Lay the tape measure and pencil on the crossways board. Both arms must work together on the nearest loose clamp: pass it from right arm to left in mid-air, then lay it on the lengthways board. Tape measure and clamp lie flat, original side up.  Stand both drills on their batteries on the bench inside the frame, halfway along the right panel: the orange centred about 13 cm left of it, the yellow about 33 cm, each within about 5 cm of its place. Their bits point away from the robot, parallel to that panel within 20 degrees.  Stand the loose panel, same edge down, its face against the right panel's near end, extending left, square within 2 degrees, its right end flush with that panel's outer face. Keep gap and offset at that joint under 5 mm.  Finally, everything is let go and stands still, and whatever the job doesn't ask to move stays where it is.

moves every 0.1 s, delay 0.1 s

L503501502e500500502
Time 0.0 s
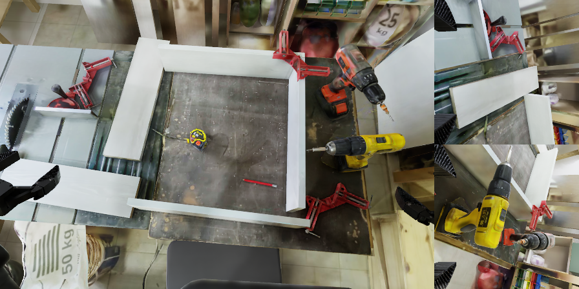C571 R615656285466556575591500541106e589637170 L393658297525559577595501469106e427648190

L510503509500504500500e501502506
L523506519501509499500e501503513
L535509529502512499500e502504520
L547511535502516499500e503505526
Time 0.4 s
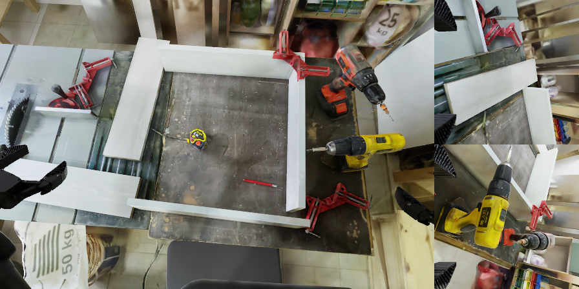C571 R615656285466556575591500541106e589637170 L398660303531558575592501462106e427649194

L558511539502520499500e504505532
L569511542502523500500e504504537
L578510541502526502500e505502541
L586510538503530504500e506499544
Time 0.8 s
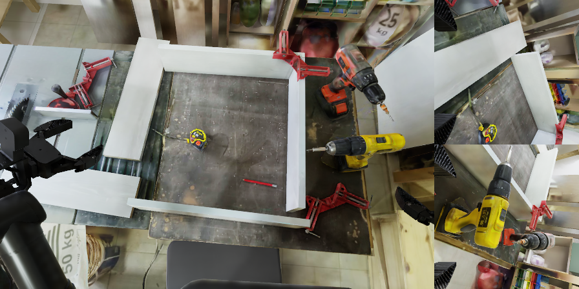C571 R615656285466556575591500541106e589637170 L422664319551557565578503437106e428650206

L590510532503532506500e506497545
L592511524503533509500e506494546
L589513515503534511500e507491545
L583516506502535514500e507488545
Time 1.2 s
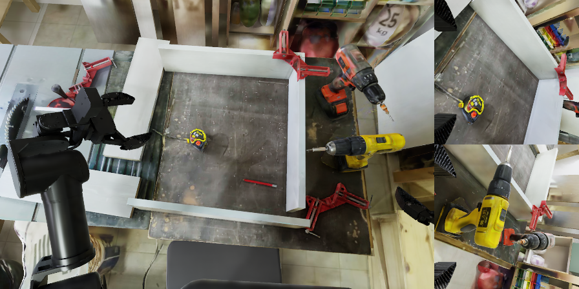C571 R615656285466556575591500541106e589637170 L457669331568561540542512410106e430648224

L573519499502534516500e507486544
L561521494503533518500e507484541
L546525489502532519500e507482537
L532527487502530520500e506481535
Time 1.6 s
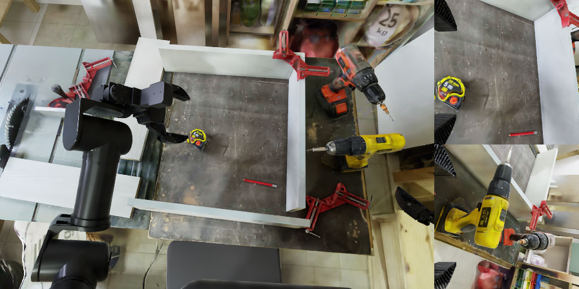C571 R615656285466556575591500541106e589637170 L484677331564576509492518402106e432643240

L518527488502527521500e505481531
L505526489501524521500e505481527
L496522492501521519500e504482524
L490518495501518517500e503484519
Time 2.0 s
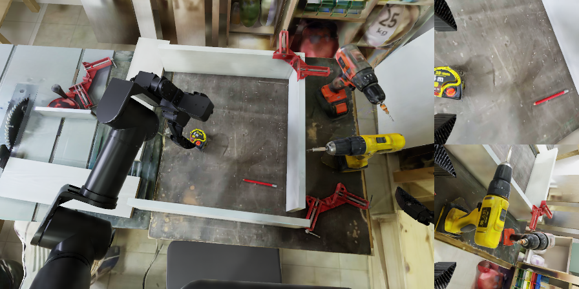C571 R615656285466556575591500541106e589637170 L491688326540591490453511413106e434636252

L487515497501514515500e503487515
L488510498500510511500e502490511
L492506499500506507500e501494507
L496502500500502503500e500497503
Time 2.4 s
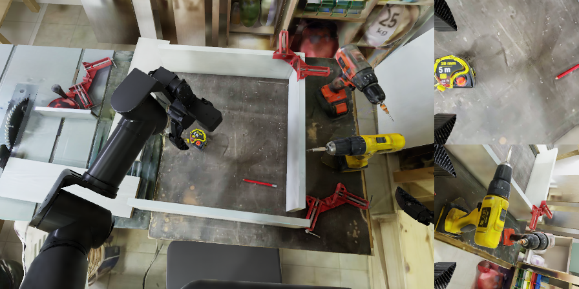C571 R615656285466556575591500541106e589637170 L486693324520597485437501423106e435632257

hold
hold
hold
hold
L500505501500500500488
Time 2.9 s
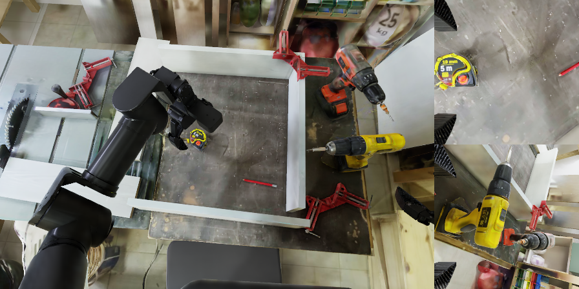C571 R615656285466556575591500541106e589637170 L486694324519597485436500423106e435631258

L500509501500499500488
L500511500500499500489
L501510499500499500494e492493504
L500510498e491492505
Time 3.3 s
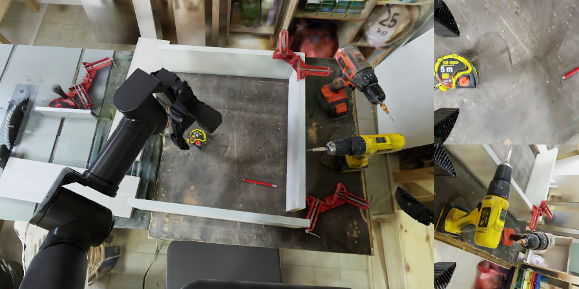C571 R615656285466556575591500541106e589637170 L486696325520597485437501422094e435631258

L496508501
L500507501500499500500
L501506500
L501506499e496495503
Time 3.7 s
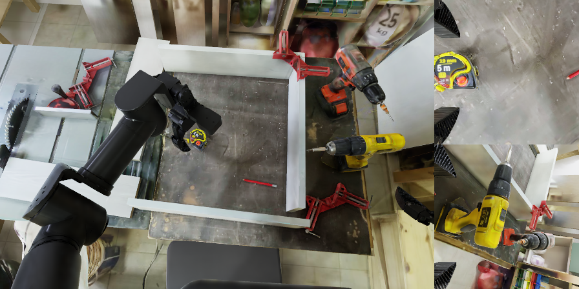C571 R615656285466556575591500541106e589637170 L485699325519597485438500422093e433629259

L500507499e495494504
L497506500
L499505501500499501500
L500505500
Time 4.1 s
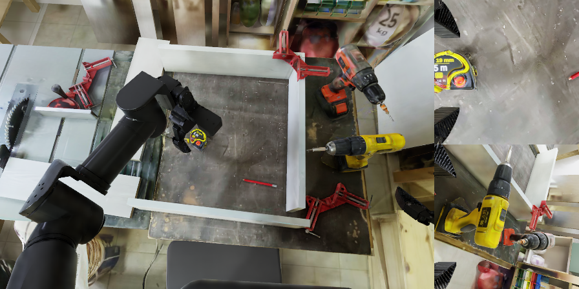C571 R615656285466556575591500541106e589637170 L486702325519597485438500421093e432628260

L501505500
L501506500
L500506500500499500500e497496502
L500506500e496496503
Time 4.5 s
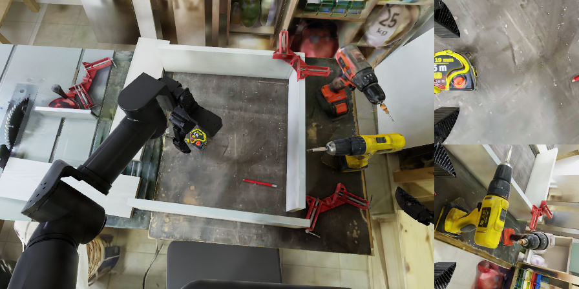C571 R615656285466556575591500541106e589637170 L486704325520597485439500421093e432628260

L498505501
L500503500
hold
hold
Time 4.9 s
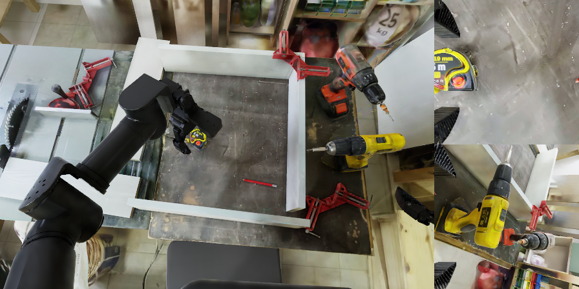C571 R615656285466556575591500541106e589637170 L485705325519597485440500420093e432627261

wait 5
L500500500500500500460
L500500500500500500460
L500500500500500500460
L500500500500500500460
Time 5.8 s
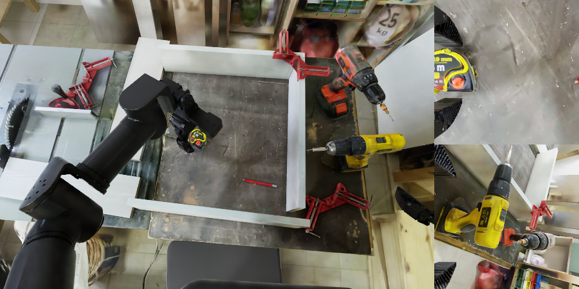C571 R615656285466556575591500541106e589637170 L486705325519597485440500420064e432627261

L500500500500500500460
L500500500500500500460
L500500500500500500460
L500500500500500500460
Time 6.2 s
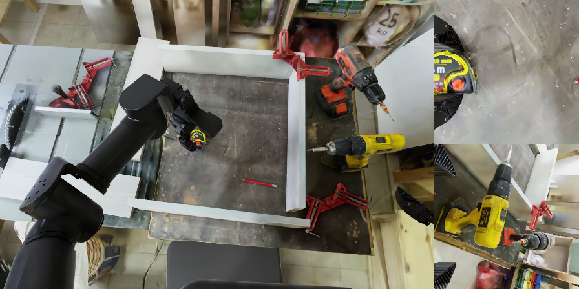C571 R615656285466556575591500541106e589637170 L486705325519597485440500420054e432627261

L500494500
L500488500
L500484501
L500483502
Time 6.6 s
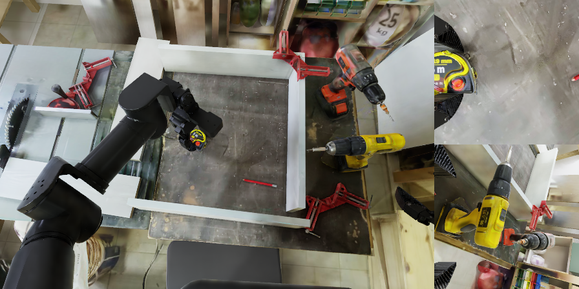C571 R615656285466556575591500541106e589637170 L485703324519597485439499421054e431626261

L500482503
L501482503
L501482503e491490504
L500482503e490489505
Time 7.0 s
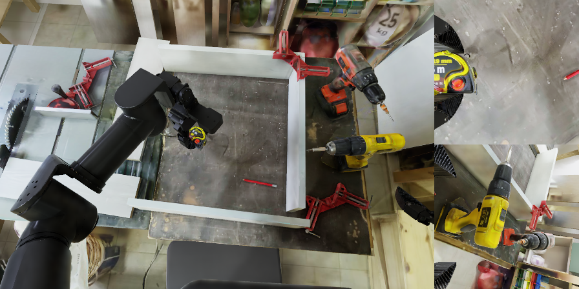C571 R615656285466556575591500541106e589637170 L486697324519597485439499420054e429625261

L498483503
L500483501
L501483501
L501483503
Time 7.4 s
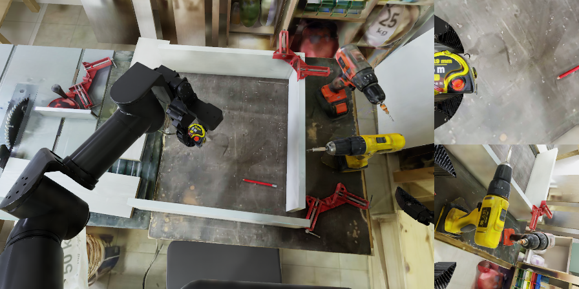C571 R615656285466556575591500541106e589637170 L485691324519597485439499421054e426623262

L500489503e494491504
L500495503e495492503
L498498502
hold
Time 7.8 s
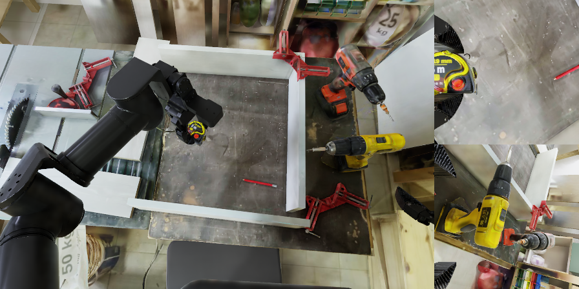C571 R615656285466556575591500541106e589637170 L486688325519597485439500421054e425620263

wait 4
L494501501e496498499
L478505503501500502490e487494498
L454509504503501505490e475487496
L432512503503501507490e463479493
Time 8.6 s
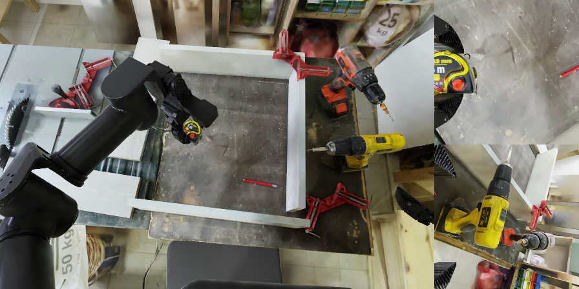C571 R615656285466556575591500541106e589637170 L480689325518597486439500421054e421618262

L414512499502501508490e456473488
L400511492501500508490e452468482
L390508482500497506490e449465473
L388504470498494504490e450464465
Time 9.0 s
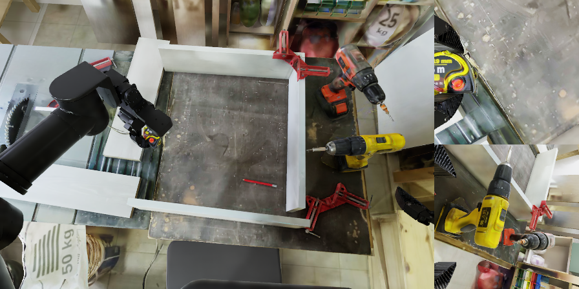C571 R615656285466556575591500541106e589637170 L445693322509599489439497421054e404607255

L394500459498492501490e454465459
L405498452498490498490e460468454
L418496447498488496490e467472452
L436495448499487494490e475477453
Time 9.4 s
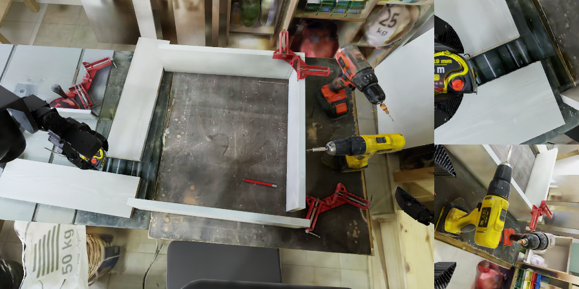C571 R615656285466556575591500541106e589637170 L406693304512599488449496414054e387594238

L452495453500488494490e482483458
L469497463500491495490e488489467
L484498477500495496490e494494481
L495499491e498498493
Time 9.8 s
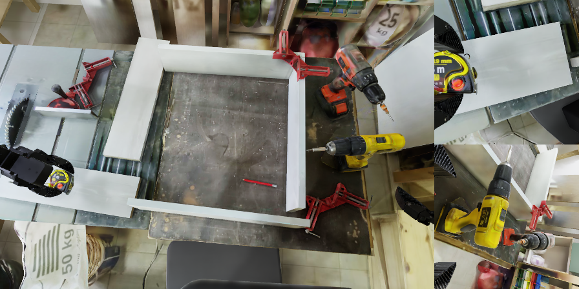C571 R615656285466556575591500541106e589637170 L389691287521597491463499407054e380588223

L498500499
hold
hold
hold
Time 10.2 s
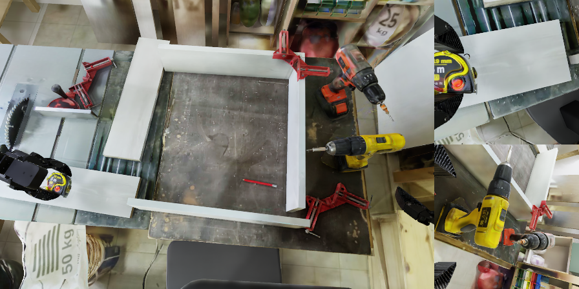C571 R615656285466556575591500541106e589637170 L388691286523597491463500407054e380587221

hold
L500503500
L500506500
L500508499
L499508498
L499508497
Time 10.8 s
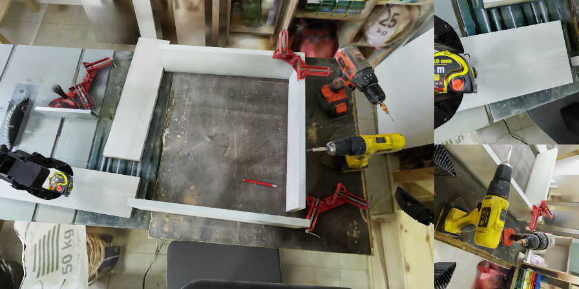C571 R615656285466556575591500541106e589637170 L388693287523597492464501407054e380588222

L499507498
L499507497
L499506498
L499506497
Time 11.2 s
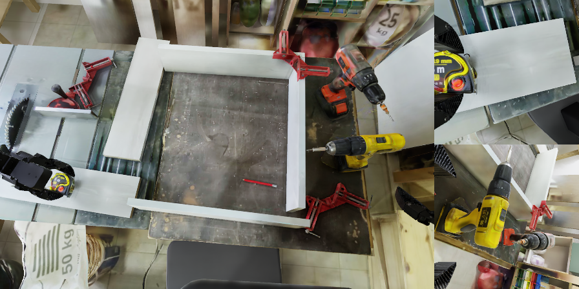C571 R615656285466556575591500541106e589637170 L388695286523597492464501407054e380589223

L500506498
L499507498
L499507498
L499506497
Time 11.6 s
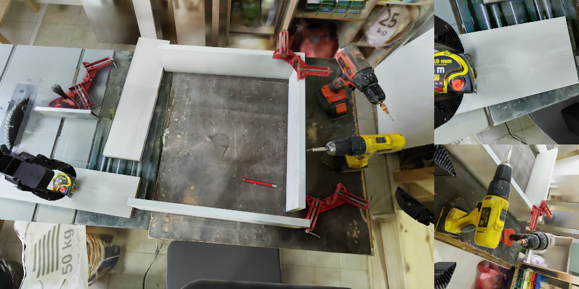C571 R615656285466556575591500541106e589637170 L388697287523597492464501407054e380589224

L499506497
L499506498
L499505498
L499503498
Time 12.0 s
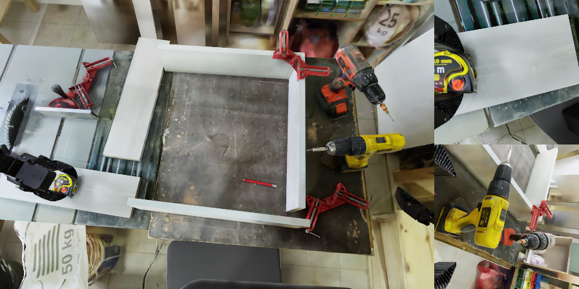C571 R615656285466556575591500541106e589637170 L388699286523597492464501407054e381590225

L499502498
L499502498
L499502498
L499501498
hold
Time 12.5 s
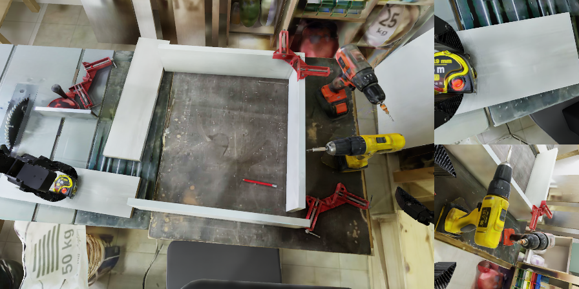C571 R615656285466556575591500541106e589637170 L388700286523597491463500407054e381590225

hold
L500500500500500500532
L500500500500500500532
L500500500500500500529
L500500500500500500514
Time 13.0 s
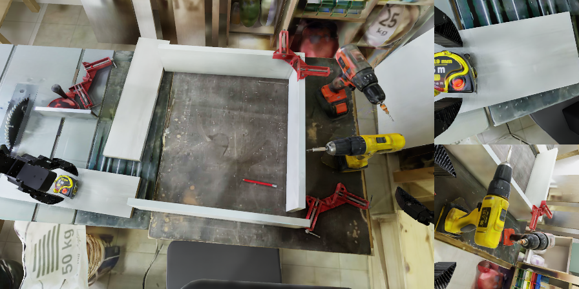C571 R615656285466556575591500541106e589637170 L388700286523597491463500407076e381590225

hold
hold
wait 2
L500494500
L500488500
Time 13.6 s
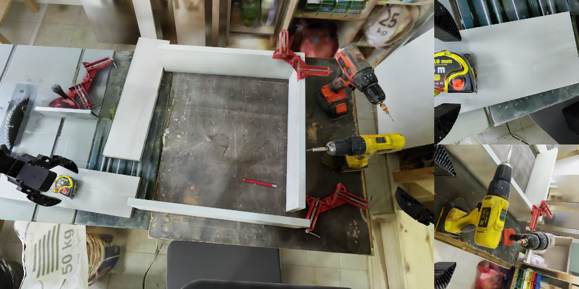C571 R615656285466556575591500541106e589637170 L388700286523597491463500407085e381590225

L500484502
L501483504
L501483504
L501483504
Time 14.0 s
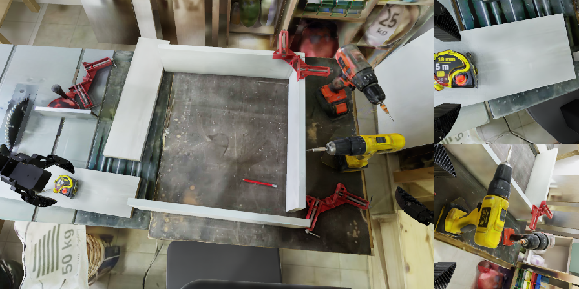C571 R615656285466556575591500541106e589637170 L388694285523597490463499407085e380588222

L501483503
L501483503
L501483503
L501483504
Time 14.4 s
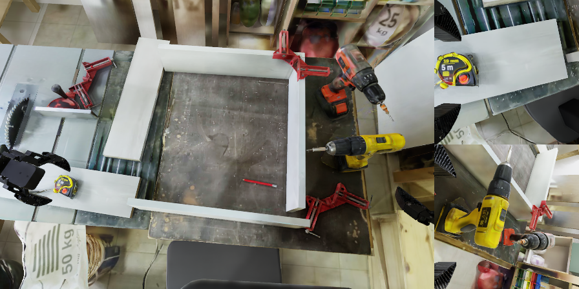C571 R615656285466556575591500541106e589637170 L388688285523597490463499407085e379586219

L501484503
L501483503
L501483503
L501487504
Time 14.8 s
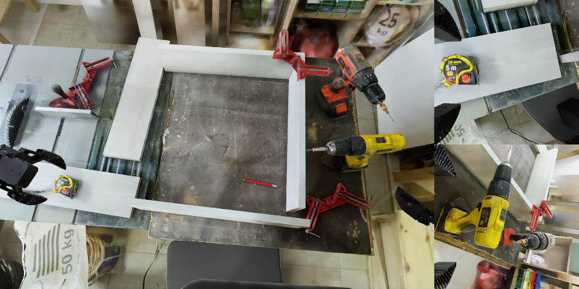C571 R615656285466556575591500541106e589637170 L388682285523597490463499407085e379585217

L501493503
L500497502
L500498502
L500498502
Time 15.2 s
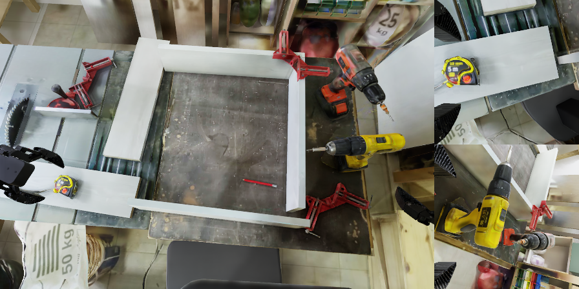C571 R615656285466556575591500541106e589637170 L388680285523597491463500407085e378585216

L500498502
L500498502
L500499502
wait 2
L506500505e501501503
L524502518502499497500e502502511
L551504534504499492500e505505523
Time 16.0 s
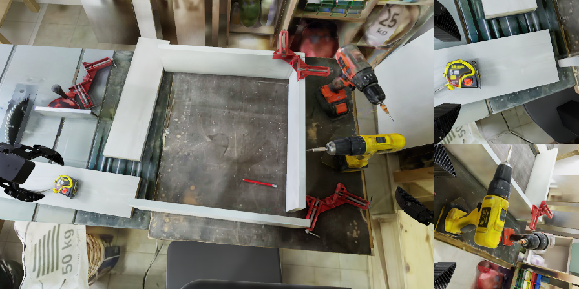C571 R615656285466556575591500541106e589637170 L390680288523597492464501407085e379585218

L575506546505498488500e509508534
L595507552505497486500e515510543
L612508549503496485500e521512549
L625509540501496485500e527514553
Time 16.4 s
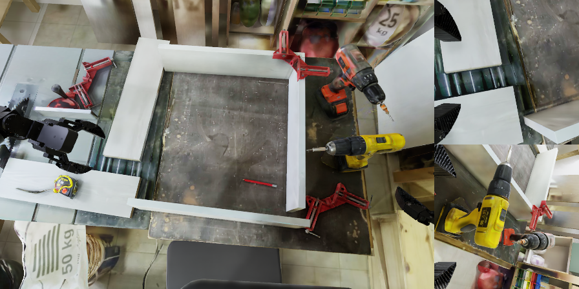C571 R615656285466556575591500541106e589637170 L421681310540592502471515405085e383588232

L633510527498496487500e534515554
L635513510495496489500e541515554
L632514493493496491500e547514550
L622518475492497495500e551514545
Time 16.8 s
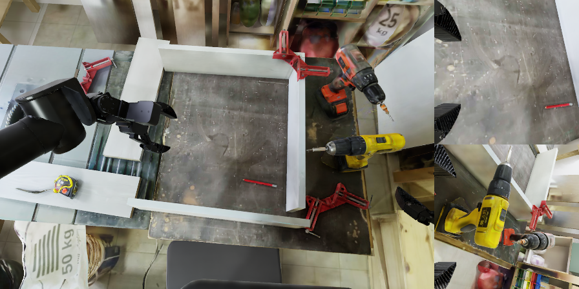C571 R615656285466556575591500541106e589637170 L474684323556583506483518403085e397593254

L609521459492499499500e554513539
L594521447492502503500e554512532
L576520441492503505500e552510525
L559517442494504506500e546508519
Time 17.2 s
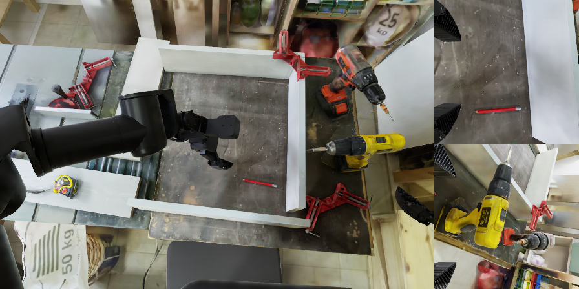C571 R615656285466556575591500541106e589637170 L517691310557582498486508401085e417598270

L541515447496504507500e539506513
L527511457497504506500e529505508
L515507472498503503500e517503504
L505504488e507502501
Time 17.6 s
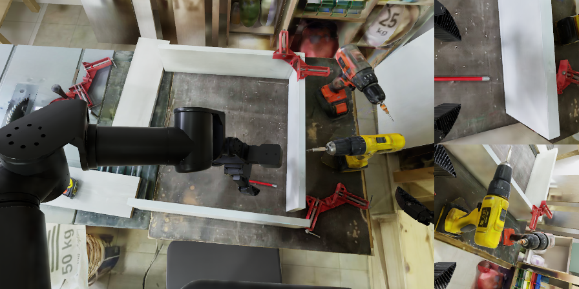C571 R615656285466556575591500541106e589637170 L533695292550586491481501402085e431600276

L499504496
L499503498
L499502498
L499502498
L499502498
L499502498
hold
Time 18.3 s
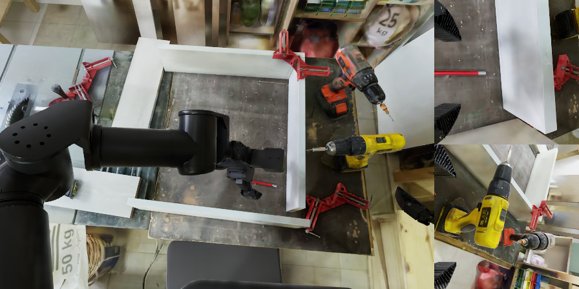C571 R615656285466556575591500541106e589637170 L534696291549586491481500402085e432600276

hold
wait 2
L500504500500500500460
L500507500500499500460
L500508500500499500460
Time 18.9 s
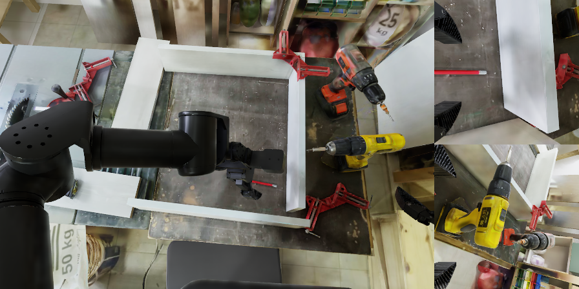C571 R615656285466556575591500541106e589637170 L534697290549587491481500402071e433601276

L501507500500500500469
L501506501500500500482
L501506500500500500490
L501505500
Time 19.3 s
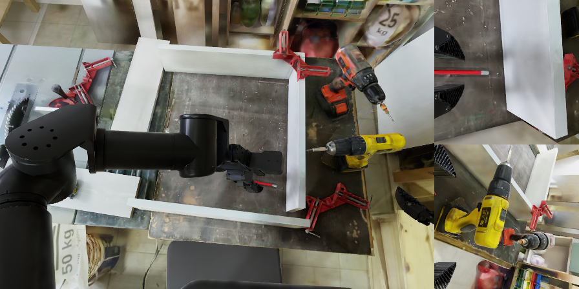C571 R615656285466556575591500541106e589637170 L533700290549587491481500402033e433602275

L501505500
L501505501
L501505500
L501505500499499500500
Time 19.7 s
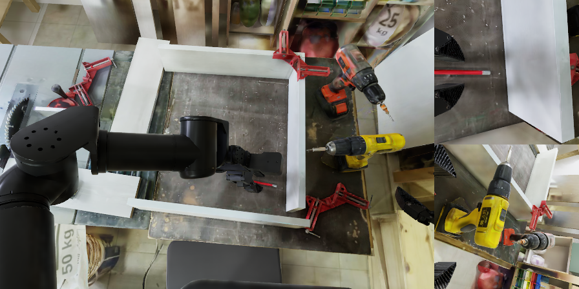C571 R615656285466556575591500541106e589637170 L533702290549587491481501402031e434603275

L501505500
L501505500
L502504500e499508497
L501505500e499509496
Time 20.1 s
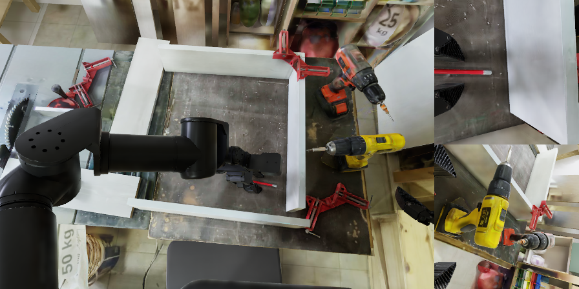C571 R615656285466556575591500541106e589637170 L533704290549587491482500402031e434605275

L502503500
L500502501
L499502501
L499502500
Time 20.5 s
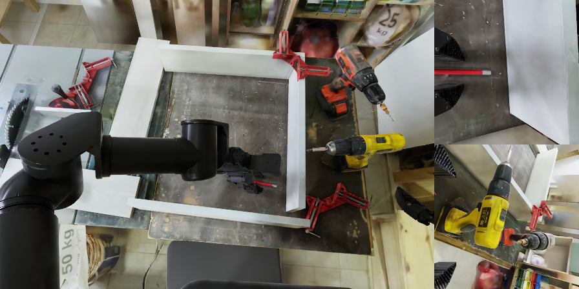C571 R615656285466556575591500541106e589637170 L534705290549587491482500402031e434607274

L499502500
L499502500
L499502500
L499502500
L499502500
L499502500
L499502500
L499502500
L499502500
L499502500
L499502500500499500470
L499502500500499500470
L499502500500500500478
L498502501500500501495
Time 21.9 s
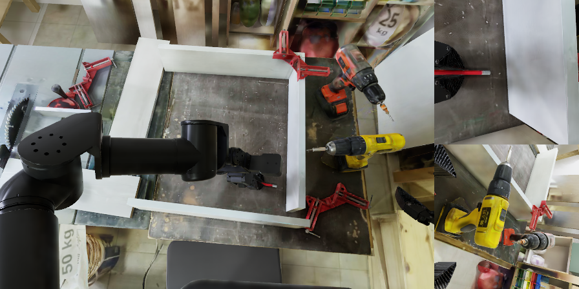C571 R615656285466556575591500541106e589637170 L534705290550586491482500402006e434607274

L498502501500500501494
L498502501500499501494
L498496501
L498490501
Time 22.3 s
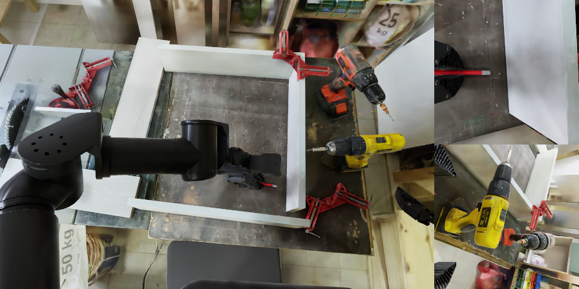C571 R615656285466556575591500541106e589637170 L534705290549586491482500402007e434607274

L499484502
L503481503
L503481503
L502481503
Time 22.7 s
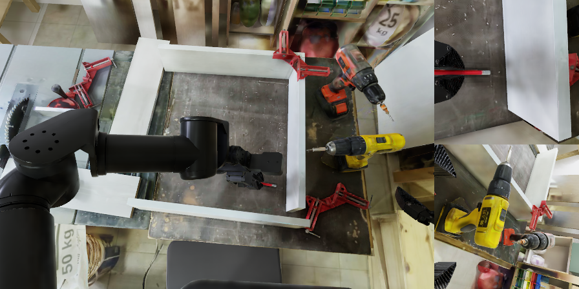C571 R615656285466556575591500541106e589637170 L533700289548587491483499401007e433604275

L502482504
L503489503
L503494502
L502497501
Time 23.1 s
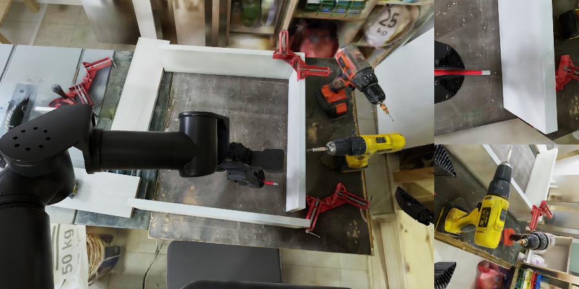C571 R615656285466556575591500541106e589637170 L533696290548587491483499401007e432602275

L502497501
L502497502
L502497502
L502497502
L501498501
hold
L496500504e495499499
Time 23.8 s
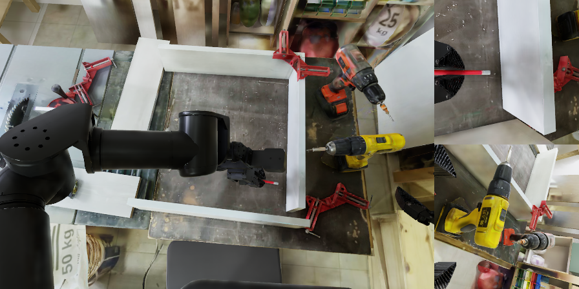C571 R615656285466556575591500541106e589637170 L534695290549587491483500401007e431602275

L482501514501499499494e485496497
L462503529502497499494e471492493
L439505539502496500494e459488488
L421505543503496500494e450485481
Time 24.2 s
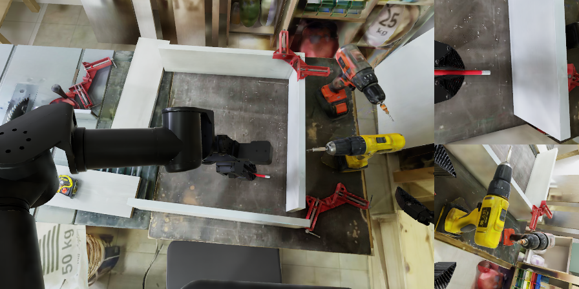C571 R615656285466556575591500541106e589637170 L524695297551586493484501401007e424599272

L405502540503496500494e443482473
L392500530502496501494e441481464
L385497517502497502494e442481456
L383495501501498502494e446482449
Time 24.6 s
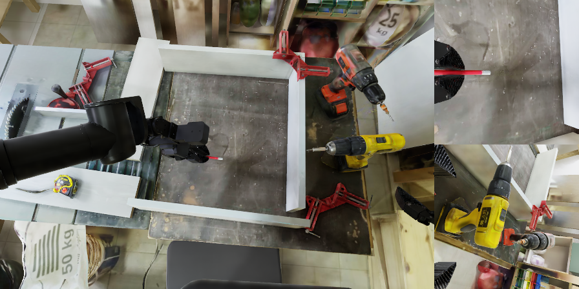C571 R615656285466556575591500541106e589637170 L486695309552586498488505401007e402593260

L387495484e453484444
L395496469499500502494e460487441
L408497457497501502494e468491442
L425497453497501501494e477494446
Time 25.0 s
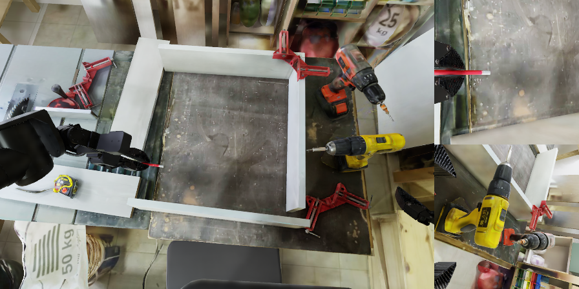C571 R615656285466556575591500541106e589637170 L443692299550587497487504401007e385587237

L441499455497500501494e484497453
L459500462497501500494e490499464
L477500477e495500480
L490501491e498500492
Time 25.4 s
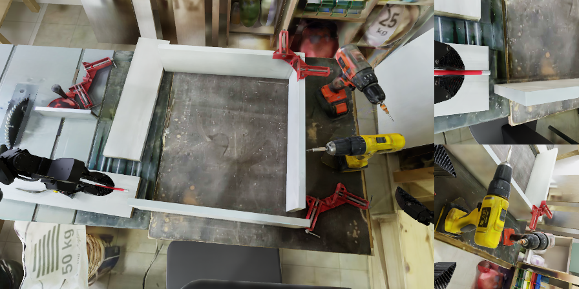C571 R615656285466556575591500541106e589637170 L423691283550586493485501401007e379586220

L497501497
L499501499
L499501499
L499501499
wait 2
L500504499
L500507499
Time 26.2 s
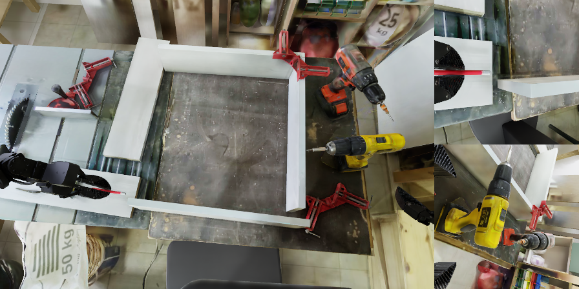C571 R615656285466556575591500541106e589637170 L421691281550586493485500401007e379586219

L500509499
L499509498
L500507498
L500506498
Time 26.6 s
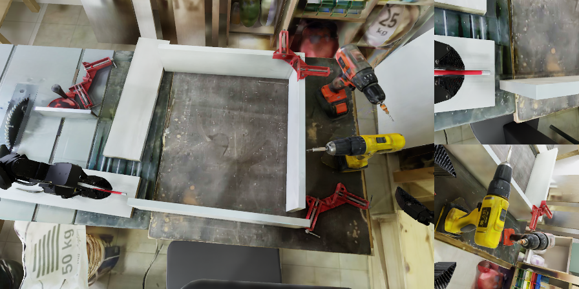C571 R615656285466556575591500541106e589637170 L421694281550587493485501401007e379586220

L501506499
L500506499
L500506499
L500506499
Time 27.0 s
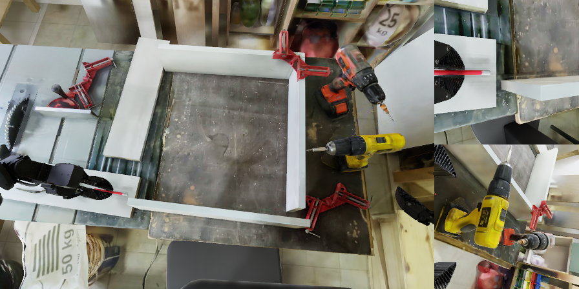C571 R615656285466556575591500541106e589637170 L421696282549587493485501401007e380587222

L501506498
L501506498
L500506498
L500506499
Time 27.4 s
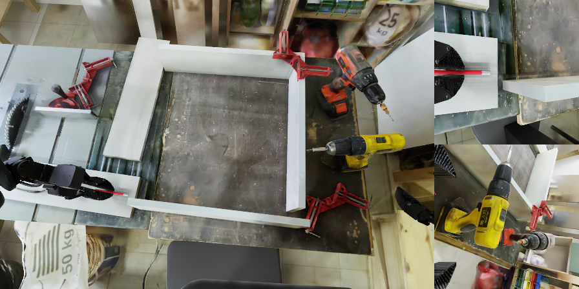C571 R615656285466556575591500541106e589637170 L421698281549587493485501401007e380587223

L500506499
L501505499
L501503498
hold
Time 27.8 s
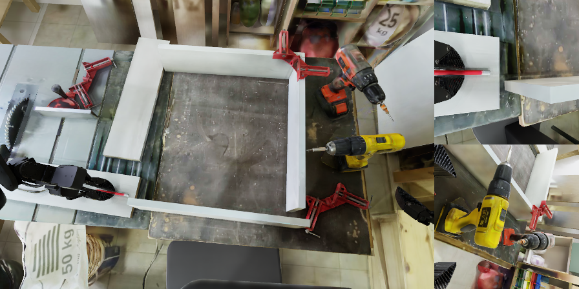C571 R615656285466556575591500541106e589637170 L421700281549587493485501401007e380587224

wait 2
L500501499500500500524
L500500499500500500524
L500500499499500500521
L500501499499500500509
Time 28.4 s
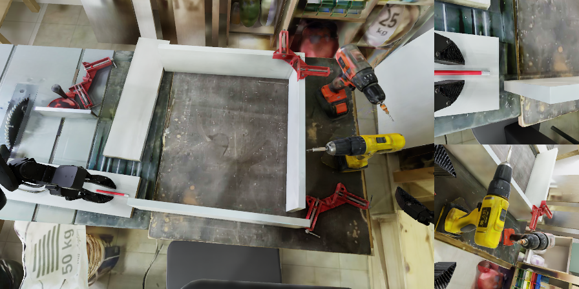C571 R615656285466556575591500541106e589637170 L421700281550586493485500401025e380588224

hold
hold
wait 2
L499494500
L499488500
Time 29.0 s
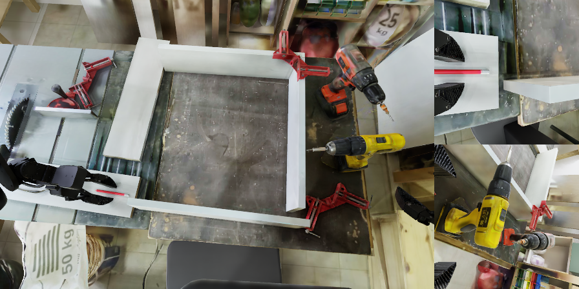C571 R615656285466556575591500541106e589637170 L421700281550586492485500401030e380587224

L500483502
L501482505
L501482505
L501482504
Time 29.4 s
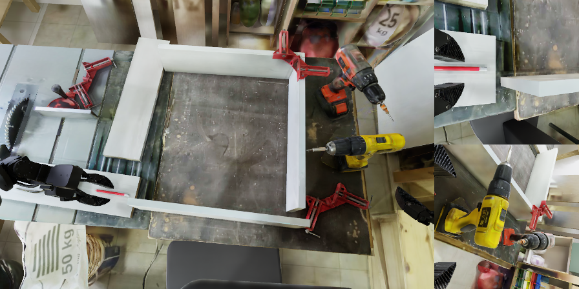C571 R615656285466556575591500541106e589637170 L421695280550586491485499401030e379586220

L501482504
L501483504
L501483504
L501483504
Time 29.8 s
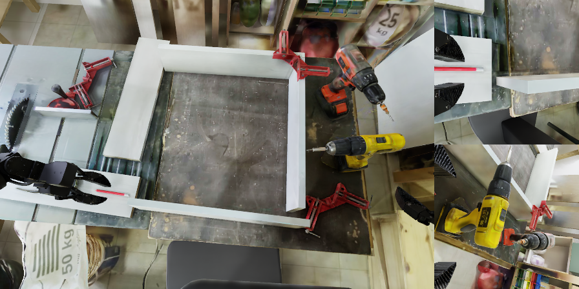C571 R615656285466556575591500541106e589637170 L421689280550586492485499401030e379585217

L501488504
L500494504
L500497503
L500497503
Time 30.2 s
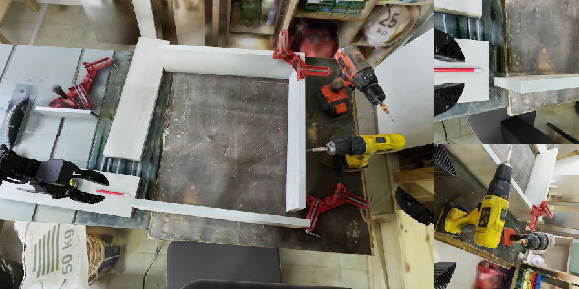C571 R615656285466556575591500541106e589637170 L421686280550586492485499401030e378585215

L500497503
L500498503
L500499502
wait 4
R499503501500498499500e502500501
R497510503499493498500e506501505
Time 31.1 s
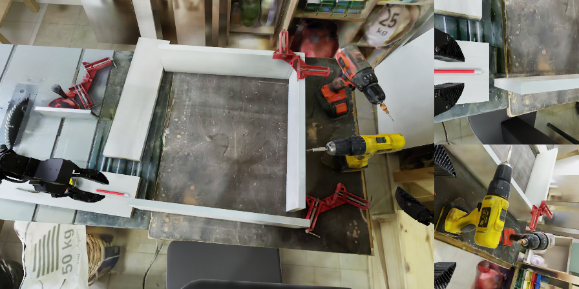C571 R615656286466556575591500542106e590637171 L421685281550586492485500401030e378585215

R493522505498486496500e512502509
R489534505496480494500e516502513
R484545500493476492500e518502515
R482552492491473491500e519501517
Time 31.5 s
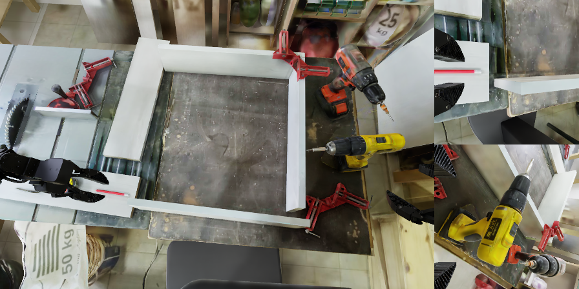C571 R612666286455563563579495561106e594637174 L421685281550586492485500401030e378585215

R482555484489471492500e518501516
R486552478488474493500e517500516
R490542478490479494500e513499512
R494526484493487496500e508499507
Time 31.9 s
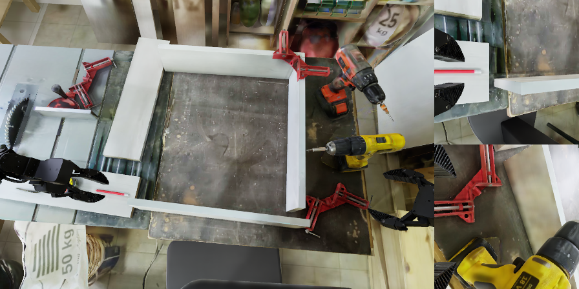C571 R606687279445576534550497587106e601637181 L421685281550586492485500401030e378585215

R498511494497495499500e504500504
hold
hold
hold
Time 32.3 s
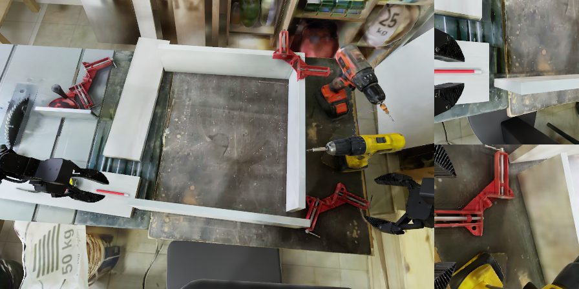C571 R605692276444579526543500590106e603637182 L421685281550586492485500401030e378585215

hold
R500505500500499500460
R500509499500500500460
R500511499500501500460e509492495
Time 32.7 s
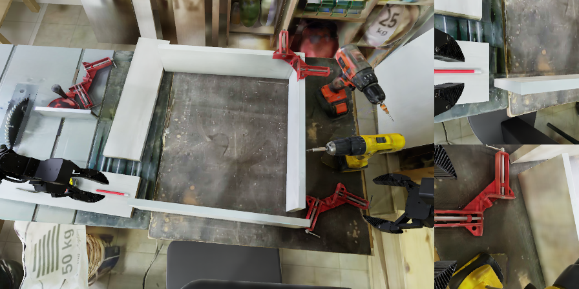C571 R605693276444579526542500591097e603637182 L421685281550586492485500401030e378585215

R500511499500500500470e512490495
R501511495498499499488
R500510497
R500508498
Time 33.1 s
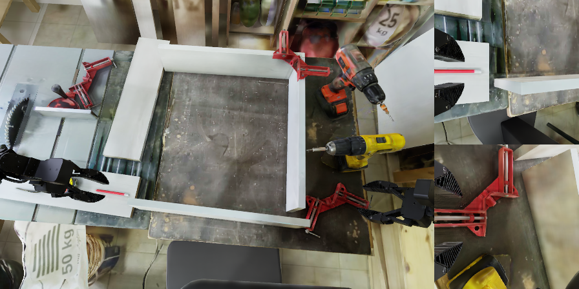C571 R605696276444579526542500591062e606635181 L421685281550586492485500401030e378585215

R501508498
R501507499e505495498
R501506499e506495498
R500506497
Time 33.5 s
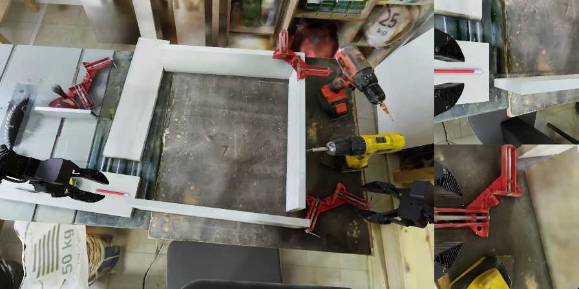C571 R605699276445579526543500590061e606634182 L421685281550586492485500401030e378585215

R500506498
R500505499
R501505499
R501505500
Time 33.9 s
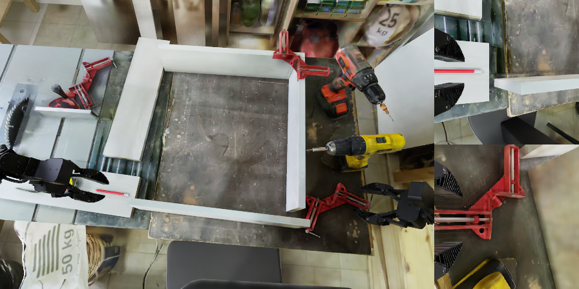C571 R605701276444579526542500591061e607634181 L421685281550586492485500401030e378585215

R501505500
R500505500
R500505500500501500500
R500504500
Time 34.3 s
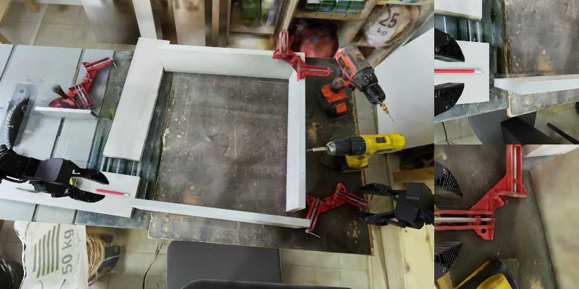C571 R605703276444579526543500591061e607634182 L421685281550586492485500401030e378585215

R500504499
R501504500
R501503500
hold
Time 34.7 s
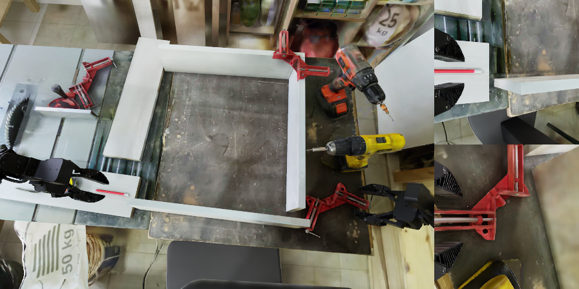C571 R605704275444579526543500590061e607634182 L421685281550586492485500401030e378585215

hold
hold
R500500500500500500460
R500500500500500500460
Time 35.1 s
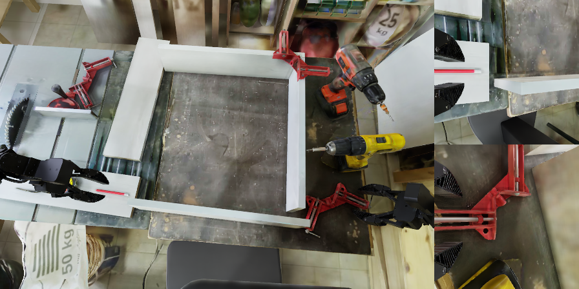C571 R605704275445579526543500590058e607634182 L421685281550586492485500401030e378585215

R500500500500500500460
R500500500500500500465
R500500500500500500472
R500500500500500500472
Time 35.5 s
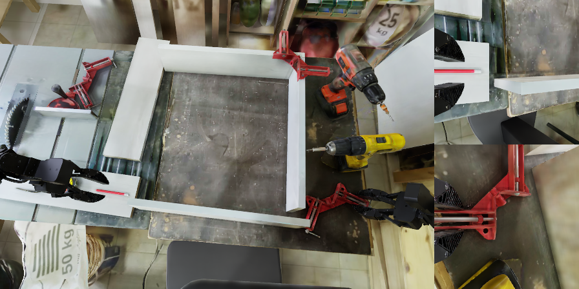C571 R605704275445579526543500590029e607634182 L421685281550586492485500401030e378585215

R500500500500500500472
R500494500
R500488500
R499483500
R499483500
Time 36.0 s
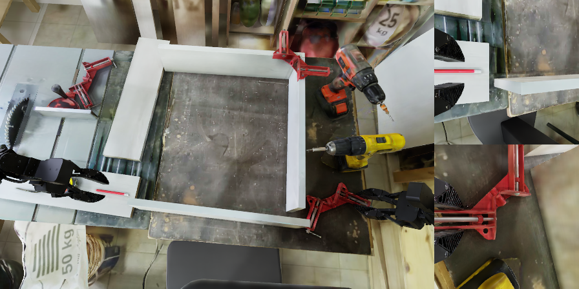C571 R605702275445579526543501590029e607634182 L421685281550586492485500401030e378585215

R499483500
R499483500
R499483501
R499483500
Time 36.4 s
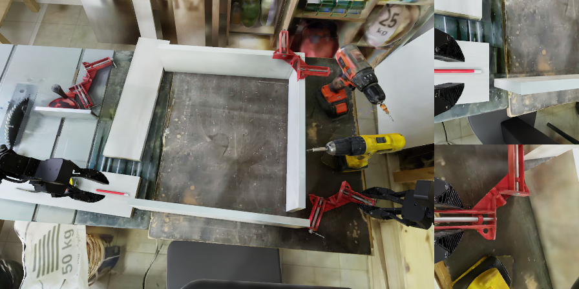C571 R605696275445579526543500590029e607633180 L421685281550586492485500401030e378585215

R499488500e508491495
R500493500e509491496
R500497499
R498498499
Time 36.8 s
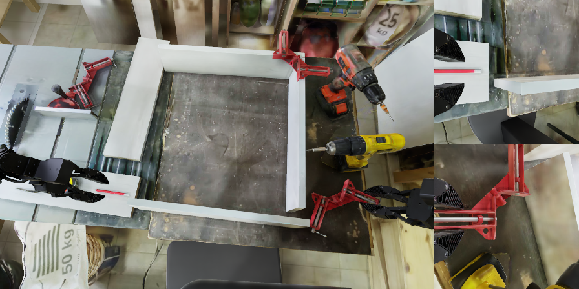C571 R605692275445579526543500590029e609631179 L421685281550586492485500401030e378585215

R498498500
R498498500
R498498500
hold
hold
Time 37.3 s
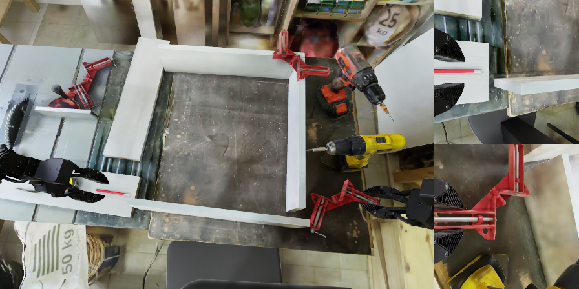C571 R605692275445579526543500590029e610630179 L421685281550586492485500401030e378585215

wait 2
R500483506503496500490e507496503
R494440516507483499490e526485512
R483396520512468496490e545471524
R471379512513459493490e551461531
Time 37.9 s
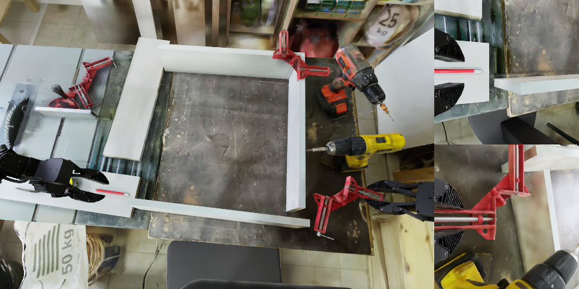C571 R602676278440577521528496596029e615626182 L421685281550586492485500401030e378585215

R466396496510459492490e544460532
R476434490506471492490e528471523
R491474495503488495490e511487510
R499495500
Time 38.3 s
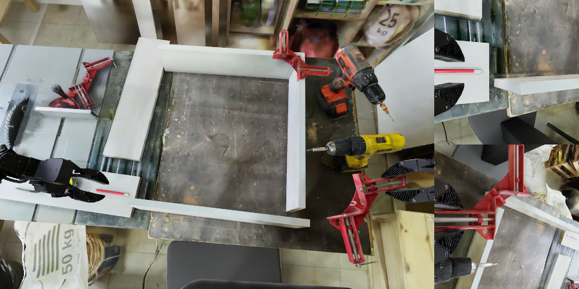C571 R591641277441580502481484597029e630614193 L421685281550586492485500401030e378585215

hold
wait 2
R499501502500501501490e500501501
R494501507500502504490e499504504
R487501515500504507490e498509508
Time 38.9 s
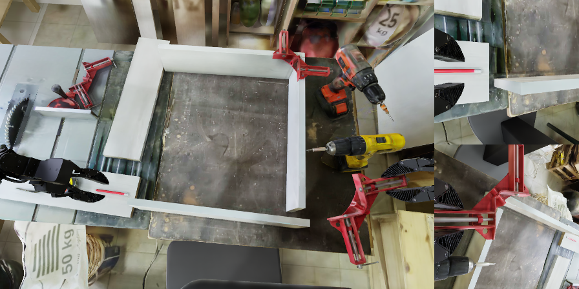C571 R590641277440580502480483597029e630614194 L421685281550586492485500401030e378585215

R479501523500506510490e496513513
R472501529500507512490e495516517
R467501534499508513490e494519522
R462500538498509514490e492520527
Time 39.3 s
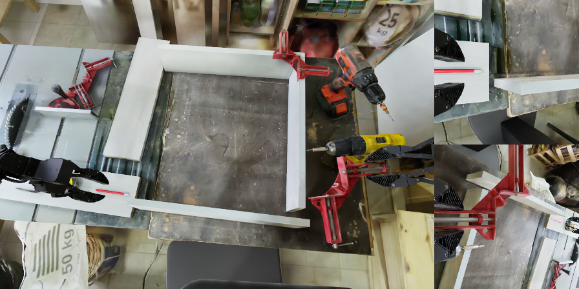C571 R581641287430571507492482598029e629618199 L421685281550586492485500401030e378585215

R457500542497509515490e491520531
R453500543496508514490e490518535
R450502543495508512490e489516539
R448502541494507509490e488514542
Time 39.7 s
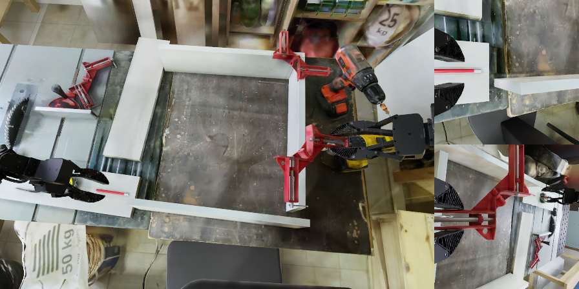C571 R563642303419557514509488599029e625626211 L421685281550586492485500401030e378585215

R447504538493506506490e488510545
R446506535494505503490e487506546
R448510530494504500490e487502546
R451512524493503497490e487498546
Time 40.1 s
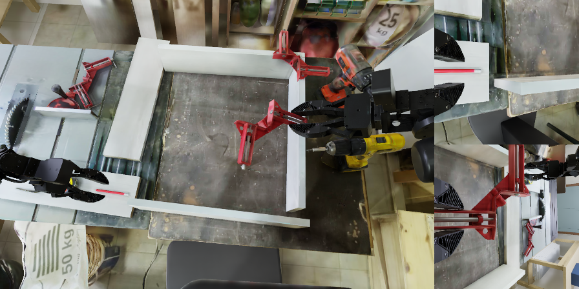C571 R542646317417554517520499598029e620629228 L421685281550586492485500401030e378585215

R457514520494503494490e487494545
R464515517496502491490e488491542
R471517513496502489490e488489539
R479516511497502488490e489487535
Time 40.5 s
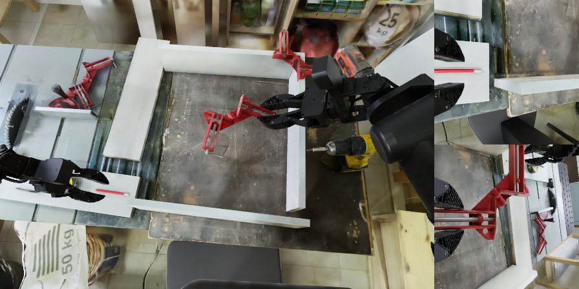C571 R527654324424563517526505596029e615627244 L421685281550586492485500401030e378585215

R486514509499502488490e491486530
R492512508500502488490e492487525
R496510507500501490490e493489520
R498506506501501492490e495491515
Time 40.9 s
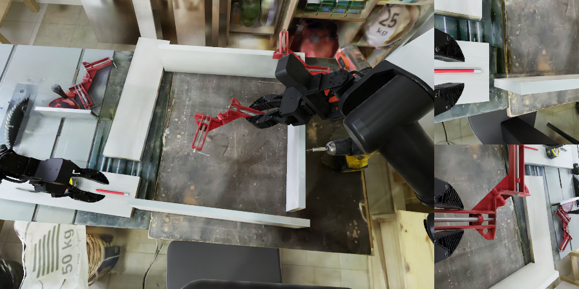C571 R522660327437576518530503595029e611622255 L421685281550586492485500401030e378585215

R500503505501501495490e497494509
R499499502e499497504
R498498501
R499498502
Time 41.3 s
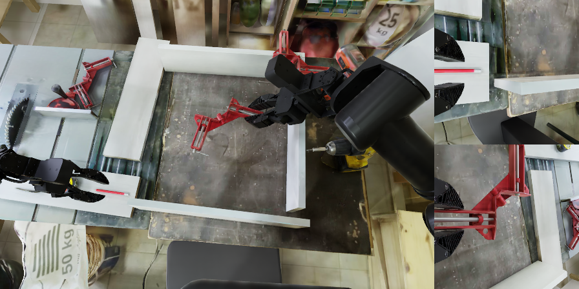C571 R522662328442579519531500595029e610620258 L421685281550586492485500401030e378585215

R500498502
R499498502
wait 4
L505497503502504501500e500499503
L519488511505516503500e503498516
L540478520509531505500e507496535
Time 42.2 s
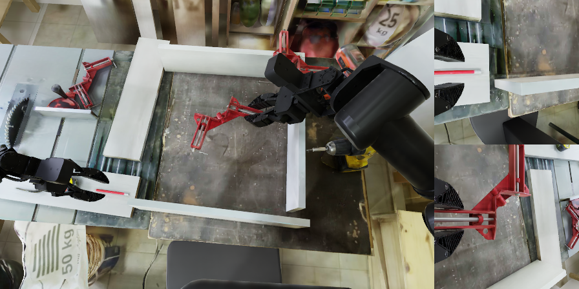C571 R522662329442579519531500595029e609620258 L422684282548587491480501402030e379584217

L559469528514544507500e513496550
L571465528518554509500e521496559
L579461528522558510500e529497563
L583459527525558511500e536498562
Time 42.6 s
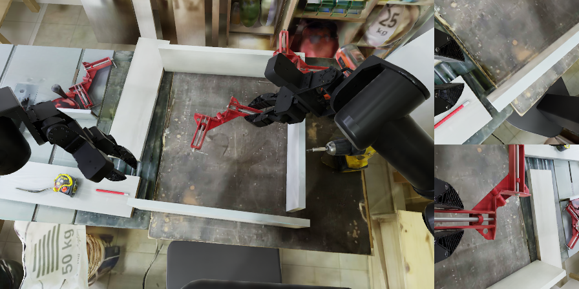C571 R522662329442579519531500595029e609620258 L444672294527595485424512437030e385583237

L584458525527555510500e542500558
L582458521527549508500e543502550
L573460517525539506500e540503540
L559466511520529503500e533503528
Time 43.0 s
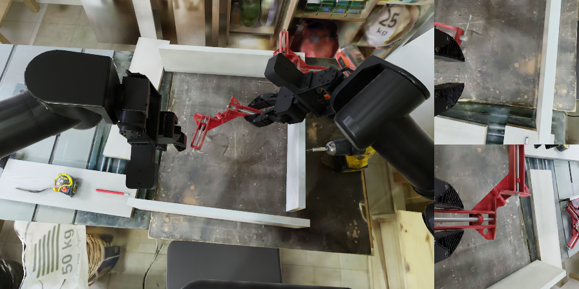C571 R522662329442579519531500595029e609620258 L476656305507599511401506509030e399582259

L537478506513517501500e520502516
L515492501505506500500e508502506
L503499499
hold
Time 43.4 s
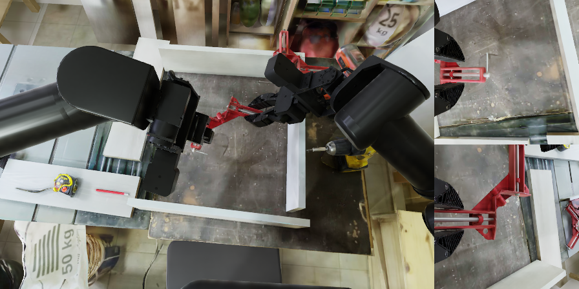C571 R522662329442579519531500595029e609620258 L488648308508597525405500530030e407583266

hold
hold
L500507501500500500530
L501512502500500500530
L501514502500500501524
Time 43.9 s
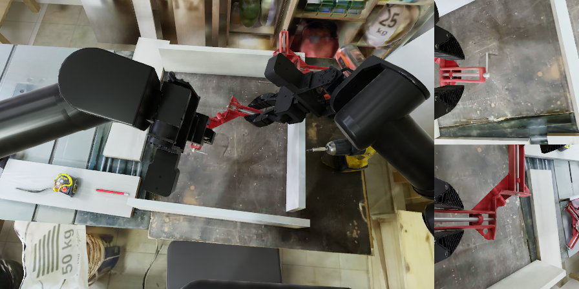C571 R522662329442579519531500595029e609620258 L489649308508596525405500530044e407584266

L500513502500500501509
L500512502
L500511502
L500511501
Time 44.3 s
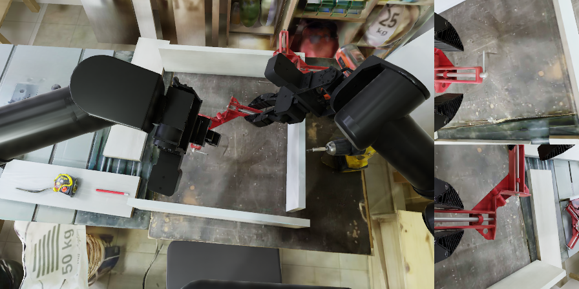C571 R522662329442579519531500595029e609620258 L489653309508596525405500531060e408586266

L500510502
L500509502
L500508501
L500507500
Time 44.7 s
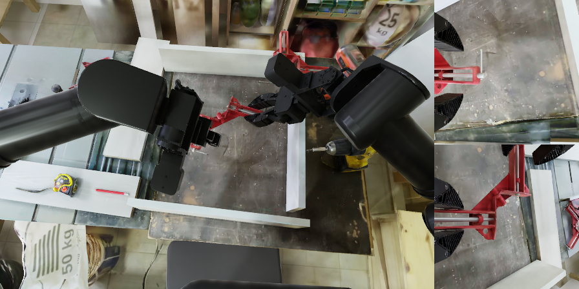C571 R522662329442579519531500595029e609620258 L489657310508596525405500531060e408587267

L500507501
L500507501
L499507501
L499505501
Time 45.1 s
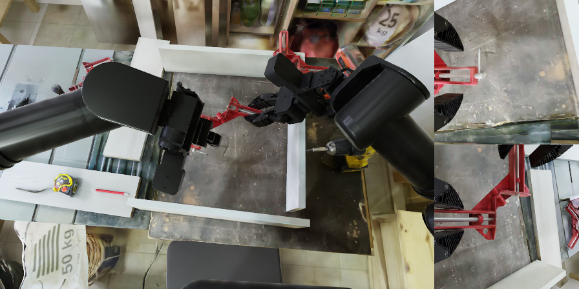C571 R522662329442579519531500595029e609620258 L489659311508596525405500531060e409588267

L499505501
L500506500
L500507500
L500507501
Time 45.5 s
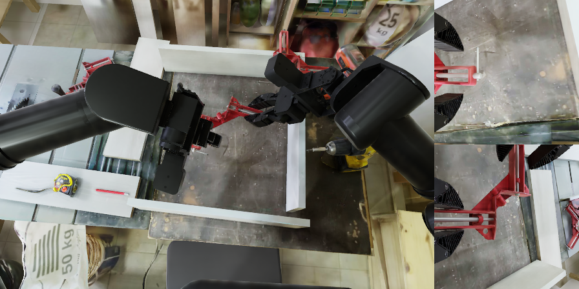C571 R522662329442579519531500595029e609620258 L490660311508596525405500531060e409589267

L499507501
L499507501
L499505500
L499503500
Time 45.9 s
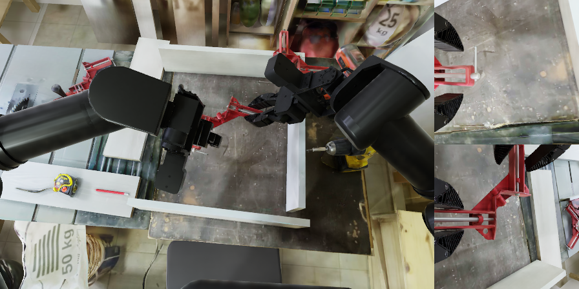C571 R522662329442579519531500595029e609620258 L490662311508596525405500530060e409589267

L499502500
L499502500
L500502500
L500502500
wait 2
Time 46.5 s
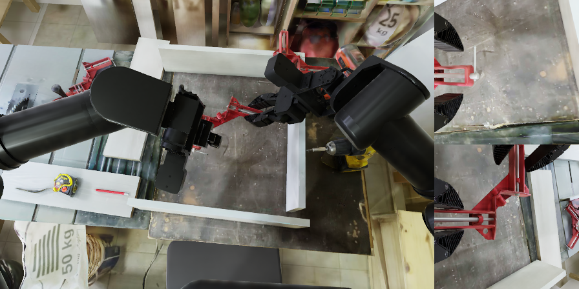C571 R522662329442579519531500595029e609620258 L490662312508596525405500530060e410590267

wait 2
L500500500500500500460
L500500500500500500460
L500500500500500500460
L501500499499500499467
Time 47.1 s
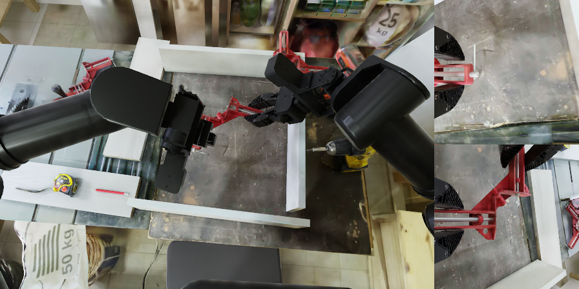C571 R522662329442579519531500595029e609620258 L489663312507596525405499530031e410590267

L502500498499501499472
L502500498499501499472
L502499498500500500472
L501499499
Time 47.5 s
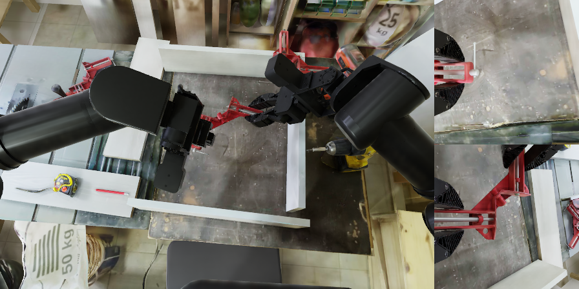C571 R522662329442579519531500595029e609620258 L489663312507597525405499530029e410590267

hold
hold
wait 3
R500499500500500500540
R500499500500500500540
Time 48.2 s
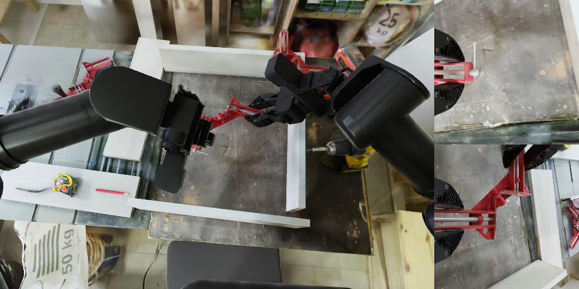C571 R522662329442579519531500595030e609620258 L489663312507597525405500530029e410590267

R501500500500500500540
R503504499499500499540 L497500503
R503504499499500499528 L497500503
R503503500499501499518 L498500502
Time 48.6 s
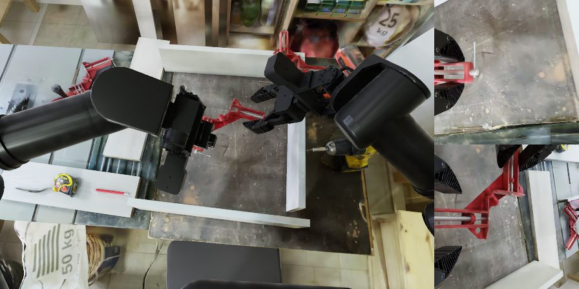C571 R521661329441579519530500595077e609620258 L490663311508597524405500531029e410590267

R503502501500501500508 L498500502
hold
hold
hold
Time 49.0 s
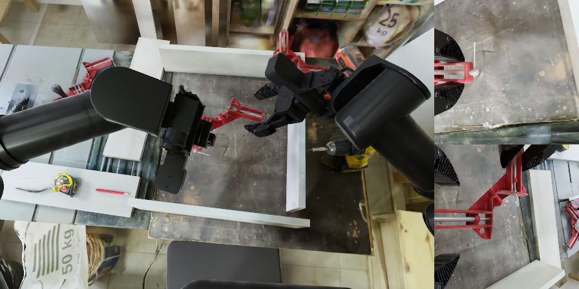C571 R522661329441579519531500595090e610620258 L489663311508597525405500530029e410590267

hold
R503495498
R507491497
R508487496
R508487497
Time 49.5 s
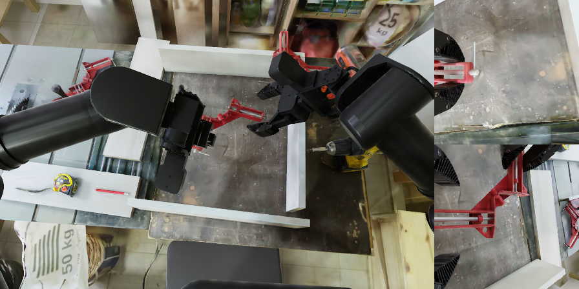C571 R524660328442579519531500595090e611619258 L489663311508597525405500530029e410590267

R508486497
R508486497
R508485497
R507486497
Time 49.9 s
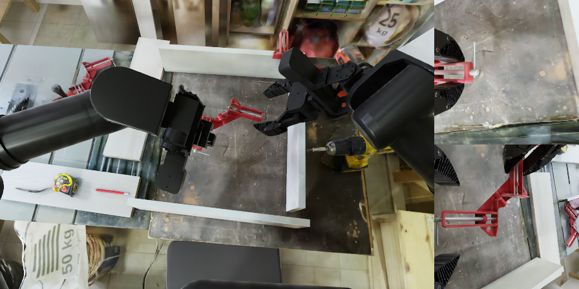C571 R527655327442579519531500595090e614617257 L489663311508597525405500530029e410590267

R508486497
R507486497e510487499
R505490499e507489500
R502495501
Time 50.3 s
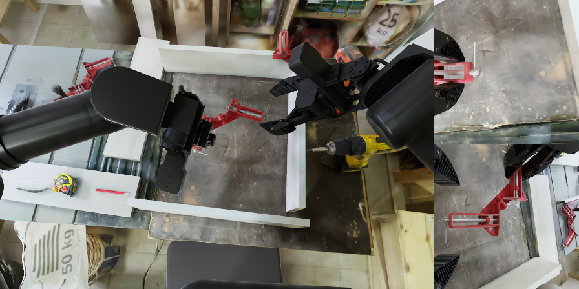C571 R531651326441579519531501595090e617614256 L489663311508597525405500530029e410590267

R499498499
R499499499
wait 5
L493505508499494499490e497504497
L472520529498478497490e489513490
L438539550498460496490e480522480
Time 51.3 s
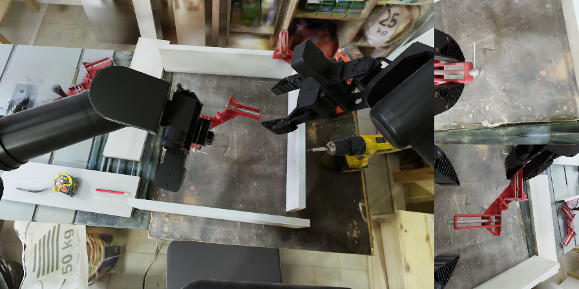C571 R531650326441579519531500595090e617613256 L487664314507597525403501523029e408591266

L401556555498448498490e474527471
L376563543498446501490e474526468
L378556524499454504490e479521471
L413537508500470504490e486513480
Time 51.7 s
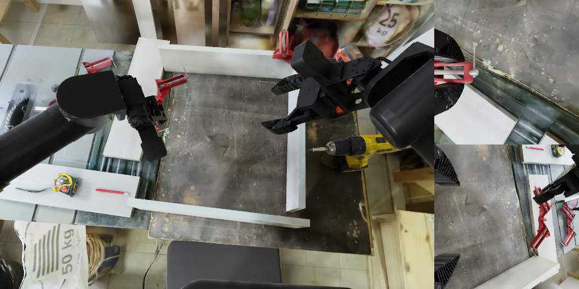C571 R531650326441579519531500595090e617613256 L446685332491597523410502456029e400600256

L465515501500488501490e495505492
L497503500
L503499501
L502499501
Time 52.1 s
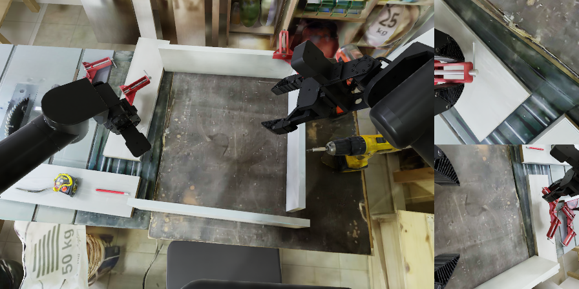C571 R531650326441579519531500595090e617613256 L430692333484597521420500441029e397602251

L503499501
L503499501
hold
hold
hold
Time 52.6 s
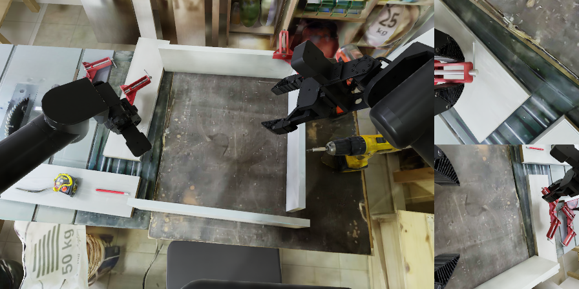C571 R531650326441579519531500595090e617613256 L431691333485597521420500441029e397602252

L500503500
L500506500
L499509499
L498509499
L498509498
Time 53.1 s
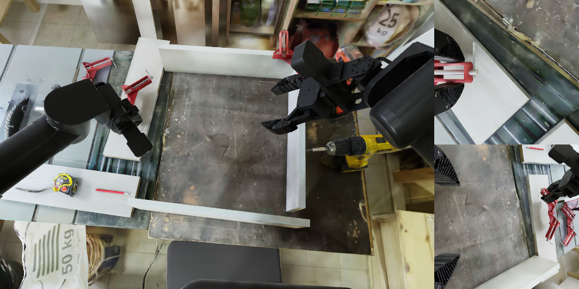C571 R531650326441579519531500595090e617613256 L431693333485597521419501441029e398603252

L498508499
L498507498
L498507498
L498507499
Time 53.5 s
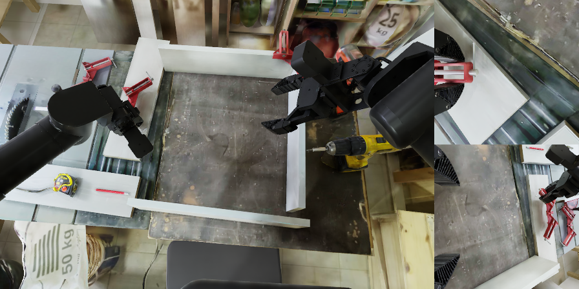C571 R531650326441579519531500595090e617613256 L431695333485597521419501441029e398604252

L499507499
L499507498
L498507498
L498507498
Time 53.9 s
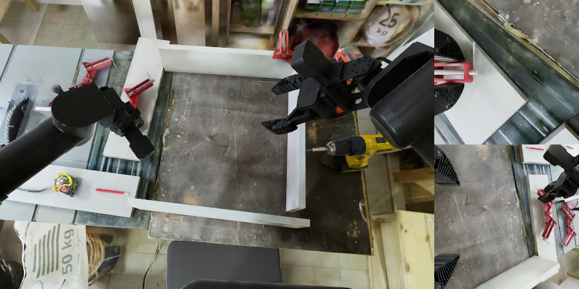C571 R531650326441579519531500595090e617613256 L431697333485597521420501441029e399605252

L498507499
L498508499
L498506499
L498504498
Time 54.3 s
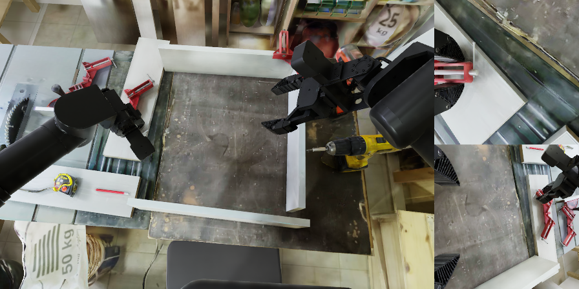C571 R531650326441579519531500595090e617613256 L431699334485597521420501441029e399605252

L499502498
L498502498
L498502498
L498502498
L499502498
L499502498
L499502498
L499502498
L499501498
L499501499
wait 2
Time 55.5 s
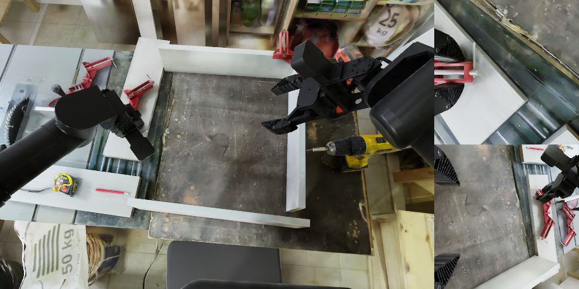C571 R531650326441579519531500595090e617613256 L431700333485597521420501441029e399605252

hold
L500501499500500500527
L500501499500500500527
L500500500500500500525
L501498502500500500511
L501498502
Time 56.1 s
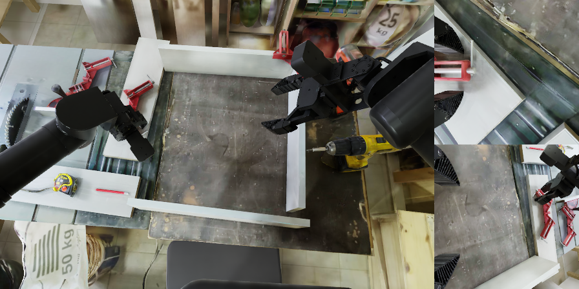C571 R531650326441579519531500595090e617613256 L431700333485597521420500441053e400606252

L502498502
L501498502
L501498502
L501493501
L500488500
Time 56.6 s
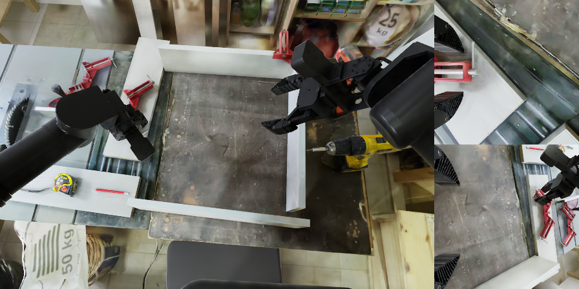C571 R531650326441579519531500595090e617613256 L431700333485597521420500441055e400605252

L500484501
L500484501
L501484501
L500484500
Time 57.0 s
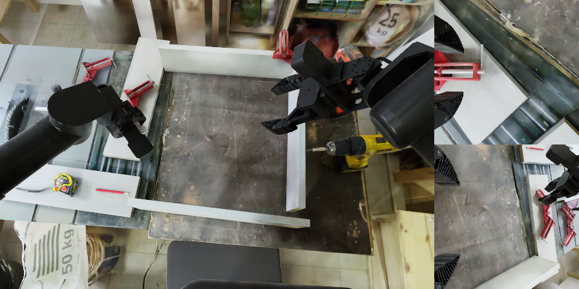C571 R531650326441579519531500595090e617613256 L431694333484597520420500440055e398603252

L500484501
L500484501
L501487501
L501489500
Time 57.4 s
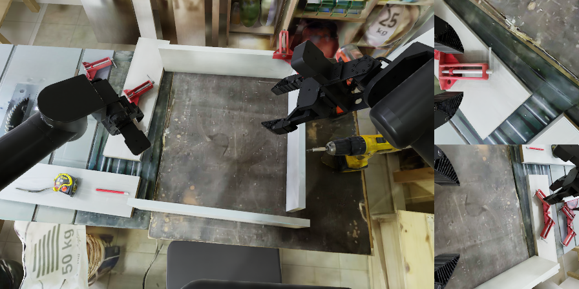C571 R531650326441579519531500595090e617613256 L431688333485597520420500441055e397601251

L500494500
L500497500
hold
hold
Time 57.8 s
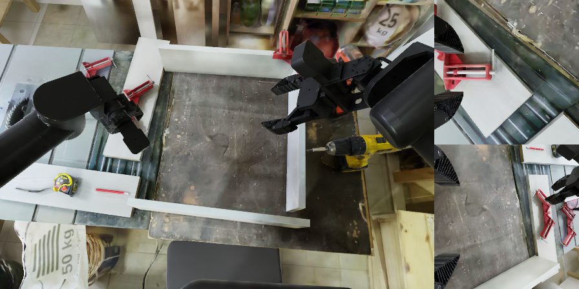C571 R531650326441579519531500595090e617613256 L431686333485597521420500441055e396601251

R500499500500499499500e500498502
R500499501501498498500e501494503
R502498503502496497500e503489504
R504497503502494496500e505484505
R508498504503493494500e506480506
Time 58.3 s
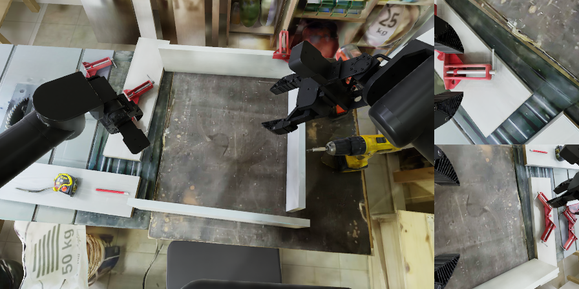C571 R531649326442580518526498596090e618610257 L431686333485597521420500441055e396601251

R512498504503492492500e508475506
R517499504503491490500e509471506
R524499505503491489500e510469503
R531500504502491488500e511468500
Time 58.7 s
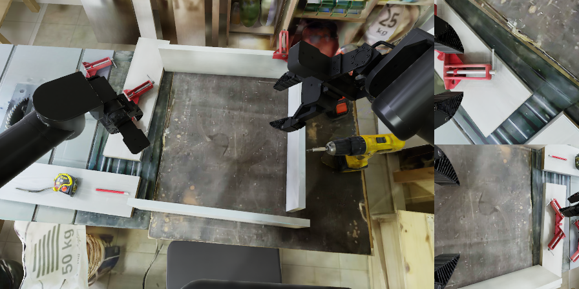C571 R535649327449585514513491599090e622600259 L431686333485597521420500441055e396601251

R539501503501492488500e512467496
R546500502500493488500e513466493
R553500500499494487500e513468489
R557499497498495488500e513470486
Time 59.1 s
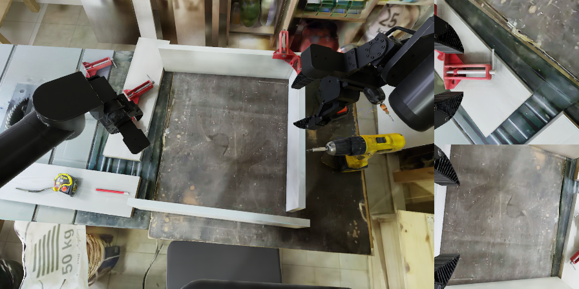C571 R551649327462592509499490599090e627588257 L431686333485597521420500441055e396601251

R559499493497497489500e513473482
R562499491496498490500e513477479
R560499486495498491500e512482478
R558499483495499492500e511486477
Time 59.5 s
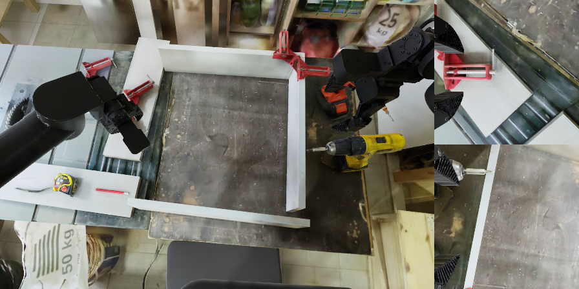C571 R573649323476597503492495600090e632578250 L431686333485597521420500441055e396601251

R553500481495499494500e510490476
R547501479495499496500e509493478
R541502479494500497500e508496479
R535502480495500498500e506499482
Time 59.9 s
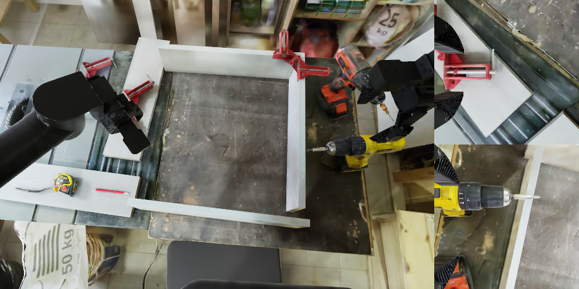C571 R593650315483598494489504599090e636574241 L431686333485597521420500441055e396601251

R528503482496499498500e505501485
R522503484496500499500e504501488
R515502489497500499500e502501492
R510501494e501501495
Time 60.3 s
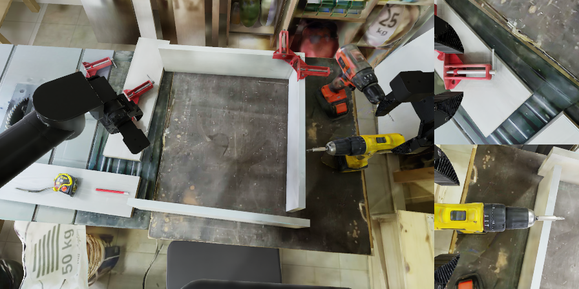C571 R603651308485598488488510599090e638575236 L431686333485597521420500441055e396601251

R505500498e501500498
R502500500
hold
hold
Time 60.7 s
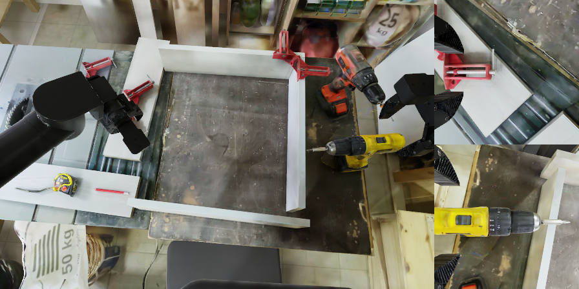C571 R605652307486598487488511599090e639575234 L431686333485597521420500441055e396601251

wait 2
R500505500500500500505
R500511499500500500505
R499515497499500500505
R499514497
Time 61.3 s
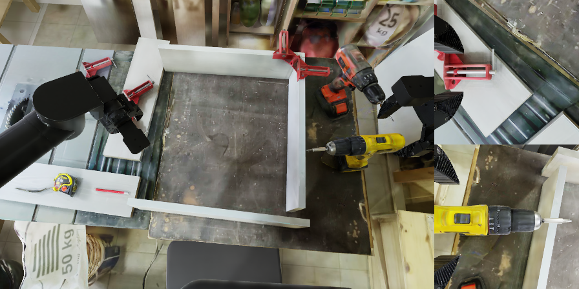C571 R605654308486598488488510599094e638575235 L431686333485597521420500441055e396601251

R499513497
R499512498
R499511498
R499509498
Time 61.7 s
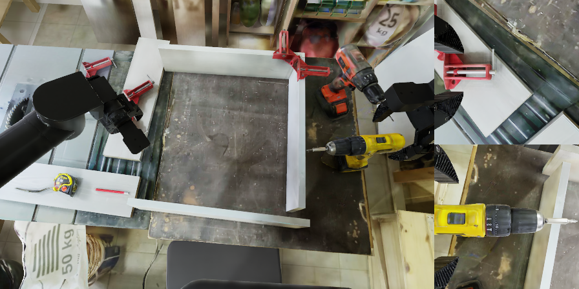C571 R604659307486598488488511599095e638575235 L431686333485597521420500441055e396601251

R500509498
R500508498
R500507498
R499507498500501500500
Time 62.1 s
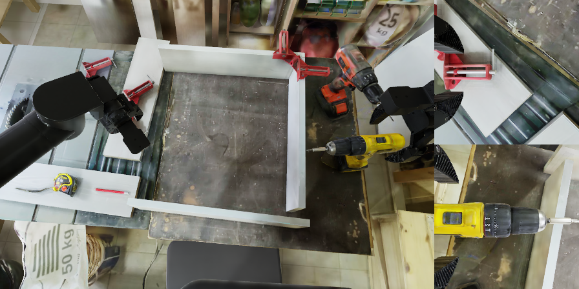C571 R604661307486598488488511599095e638575236 L431686333485597521420500441055e396601251

R500506498
R499505497
R499505498
R499506498
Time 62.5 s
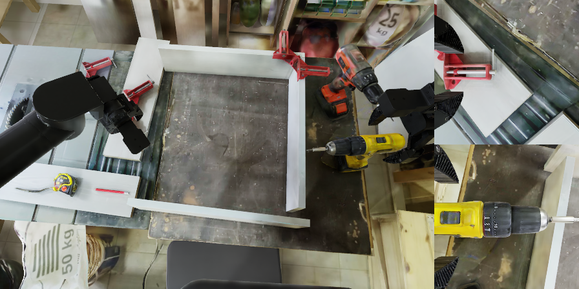C571 R604663307486598488489510599095e638576236 L431686333485597521420500441055e396601251

R499506498
R499505498
R499505498
R499505498
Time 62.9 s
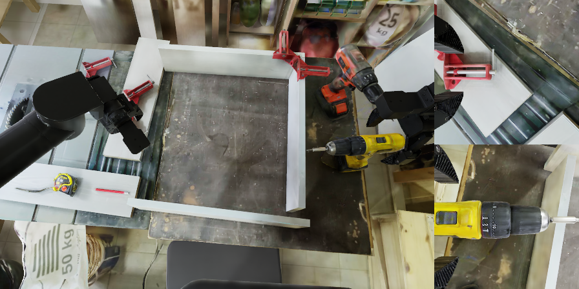C571 R604665307486598488489510599095e638576236 L431686333485597521420500441055e396601251

R499506498
R499506498
R499505498
R500503498
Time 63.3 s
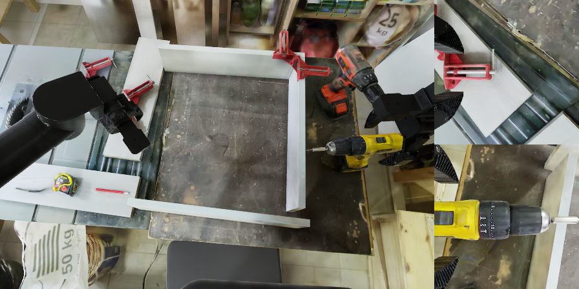C571 R603667306486598488489510599095e638576237 L431686333485597521420500441055e396601251

R500502498
R500502499
hold
hold
hold
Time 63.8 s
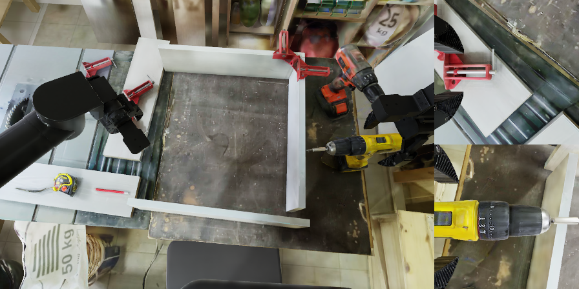C571 R603667306486598488489511599095e638576237 L431686333485597521420500441055e396601251

hold
R500500500500500500460
R500500500500500500460
R500500500500500500460
R500500500500500500460
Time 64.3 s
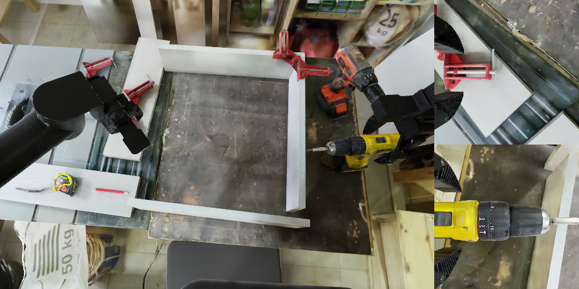C571 R603667306486598488489511599068e638576237 L431686333485597521420500441055e396601251

R500500500500500500460
R500500499499500500460
R500500499499500500460
R500500499500500500460
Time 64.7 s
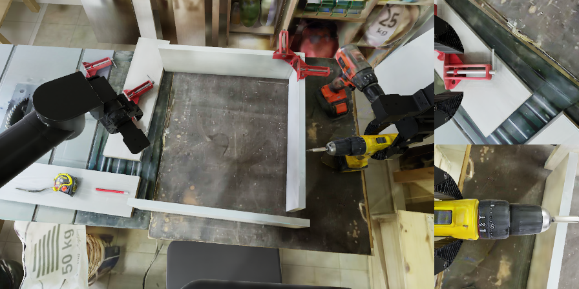C571 R603667306486598488489511599051e638576237 L431686333485597521420500441055e396601251

R498494498
R497489498
R494484500
R494480505502501500490
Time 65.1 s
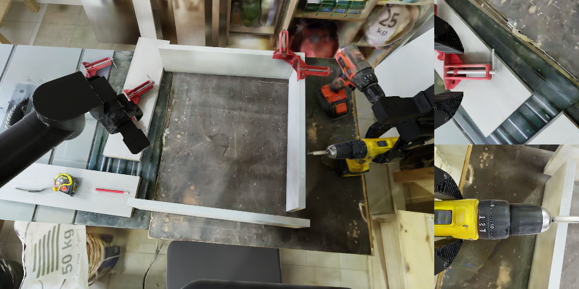C571 R603666304486598485489513599051e638576236 L431686333485597521420500441055e396601251

R494479506
R493480507503501501490
R491480507503501501490
R491480507503501500490
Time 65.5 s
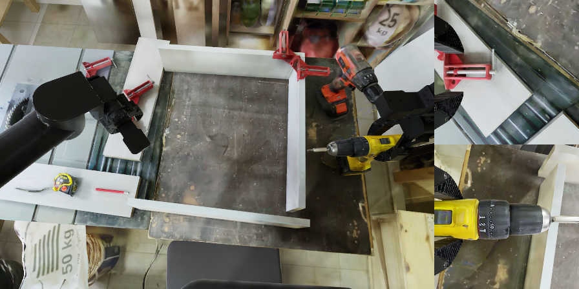C571 R601661303485598486491513599051e638576235 L431686333485597521420500441055e396601251

R491480507503501500490
R491480507
R491480507
R491481507503501500490
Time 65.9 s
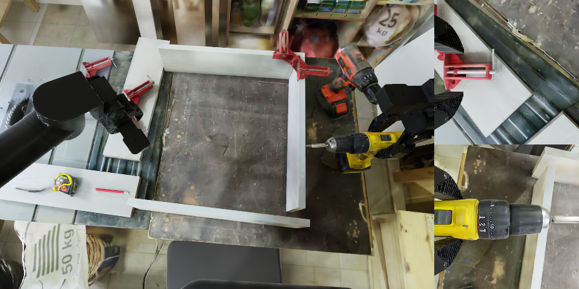C571 R598656304485598487493512599051e638575235 L431686333485597521420500441055e396601251

R490481508503502500490
R490481508503501500490
R490481508503501500490
R490481508
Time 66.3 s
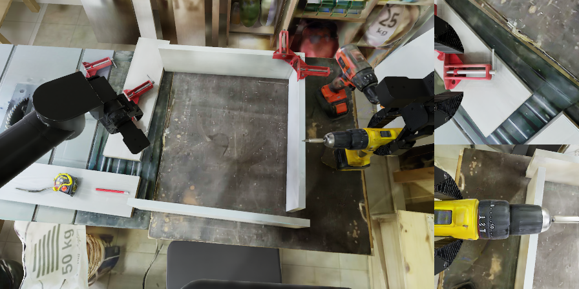C571 R595651304485598488496512599051e638574235 L431686333485597521420500441055e396601251

R489481508502501500490
R489481509503501500490
R490481508503501500490
R490482508503501500490
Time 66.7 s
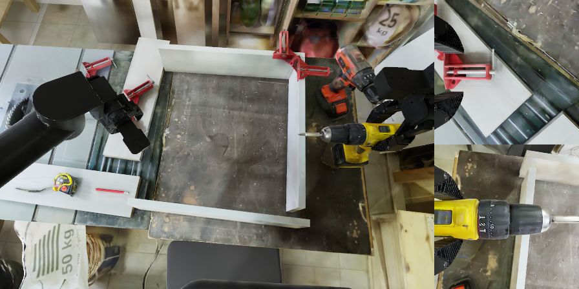C571 R592646305485598489498511599051e637571237 L431686333485597521420500441055e396601251

R489482508503502499490
R488483509503502499490
R488483509503501500490
R488483509503501500490
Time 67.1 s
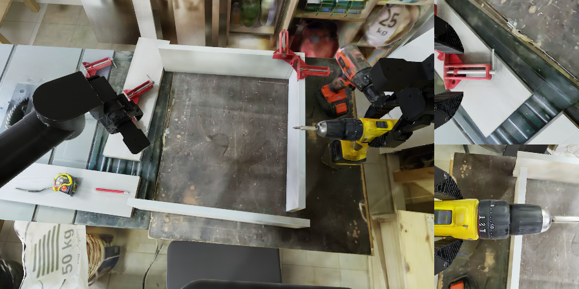C571 R588641306485598490501511599051e636569240 L431686333485597521420500441055e396601251

R488483509503501500490
R488483509503501500490
R489483508503502500490
R488484508503502500490
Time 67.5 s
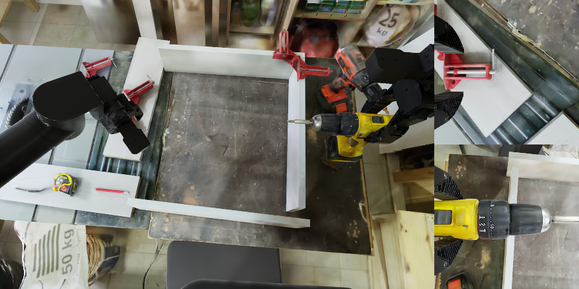C571 R584637307484598490504510599051e635566242 L431686333485597521420500441055e396601251

R487484509503501500490
R486485509503501500490
R486485509503502500490
R487485509503502500490
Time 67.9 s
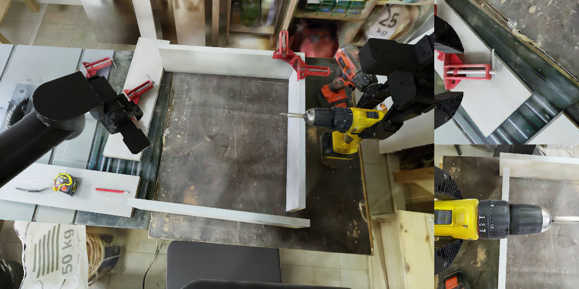C571 R579634308484598491507510599051e633563246 L431686333485597521420500441055e396601251

R487486509503501500490
R486488509503501500490
R486489509503502500490
R486489509502502500490
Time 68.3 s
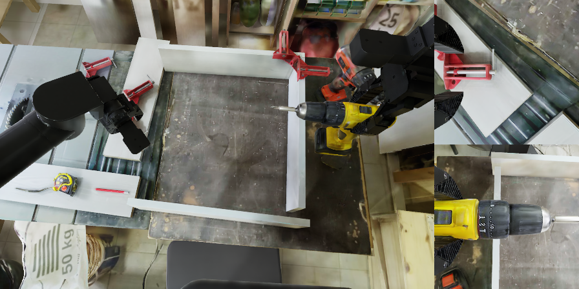C571 R574631309484598493509509599051e630561249 L431686333485597521420500441055e396601251

R486489509502502500490
R486489509503502500490
R485491509503502500490
R485492509
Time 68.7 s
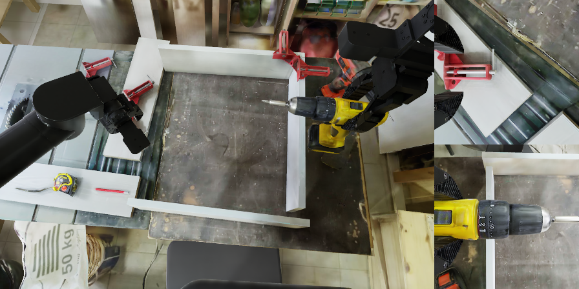C571 R568629311484598494513508599051e627558253 L431686333485597521420500441055e396601251

R485492508502501501490
R485492508502502501490
R484493509502502501490
R484494509503502500490
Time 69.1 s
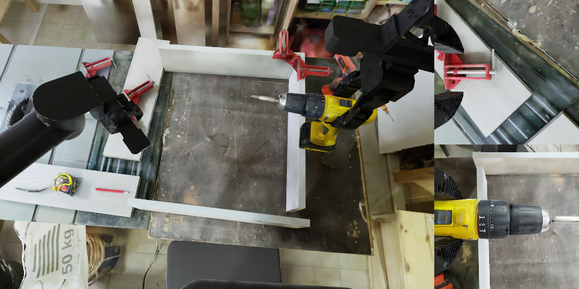C571 R563628312483598494515509599051e623557257 L431686333485597521420500441055e396601251

R484496508503502500490
R484496508
R484496508502501501490
R484496508502502501490
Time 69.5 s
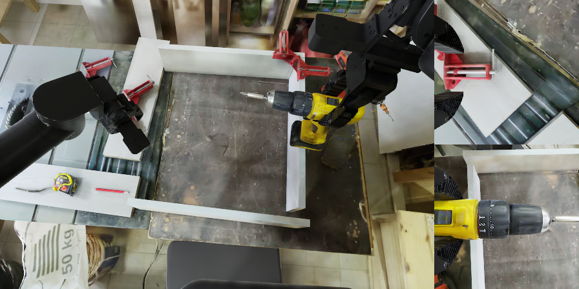C571 R557628313483598495517508598051e620556261 L431686333485597521420500441055e396601251

R484496508502502501490
R484496508e489492508
R484497508502502501490e489491507
R485497508502502501490
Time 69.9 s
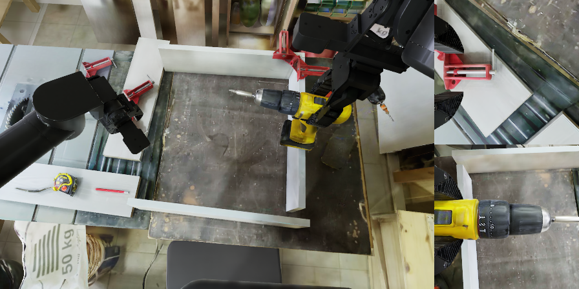C571 R551629313482598495519508598051e616556265 L431686333485597521420500441055e396601251

R486497509502502501490
R484498508502502501490
R484499507502502501490
R483499507502502502490e489492506
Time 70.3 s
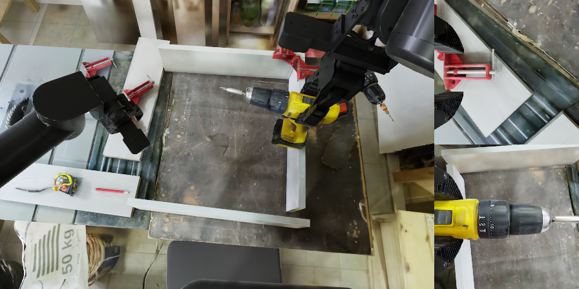C571 R545631315482598496523508597051e611555269 L431686333485597521420500441055e396601251

R483499507502502502490e489490505
R486497509
R487498510503502500490
R484500507501502501490
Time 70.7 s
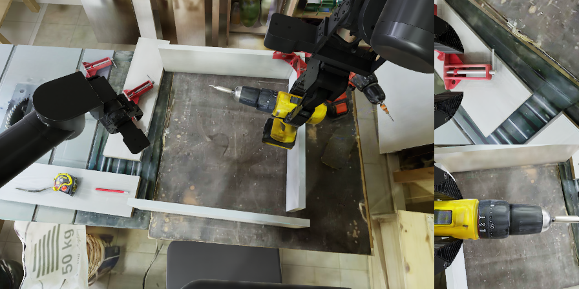C571 R540633316481598497525507597051e607554271 L431686333485597521420500441055e396601251

R483501506501502502490e488493505
R484500507502503502490e488490504
R487499508502503500490
R486499509503502500490
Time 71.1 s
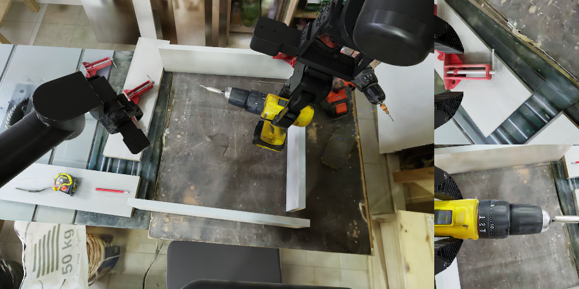C571 R534635316480598497528509596051e603553274 L431686333485597521420500441055e396601251

R484500507502502501490
R484500506501502502490
R484501507501503502490e488492503
R484501507502503502490e487490503
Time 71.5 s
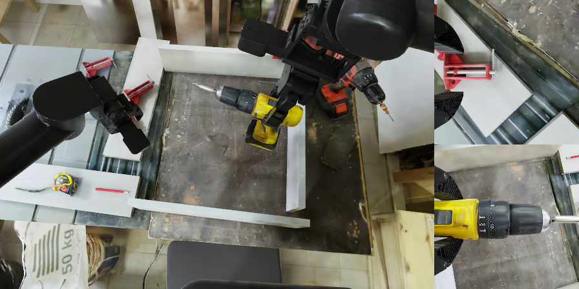C571 R529638317479598498531509595051e599553276 L431686333485597521420500441055e396601251

R486500507502503500490
R487500509502504500490
R484501507502503501490
R484502506501503502490
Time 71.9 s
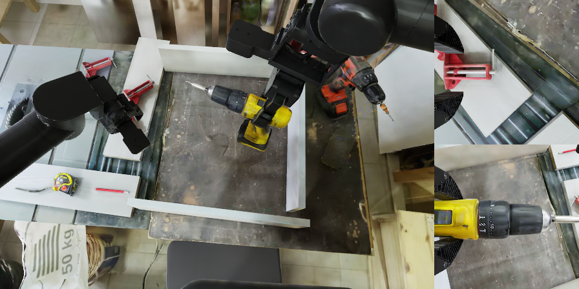C571 R524640318480598499535508593051e594552278 L431686333485597521420500441055e396601251

R483501507502503502490
R483501507502503502490e488494503
R483501506501504502490e487494503
R486501507502505501490
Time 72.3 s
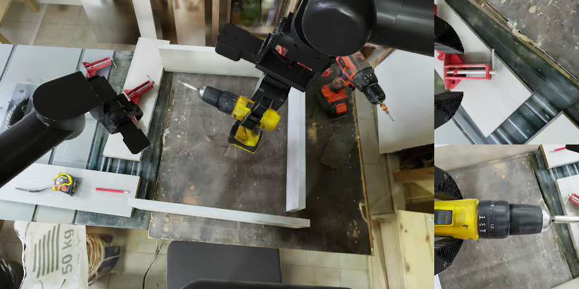C571 R518643318478598499539509592051e590553280 L431686333485597521420500441055e396601251

R486501509502505500490
R484502506501505501490
R483502505501505501490
R485502507502505501490
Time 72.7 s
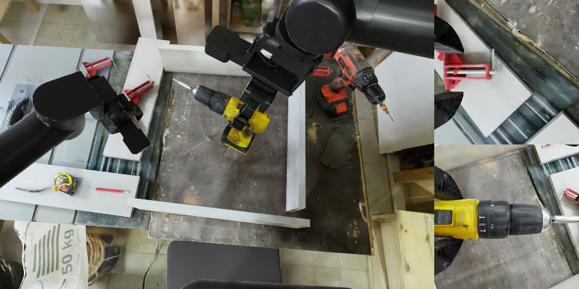C571 R513646318478598501545509589051e585553281 L431686333485597521420500441055e396601251

R484502507502505501490
R484503506501505502490
R484503506501506502490
R485502506501507501490
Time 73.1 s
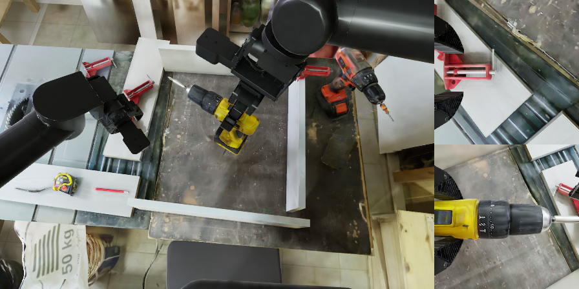C571 R508649319478597503552509585051e581554283 L431686333485597521420500441055e396601251

R484502506501507501490
R484502506501507501490
R484502506501507501490
R485502506501509501490
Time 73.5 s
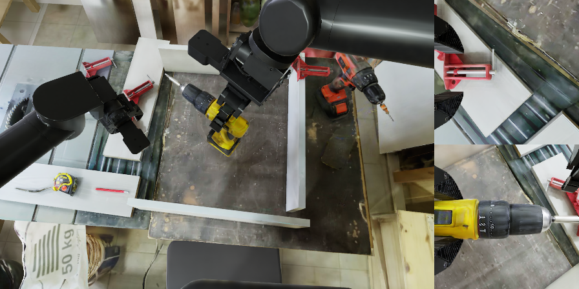C571 R503652320478597505560509580051e577556284 L431686333485597521420500441055e396601251

R484501506501510501490
R484502506501511501490
R485501506501510500490
R485501505500511500490
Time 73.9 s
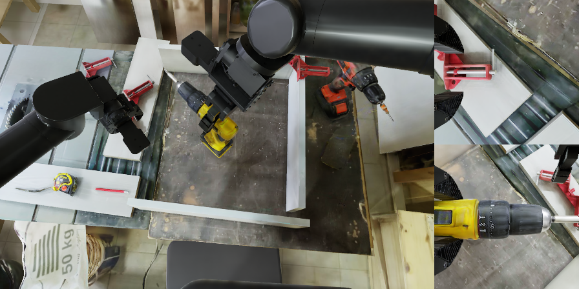C571 R498654320479598508570510571051e574557285 L431686333485597521420500441055e396601251

R484501505500513501490e495509503
R484501506501514501490e497512503
R484501504500514501490
R482500502500515501490
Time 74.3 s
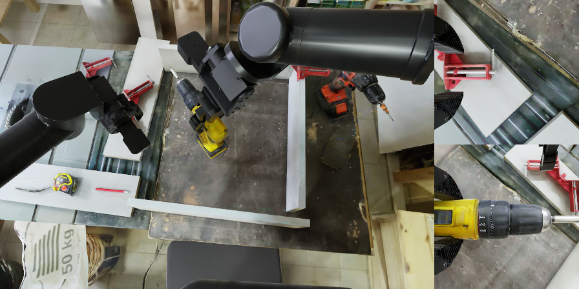C571 R493657321482598511582509556051e571561286 L431686333485597521420500441055e396601251

R482501501500516501490
R485503502500516500490e499519504
R490500502500510500490e503522504
R487499500499510503490
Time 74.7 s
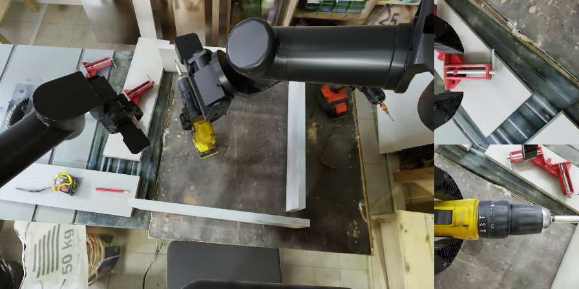C571 R488659321486598514592508537051e570565287 L431686333485597521420500441055e396601251

R486498501500512502490
R489499502500511501490
R489500500500509501490e501523502
R490500501500510501490e502528502
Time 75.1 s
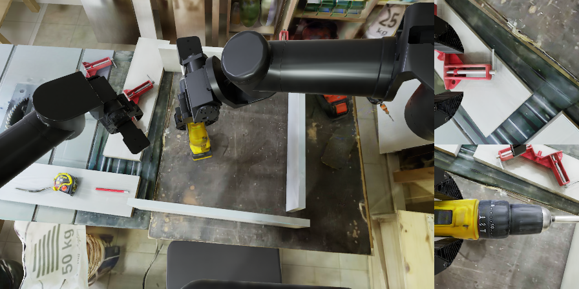C571 R485661321487598515597509522051e569570288 L431686333485597521420500441055e396601251

R489500500499510503490
R489498499499507502490
R492498500500505501490e499517500
R493499501501503501490e500520499
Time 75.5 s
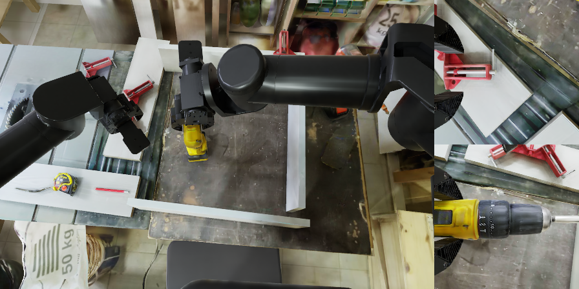C571 R483663320489598515599510510051e569578288 L431686333485597521420500441055e396601251

R493499501500503502490
R494498501500503501490
R495497503501503501490
R495497503501503501490e499511499
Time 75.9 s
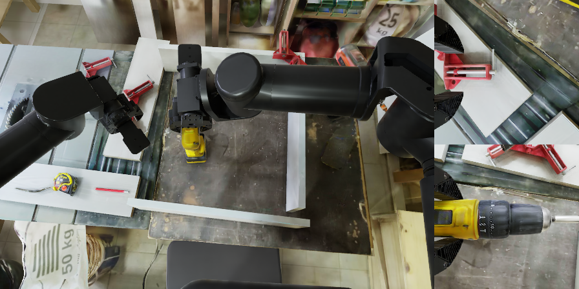C571 R482665320489598515599510506051e569584288 L431686333485597521420500441055e396601251

R495497503501503501490e499512499
R493498501500503502490
R495498503
R496497503501502501490
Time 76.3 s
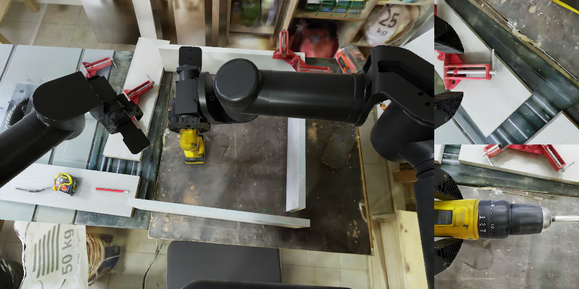C571 R481667320489598515599510502051e569587288 L431686333485597521420500441055e396601251

R496497503
R496497503
R496498502
R496500501
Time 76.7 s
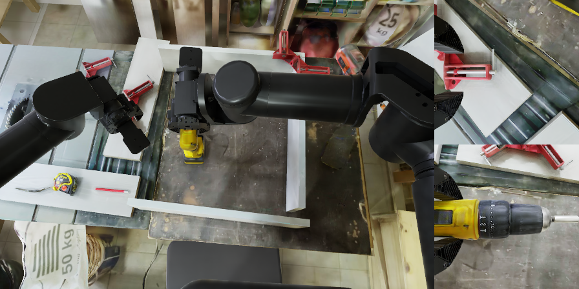C571 R481667320490598515599510501051e569588288 L431686333485597521420500441055e396601251

R496499501e498506499
R496499501e498506499
R497499500
R497499500
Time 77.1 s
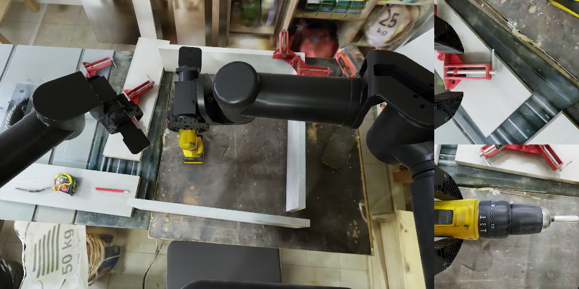C571 R480667321489598516599511500051e568589287 L431686333485597521420500441055e396601251

R497499500
R498499500
R498499500
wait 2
R499499500500500500540
R500499500500500500540
R500500500500501500538
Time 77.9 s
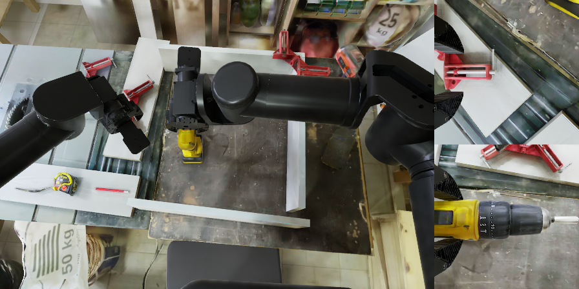C571 R479667321489598516599512501060e568590287 L431686333485597521420500441055e396601251

R503501500500501499521
R503501500500500499508
hold
hold
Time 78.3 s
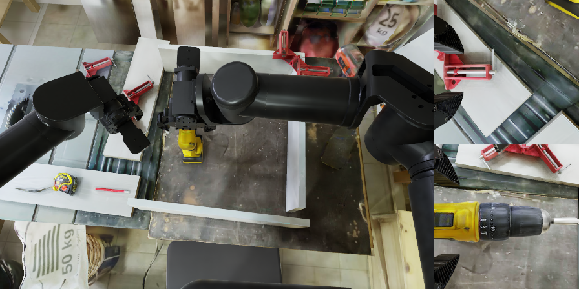C571 R479667321489598516599511501090e568590287 L431686333485597521420500441055e396601251

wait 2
R501494499
R501488498
R500484498
R500484498
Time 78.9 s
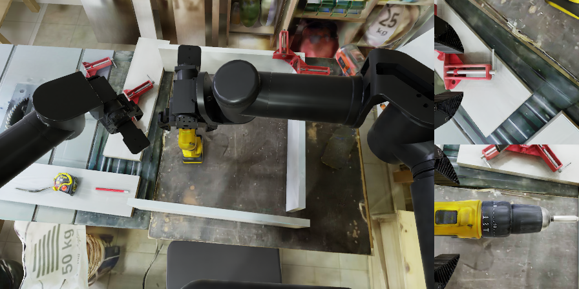C571 R480665320489598516599511500090e569589287 L431686333485597521420500441055e396601251

R501484498
R501484498
R500483499
R500484498
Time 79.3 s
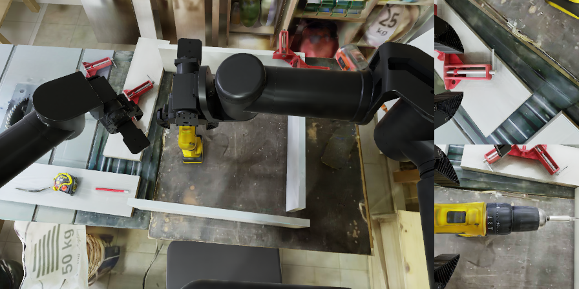C571 R481659319489598516599511500090e570586288 L431686333485597521420500441055e396601251

R500484498
R501484498
R501483498
R500485499
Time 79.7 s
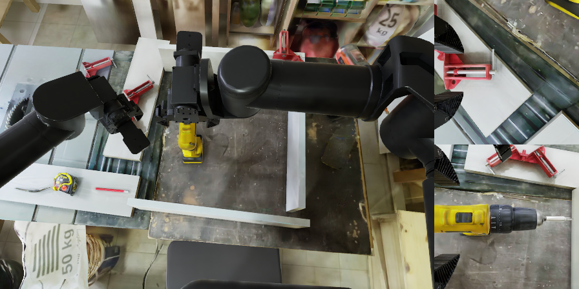C571 R482653318489598516599511500090e572584288 L431686333485597521420500441055e396601251

R499492499
R499497500
hold
hold
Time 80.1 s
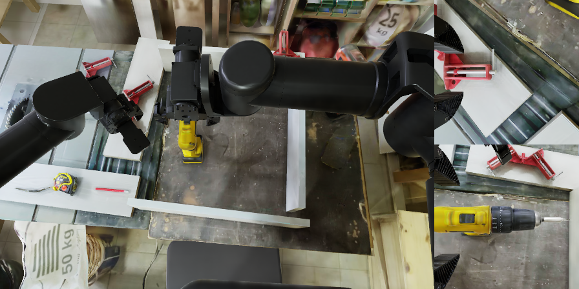C571 R482650318489598516599511500090e572582288 L431686333485597521420500441055e396601251

R501498505501500501500e502499500
R506496519505499503500e508498499
R513493538510498504500e516496498
R524490553514497504500e523493496
R534488563517495504500e530491494
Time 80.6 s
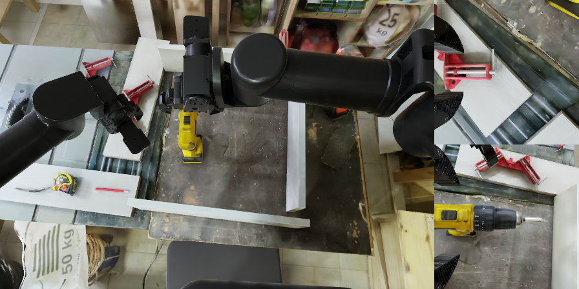C571 R484648328484595525599516505090e577581287 L431686333485597521420500441055e396601251

R548486567519493503500e535490491
R563486566518492500500e539490488
R578488559516492496500e541490485
R591493550513492493500e541489482
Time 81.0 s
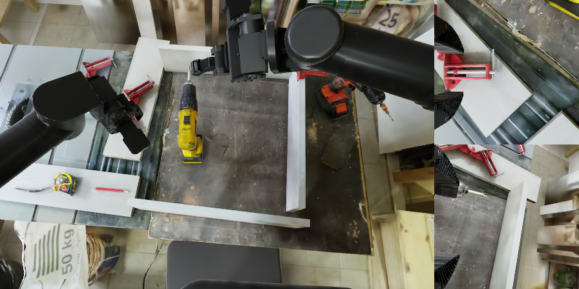C571 R503643354476585546596516522090e591578284 L431686333485597521420500441055e396601251

R602499536508492490500e541490479
R613504523503495488500e539491476
R619507509499498488500e537492474
R619510496496500489500e534494473
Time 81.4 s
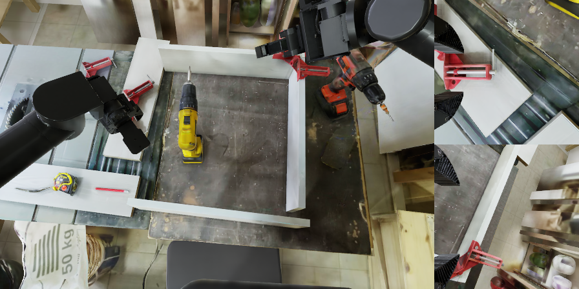C571 R544643368481583552594500534090e607574276 L431686333485597521420500441055e396601251

R613511485493502490500e530495474
R601511477491504491500e524496477
R583508475492505493500e518497481
R561505478493505496500e514499485
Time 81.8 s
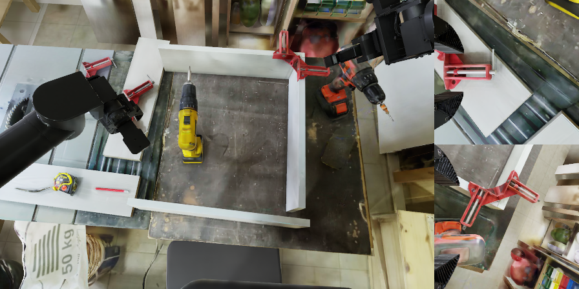C571 R587648363495590544594489533090e619572267 L431686333485597521420500441055e396601251

R536503485496503498500e508499491
R514500495e503500496
R503500499
hold
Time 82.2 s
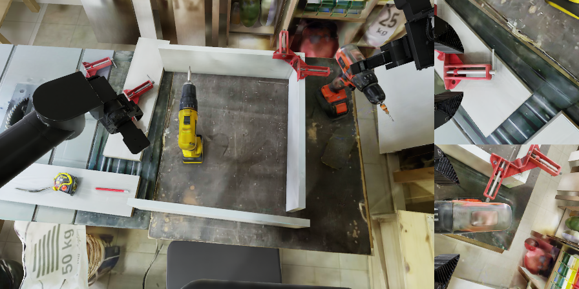C571 R601649359499592540595488529090e622572263 L431686333485597521420500441055e396601251

hold
hold
R499506501499500500505
R499511504499500500505
R500514505
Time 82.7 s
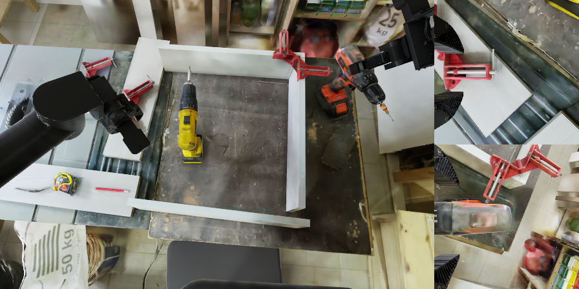C571 R600650359499592540595488530092e622572263 L431686333485597521420500441055e396601251

R502514504
R502512504
R501510504
R501509504
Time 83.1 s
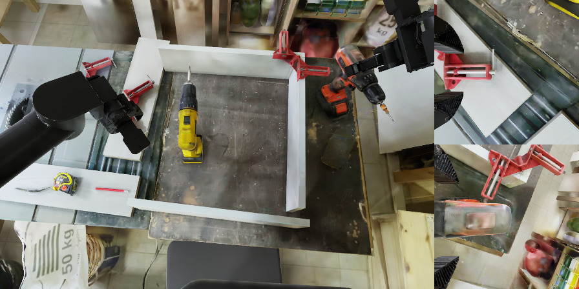C571 R600655361499592539595488530095e620574265 L431686333485597521420500441055e396601251

R501509503500499500500
R501508503
R501507502
R501507502
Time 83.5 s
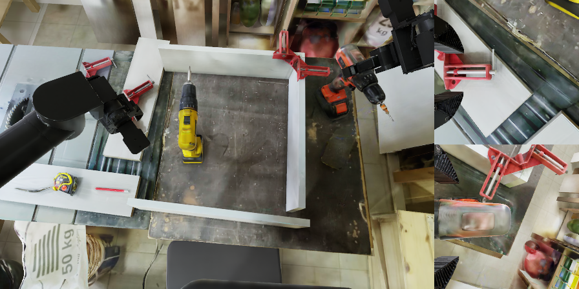C571 R600658362498592539594488531095e620575266 L431686333485597521420500441055e396601251

R502506502
R502506502
R501503502
R501503502
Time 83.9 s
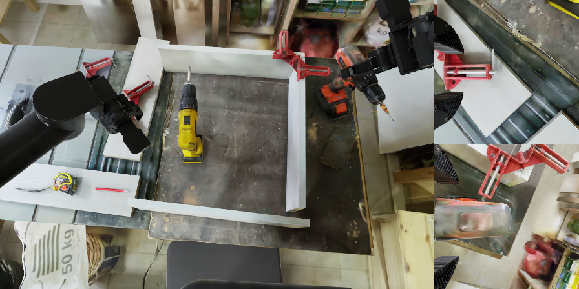C571 R600660363498592539594488531095e619576267 L431686333485597521420500441055e396601251

R501503502
R501505502
R501505502
R501505502
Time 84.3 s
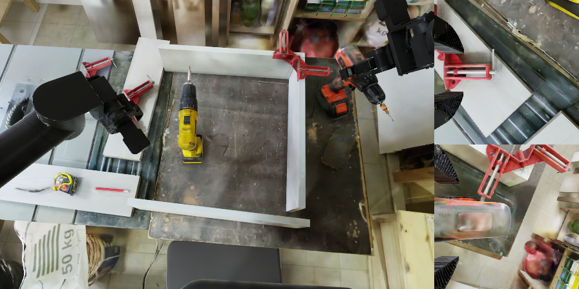C571 R600661363498592539594488531095e618576267 L431686333485597521420500441055e396601251

R502504502
R502504502
R501504502
R501505502
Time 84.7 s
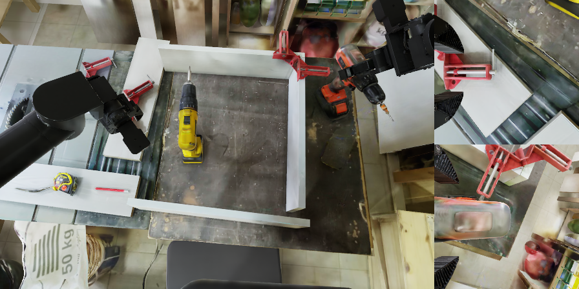C571 R600663364498592539594488531095e618577268 L431686333485597521420500441055e396601251

R501504502
R502503501
hold
hold
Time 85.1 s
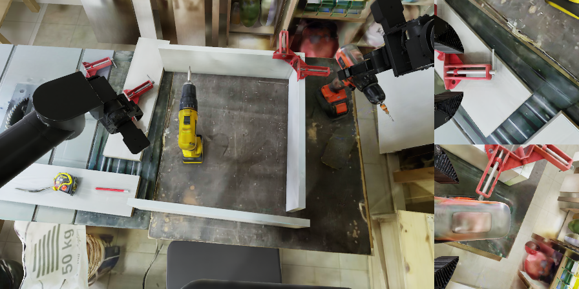C571 R600664364498592539594488531095e617577268 L431686333485597521420500441055e396601251

hold
hold
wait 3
R500500500500500500460
R500500500500500500460
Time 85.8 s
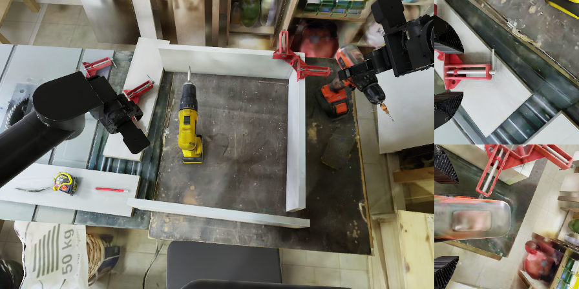C571 R600664364499592539594488531093e617577268 L431686333485597521420500441055e396601251

R500500500500500500460
R500500500500500500460
R500500500500500500460
R501500501500500500460
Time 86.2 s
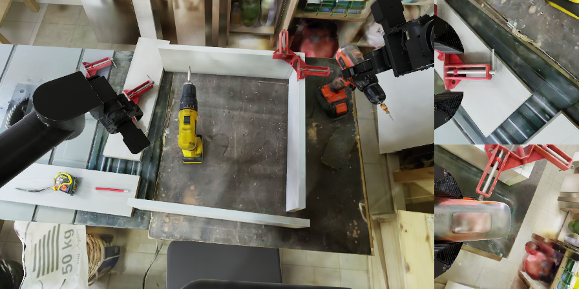C571 R600664364498592539594489531056e617577268 L431686333485597521420500441055e396601251

R501500501500500500460
R501500500500500499460
R500495496500499499490
R500491492500497499490
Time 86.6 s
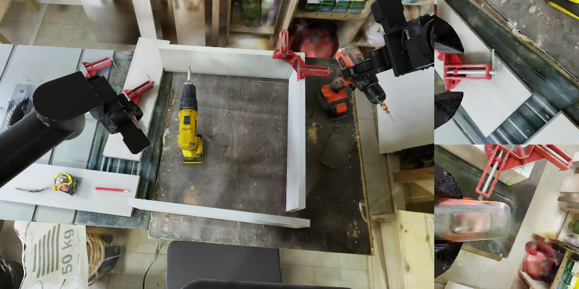C571 R600664364498592539594488531056e618577268 L431686333485597521420500441055e396601251

R500487490500496500490
R499483493501496501490
R497479496501496501490
R497476499502496500490
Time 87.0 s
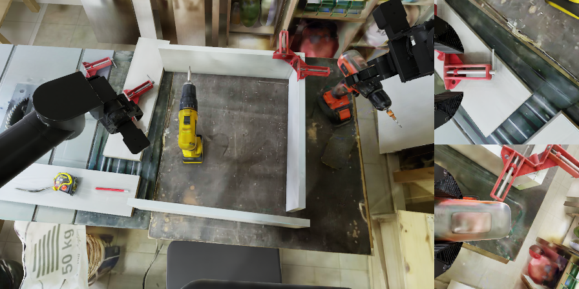C571 R601663358497593536593489536056e621576265 L431686333485597521420500441055e396601251

R495477499502494500490
R495479497502493501490
R494480496502493501490
R495479496502493500490
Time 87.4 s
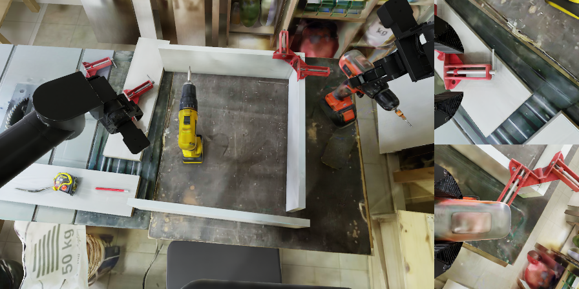C571 R600658354494594535589489544056e623574262 L431686333485597521420500441055e396601251

R495479496502492500490
R494479496502491500490
R494479496501491500490
R493479496501491500490
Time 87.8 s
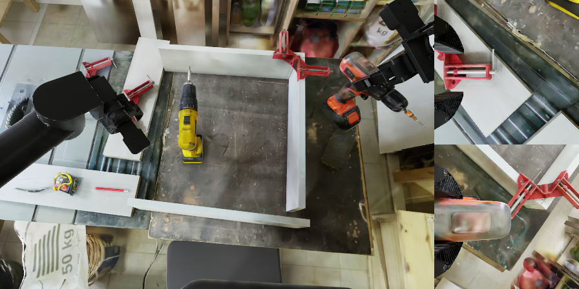C571 R599654350491594533584489554056e626571259 L431686333485597521420500441055e396601251

R493479497502491500490
R493480496502490500490
R493480496502489500490
R492480496502489500490
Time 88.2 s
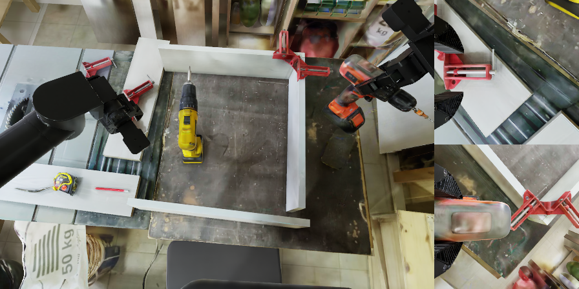C571 R598650346487595529576490564056e628569256 L431686333485597521420500441055e396601251

R492480497502490500490
R493480497502489500490
R492480497502488500490
R492480497503489500490
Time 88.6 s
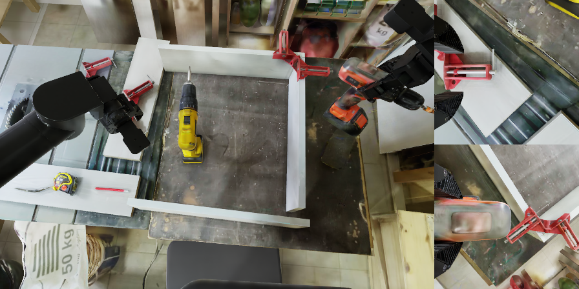C571 R596646342484595526565491575056e630568252 L431686333485597521420500441055e396601251

R491481496503488500490
R491481496503487500490
R491481496502488500490
R491480497502487500490
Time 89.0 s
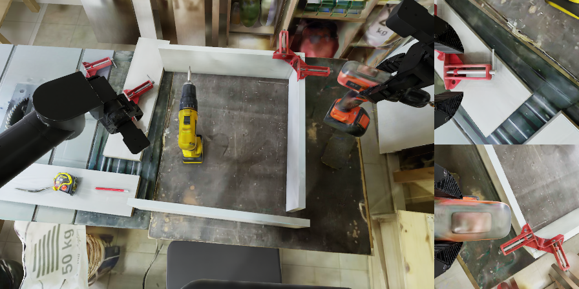C571 R594642338480595523552490585056e632567249 L431686333485597521420500441055e396601251

R491480497503486500490
R491481497503487500490
R490482497503487500490
R489481497503486500490
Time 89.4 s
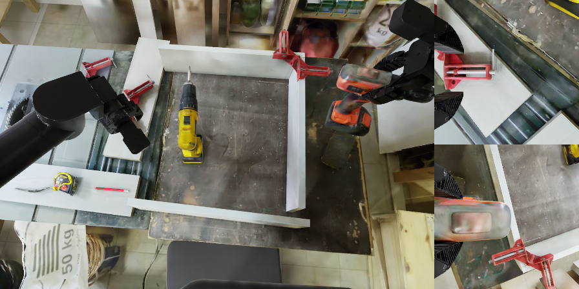C571 R591638335476595519535490593056e633567246 L431686333485597521420500441055e396601251

R489480498503485501490
R489481498504485501490
R490481499504485501490
R490482499503485501490
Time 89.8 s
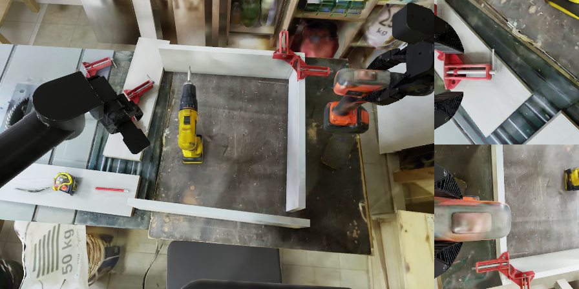C571 R587634332472595515514489598056e634567244 L431686333485597521420500441055e396601251

R488482500503485502490
R489482502504485502490
R488482502504484502490
R488482502503484502490
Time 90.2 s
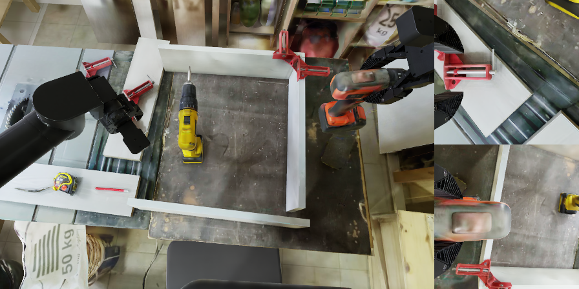C571 R583630330467594509492487599056e634567244 L431686333485597521420500441055e396601251

R487483502503484502490
R487484502503484502490
R486485502503484503490
R485485503503485503490
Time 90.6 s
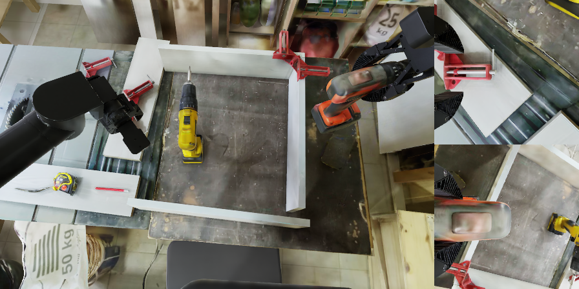C571 R578627328463593502470486594056e632566247 L431686333485597521420500441055e396601251

R484486503502485503490
R483486502502485503490
R484487503502485504490
R484488503501486504490
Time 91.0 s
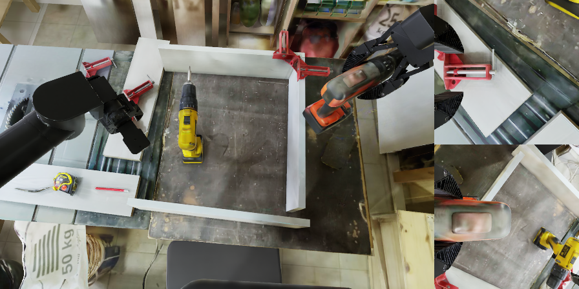C571 R573624328461592495450484585056e629565252 L431686333485597521420500441055e396601251

R483489503501487503490
R482489502501486503490
R482489502501486504490
R482491503501488503490
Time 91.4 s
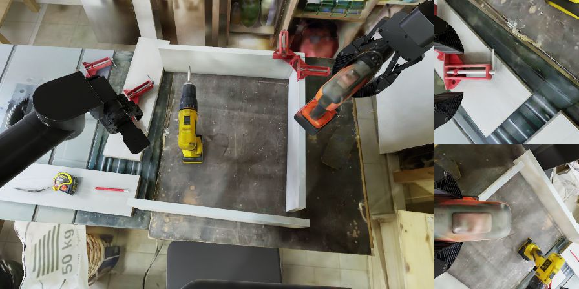C571 R567623327461591486434483574056e624565259 L431686333485597521420500441055e396601251

R482492502501489503490
R481492501501488503490
R481493501501489503490
R482494501501490503490
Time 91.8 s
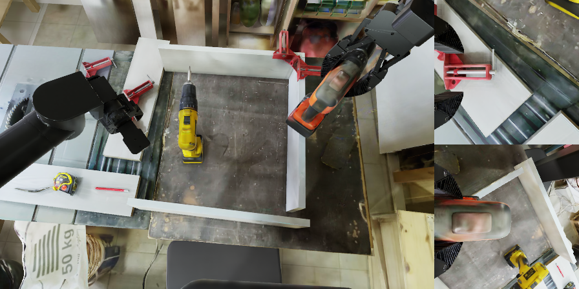C571 R562623326462590478423483562056e619565265 L431686333485597521420500441055e396601251

R482494501500491503490
R482494501500491502490e484494513
R481495500501491502490e485492512
R483496500501492501490
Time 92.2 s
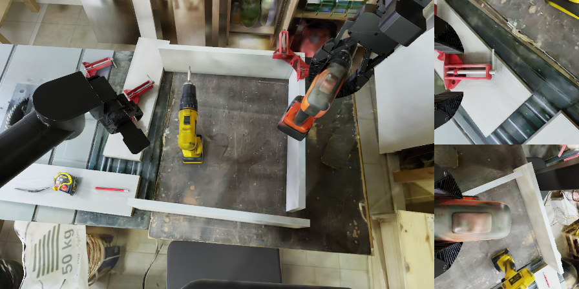C571 R556624325465589472416483551056e613565271 L431686333485597521420500441055e396601251

R484496500501493501490
R483498499501493501490
R482498499501493502490
R483498499501494502490
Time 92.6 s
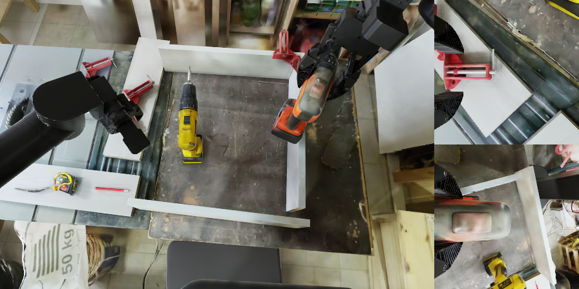C571 R551626324469590468410484541056e608565274 L431686333485597521420500441055e396601251

R484499499501495501490e488493507
R484500498501495501490e487492507
R485500499501495501490
R485500499501495501490
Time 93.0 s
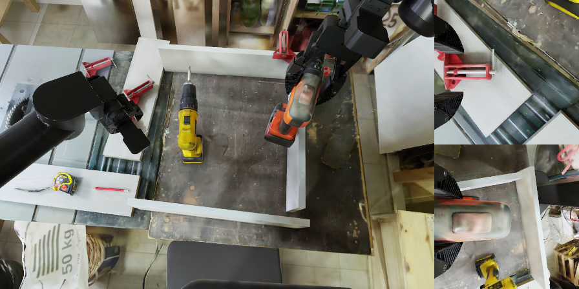C571 R546629322472590466407484534056e603565277 L431686333485597521420500441055e396601251

R484500499501495501490
R485502499501495501490
R485503499501496501490
R486504499501497501490e489494504
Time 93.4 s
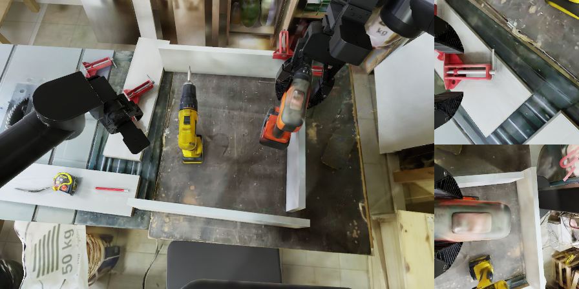C571 R541632321476590464405485528056e599565279 L431686333485597521420500441055e396601251

R486503498501497501490e489493504
R488502499501496500490
R488502500502496500490
R487505499501497501490
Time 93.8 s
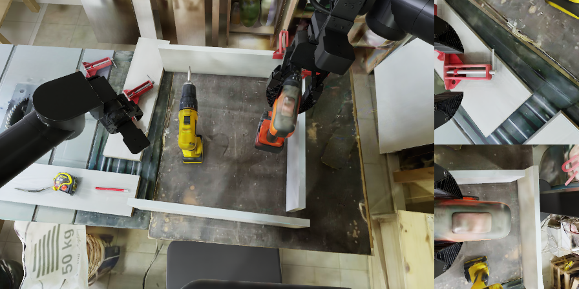C571 R538636320479591463404487523056e595565281 L431686333485597521420500441055e396601251

R488506498
R488507498501498501490
R488506498501498501490
R488506497501497501490
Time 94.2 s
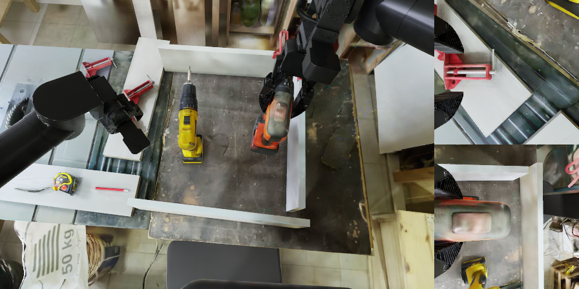C571 R535641319481591463403487520056e593566282 L431686333485597521420500441055e396601251

R488507498
R490507498500498501490
R490508498
R492508500501499501490
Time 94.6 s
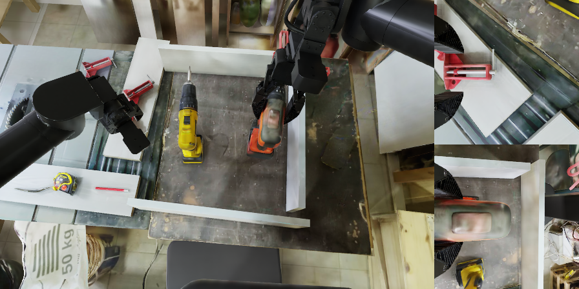C571 R532646317482591463402488517056e591568283 L431686333485597521420500441055e396601251

R492508500501499501490
R492508500
R491508500501499501490
R492507500
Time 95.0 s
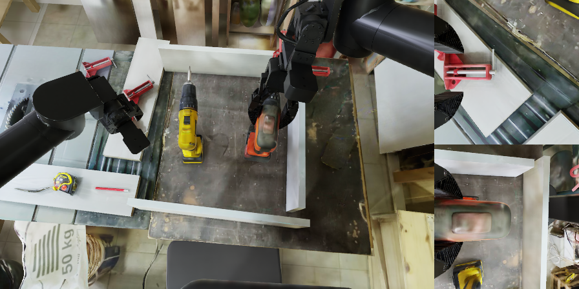C571 R530652316484592463402488515056e589571284 L431686333485597521420500441055e396601251

R493503501
R495502501
R495503502
R495504501500500501490
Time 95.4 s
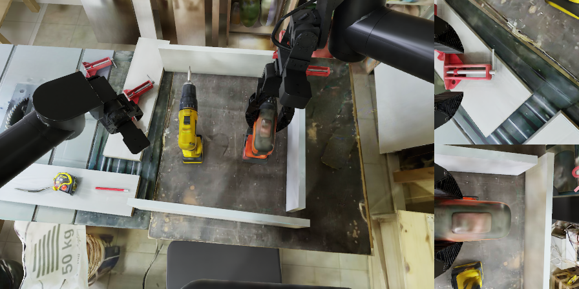C571 R529656316484592463402489514056e588572285 L431686333485597521420500441055e396601251

R495503501
R495502501
R495501502
R495501502
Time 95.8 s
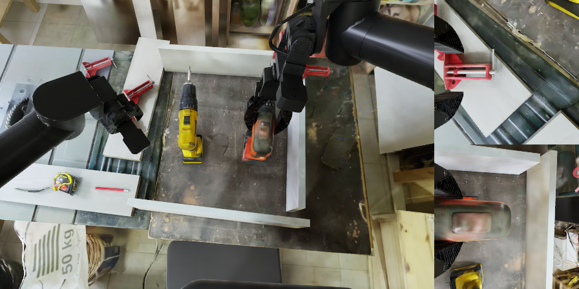C571 R529659315485592463402489514056e587574285 L431686333485597521420500441055e396601251

R495500501
R495499501
R495499501
R495499502501499501490
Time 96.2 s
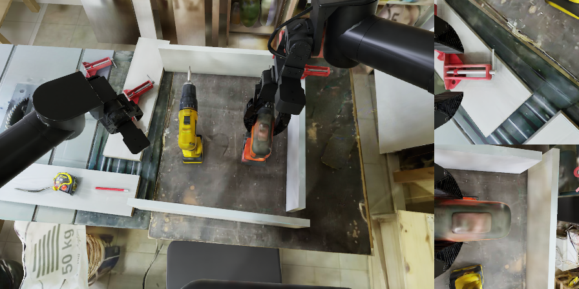C571 R529661315485592463402489514056e586575285 L431686333485597521420500441055e396601251

R496499502
R495498502
R495498501
R495499502
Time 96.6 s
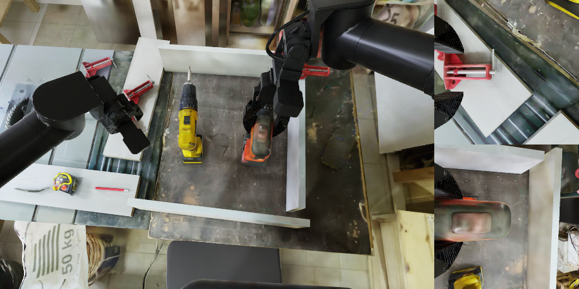C571 R529663315485592463401490513056e586576286 L431686333485597521420500441055e396601251

R495499502
R495499502
R495500501
R495500501
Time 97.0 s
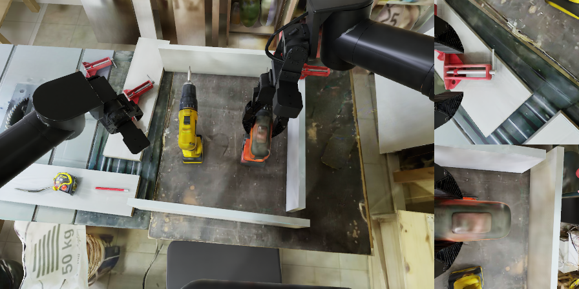C571 R528664315485592464401489513056e585577286 L431686333485597521420500441055e396601251

R496500501
R496499501
R497499501
R497499501
R497499501
R497499501
R497499501
R497499501
R497499501
R497499501
R497499501
R497499501
R497499501
R497499501500501501535
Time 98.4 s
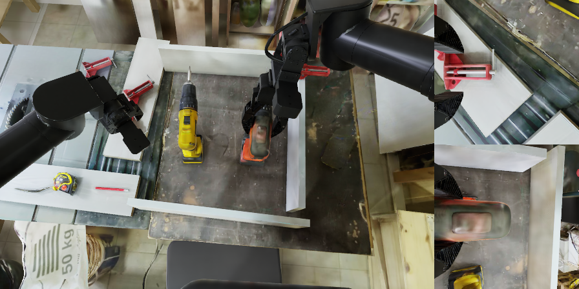C571 R528664315485592464401489513056e585577286 L431686333485597521420500441055e396601251

R497499501500501501535
R497499501500500501532
R499499500500500500517
R500500499500500500505
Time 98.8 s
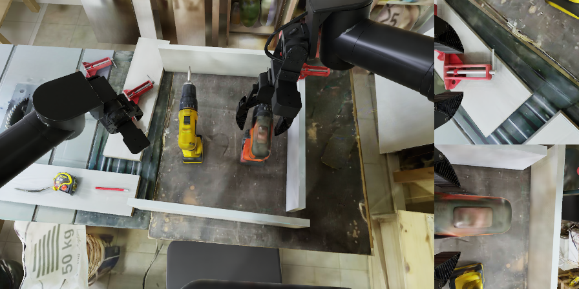C571 R527664316484592464402488513087e585577286 L431686333485597521420500441055e396601251

hold
hold
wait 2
R501494502
R502489504
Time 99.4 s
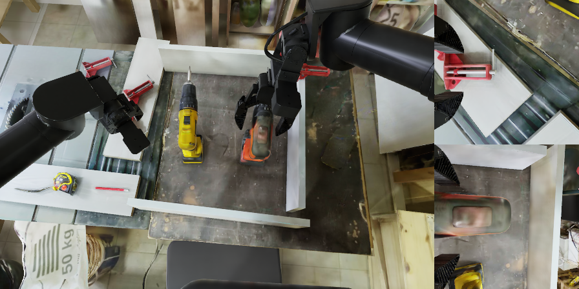C571 R527663316484592464402488513090e585577286 L431686333485597521420500441055e396601251

R503486507
R503486508
R502486507
R501485507
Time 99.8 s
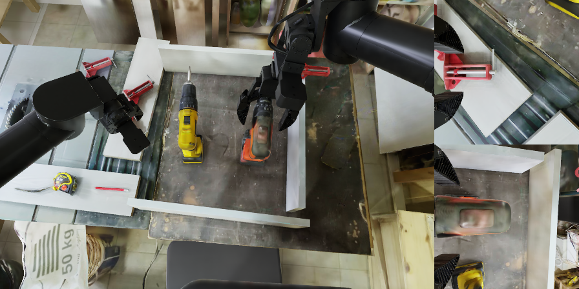C571 R528658317484592463402488513090e585575286 L431686333485597521420500441055e396601251

R502485507
R502486507
R502486507
R501486507
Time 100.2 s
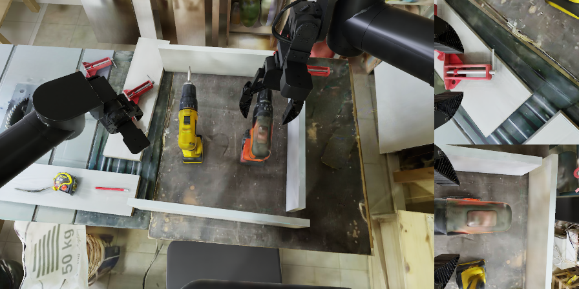C571 R529653319484592463402488513090e585574286 L431686333485597521420500441055e396601251

R501485507
R501487506
R500493505
R499498502
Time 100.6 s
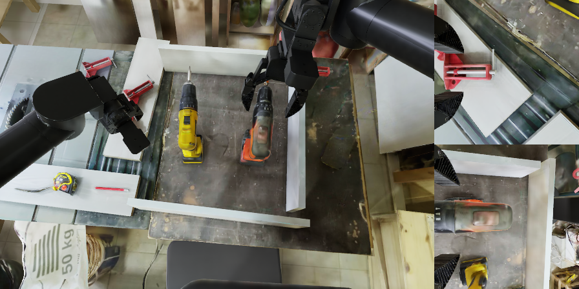C571 R530648322484592464402488513090e584573286 L431686333485597521420500441055e396600251

hold
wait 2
L510488505503505498500e498496500
L535456514509517494500e494484500
L564416516516531490500e490471499
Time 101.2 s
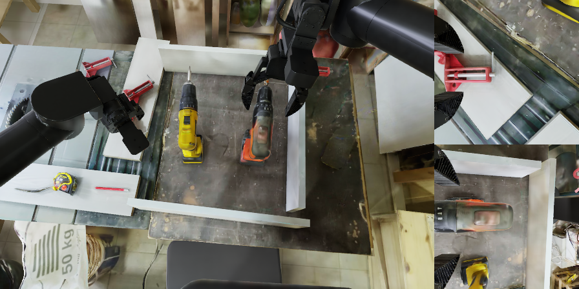C571 R530648322484592464402488513090e584572286 L434683334488596524416503446055e395599251

L580388506521540489500e487462496
L575388485521542492500e487462492
L559408470518538497500e489468491
L534444474511524500500e493479493
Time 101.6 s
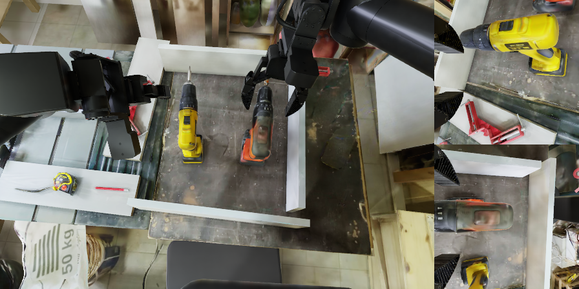C571 R530648322484592464402488513090e584572286 L463644333519587546402522500055e391587249

L513476488505510500500e497491497
L503494498
hold
hold
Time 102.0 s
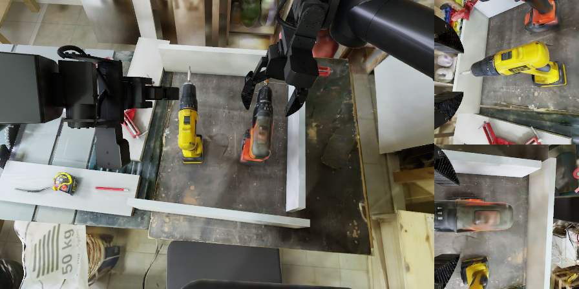C571 R530648322484592464402488513090e584572286 L469634329526583549404521516055e390582248

hold
L512504494501506501500e504500505
L542513477502520504500e513501517
L574527449502539507500e526501532
L587539420501554511500e539500542
L574549399500561516500e549498545
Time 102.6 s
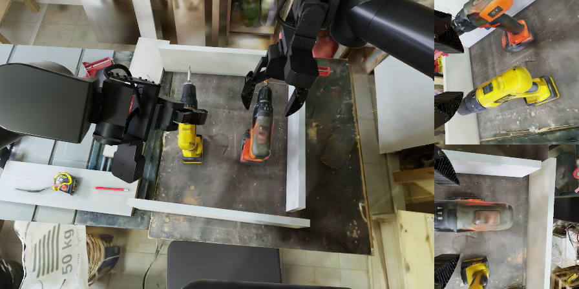C571 R530648322484592464402488513090e584572286 L490641315538584538416514553055e397582256

L547554391499563520500e556495544
L513553399499559524500e559494538
L487544422500550525500e555493529
L478532449501539521500e545494520
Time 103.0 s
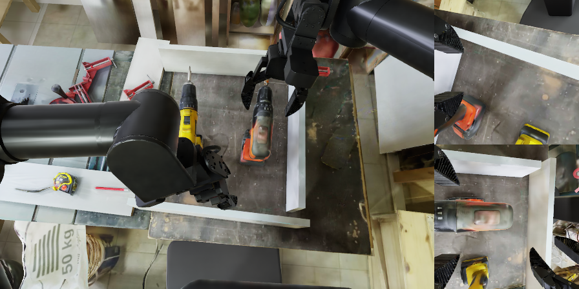C571 R530648322484592464402488513090e584572286 L507662275529595504484501599055e417581272

L481518474501523513500e528496511
L491507491501508506500e510498504
L497501499
hold
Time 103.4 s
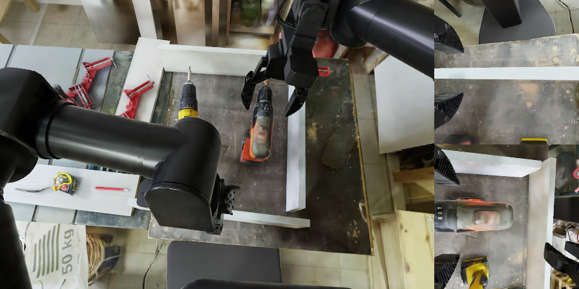C571 R530648322484592464402488513090e584572286 L502668265514599498512500599055e427580277

L499500501
hold
hold
hold
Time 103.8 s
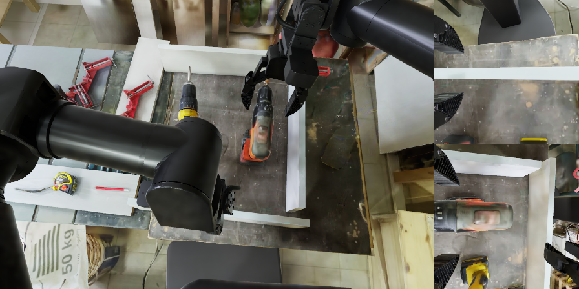C571 R530648322484592464402488513090e584572286 L502668265514599499512500599055e428580278

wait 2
L499506500
L499512500
L499515498
L500514498e501494500
L500513498e501490501
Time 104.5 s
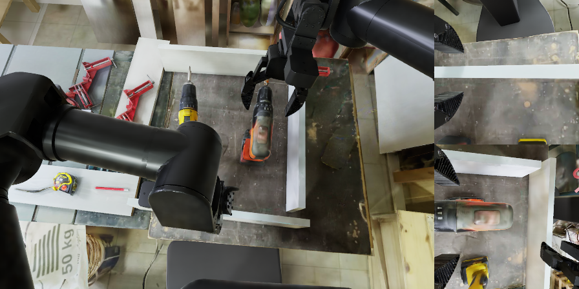C571 R530648322484592464402488513090e584572286 L502673265514599499512500599055e428582278

L498511501
L499510499
L500509498
L500508498e501498500
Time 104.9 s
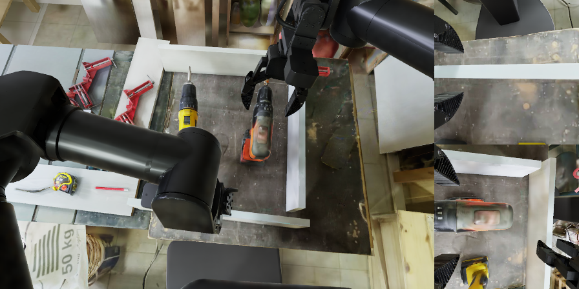C571 R530648322484592464402488513090e584572286 L501677265513599499512499599055e429580278

L500508498e501496500
L499506500
L500506499
L501505500
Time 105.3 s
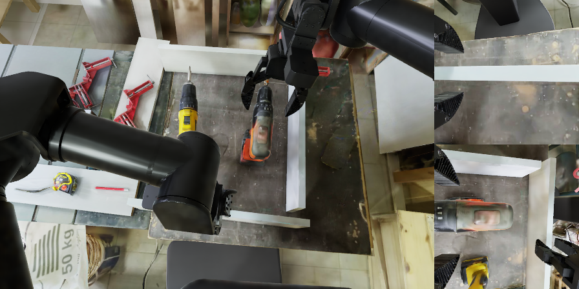C571 R530648322484592464402488513090e584572286 L501679265513599499512499599055e429580278

L501505499
L501505499
L501506498
L501506498
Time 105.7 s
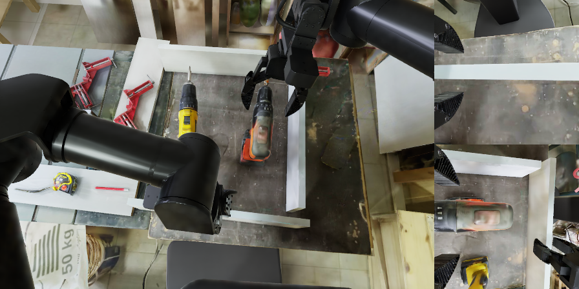C571 R530648322484592464402488513090e584572286 L501681265513599499512499599055e429581278

L500506498
L501505499
L501506498
L501506499
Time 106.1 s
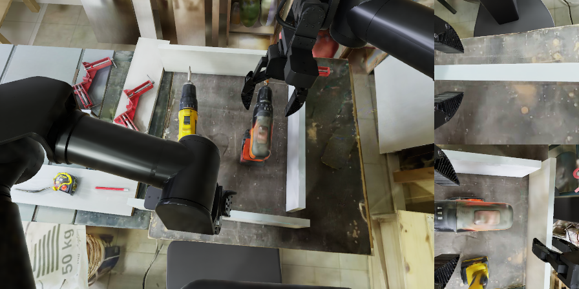C571 R530648322484592464402488513090e584572286 L501683265513599499512499599055e429583278

L500505498
L500503498
L501502499
hold
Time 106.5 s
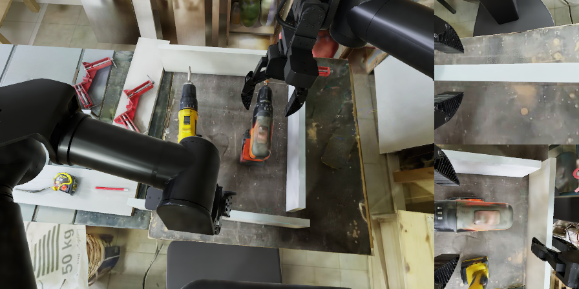C571 R530648322484592464402488513090e584572286 L501684265513599499512499599055e429583278

hold
L501501498
hold
hold
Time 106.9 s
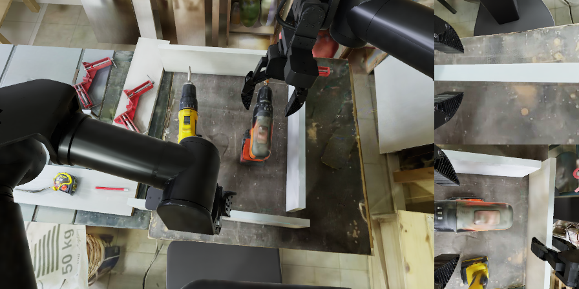C571 R530648322484592464402488513090e584572286 L501685265513599499512500599055e429584278

hold
hold
L500500500500500500460
L500500500500500500460
L500500500500500500460
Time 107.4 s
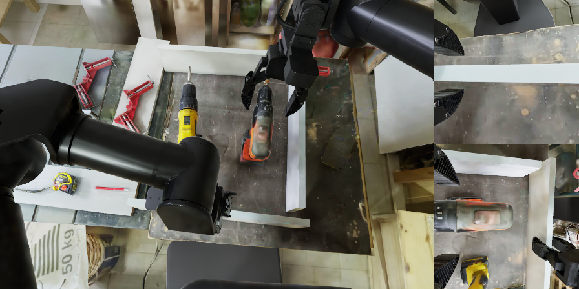C571 R530648322484592464402488513090e584572286 L501685265514599499512500599038e429584278

L500500500500500500472
L500500499499500500482
L500500499499500500482
L500500499500500500482
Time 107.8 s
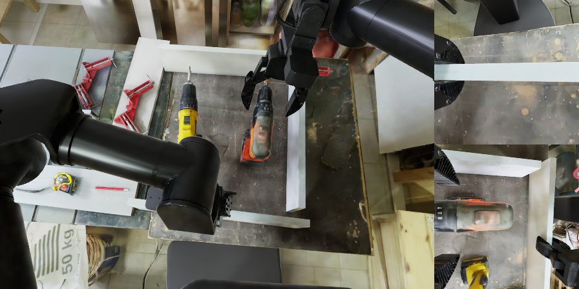C571 R530648322484592464402488513090e584572286 L501685265514599499512500599019e429584278

L499496504
L499492508500499500490
L498493510
L499495511
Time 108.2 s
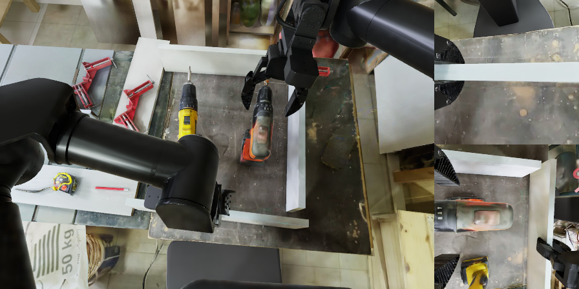C571 R530648322484592464402488513090e584572286 L500684265513599498511501599019e429583278

L498498508
L498498507
L498499506
L498499505
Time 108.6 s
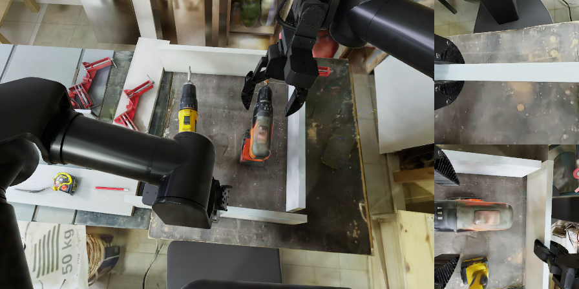C571 R530648322484592464402488513090e584572286 L499684268513599498511501599019e427583277

L500498504
L501497503
L501497503
L501497503
L502497503
L502498503
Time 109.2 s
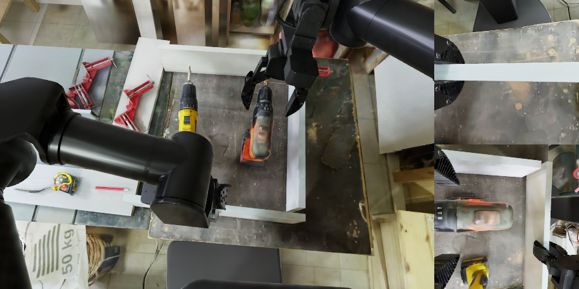C571 R530648322484592464402488513090e584572286 L499684268513599498511500599019e427582277

L502498502
hold
hold
hold
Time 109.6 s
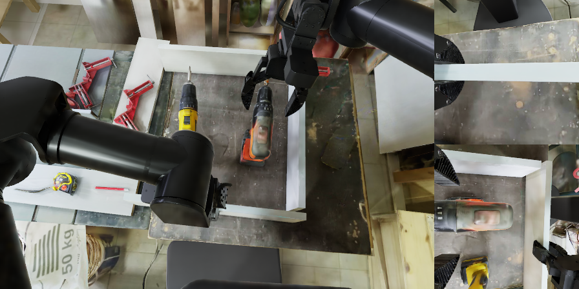C571 R530648322484592464402488513090e584572286 L499683269514599499511500599019e427582277

hold
L500500502
L500500504
L501500506
L501500506
L501501506
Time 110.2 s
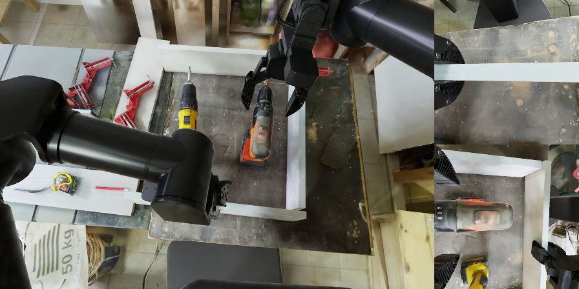C571 R530648322484592464402488513090e584572286 L499683270513599499511500599019e427582277

L501501504
L500502502
L500504500
L499505500
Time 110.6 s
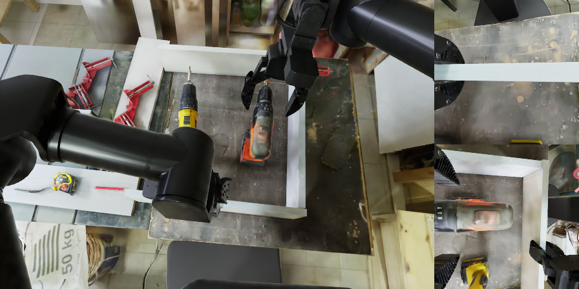C571 R530648322484592464402488513090e584572286 L500684271514599499511500599019e427582277

L499504498
L499503498
L499502499
L499502499
L499502499
L499502499
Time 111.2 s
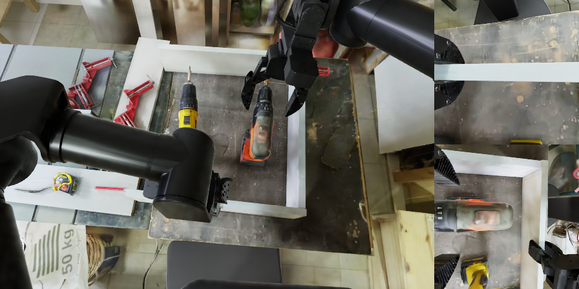C571 R530648322484592464402488513090e584572286 L500684271514599499511500599019e427582277

hold
hold
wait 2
L500500500500499500540
L500500500500499500540
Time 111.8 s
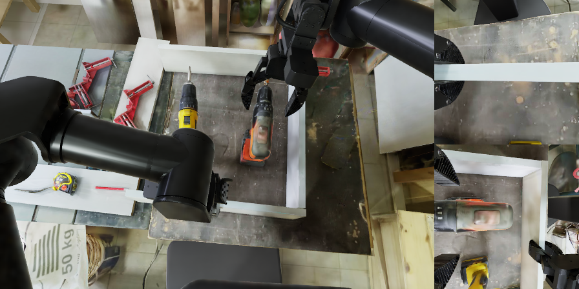C571 R530648322484592464402488513090e584572286 L500685271514599499511500599020e427582277

L499500500499500500538
L499500499499500500520
L499500500500500500507
hold
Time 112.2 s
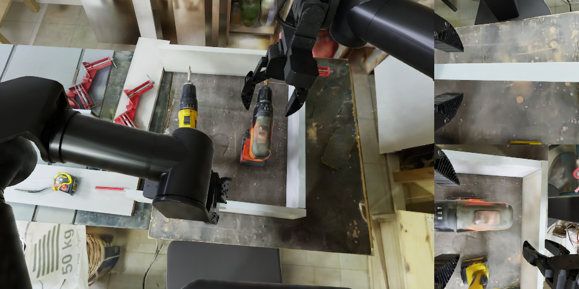C571 R530648322484592464402488513090e584572286 L500685271514599498510500599059e427582277

hold
hold
hold
L500494500
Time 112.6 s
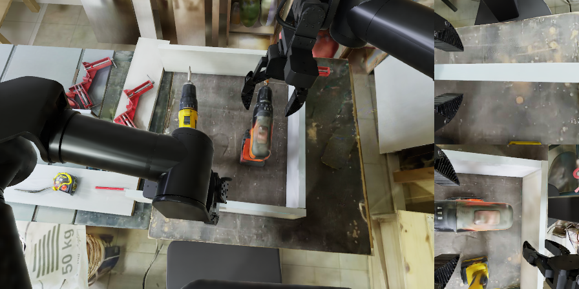C571 R530648322484592464402488513090e584572286 L500685271514599498510500599059e427582277

L500488500
L501484501
L501484502
L500484502
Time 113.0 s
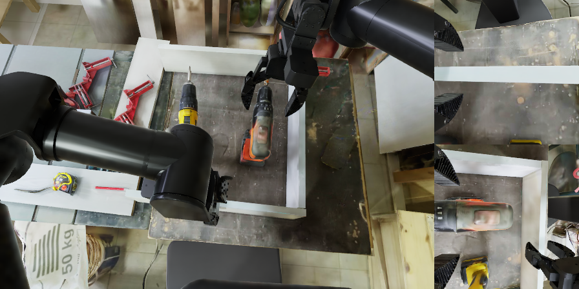C571 R530648322484592464402488513090e584572286 L499681271514599498510501599059e427580277

L500484502
L500484502
L501484502
L501484501e500482499
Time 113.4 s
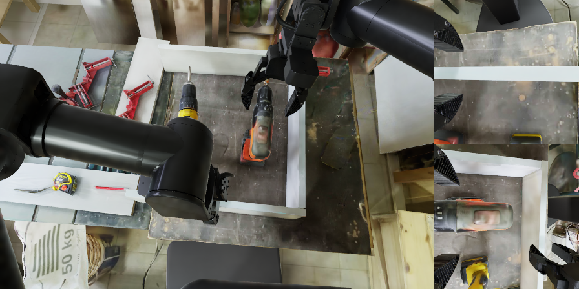C571 R530648322484592464402488513090e584572286 L499675271514599498510501599059e426576277

L500484501e500481499
L499484502
L499485501
L501484502
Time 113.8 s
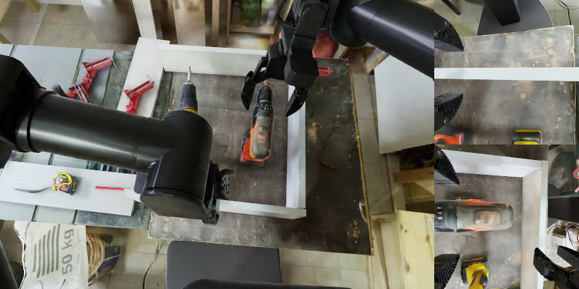C571 R530648322484592464402488513090e584572286 L499669271514599498510501599059e426570276

L501488501
L500493501
L499498500
L500499501
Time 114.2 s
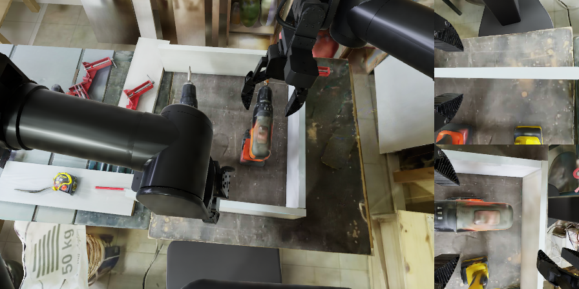C571 R530648322484592464402488513090e584572286 L500665271514599498511500599059e426567276

hold
hold
hold
hold
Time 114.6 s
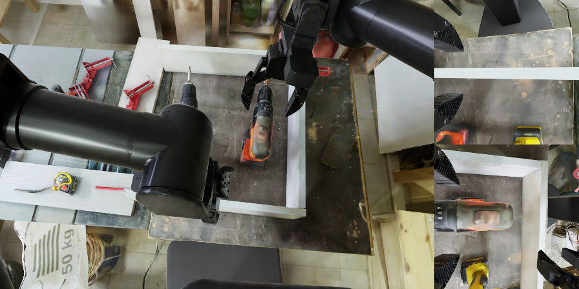C571 R530648322484592464402488513090e584572286 L499665271514599498511501599059e426567276

hold
hold
hold
hold
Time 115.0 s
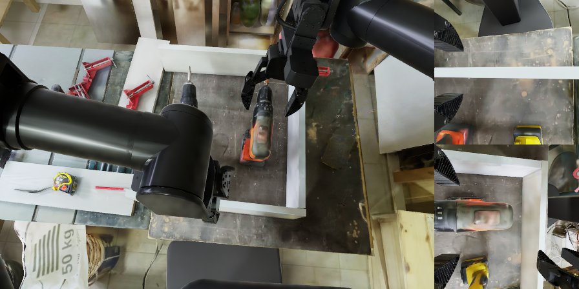C571 R530648322484592464402488513090e584572286 L500665271514599498511500599059e426567276

hold
hold
hold
hold
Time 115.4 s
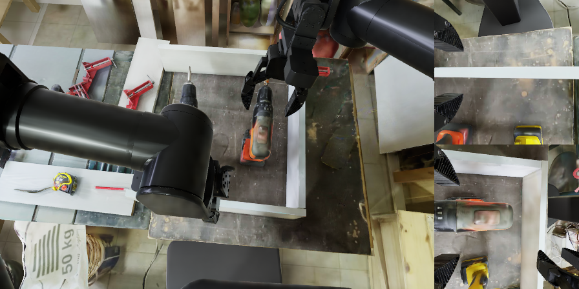C571 R530648322484592464402488513090e584572286 L500665271514599498511500599059e426567276

done
